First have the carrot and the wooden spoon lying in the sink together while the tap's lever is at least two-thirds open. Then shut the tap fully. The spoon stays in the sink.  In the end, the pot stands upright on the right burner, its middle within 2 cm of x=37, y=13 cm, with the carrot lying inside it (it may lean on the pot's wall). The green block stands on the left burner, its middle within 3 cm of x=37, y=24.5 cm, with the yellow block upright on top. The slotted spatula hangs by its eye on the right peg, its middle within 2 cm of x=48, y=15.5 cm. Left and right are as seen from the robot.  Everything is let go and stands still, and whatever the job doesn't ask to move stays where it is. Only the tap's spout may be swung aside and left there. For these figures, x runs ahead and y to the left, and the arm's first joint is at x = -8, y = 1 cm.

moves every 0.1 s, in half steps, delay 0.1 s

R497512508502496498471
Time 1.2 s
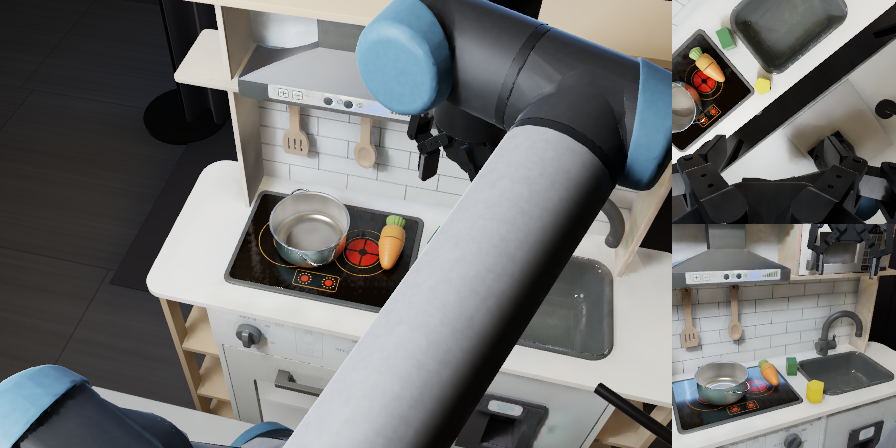C549 R533639378499600497557498418085

R495522516504492496471
R488554535513478493471
R482576551517468489486
R475604568523458486500
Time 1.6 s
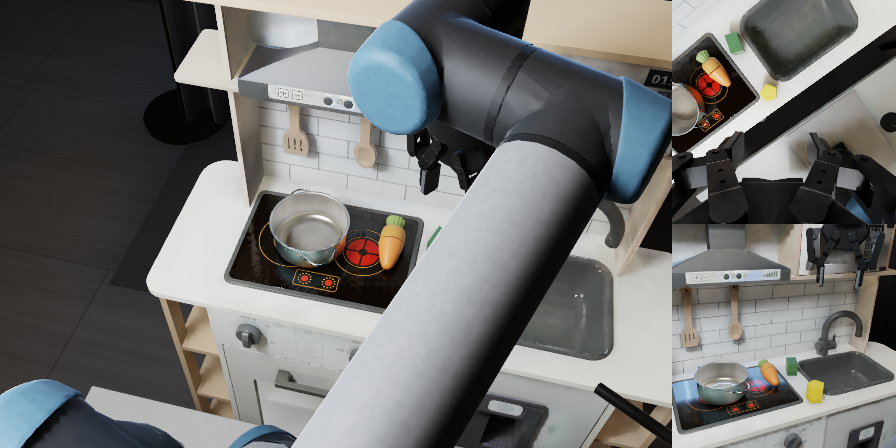C549 R532645382502600502564500423056

R473614578523454484500
R470624582525450484500
R470624582525450484500
R470626580527450484500
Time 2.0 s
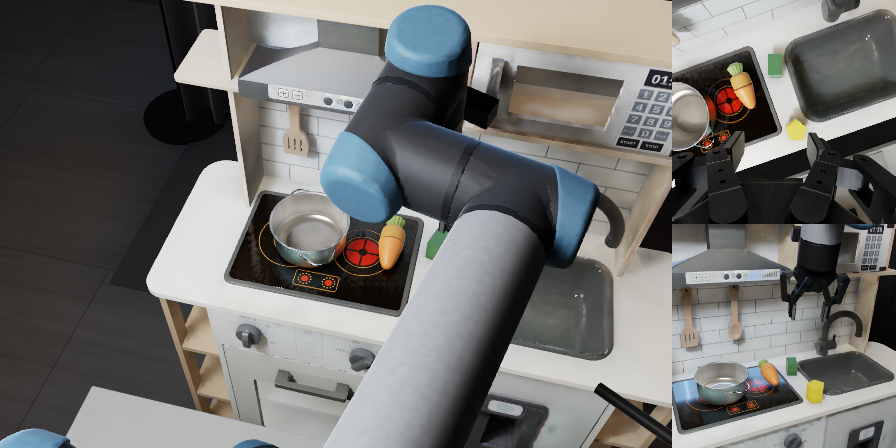C549 R528665397510597520584503445056

R470624582527452484500
R475614570521460487500
R482602559515470491500
R492576535506484494500
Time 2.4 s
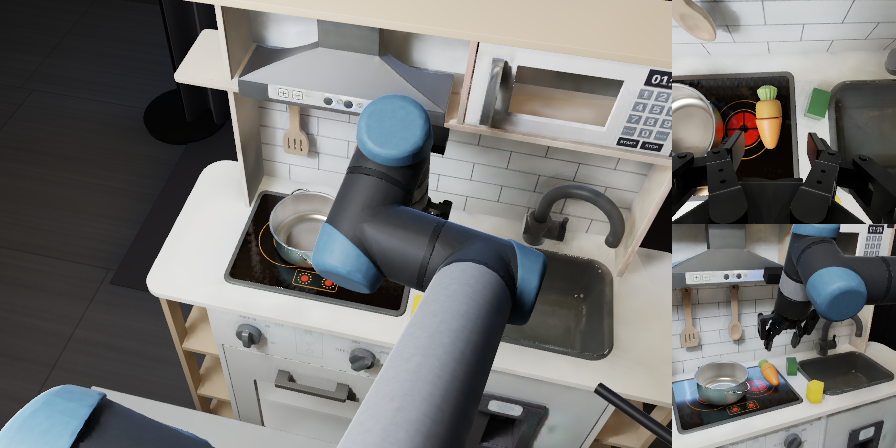C549 R524684410511592538595501469056

R496554522502492498500
R498526506
R498516500
R496506496
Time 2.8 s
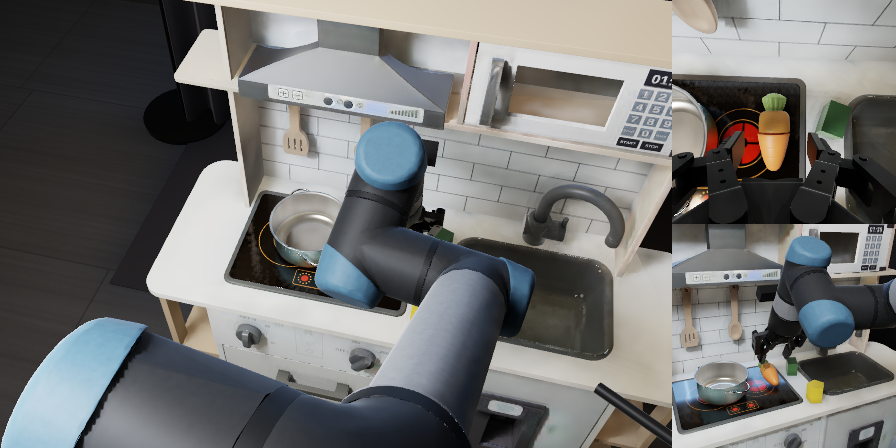C549 R523694416510590542597500476056

R496506496
R498506496
R498506496
R498504498
hold
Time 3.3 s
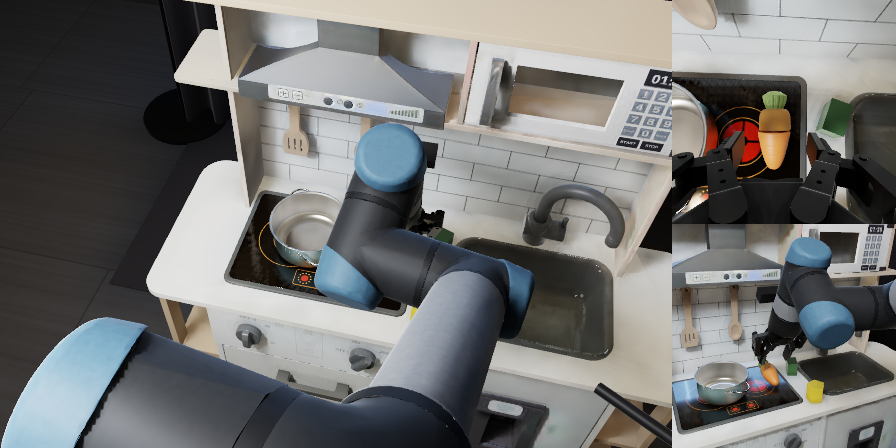C549 R523695415510591541597500476056

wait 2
R498512502
R496524502
R499546512500498500500
R503560520
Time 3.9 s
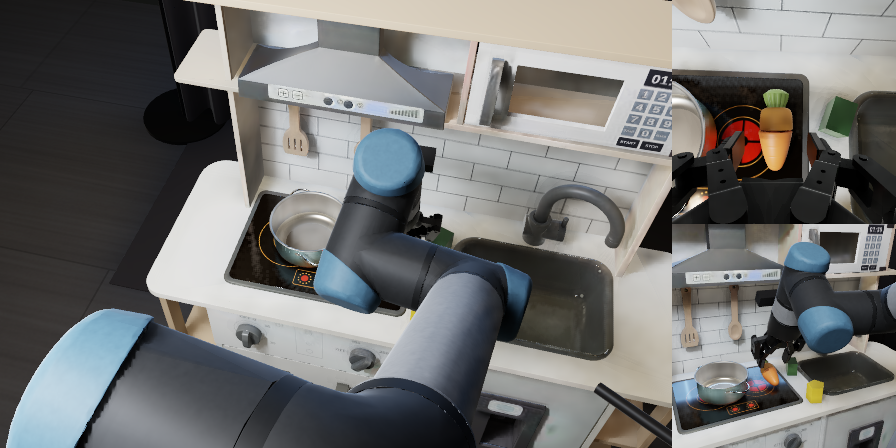C549 R523697416510591541597500476056

R503554520
R501538514
R501516508
R500506504
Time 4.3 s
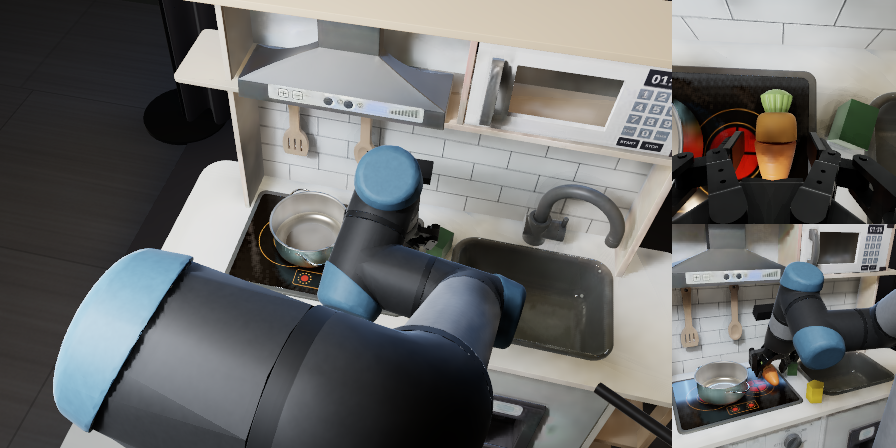C549 R523706419510591541597500477056

hold
hold
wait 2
R500500500500500500460
R500500500500500500460
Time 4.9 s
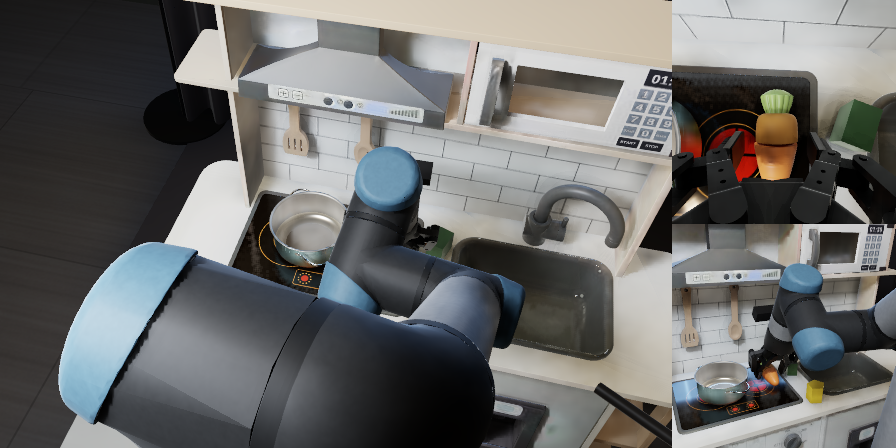C549 R523707419509591541597500477056

R500500500500500500460
R500500500500500500460
R500502500500500500465
R500502502500500500465
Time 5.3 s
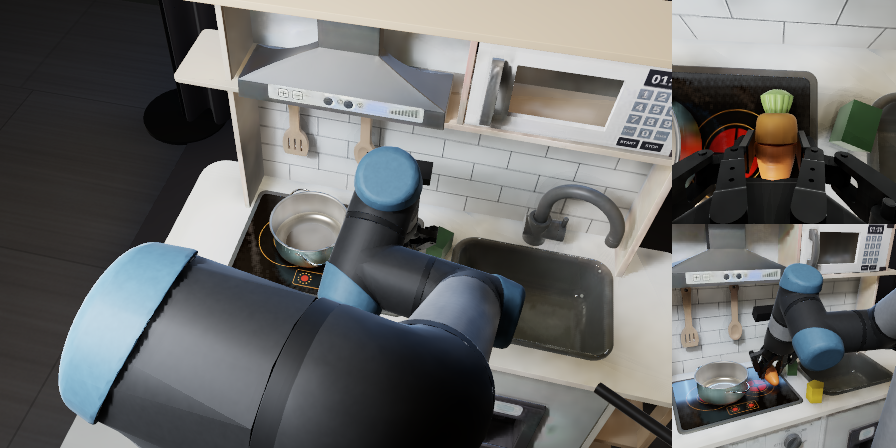C549 R523707419510591541597500477035

R500488498500500500465
R498476494
R494456470
R489448449
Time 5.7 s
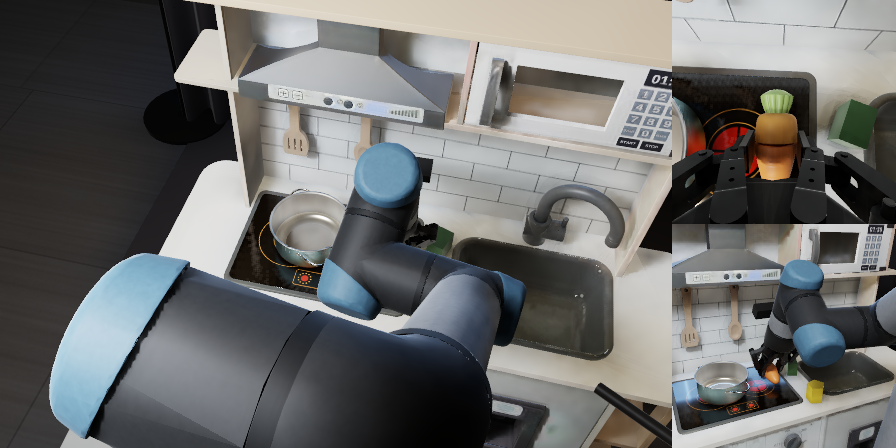C549 R523704418509591541597500477035

R505450430500498502490
R521464427
R563480430502494504490
R591492434502492506490
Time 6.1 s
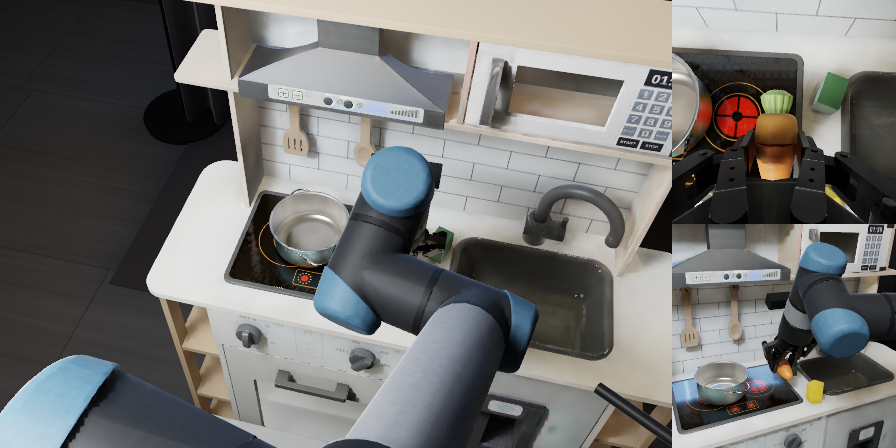C549 R523696408508591541598501478035

R621498436503490510490
R625500434501490510490
R618504442503490508490
R604510451501492508490
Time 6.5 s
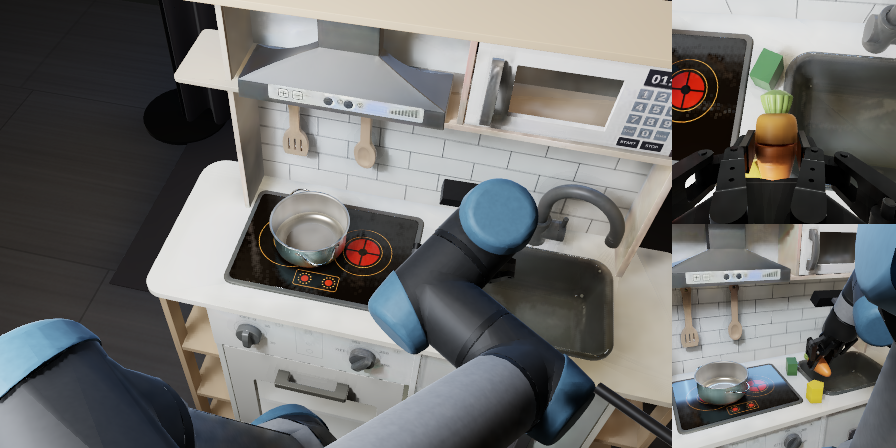C549 R545696394500591542599507485035

R577532481502494506490
R560550504
R534580536
R522598552
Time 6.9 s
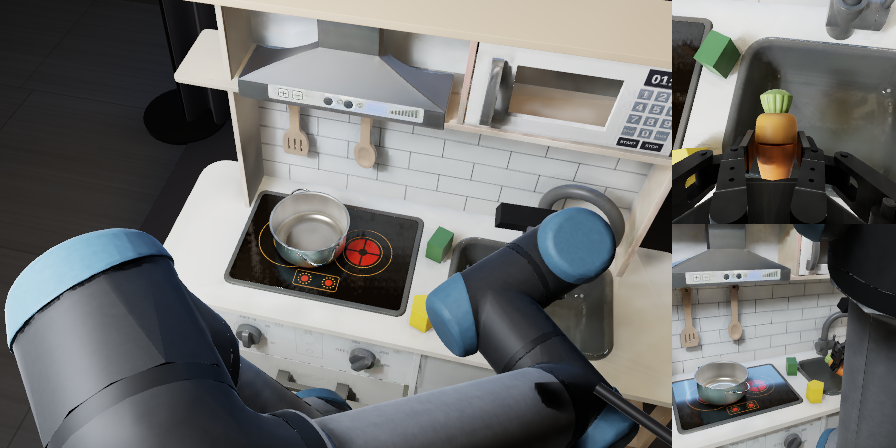C549 R558701391495590543599510489035

R511598551
R507584539
R503558520
R499542510
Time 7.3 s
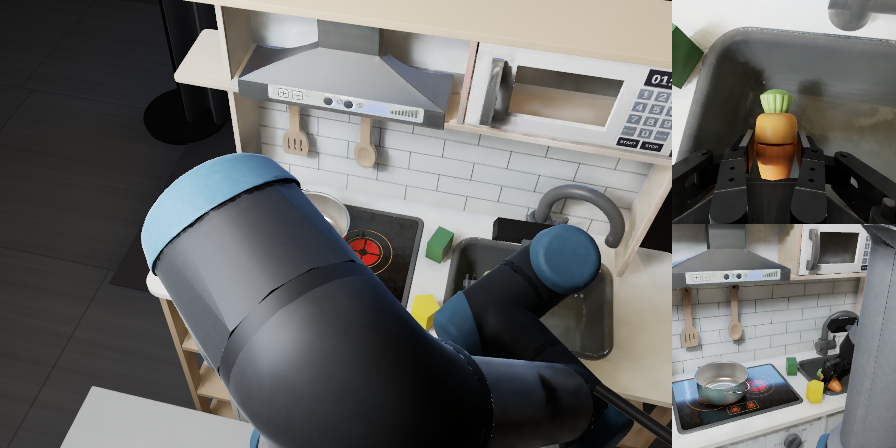C549 R561718400496590543599510488035

R500520502
R500508500
hold
hold
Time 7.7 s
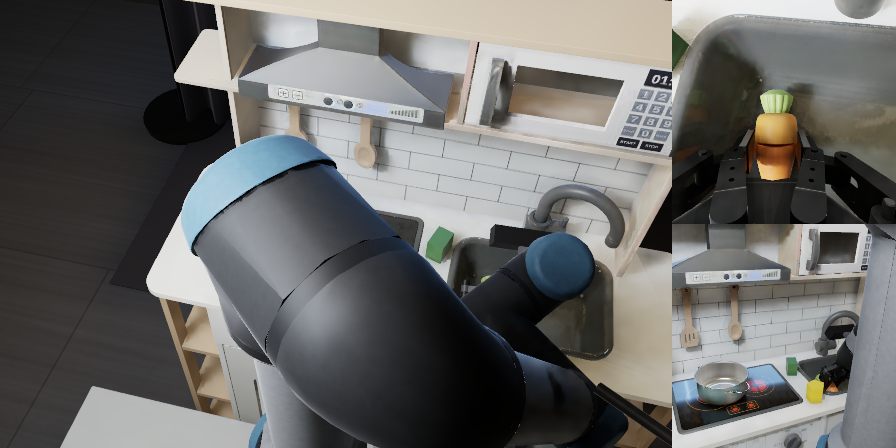C549 R561722401495590543599511488035

hold
R500500500500500500517
R500500500500500500517
R500500500500500500517
R500500500500500500513
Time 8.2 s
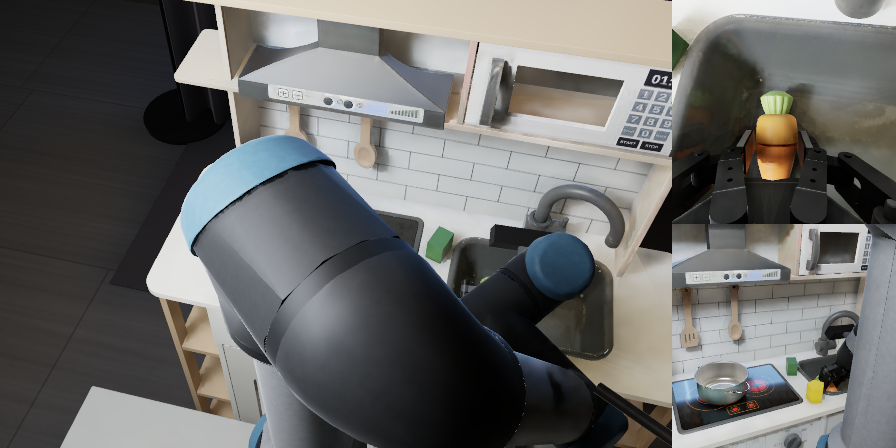C549 R561722401495590543599511488045

R498486498
R496474498
R490438497
R484412499
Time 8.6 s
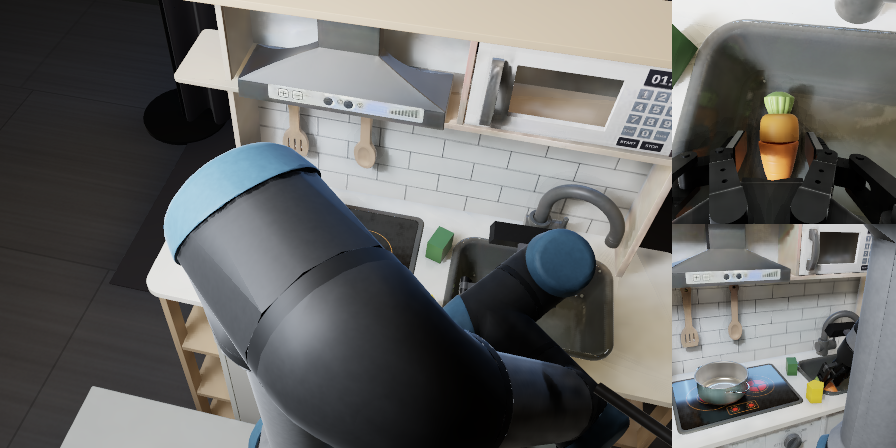C549 R560719400495590543599511488052

R464382505504500498500
R447374512508502497500
R422380531523508490484
R409394546535514484484
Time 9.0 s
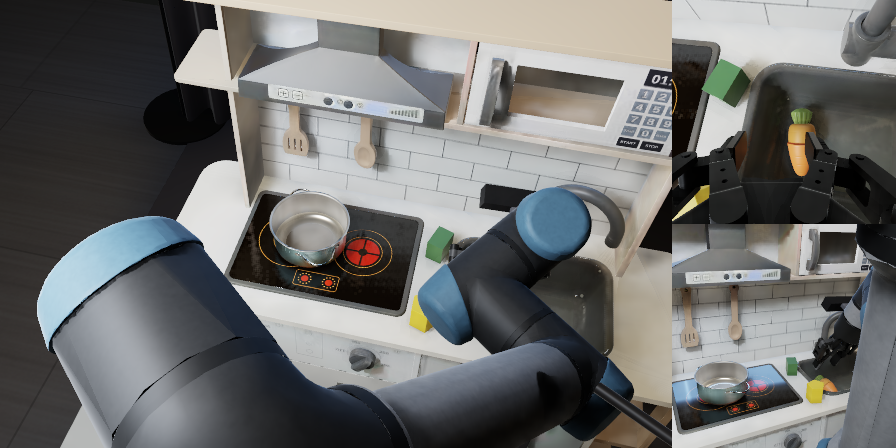C549 R553699402497589546599510488052

R396422561549520481484
R391438565556524480500
R389452564558524478500
R391454565558524478500
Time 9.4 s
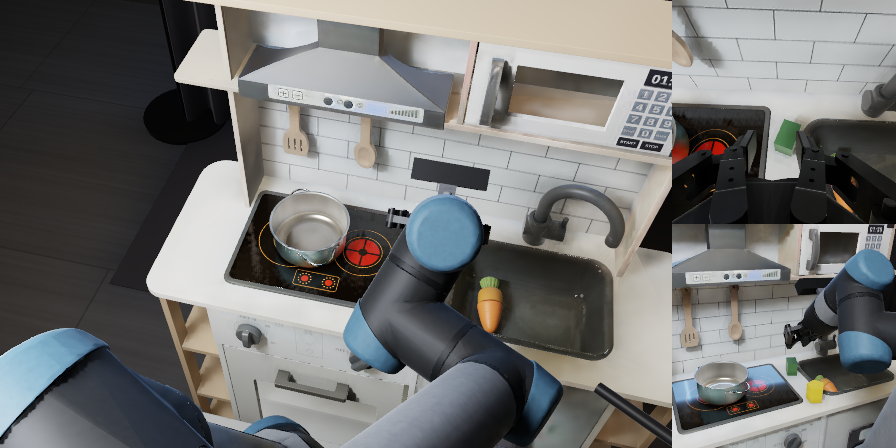C549 R535684412515570570597503477036

R391458565556522478500
R391458565558524478500
R411464564545518481500
R433470564535514486500
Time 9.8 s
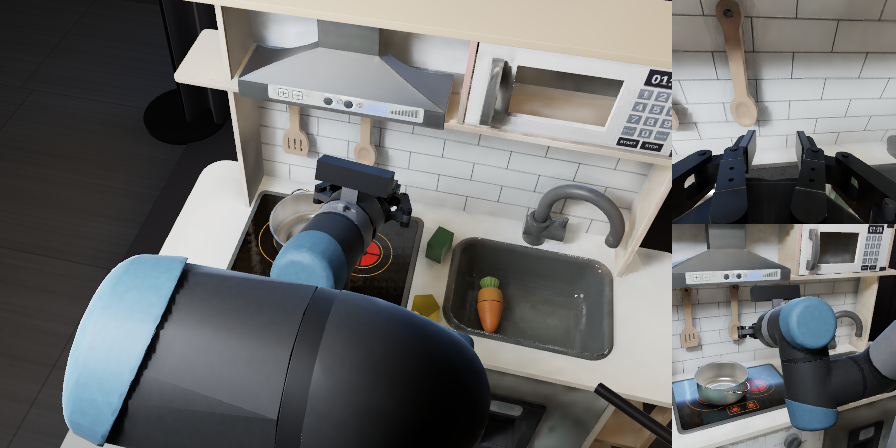C549 R515676424535538586593499463036

R468478554517506493500
R485488543508502499500
R498494522
R499498510
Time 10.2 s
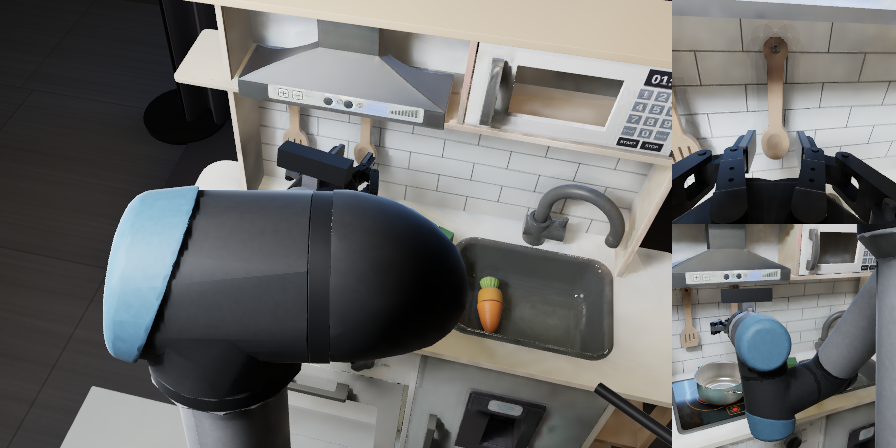C549 R509673433540526588591500459036

hold
hold
R507498513
R514496523
R521496540
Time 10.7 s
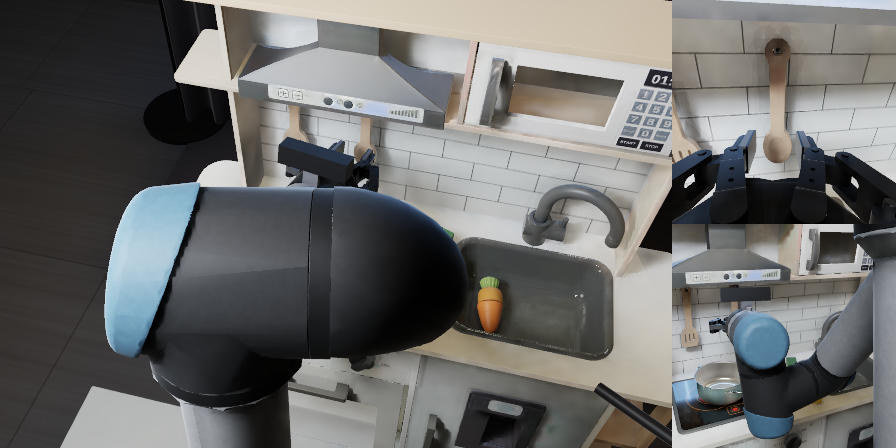C549 R509672435540526588591500459036

R525498550
R523500546
R518502533
R509500515
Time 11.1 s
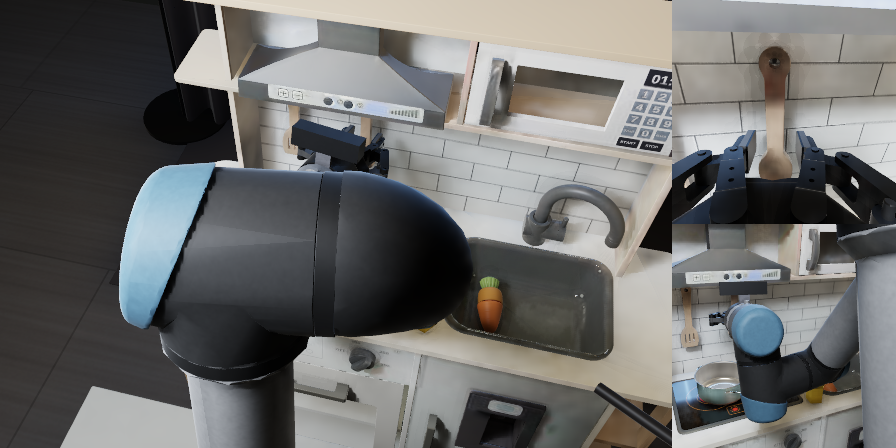C549 R513672442540526588591500459036

R504500506
hold
hold
hold
R502500502500502500464
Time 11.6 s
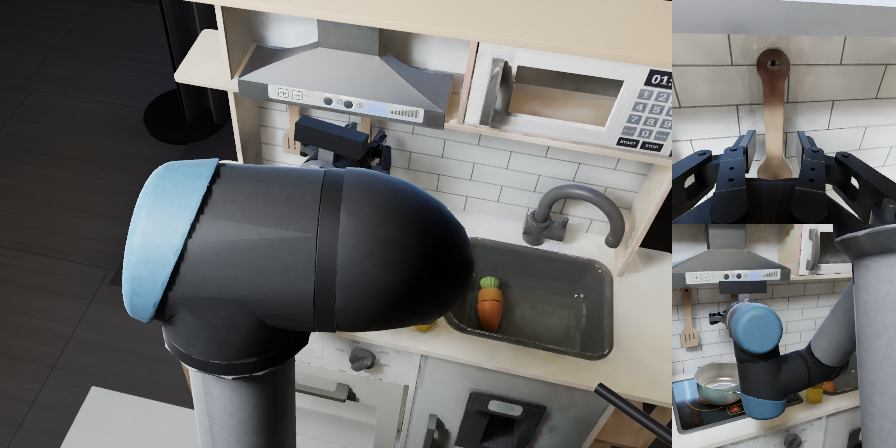C549 R514672444540526588591500459036

R502500502500502500464
R500502502500500500464
R500502502500498500479
R500502500500500500485
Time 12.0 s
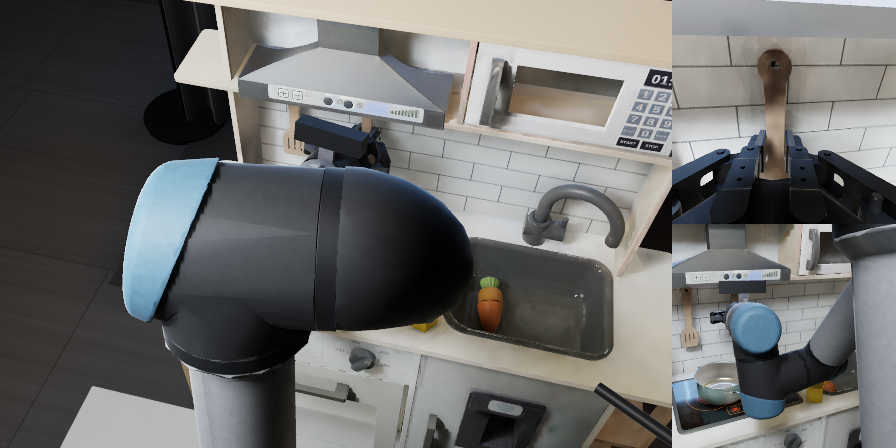C549 R514672444540526588591500459015

R502502500500502500485
R502500500498502500485
hold
R496498494
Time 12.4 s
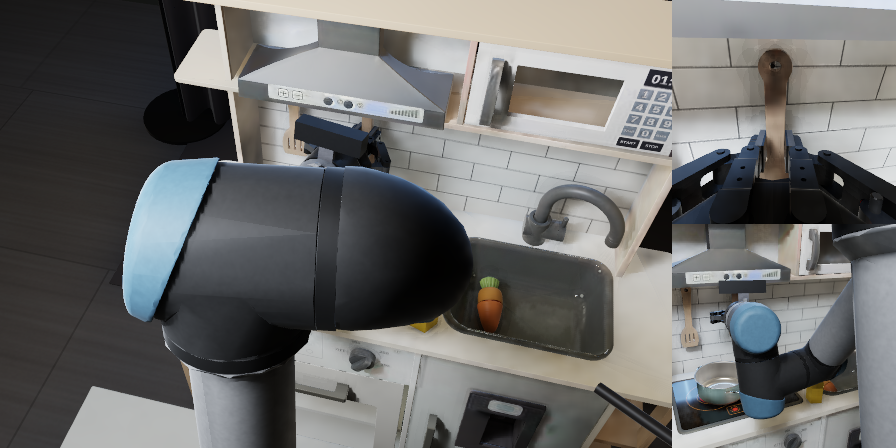C549 R514672444540526588591500458015

R493496485
R490496477
R486496473
R482498467
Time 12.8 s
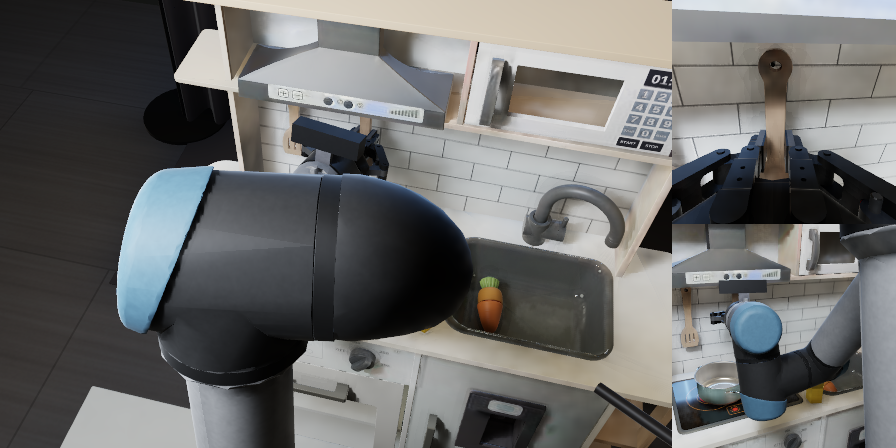C549 R513671441541527587591500458015

R481496463
R484498447
R484500435
R511506431490494497490
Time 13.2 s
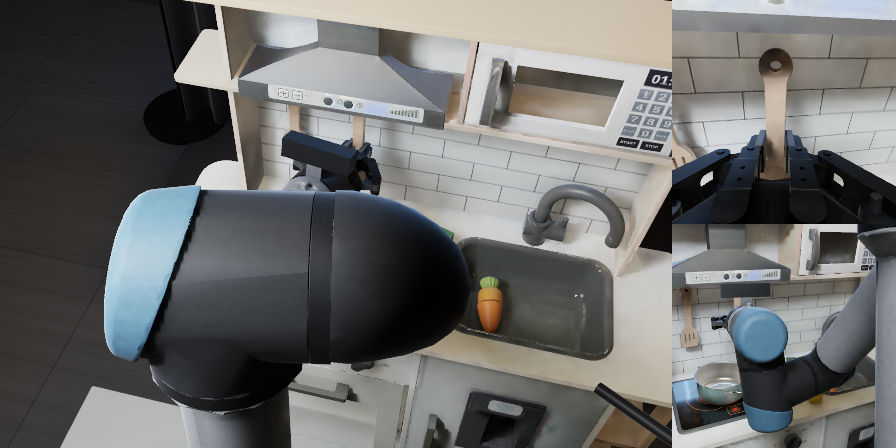C549 R510672434541527587591500458015

R536510436478492492490
R577514431457486487490
R597518425445482484490
R616522418435478483490
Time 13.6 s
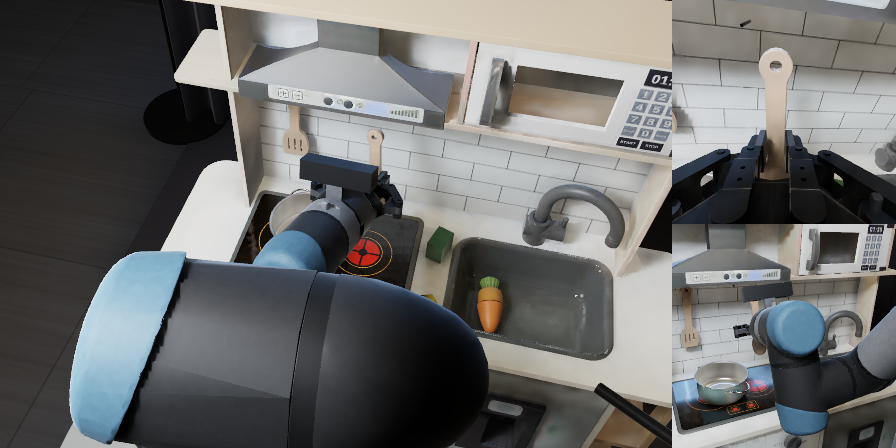C549 R516674423538537585592490463015

R618524420435478481490
R621532426435480481490
R623538432437480480490
R622554444437480482490
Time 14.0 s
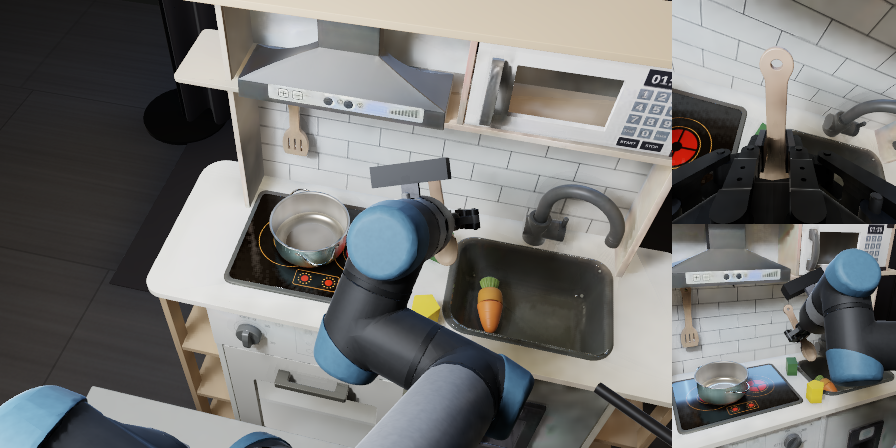C549 R541681407533569564593466488015

R622560452439480482490
R621570460441482484490
R621572462441482484490
R608574469445482484490
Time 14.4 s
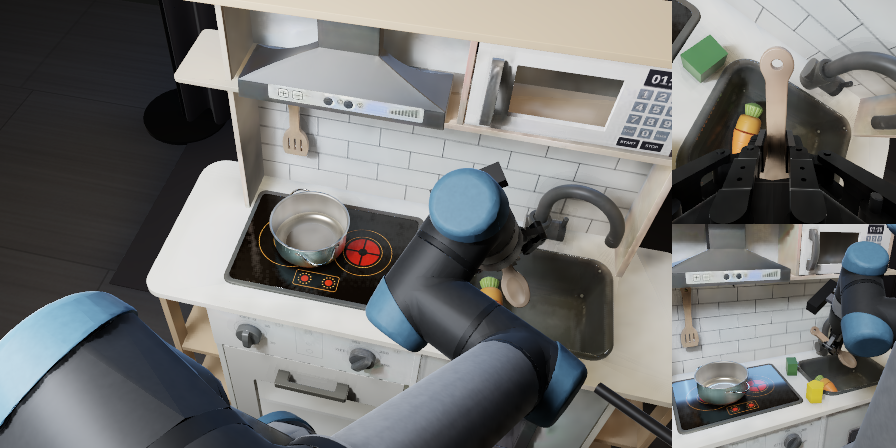C549 R563693397536586537589457515015

R598572477447482484490
R565582492451484485490
R542590505451484487490
R515584513463488489490
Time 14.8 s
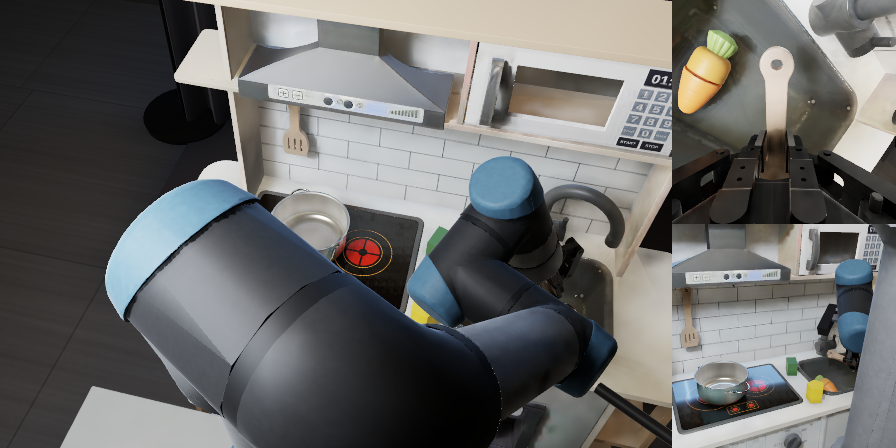C549 R579708394542590510582458539015

R511572511472492492490
R508548507488496495490
R508536505
R504516504
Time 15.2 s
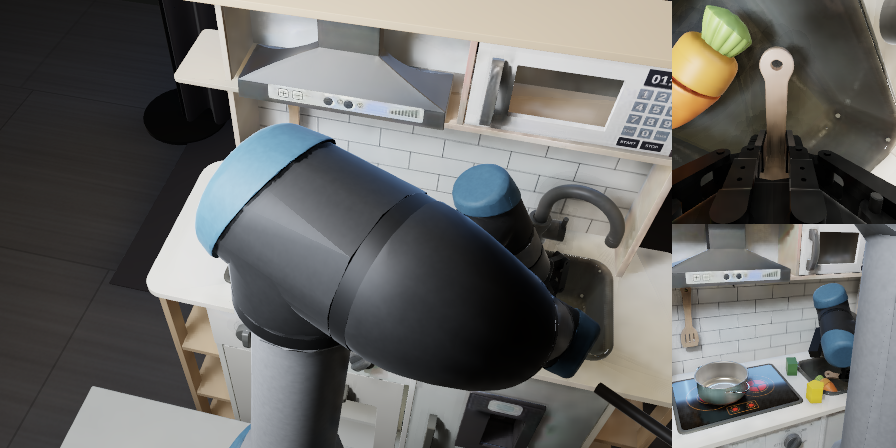C549 R581720395546589497578462549015

R500508502
hold
hold
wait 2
R500498502502500500515
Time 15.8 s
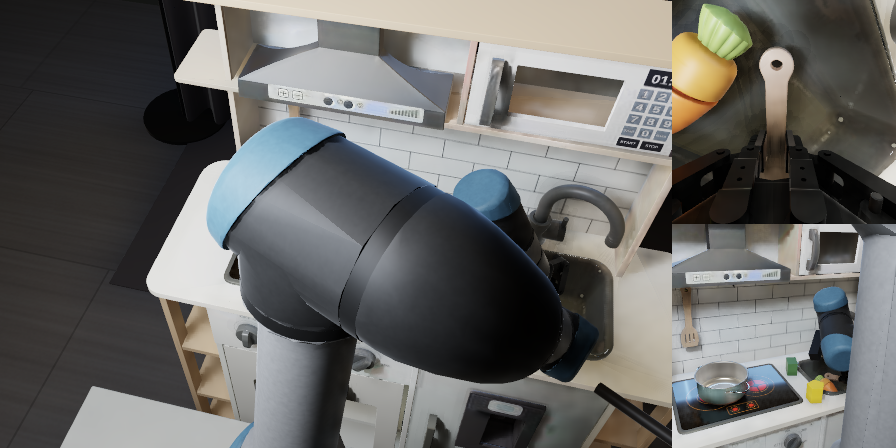C549 R581722395546589498578461550015

R500498502502500500515
R500498500500500500515
R500500498500500500509
R494486500
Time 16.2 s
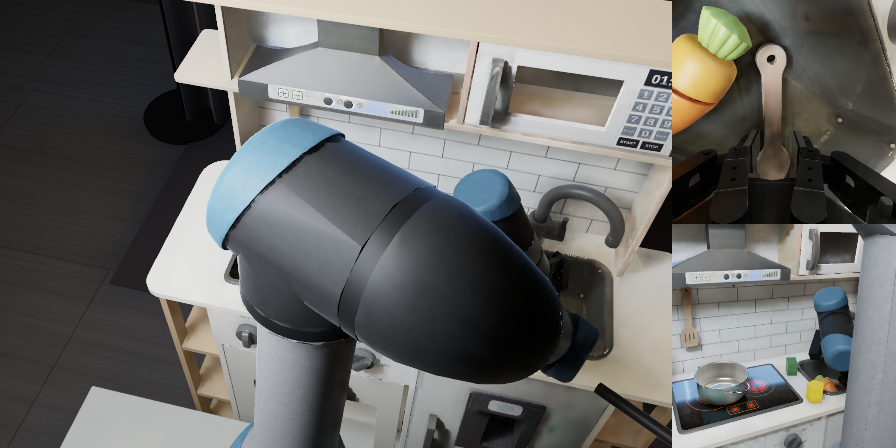C549 R581722395546589498578461549030

R488472501
R479454507512504503540
R477446508522508504540
R475426518544514507540
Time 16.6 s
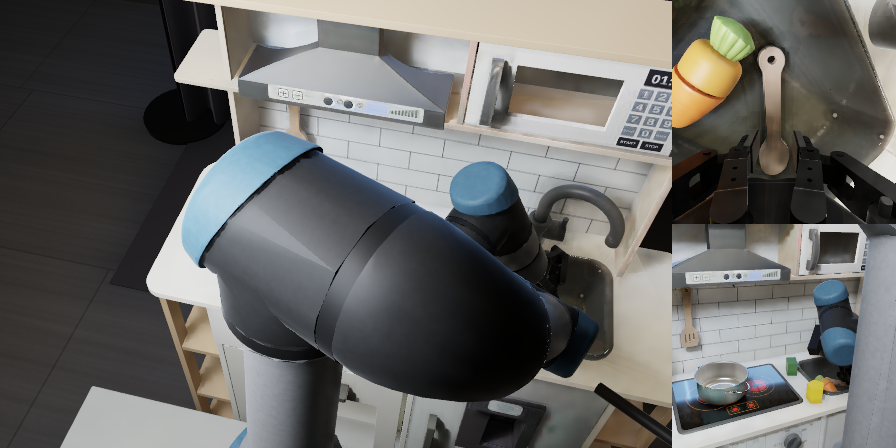C549 R578716395545589501579460547036

R472414522557520510538
R475414536569528513525
R481424545571532513513
R494450560571538511500
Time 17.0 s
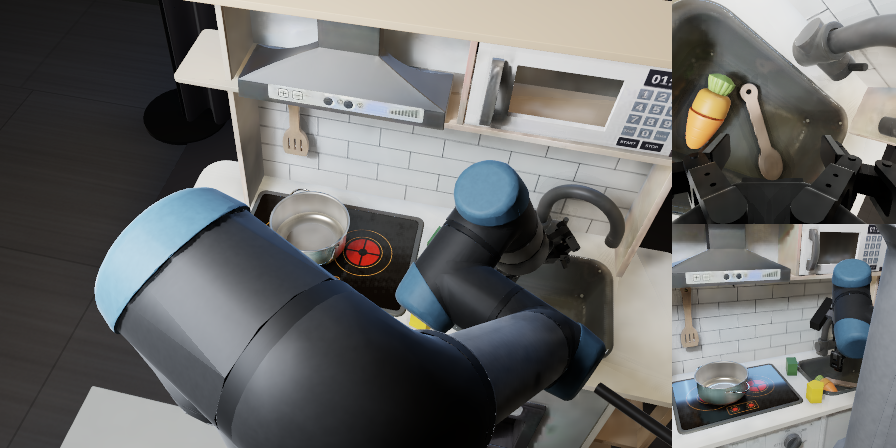C549 R574703399542588524585453524079

R503466568569542511500
R507480577567546513500
R507480577565544513500
R505488567555534510500
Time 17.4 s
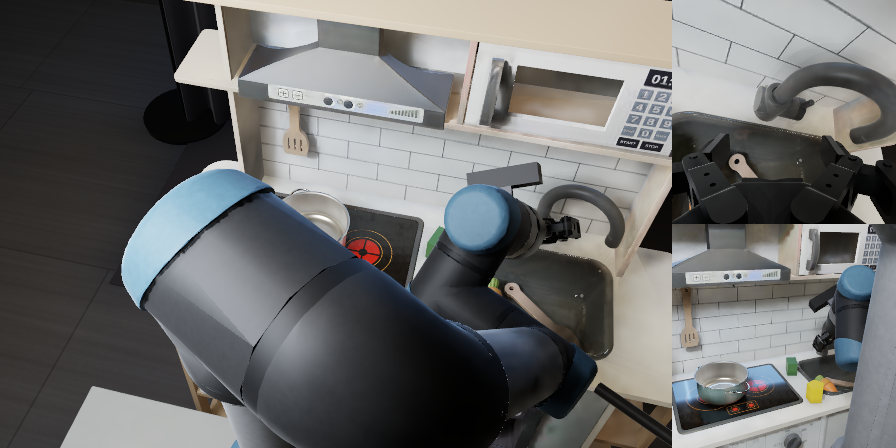C549 R574694413547571552588460475080

R508492557548522507500
R515500547538500501500
R521506546532484496500
R520512533521478493500
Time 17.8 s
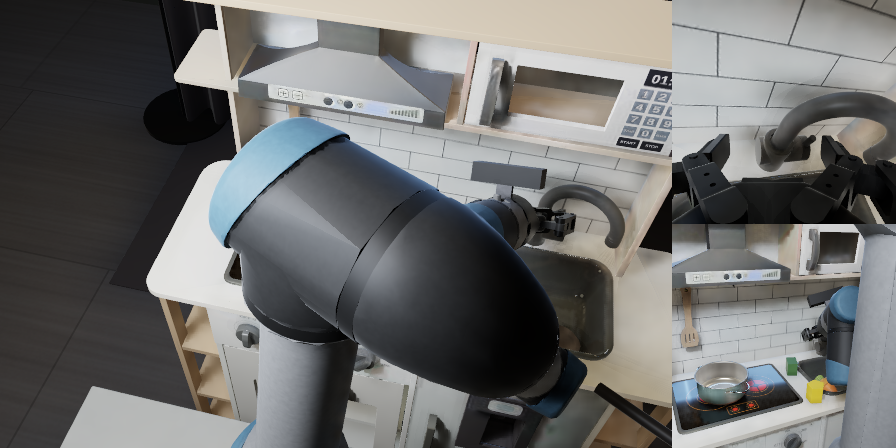C549 R576693424551554567586474456080

R516512525514482495500
R509506511506490496500
R506504504
hold
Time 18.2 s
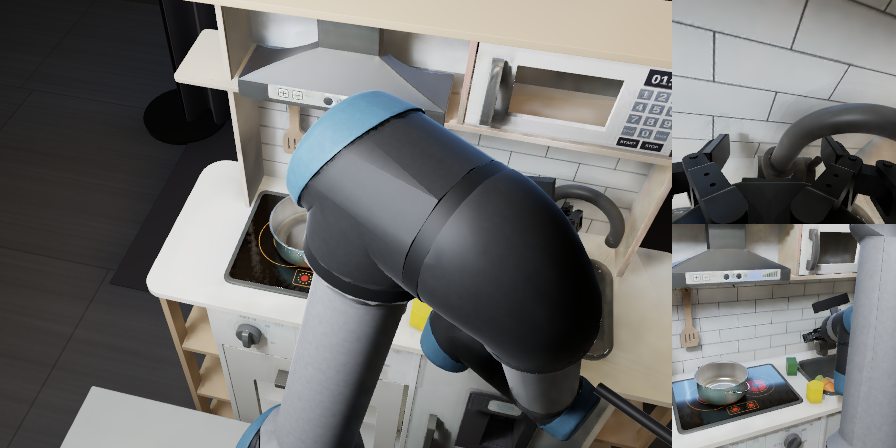C549 R579694428545547576589474462080

hold
hold
R504508504498496498500
R505514508498492496500
R507520513497486492500
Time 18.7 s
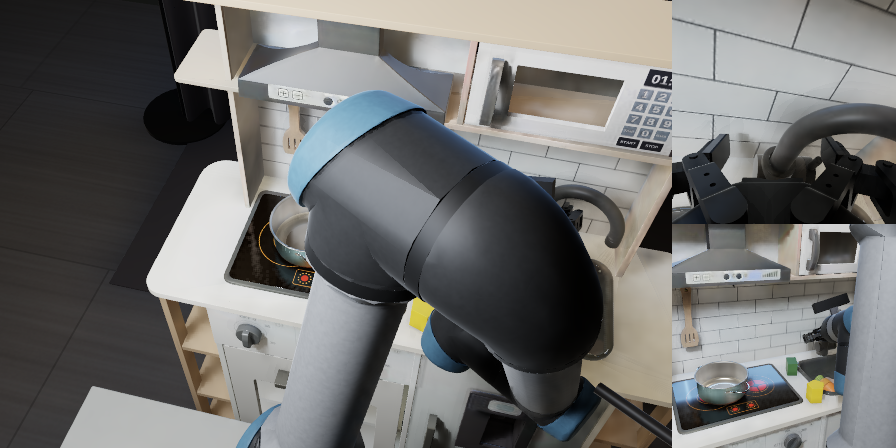C549 R579695428545547576589474464080

R507520515497484490500
R507518515497486492500
R507516513498488494500
R507512511498492496500
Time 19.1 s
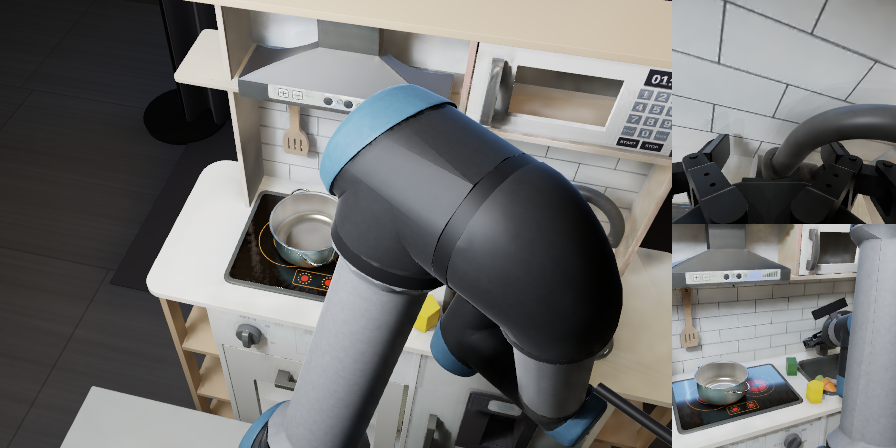C549 R580698430540546579591468473080

R506510506498492496500
R504504504
hold
hold
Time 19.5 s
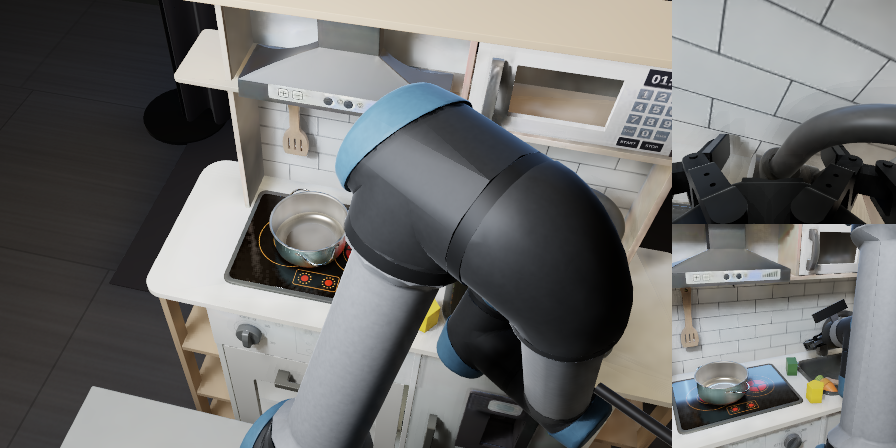C549 R581700431538546580591466477080

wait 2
R500500496500504500500
R499500492500508500500
R497500490500510504500
R497500490498510506500
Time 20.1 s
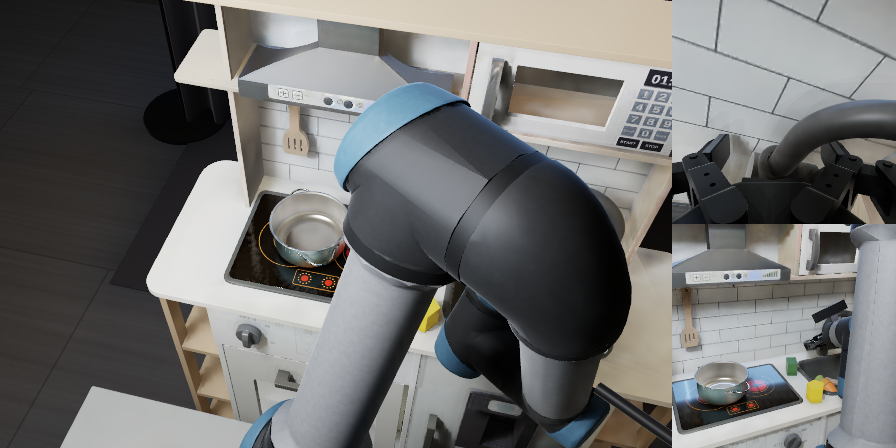C549 R581700430540546579590466474080

R495502486497512508500
R493504481495514508500
R491508479495512512500
R491512479495510514500
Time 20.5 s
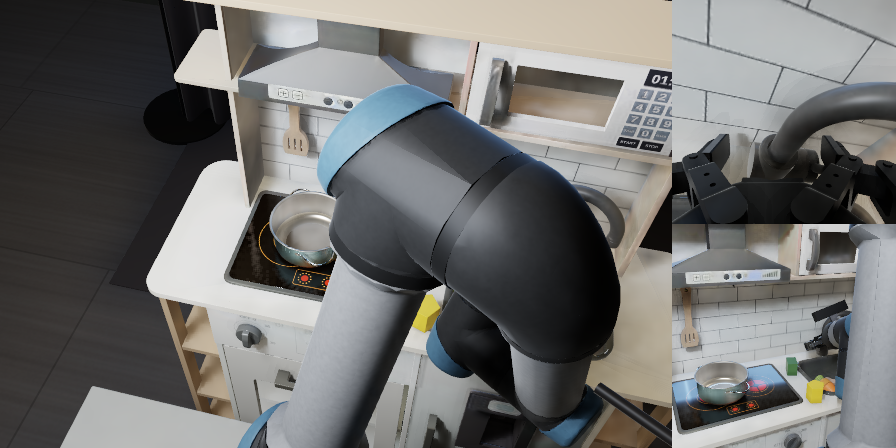C549 R581701428544550575590470468080

R493516483495510512500
R495516486495510510500
R495506490497510510500
R495494492497512512500
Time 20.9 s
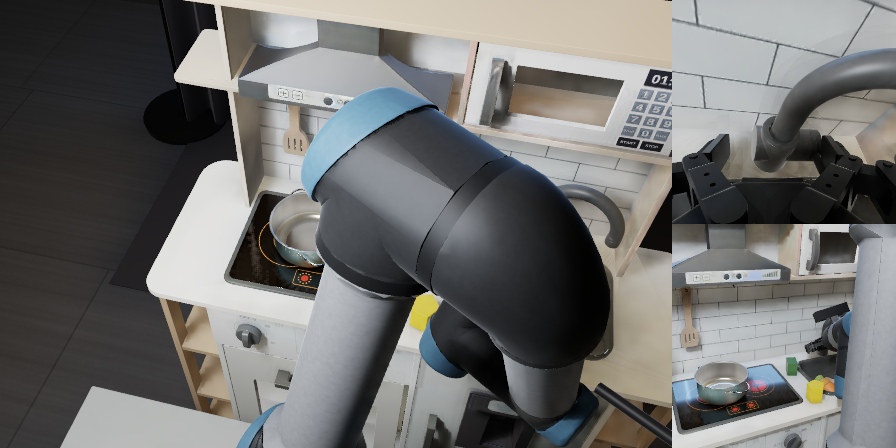C549 R580704425545555570589476463080

R493482491499516514500
R493478491497518514500
R489486487499516518500
R489496485497514520500
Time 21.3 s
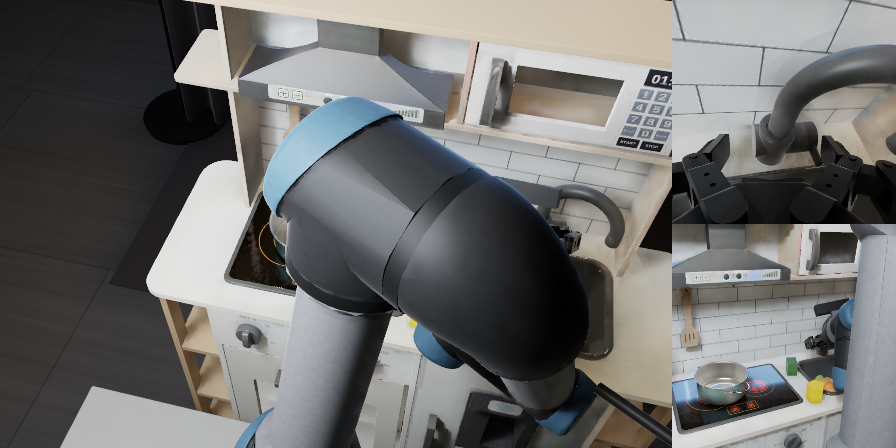C549 R579702423546561565587483454080

R487510479496512524500
R488518477496510528500
R487518479496508524500
R489514483499506520500
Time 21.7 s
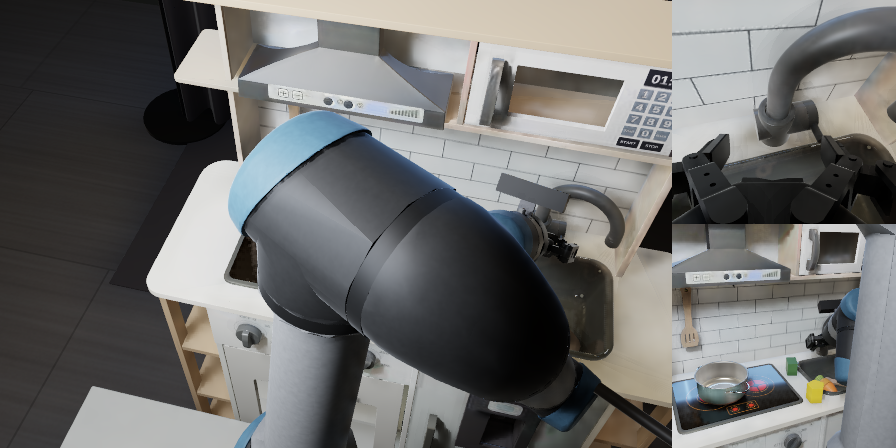C549 R577704419540569560585495448080

R495506490499504510500
R496502494
R498500498
hold
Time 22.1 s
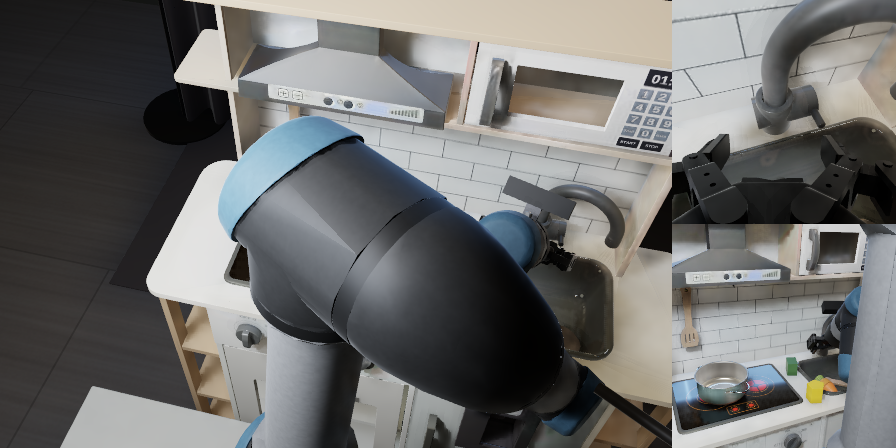C549 R576705418537572559584501446080

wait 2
R502508504
R505518510
R509516517
R509506519
R509488521
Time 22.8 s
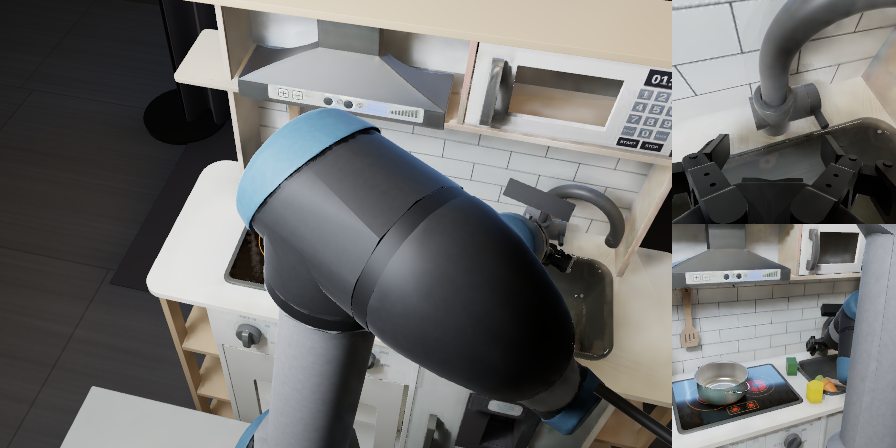C549 R577707419537572559584501446080

R507480521
R507478519498496494500
R507480519497494490500
R505486516497494488500
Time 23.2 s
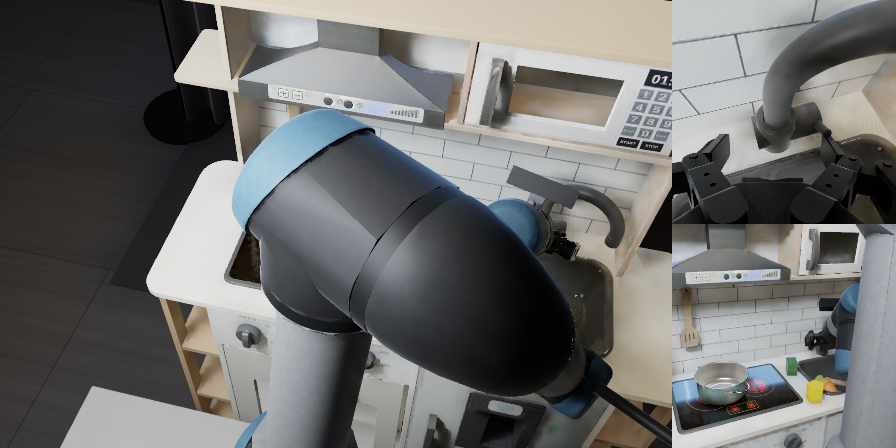C549 R579705423538572558585499447080

R505488518497494490500
R503494514498496494500
R501494512
R500498506
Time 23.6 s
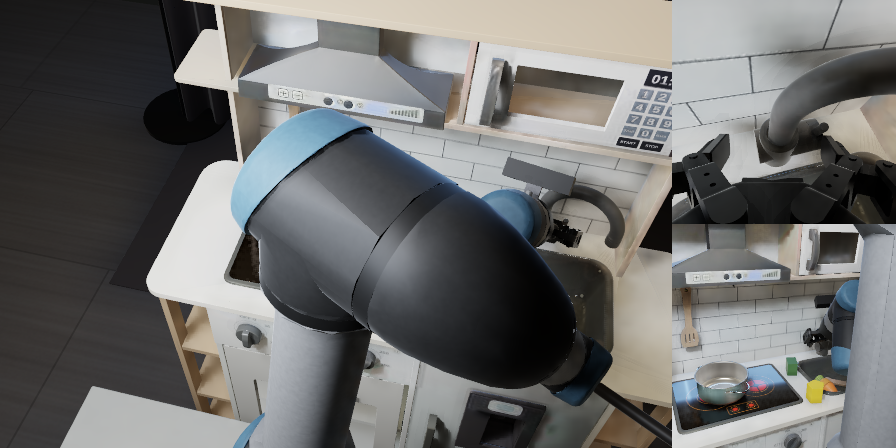C549 R580703425540571558586493449080

R500498504
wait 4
R495496492
R491490483
R479482458500498502500
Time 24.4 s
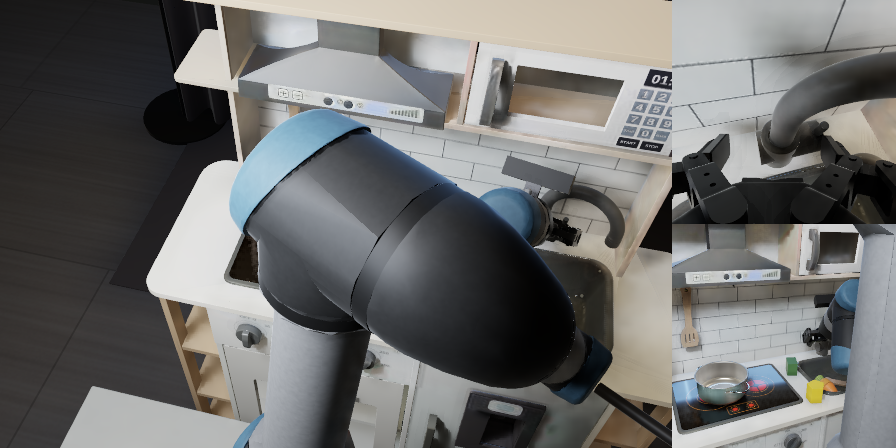C549 R579702425540570559586493449080

R472476442498494504500
R458488415491480513500
R451502402485468521500
R445524394482458531476
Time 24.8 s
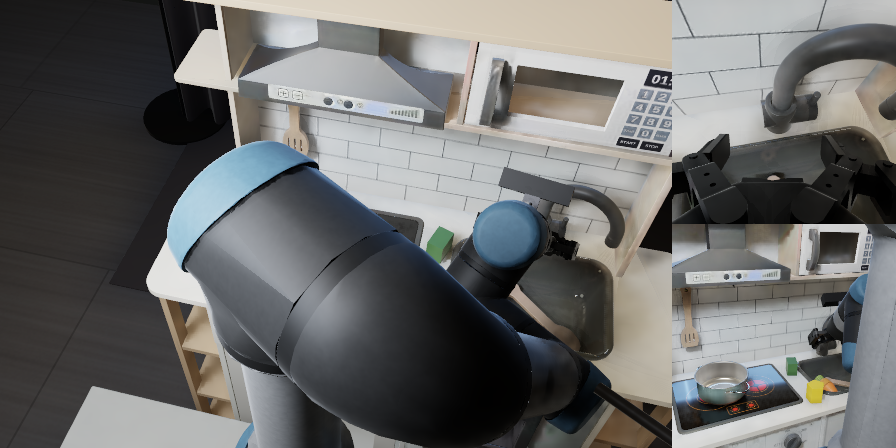C549 R573699413531575559590496457080

R445534398480454533476
R455540421482460529476
R466536442487468521491
R484532471493482512500
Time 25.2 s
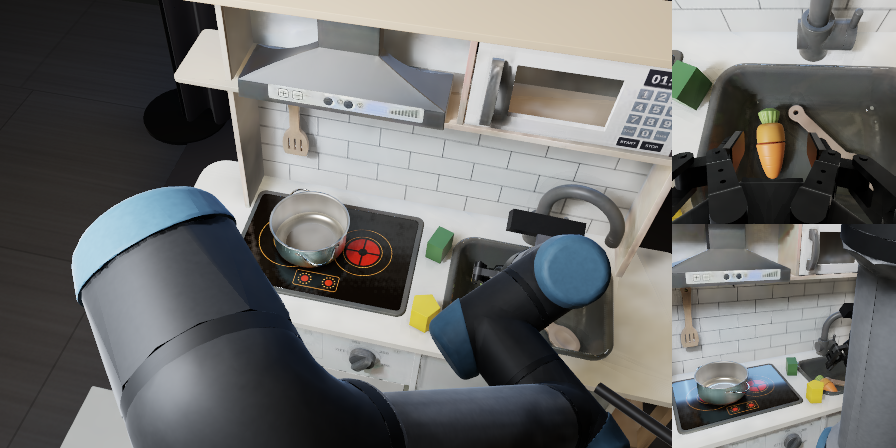C549 R564705397501585553598511482056

R495528488498492506500
R500516498
R500508498
hold
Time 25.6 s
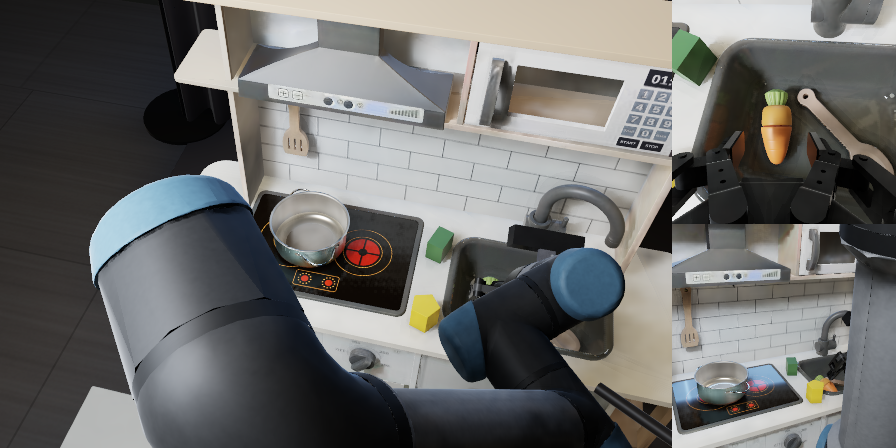C549 R562709394494586551598514487056

hold
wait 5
R499512510500496500500
R497524518500492500500
R496550534500492500500
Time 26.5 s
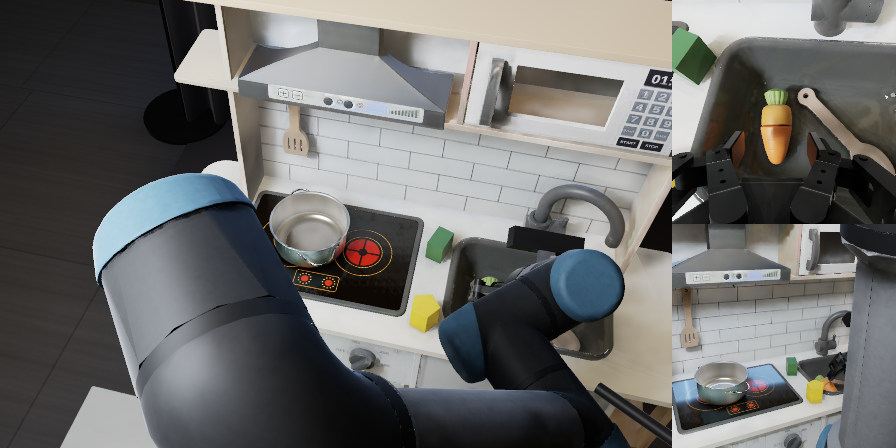C549 R562711395494586551598514488056

R493562540
R494558536
R494542524
R497520512
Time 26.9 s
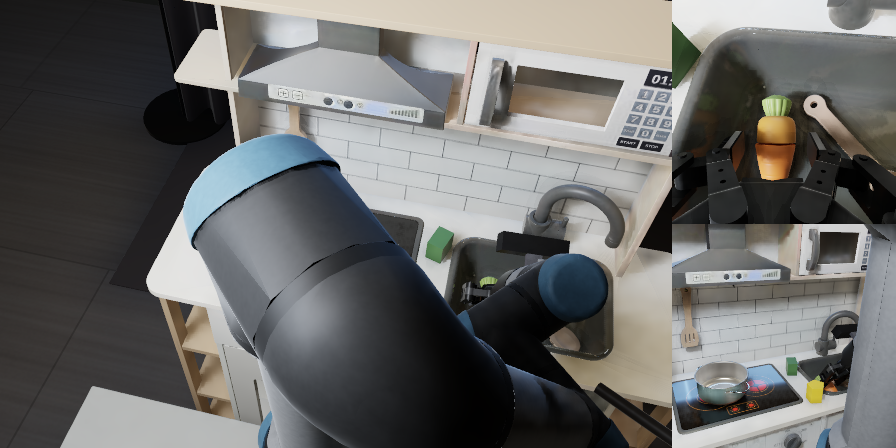C549 R562720401493585551599514491056

R496510506
hold
hold
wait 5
R500500500500498500460
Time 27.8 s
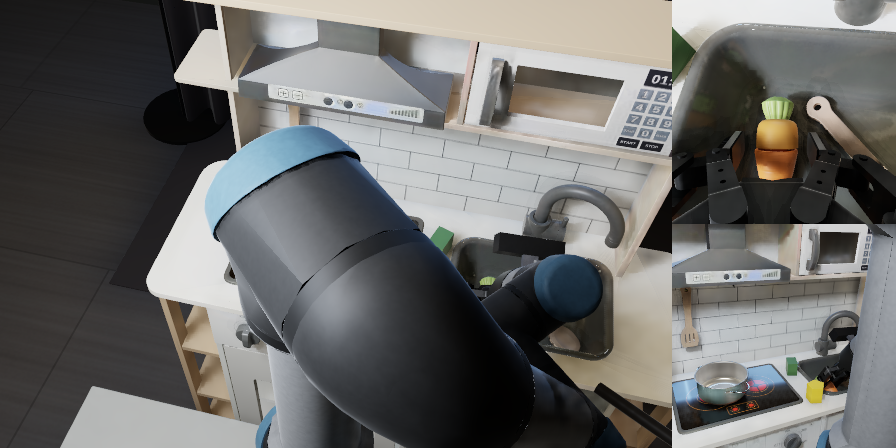C549 R561722402492586551599514491056

R500500500500498500460
R502500500500500500460
R502500500500500500460
R502496500500500500465
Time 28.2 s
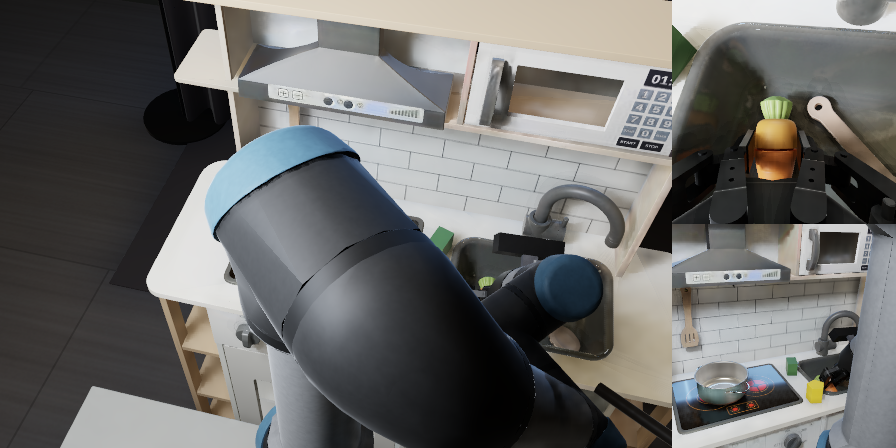C549 R561722402492586551599514492035

R502498500500500500465
R500484500500500500465
R498472502
R488434503
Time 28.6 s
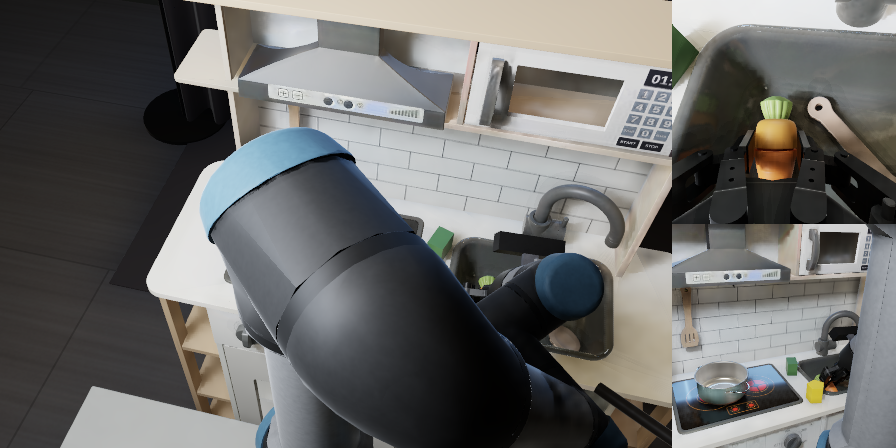C549 R561721402492586551599515492035

R480408505
R460380501
R444370498
R417382506500502496490
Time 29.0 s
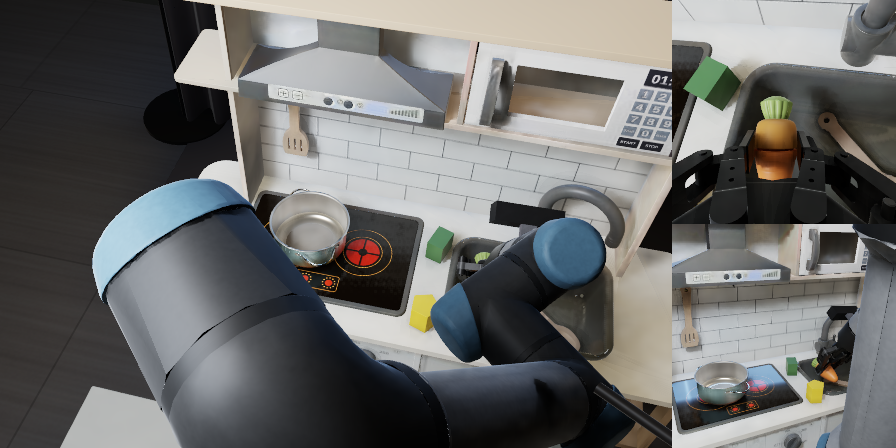C549 R555704402491586551599515491035

R403402517498506494490
R381442536499510492490
R371466545499512490490
R360490554499512488490
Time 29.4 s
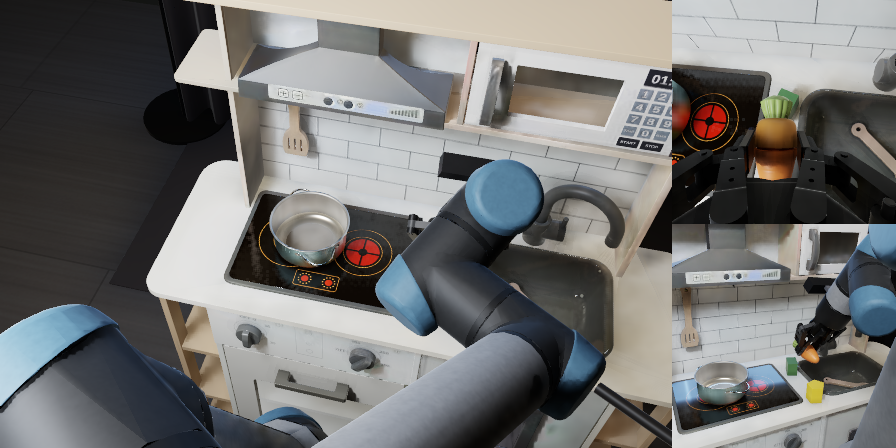C549 R537689406497586550599511487035

R360496554499512488490
R362498555499512490490
R362498555499512490490
R378504554499510492490
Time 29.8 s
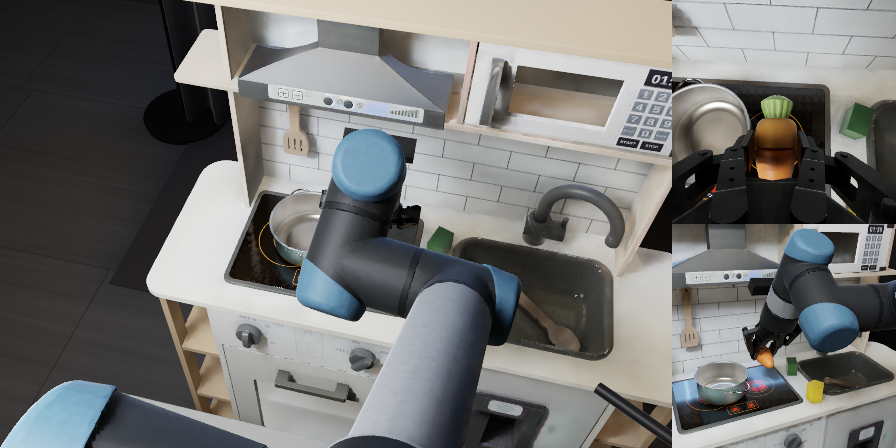C549 R511688416507587549598504479035

R392510553500506494490
R429512539
R452510527
R481504513
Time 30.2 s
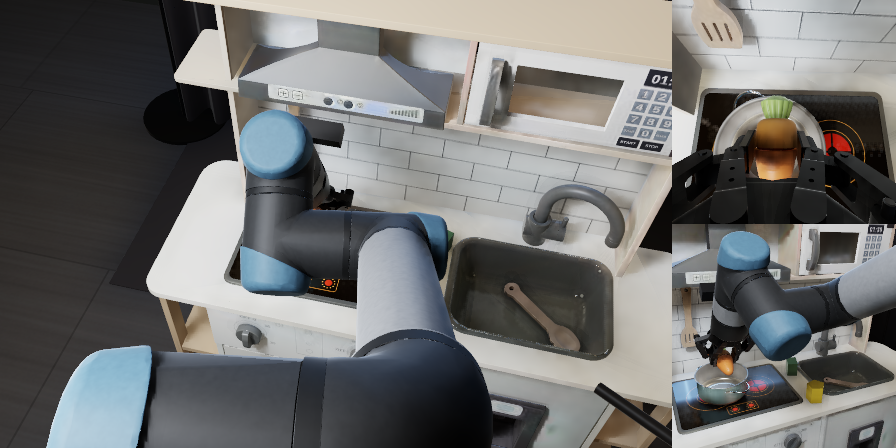C549 R493690425512587548597500475035

R491500507
R500496502
R500496502
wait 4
R502512500
R504524498
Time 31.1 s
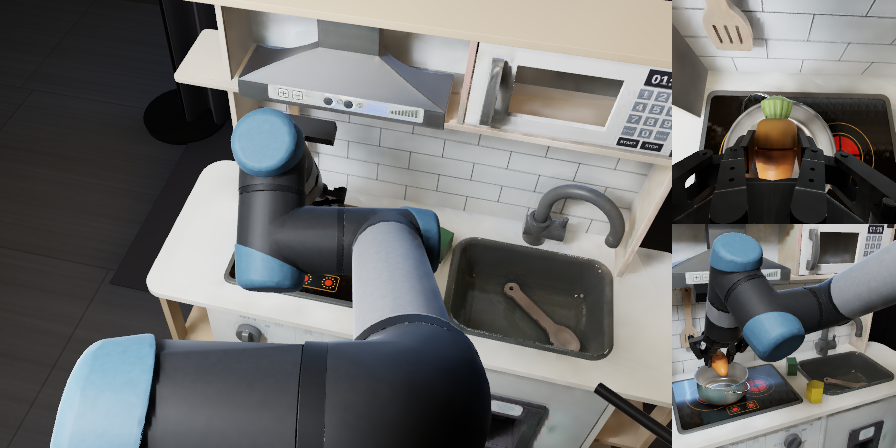C549 R492691426512587549597500475035

R504546498
R506558496
R504556498
R504542498
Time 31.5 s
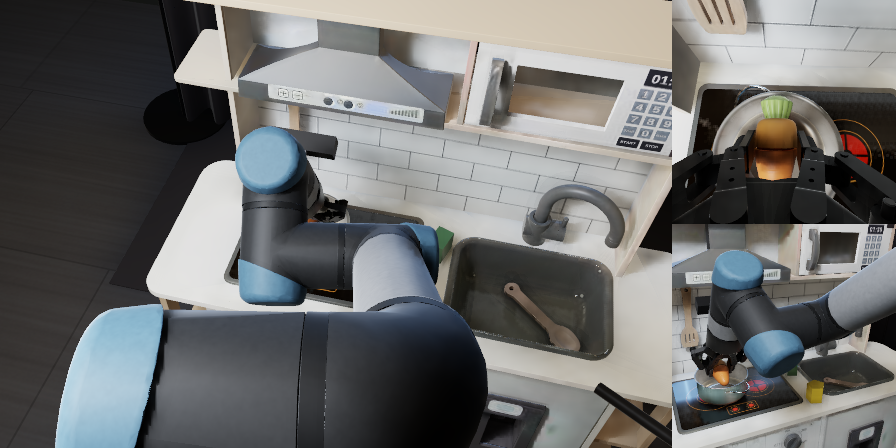C549 R492698426512586549597500475035

R502522498
R502512496
R502506496
R502506498
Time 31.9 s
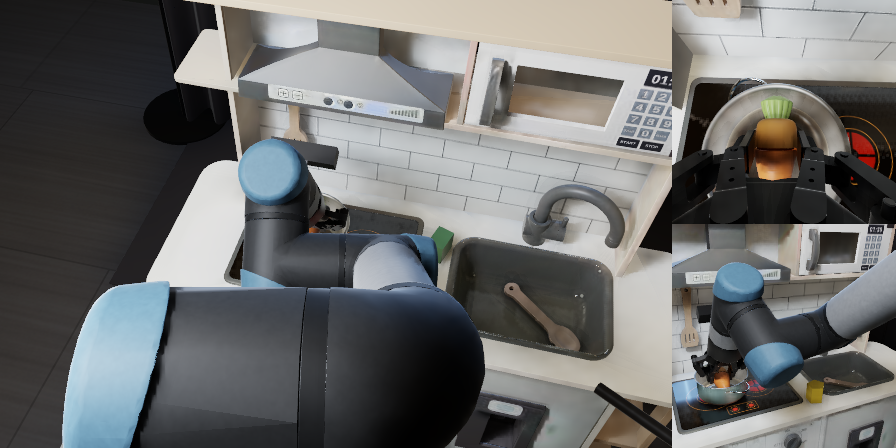C549 R492701426512586549597500475035

R502504498
hold
hold
hold
R500500500500500500514
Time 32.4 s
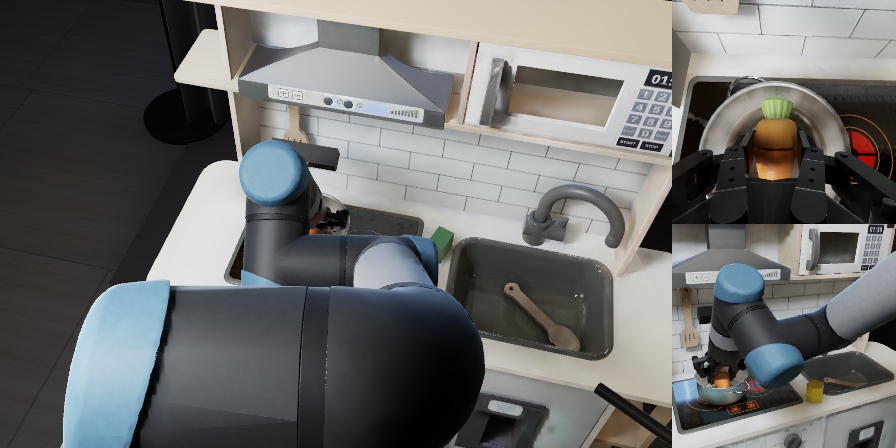C549 R493702426512587549597500475035

R500500498500500500514
R500500498500500500514
R500498500500500500511
R498486500
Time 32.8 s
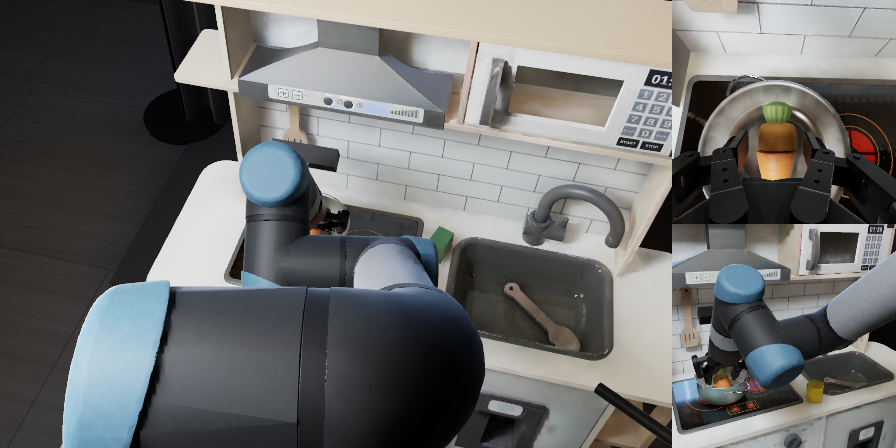C549 R493702425512587549597500475049

R498472498
R499450492
R497434490
R511446483500500504477
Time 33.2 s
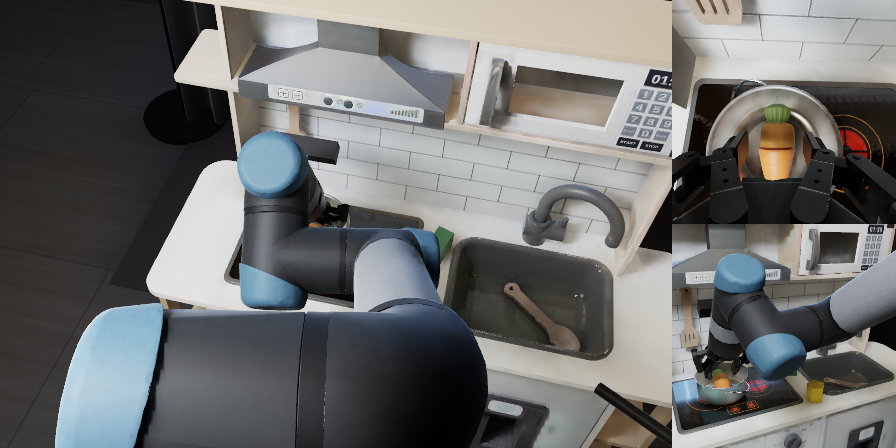C549 R492697424512587548597500475049

R527466480500500506477
R554488470499500514477
R569494463501500518492
R562498466501500516500
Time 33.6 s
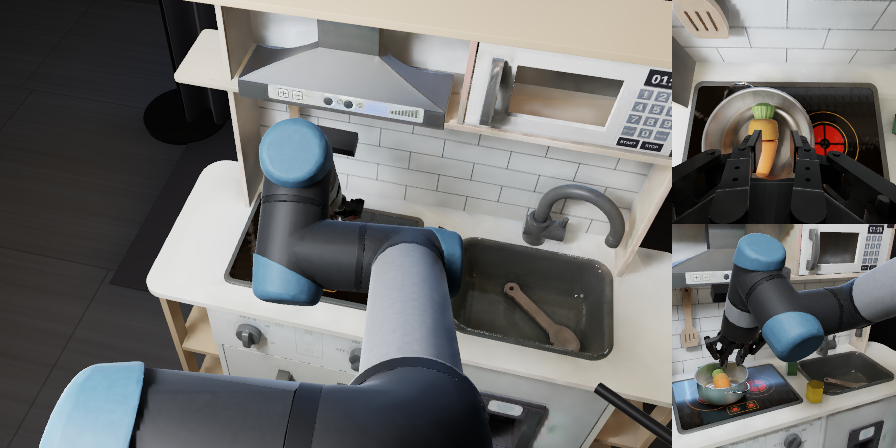C549 R499691420507587548597506475026

R544498475501500510500
R519500487
R506500494
hold
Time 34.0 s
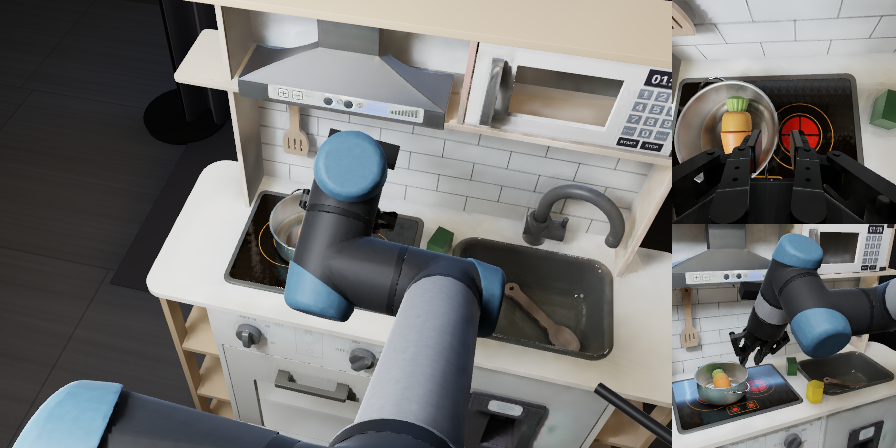C549 R506691416501587549596512475026

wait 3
R500510502
R500518506
R501534514
R501544520
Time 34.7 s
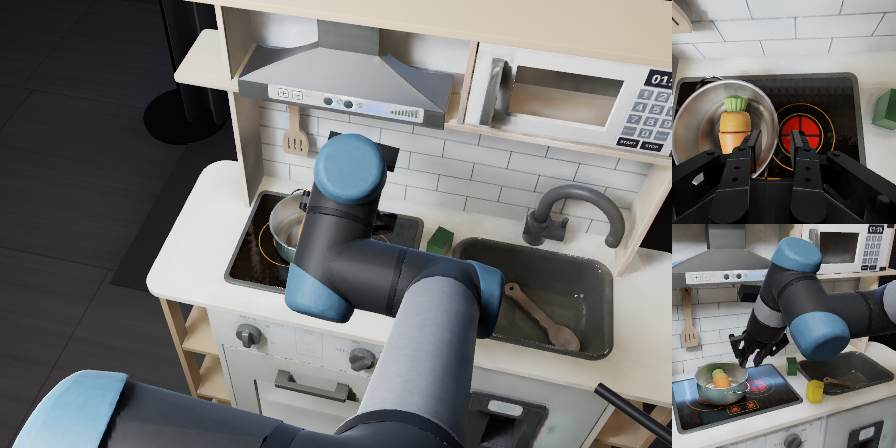C549 R506693417501587548596512475026

R501540518
R499530514
R500514506
R498508502
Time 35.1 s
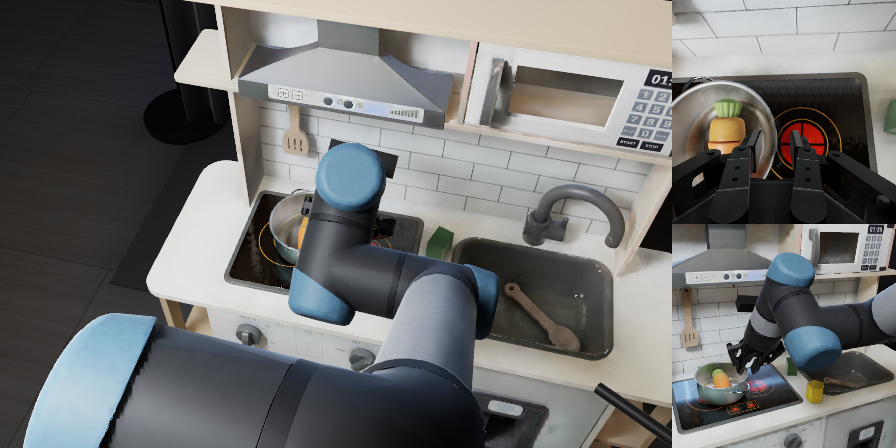C549 R506699420501587548596512475026

hold
hold
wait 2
R500502500500500500474
R500502500500500500474
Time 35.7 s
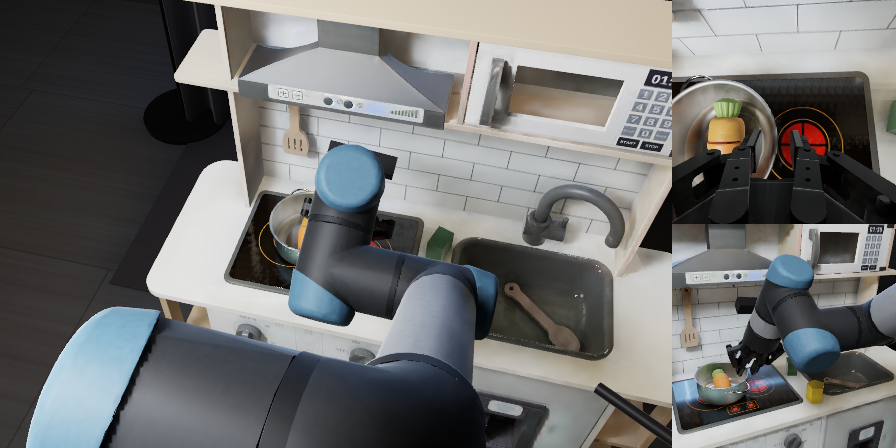C549 R506699420501587548596512475026

R500502500500500500474
R500500500500500500488
R500500500500500500494
R500502500498500500494
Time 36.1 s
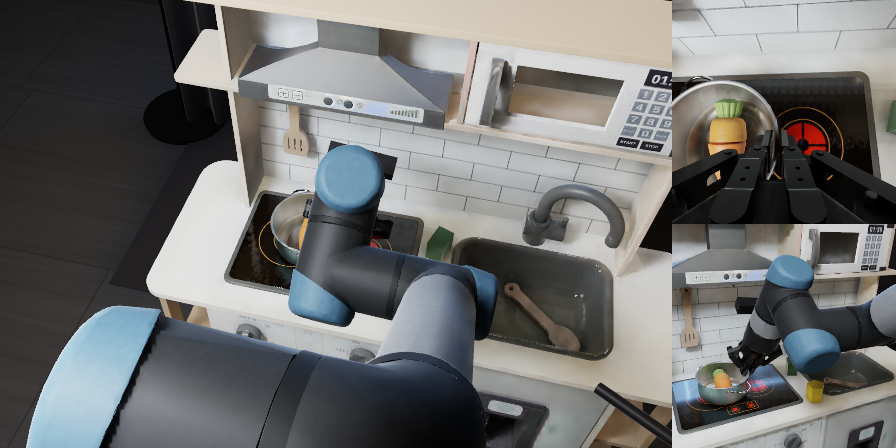C549 R506699420501587548596512475007

R500488500498500500494
R500474500
R519470491500510500494
R537474483502518500494
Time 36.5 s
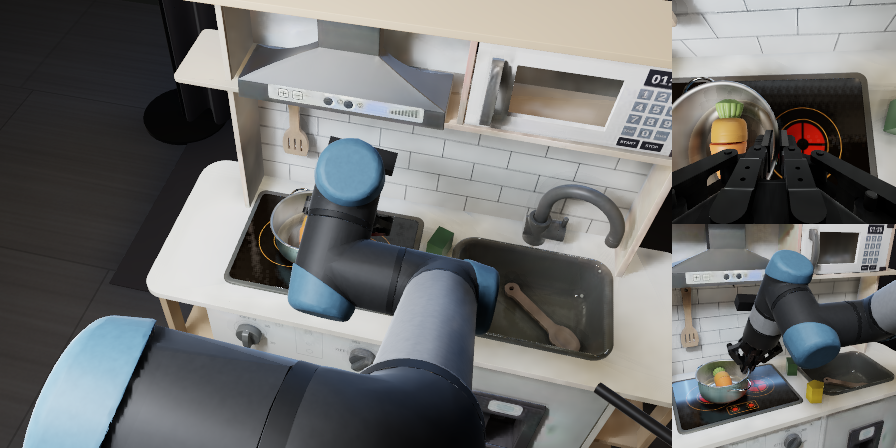C549 R506697420502588547596512475007

R566484469502530500494
R583490460502538500494
R577504461500536500494
R558512470500528500494
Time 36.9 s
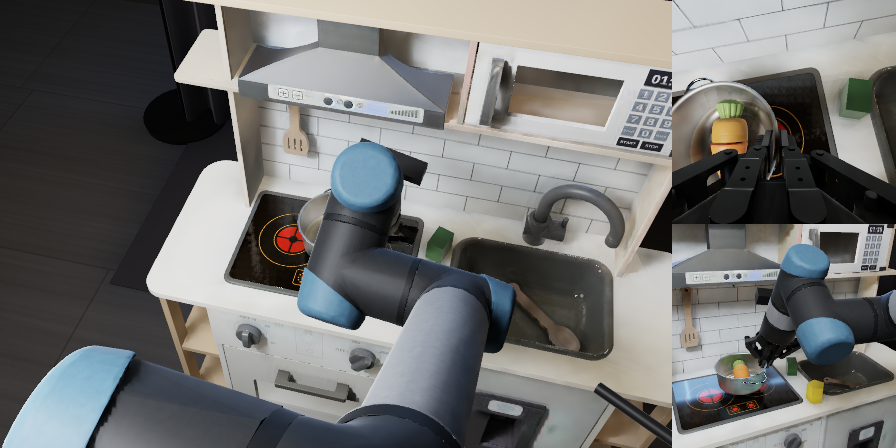C549 R518695414511588547590512457007

R529520486500512500494
R514522495
R504514500
R504504500
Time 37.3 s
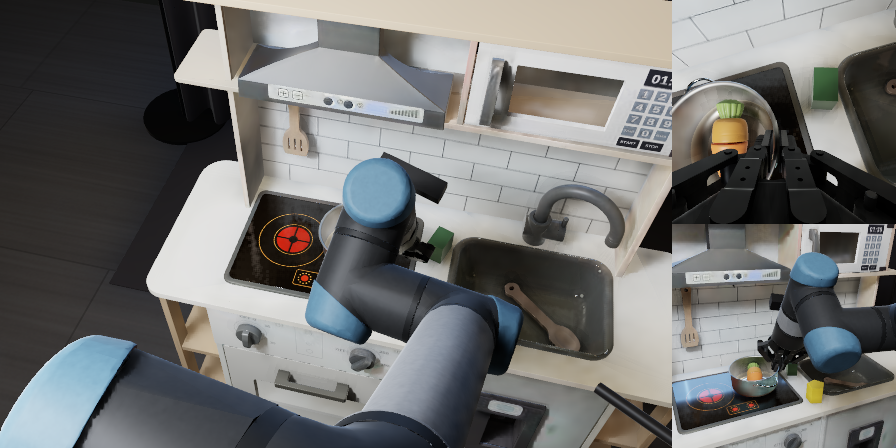C549 R523698411514588546586512450006

hold
hold
hold
R502498500500502500516
R502498500500500500516
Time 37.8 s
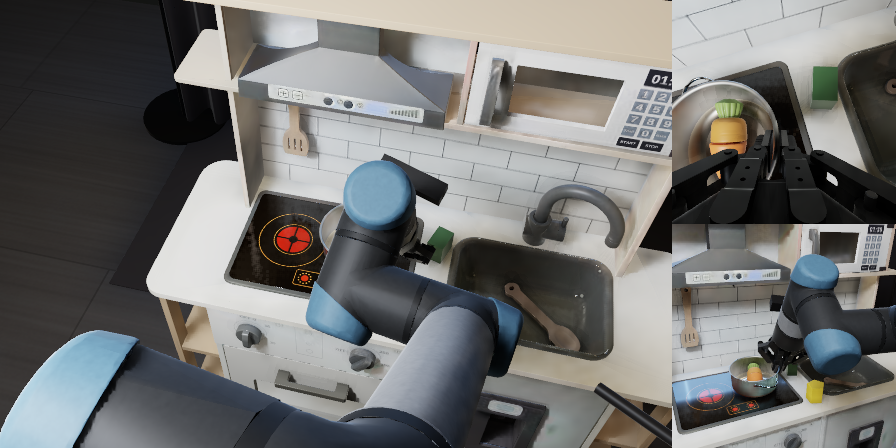C549 R523699411514588546586512450007

R500498500500500500516
R500498500500500500507
R498488498
R498478496
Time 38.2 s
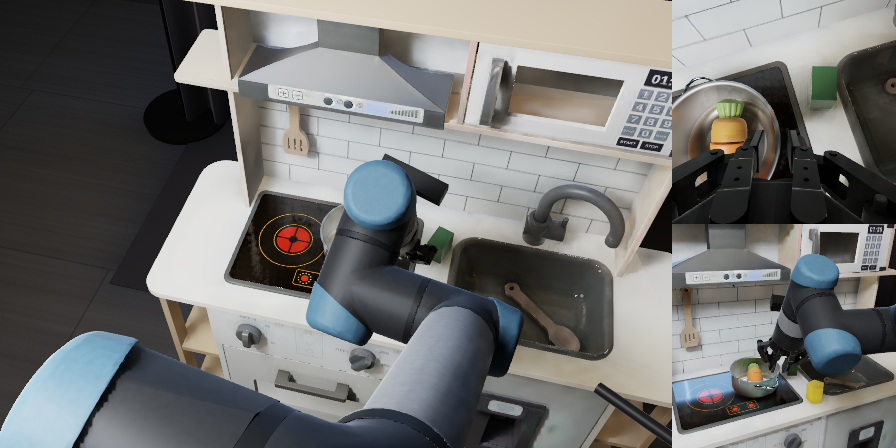C549 R523699411514588546585512449022

R506464494502500498526
R516456495504502496526
R544464501511506493526
R564476506515510489514
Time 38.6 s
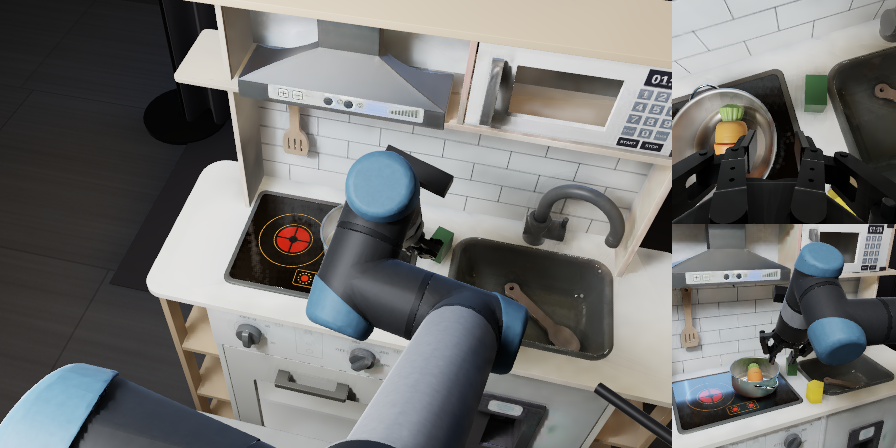C549 R525694410516587546585512449035

R572490509515512489500
R562494508513510489500
R540506507506506494500
R522516506
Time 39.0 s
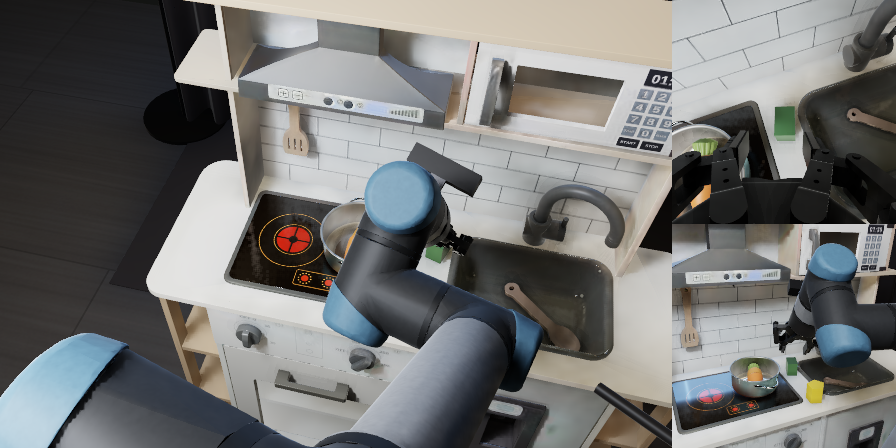C549 R537690412525581553582511444048

R506514504
R502508502
hold
hold
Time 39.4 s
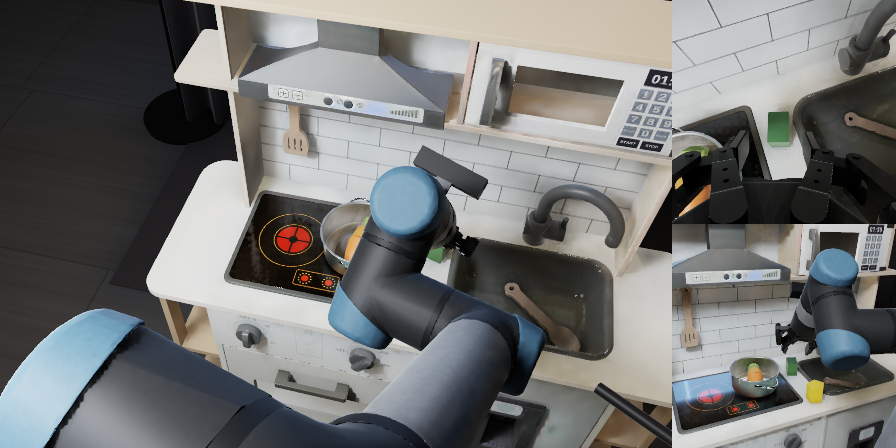C549 R539692412526581553582511444048

R502516504500502500500
R506528506500504500500
R511550521
R516560531
R514554531
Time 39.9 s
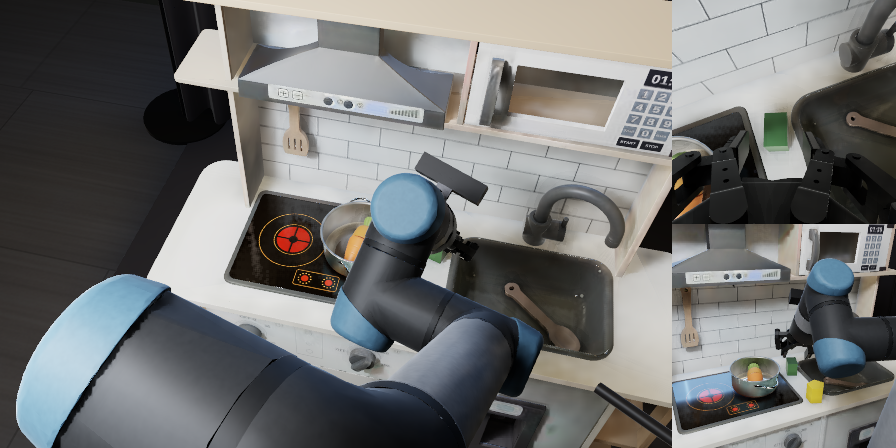C549 R540697415527581553581511442048

R510538523
R503516512
R502506506
hold
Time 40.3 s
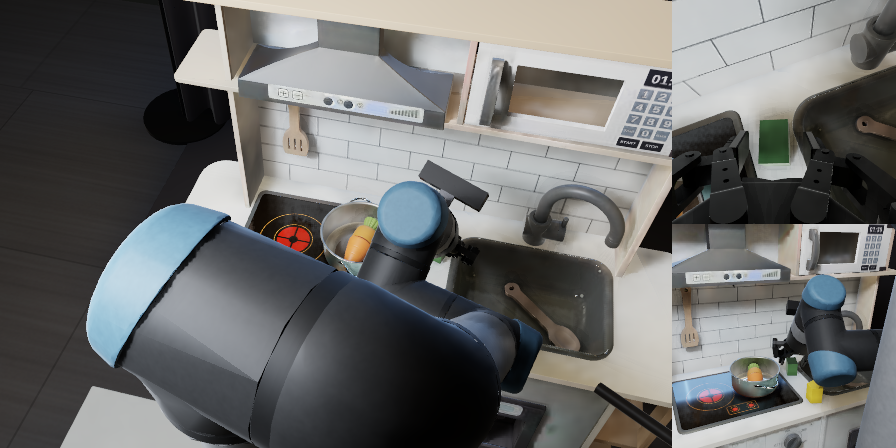C549 R542704418527581552581511442048

hold
R498498502500502498460
R500498502500502498460
R500500502500500500460
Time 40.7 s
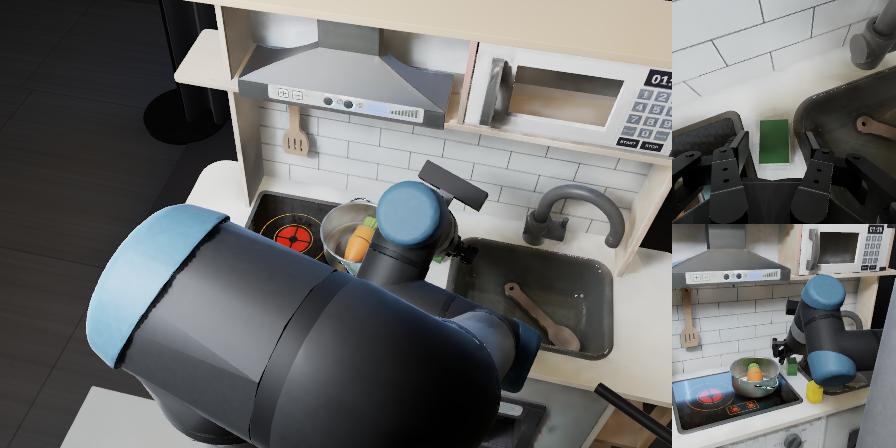C549 R542704418527581552581510442041

R500500502500500500466
R500500500500500500476
R500500500500500500476
R500490496500500500476
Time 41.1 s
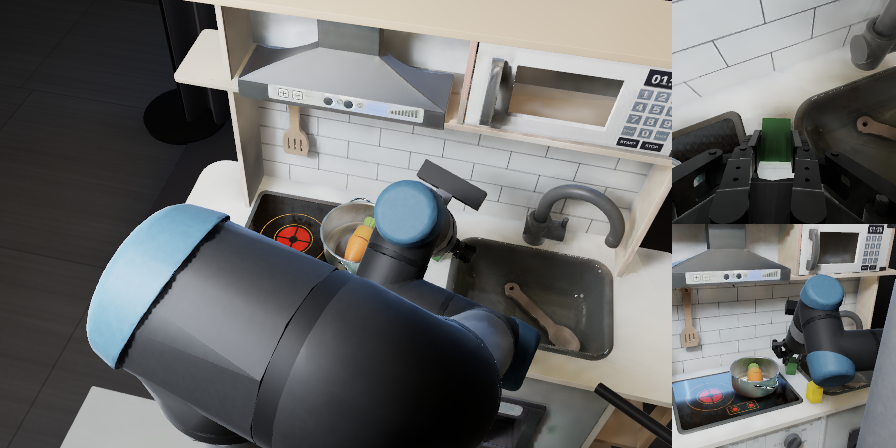C549 R542704419527581552581510442025

R497480490
R494448476
R490424465
R480418465
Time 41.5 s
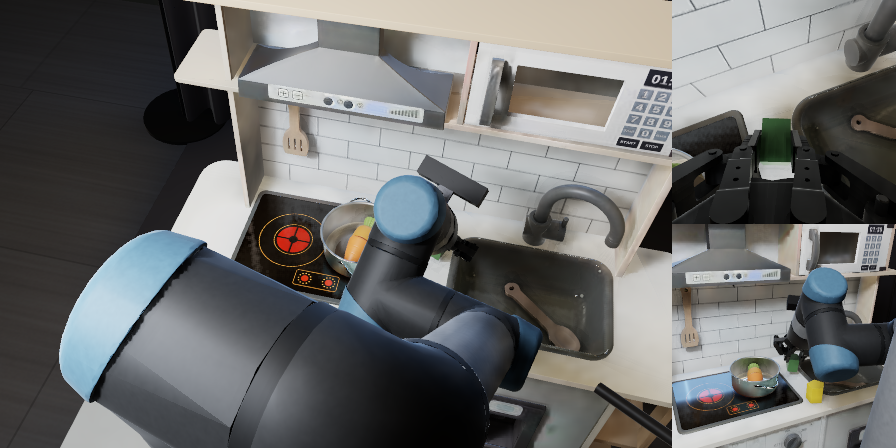C549 R541701417527581552581510442025

R470428470
R443454490500500498490
R419472504498500496490
R388492522496500496490
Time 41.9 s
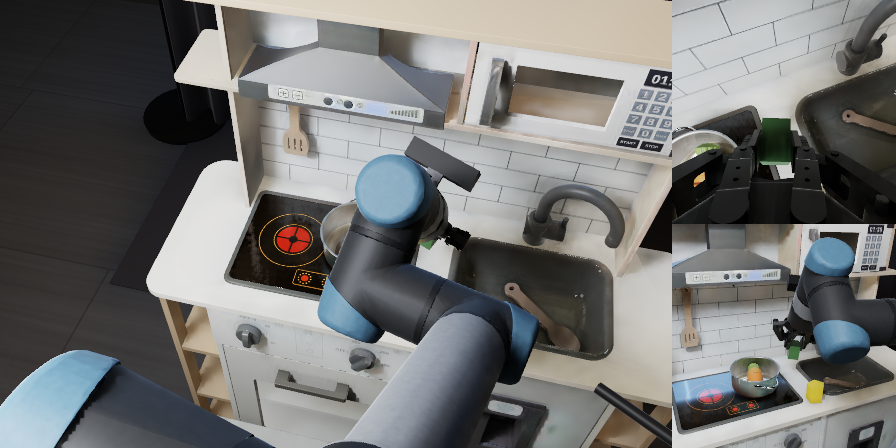C549 R534687412528581552581510442025

R372496527496500494490
R359500532496500494490
R360500530496500494490
R362500530496500496490
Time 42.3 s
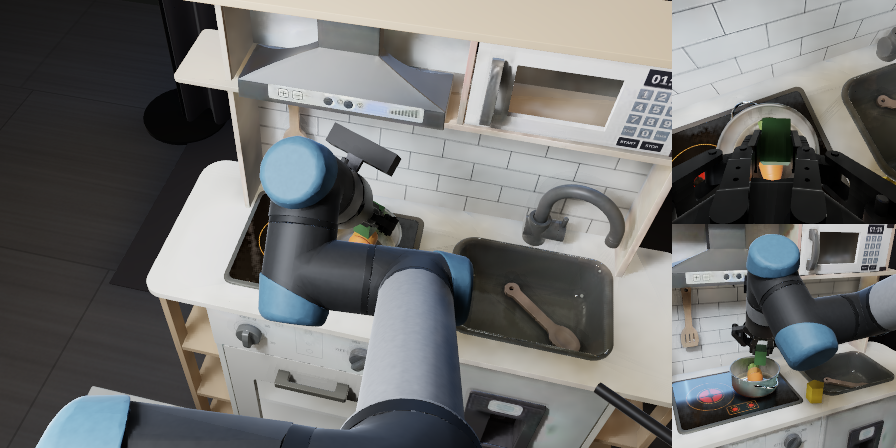C549 R511686417531581550581505442025

R364502531496500496490
R386508528496500496490
R406514524496500496490
R445538518
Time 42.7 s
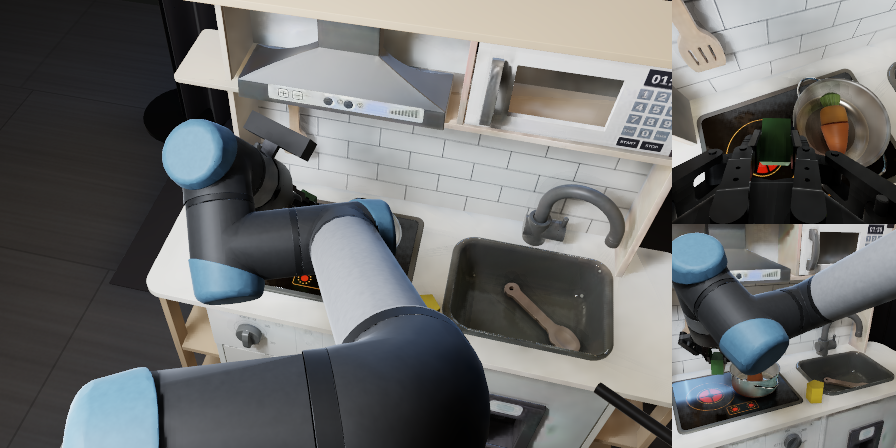C549 R488687422533581548581502441025

R467560518
R491572513
R497568510
R502550504
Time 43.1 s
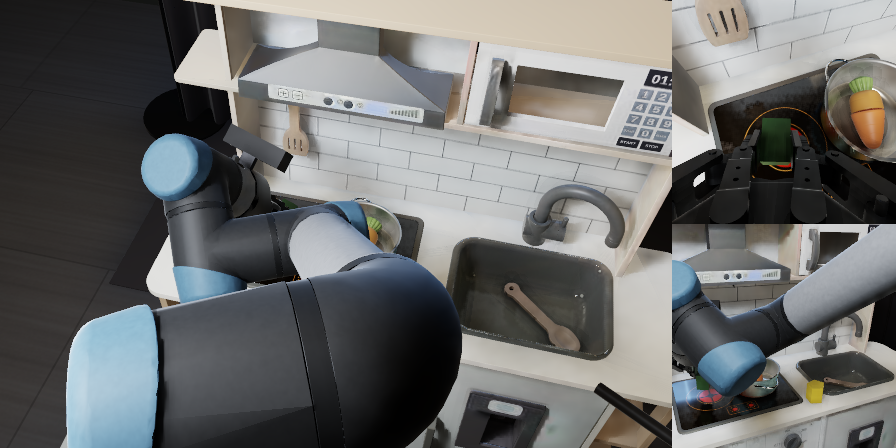C549 R482697425534581548581501441025

R502536500
R500518498
R500510498
hold
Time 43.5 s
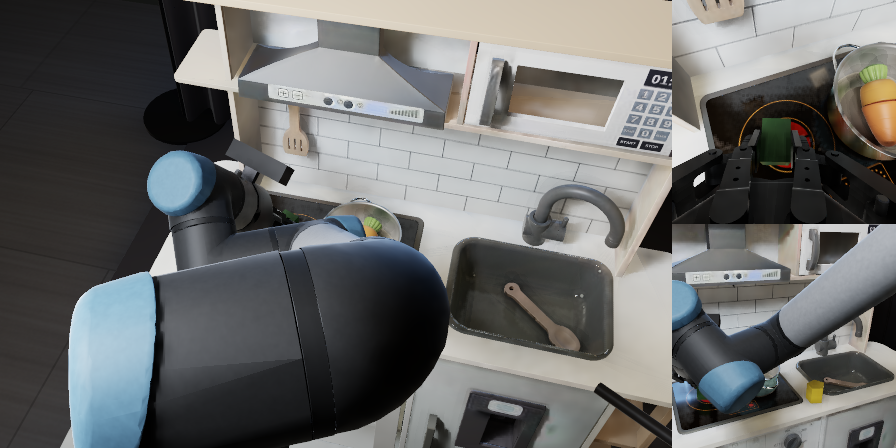C549 R482702426534581548581501441025

hold
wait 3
R500502500500500498517
R500500500500500498517
R500500500500500500517
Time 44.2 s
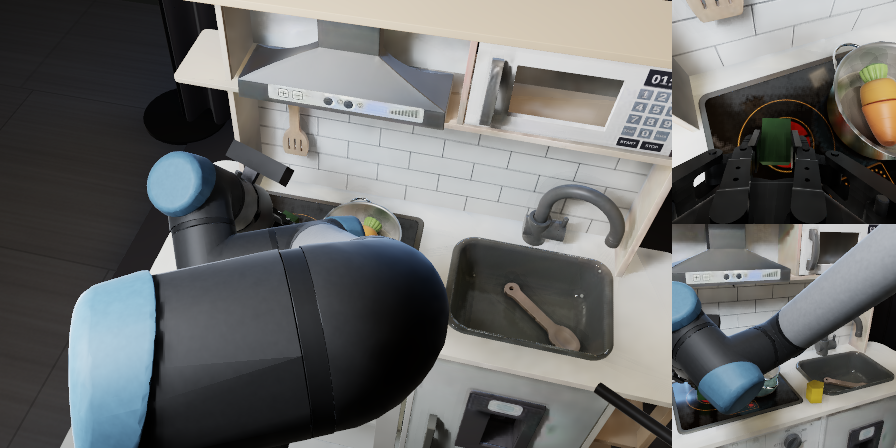C549 R482703426534581548581500441027

R500498500500500500512
R496484496
R495470492
R497446482500500502520
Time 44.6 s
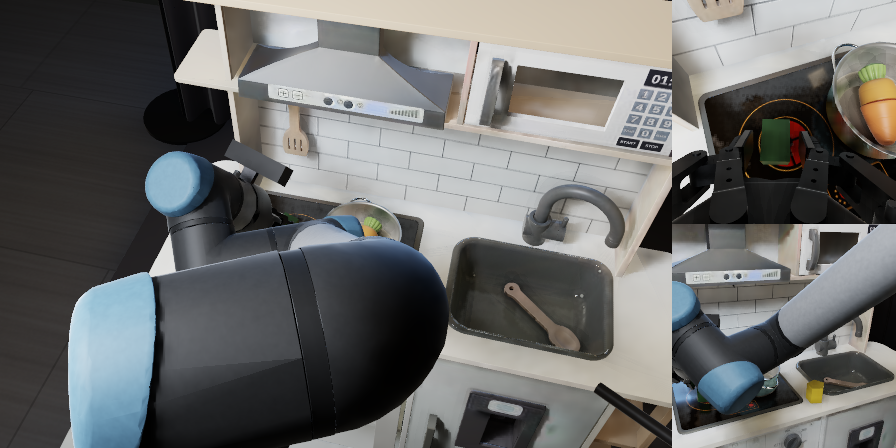C549 R482701425535581548581500441041

R502432474500500502519
R529442456498504504519
R556464444496508504507
R591484424491512507500
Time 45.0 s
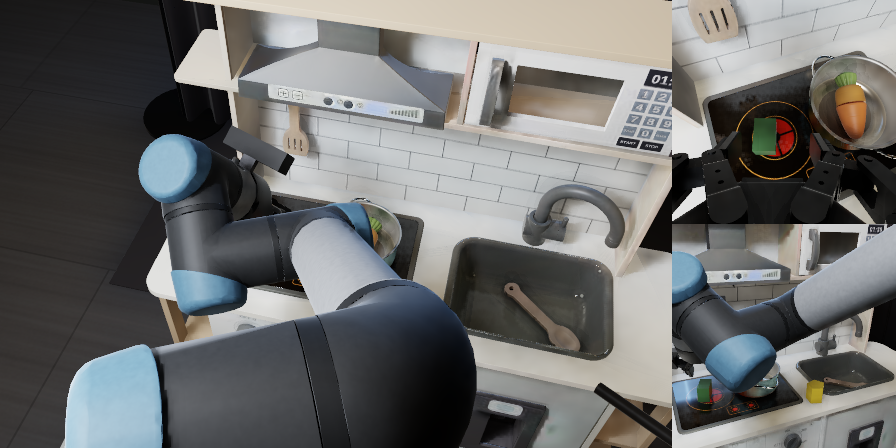C549 R484692419534582546580500440061

R608490413491512509500
R621496404489514509500
R619496404491514509500
R617498406489514507500
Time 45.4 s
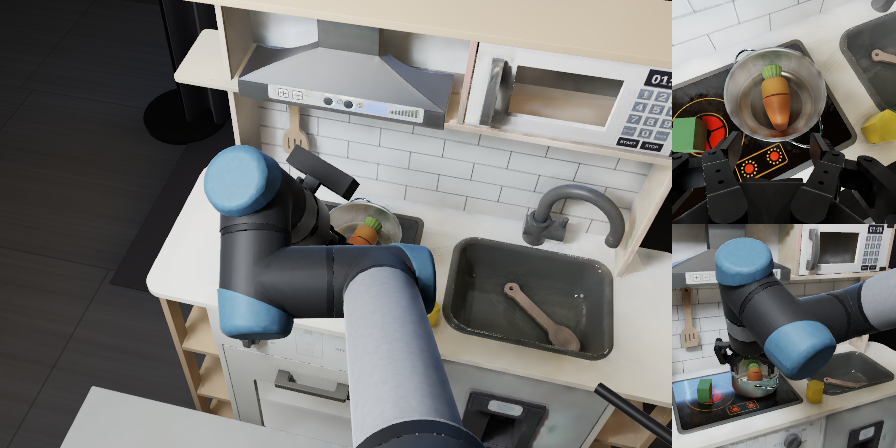C549 R504690403533586538575500434061

R615498408491514509500
R595498424491512507500
R579498437494510506500
R544506467496506504500
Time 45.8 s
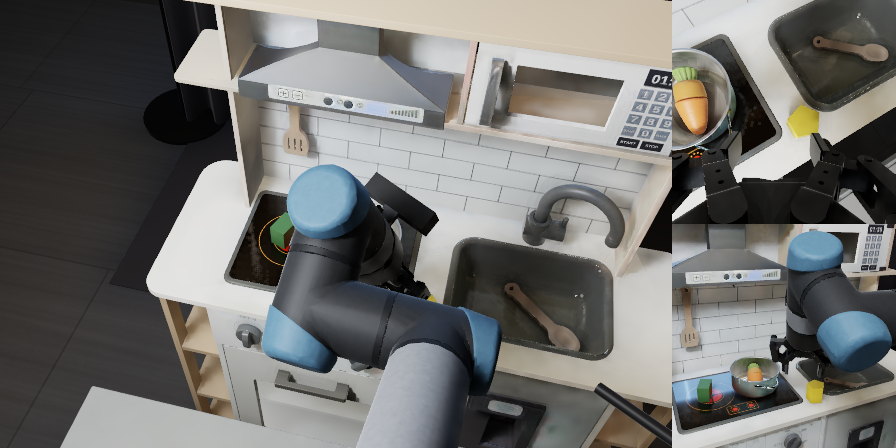C549 R523690387531590530569500428061

R527516486
R506514500
R504508498
hold
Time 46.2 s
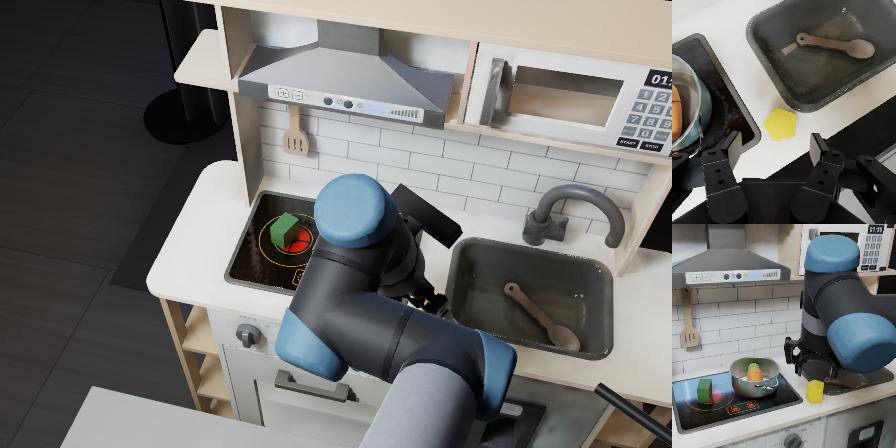C549 R528692385531591529568500427061

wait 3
R504514502500506500500
R510526505500514500500
R517552513500512500500
R523566518500508500500
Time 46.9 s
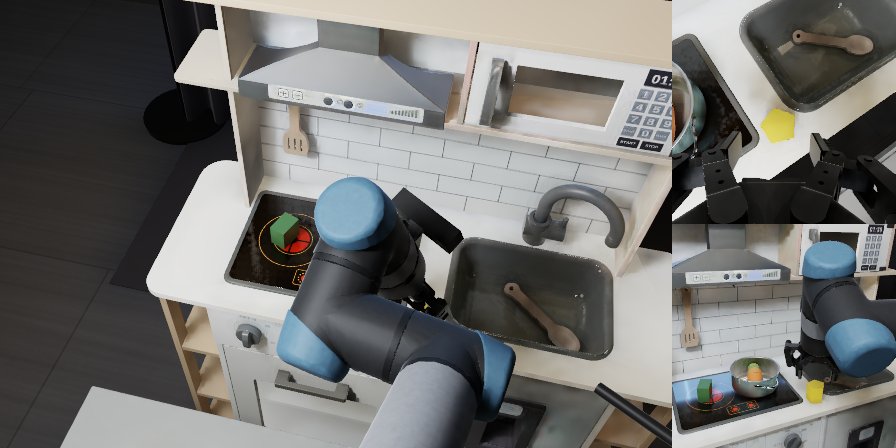C549 R529695385532591527564500423061

R521562517
R515544511
R508520507
R504510502
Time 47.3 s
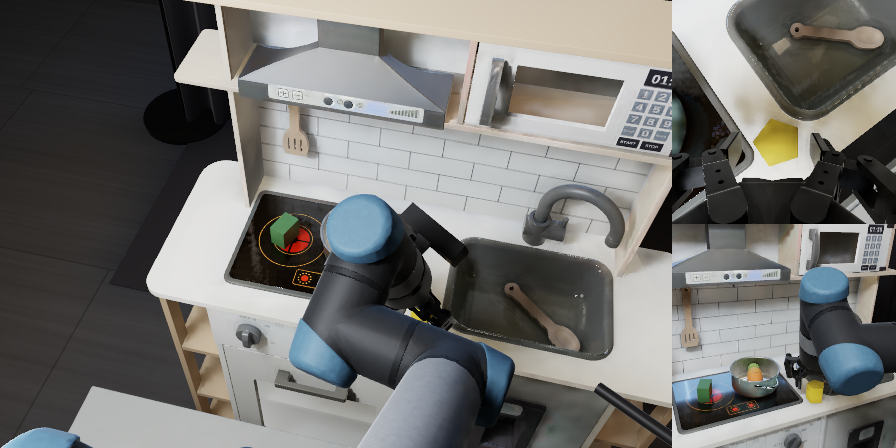C549 R533705388533591527562500422061

hold
hold
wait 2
R500500500500500500460
R500500500500500500460
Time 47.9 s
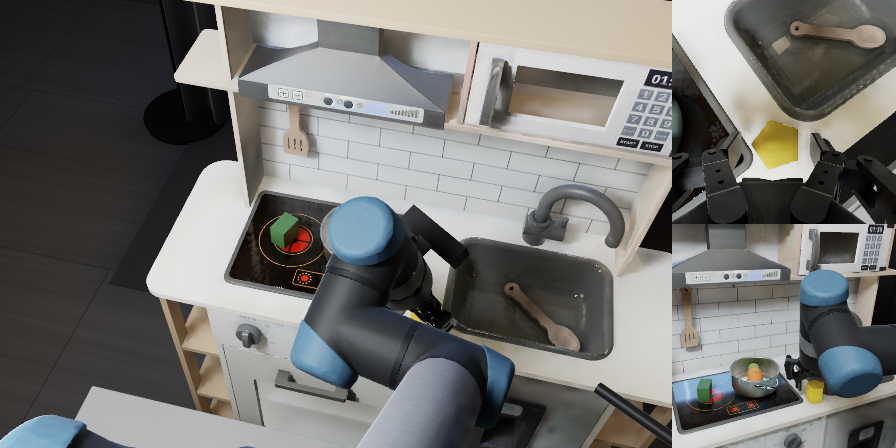C549 R533705388533591526562500422061

R500500500500500500460
R500500500500500500460
R500500500500500500464
R500502500500500500464
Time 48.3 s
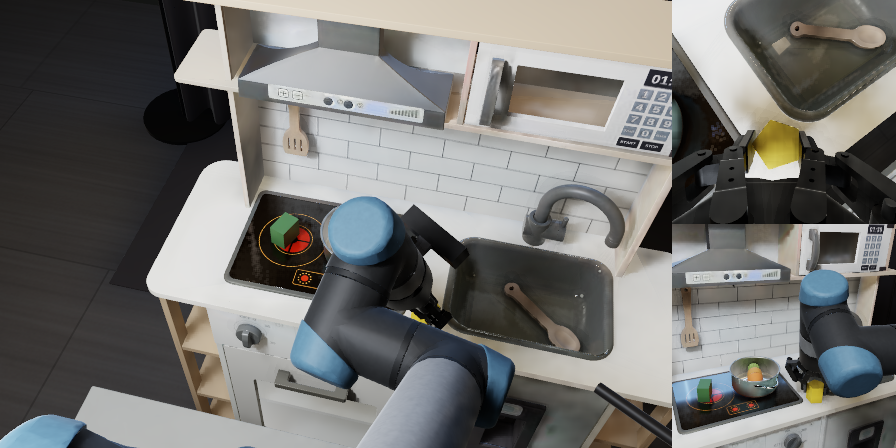C549 R533705388533591526562500422036

R500488498500500500464
R498472498
R496438494
R494414494
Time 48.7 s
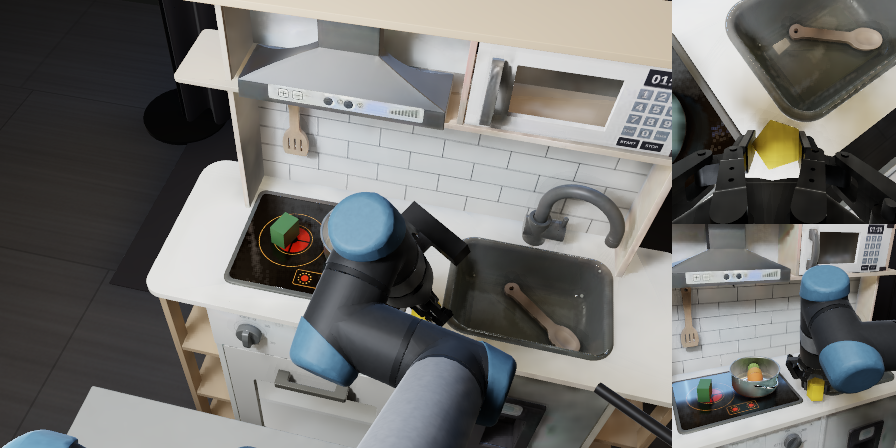C549 R533702387533591526562500422036

R478414502500492500490
R461432517500484498490
R425462543500468498490
R402476559502460500490
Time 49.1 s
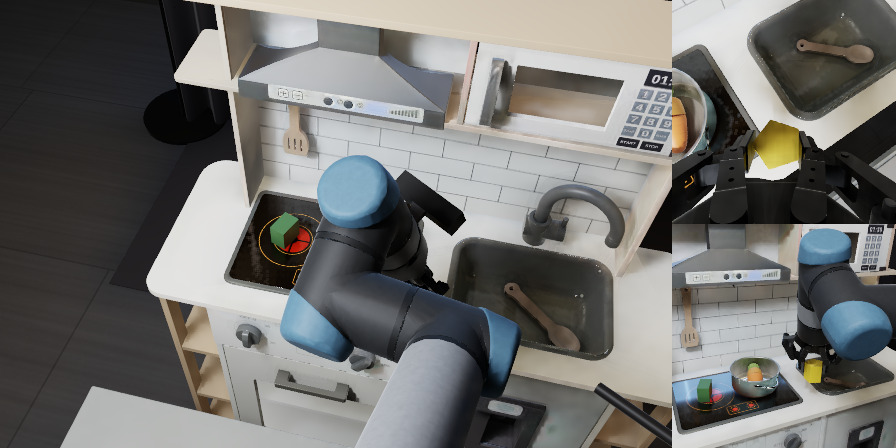C549 R528689389531591528567500426036

R377490574500450500490
R370490577502448500490
R364490581500446500490
R366490581502446500490
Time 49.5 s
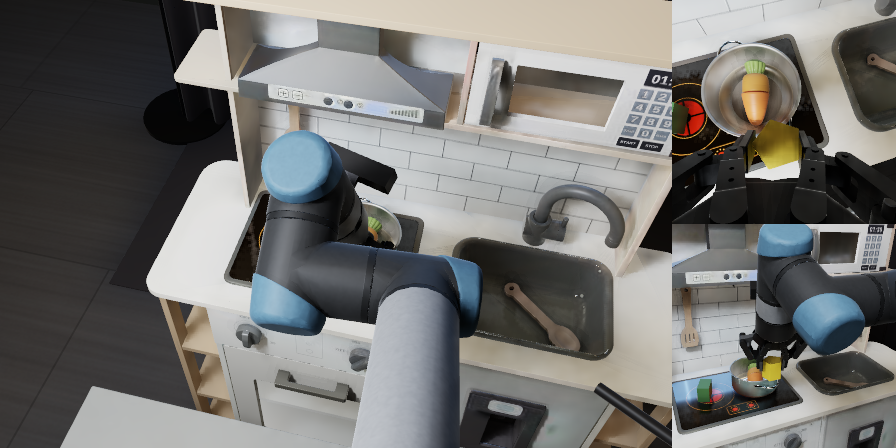C549 R506687402521591536587500450036

R377492572500458500490
R388496560502468500490
R421496539500484500490
R444498524500492500490
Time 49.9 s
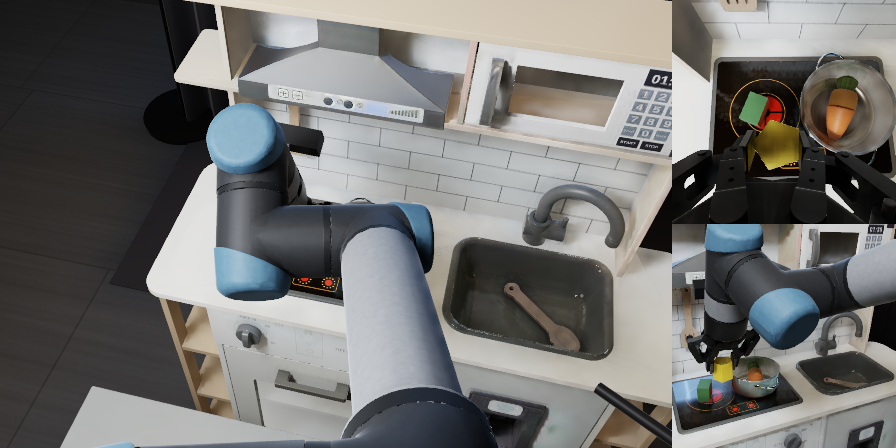C549 R485687414511591540596500473036

R475498510
R488498505
R498496502
R498496502
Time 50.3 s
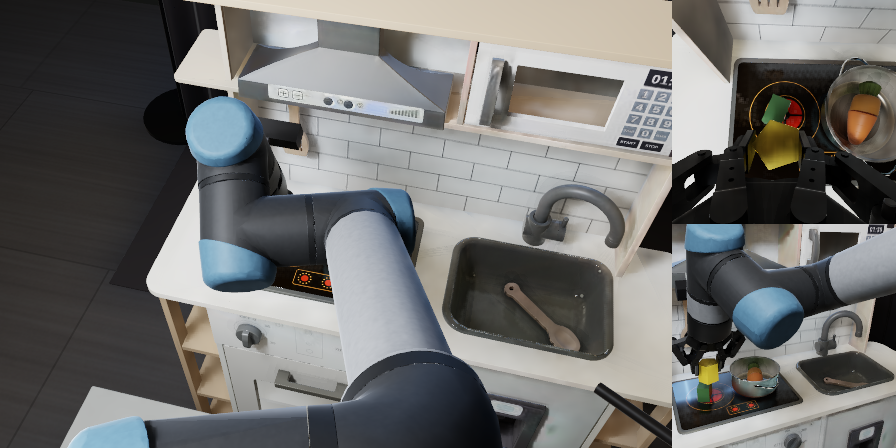C549 R480687416510591540597500475036

hold
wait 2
R501504510
R503506518
R507516539
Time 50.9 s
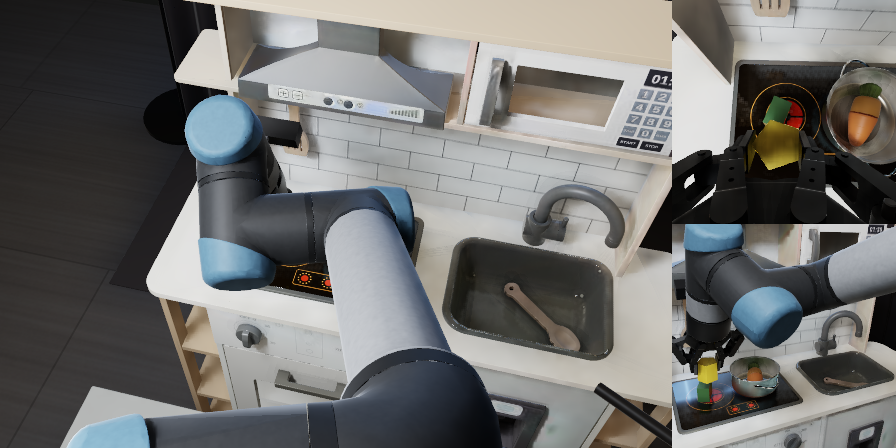C549 R480686416510591540597500475036

R510522553
R509532547
R506536528
R503532510
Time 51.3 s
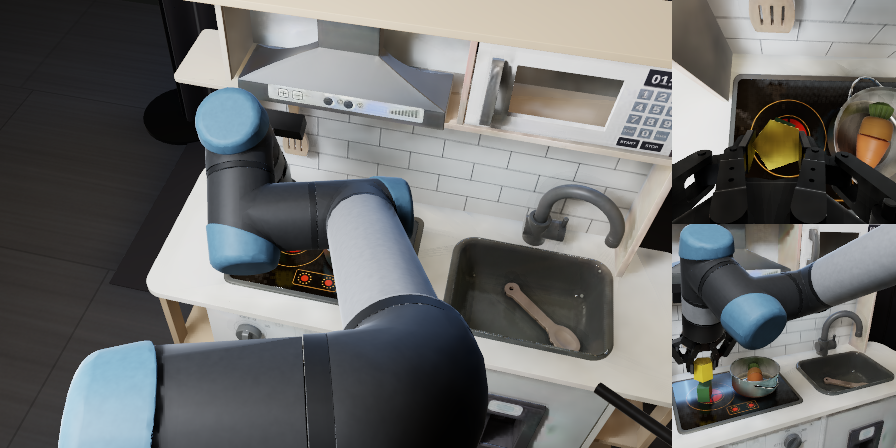C549 R481690424510591540597500475036

R504526504
R502516500
R502510498
R502504498
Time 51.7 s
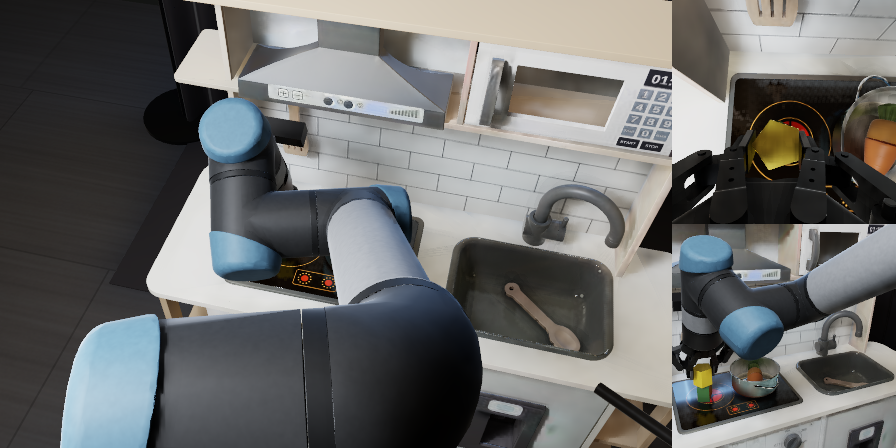C549 R481695426510591541597500475036

R502504498
hold
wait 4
R500500500500500500518
R500498500500500500518
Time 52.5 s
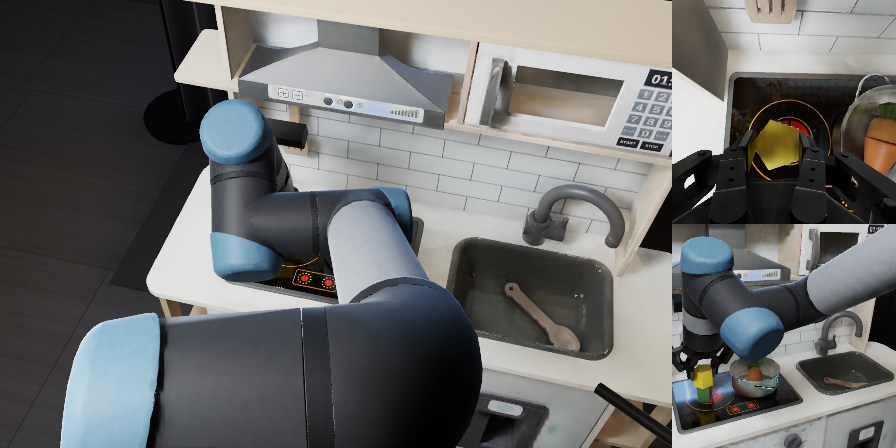C549 R481695426510591540597500475036

R500498500500500500518
R500498500500500500514
R500484496
R498470494
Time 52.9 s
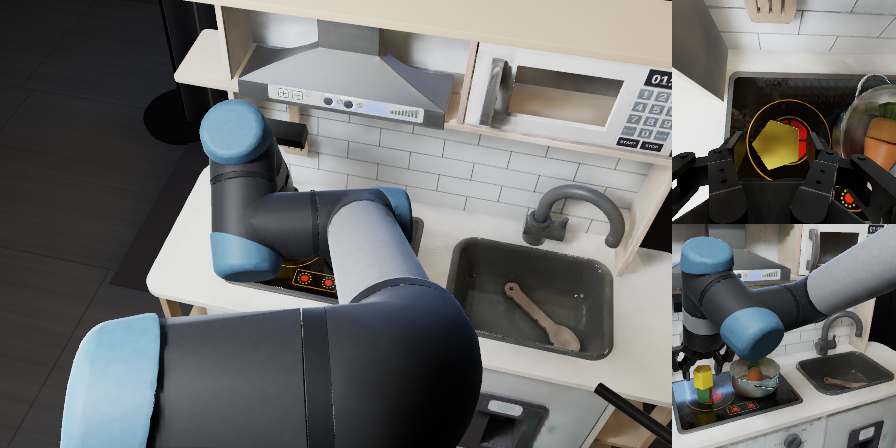C549 R481695425510591540597500475054

R497438488
R495416484
R497420490512500497476
R498440500520500495476
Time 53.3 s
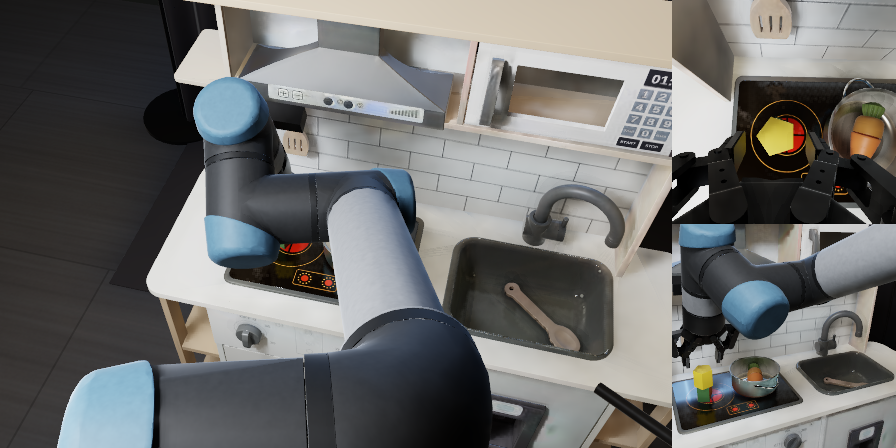C549 R481684423511591541597500475054

R501466518541500489476
R502476526553500486491
R504484534567500483500
R505482536571500481500
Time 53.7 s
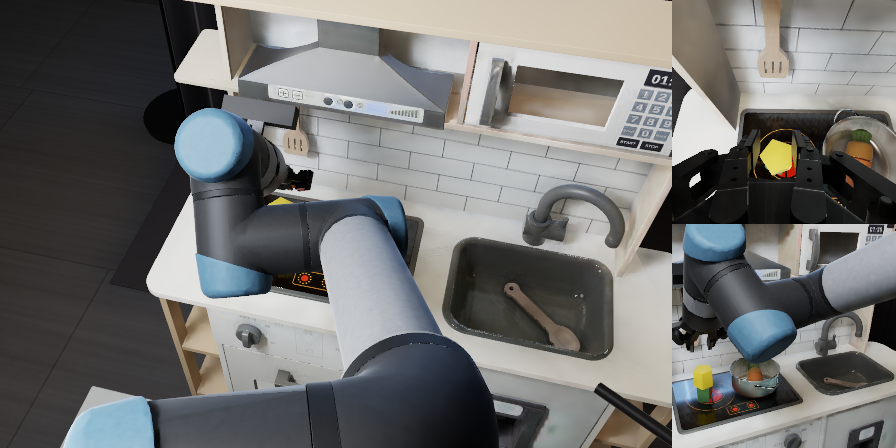C549 R482678427517575564597500475030

R503486536571500481500
R504486532568500481500
R504490534551498486500
R507490539537498491500
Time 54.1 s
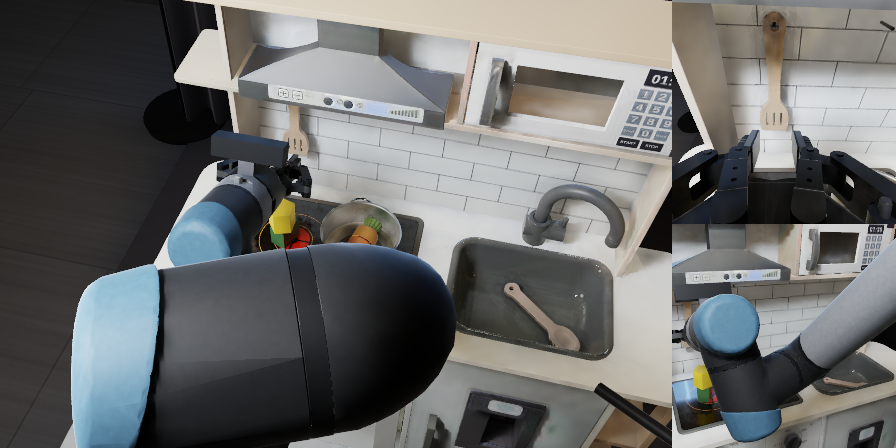C549 R483674433523538589597500475030

R507492541518500495500
R509492541508500499500
R504494524
R503498512
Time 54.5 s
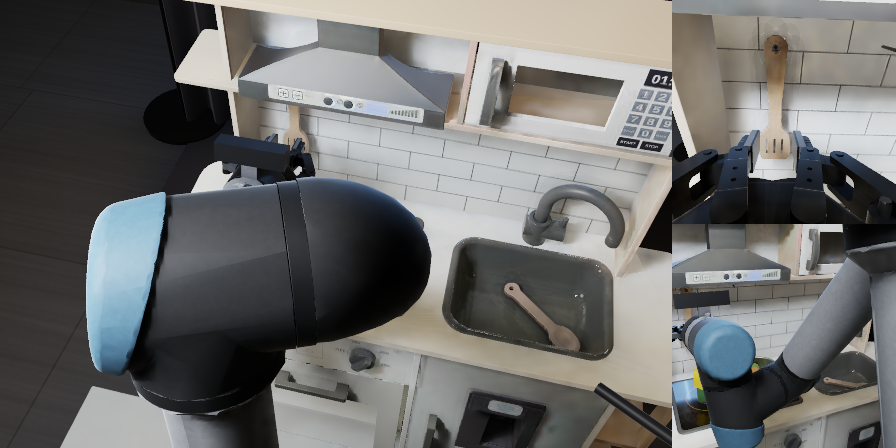C549 R484673440524526593597500475030

hold
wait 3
R501500514
R504500526500498500500
R511498545500496500500
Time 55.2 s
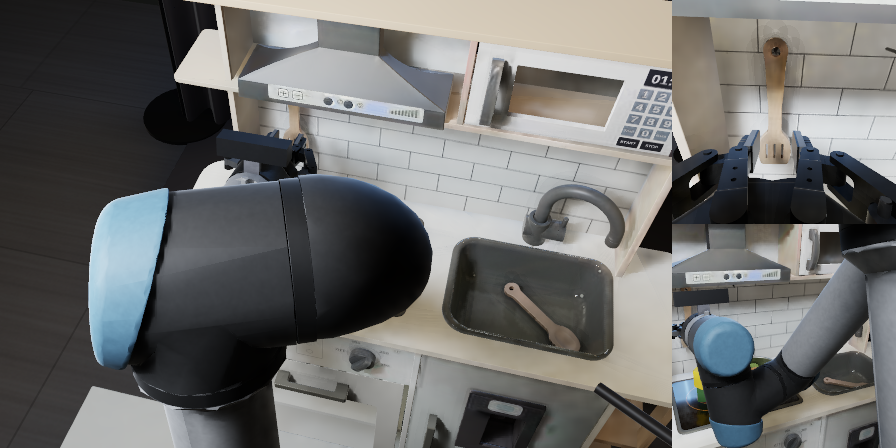C549 R485673442524526594597500475030

R514498553500494500500
R513500547
R510502535
R505502516
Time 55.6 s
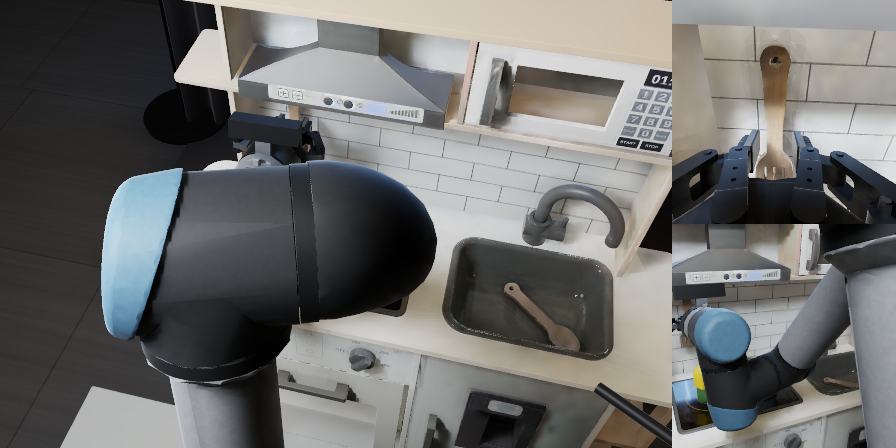C549 R487672451521526594598500478030

R501500508
hold
hold
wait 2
R500500500500500500470
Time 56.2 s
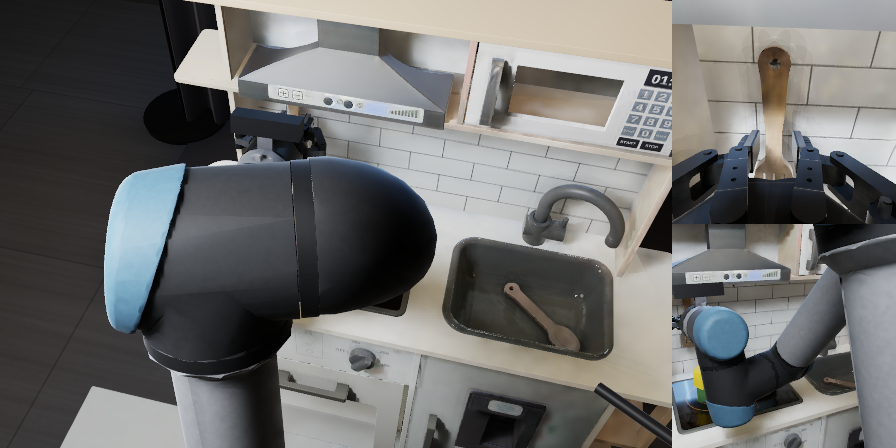C549 R487672452521526594598500478030

R500500500500500500470
R500500502500500500470
R500500502500500500484
R500502502500500500485
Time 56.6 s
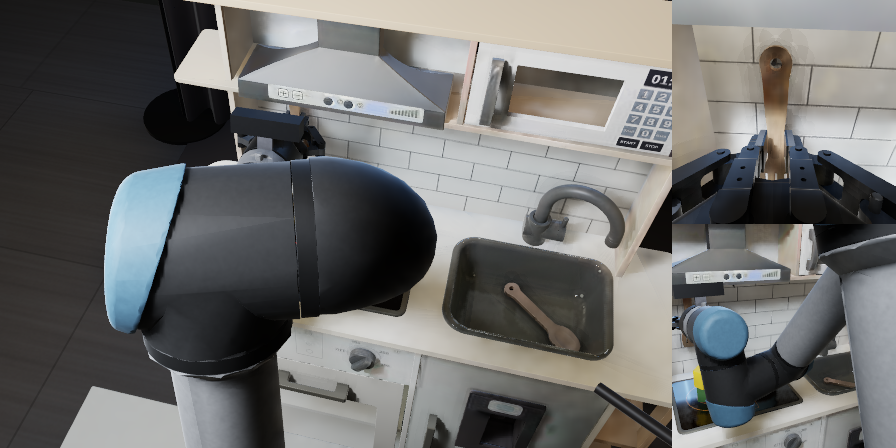C549 R487672452521526594598500478015

R500502500500500500485
R500498500
hold
R498496494
R497494486
R494494476
R492496471
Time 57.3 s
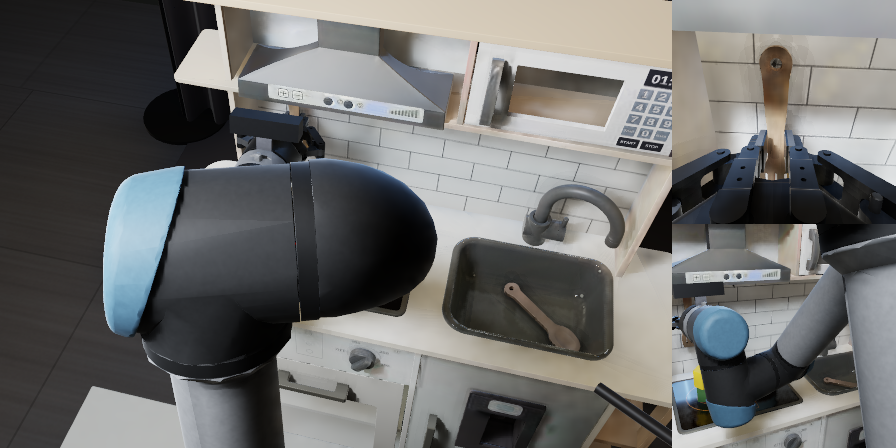C549 R487672451521526594598500478015

R490496467
R491496463
R493496457
R495496454
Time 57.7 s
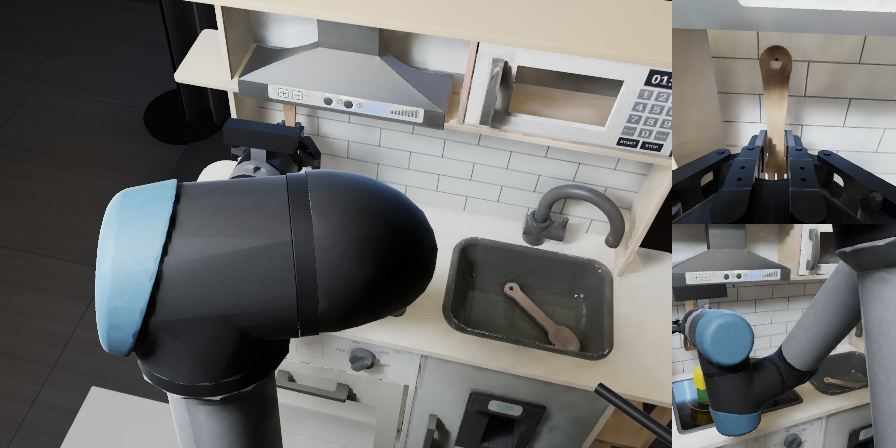C549 R486672446521526594598500478015

R523496463500504500490
R548496475500508500490
R587498482502514500490
R606498479502516500490
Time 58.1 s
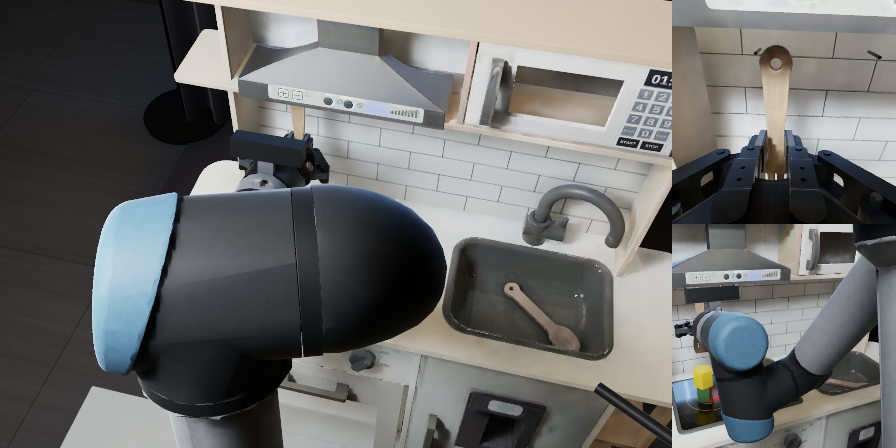C549 R491672439524527593597500475015

R603498485502516500490
R585498492500514500490
R556498506500508500490
R537498513
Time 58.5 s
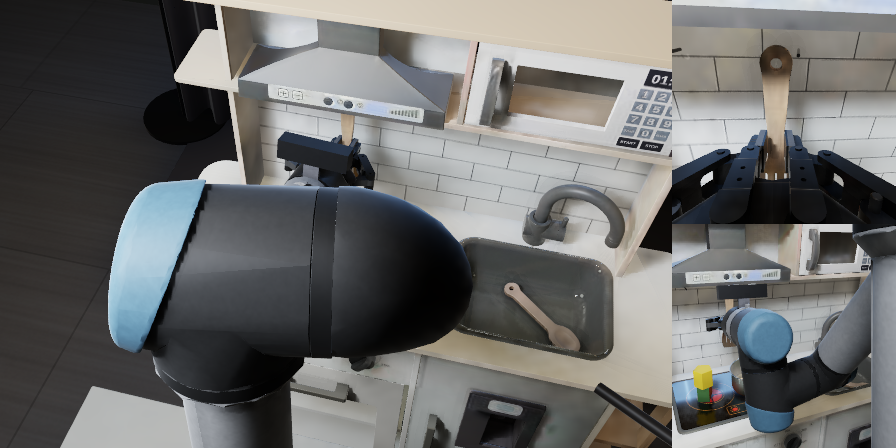C549 R508672438533526591594500466015

R515498511
R508500505
hold
hold
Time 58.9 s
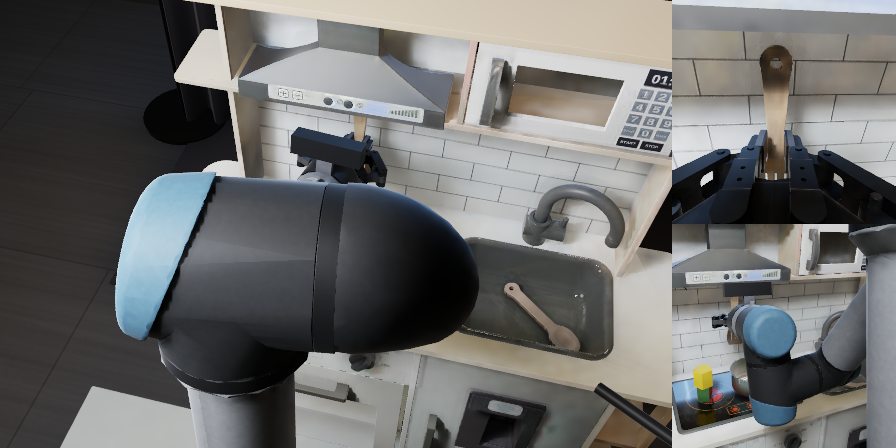C549 R511672439533526590594500465015

R502496500
R502494498
R500494498
hold
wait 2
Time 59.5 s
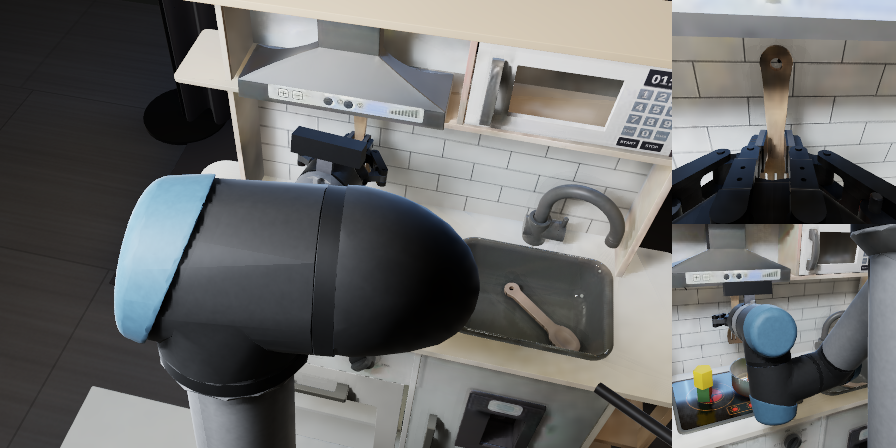C549 R511671439534526590594500465015

R504500504
R505500510
R509500517
R509500521
R512502523
R512502525
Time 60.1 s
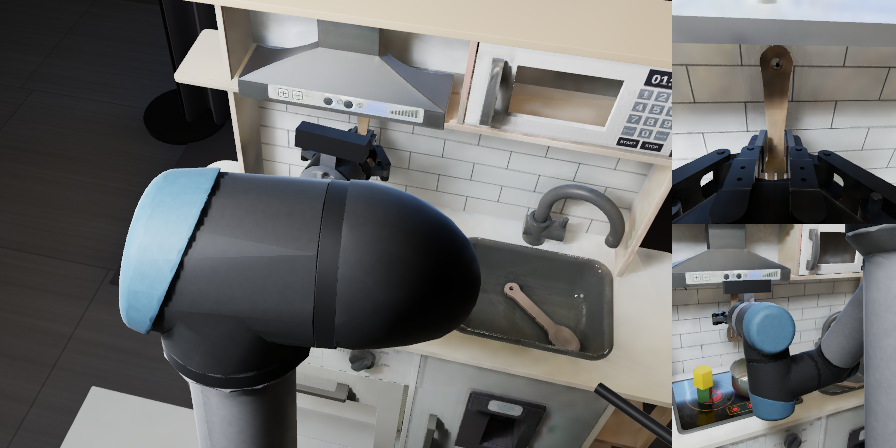C549 R512671441533526591594500465015

R511504521
R507506517
R505504508
R504502504
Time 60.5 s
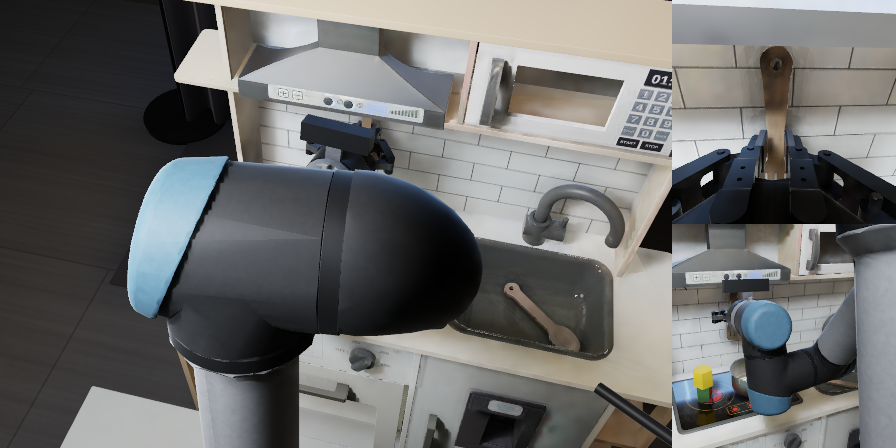C549 R514672445533526591594500465015

hold
hold
hold
R500500500500500500529
R500500500500500500529
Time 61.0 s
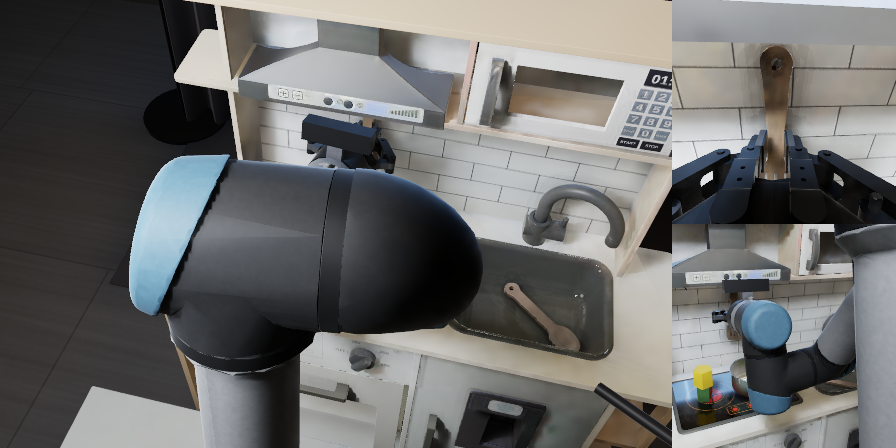C549 R514672445533526591594500465015

R500500500500500500529
R500500498500500500520
R495500488500500500508
R492500475
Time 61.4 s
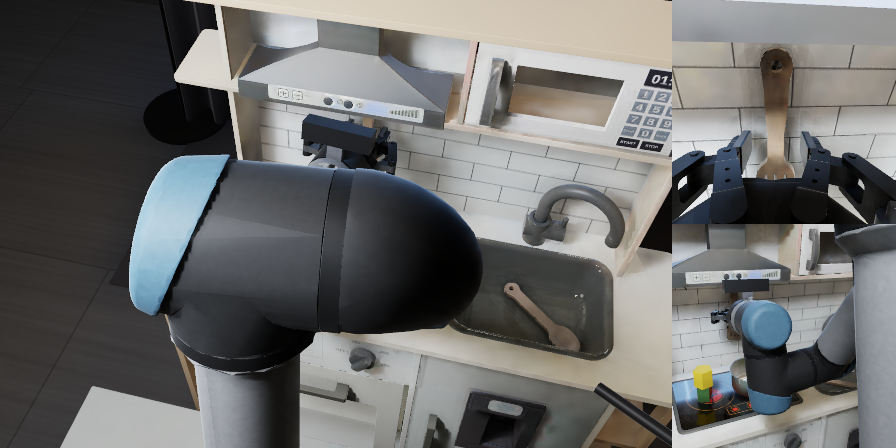C549 R514672445533526590594500465044

R478496444500500500540
R469492420500500500540
R463488403500500500540
R463486403502500500529
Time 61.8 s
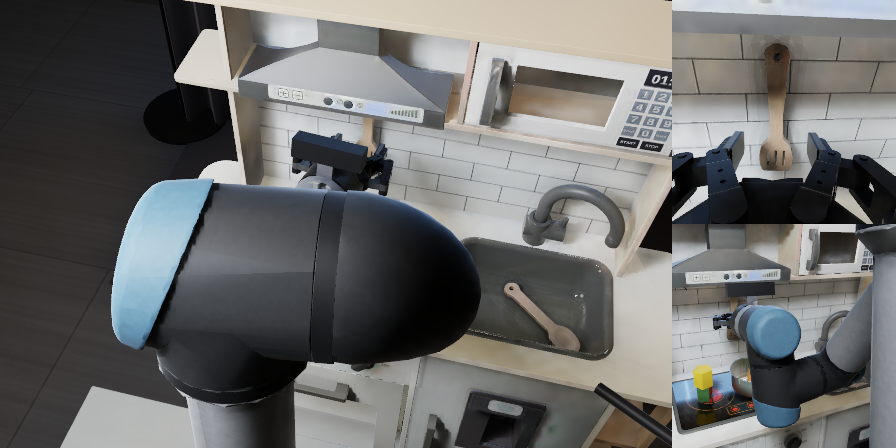C549 R511671437534527590594500465056

R471488426502500500516
R479492450
R489496479
R493500489
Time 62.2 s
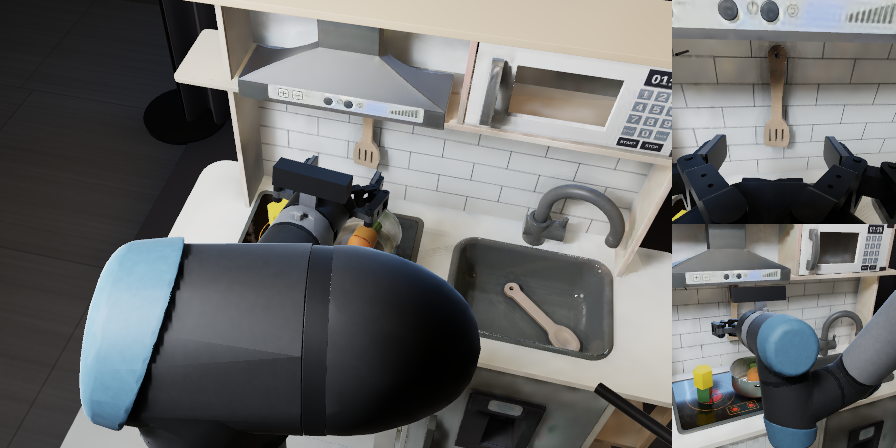C549 R506669423534526591594500465085

R498500496
R498500498
hold
hold
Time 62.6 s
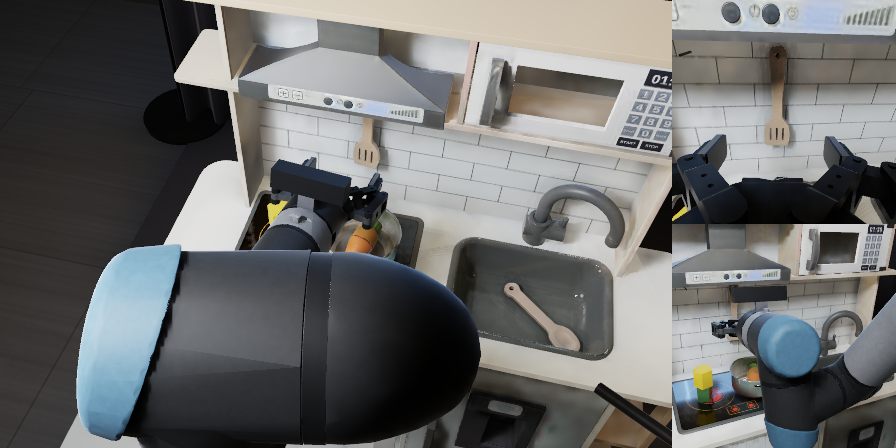C549 R506669422534526591594500465085

hold
hold
hold
hold
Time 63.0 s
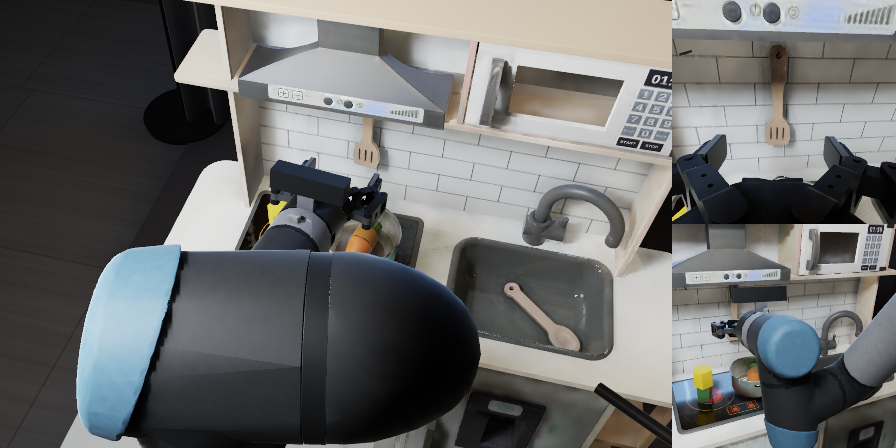C549 R505669422534526591594500465085

hold
hold
hold
hold
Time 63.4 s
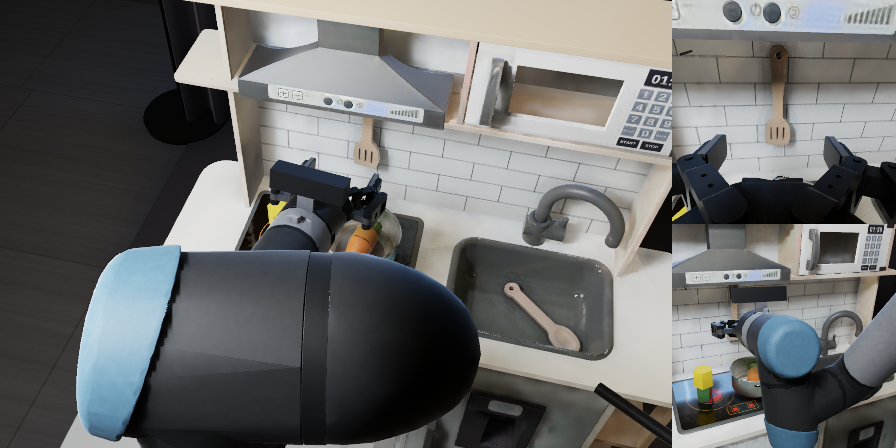C549 R505669422534526591594500465085

hold
hold
hold
hold
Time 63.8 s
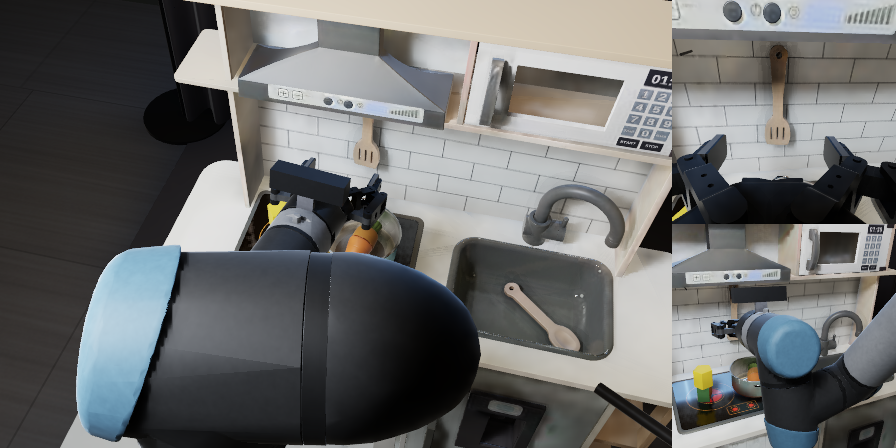C549 R505669422534526591594500465085

done
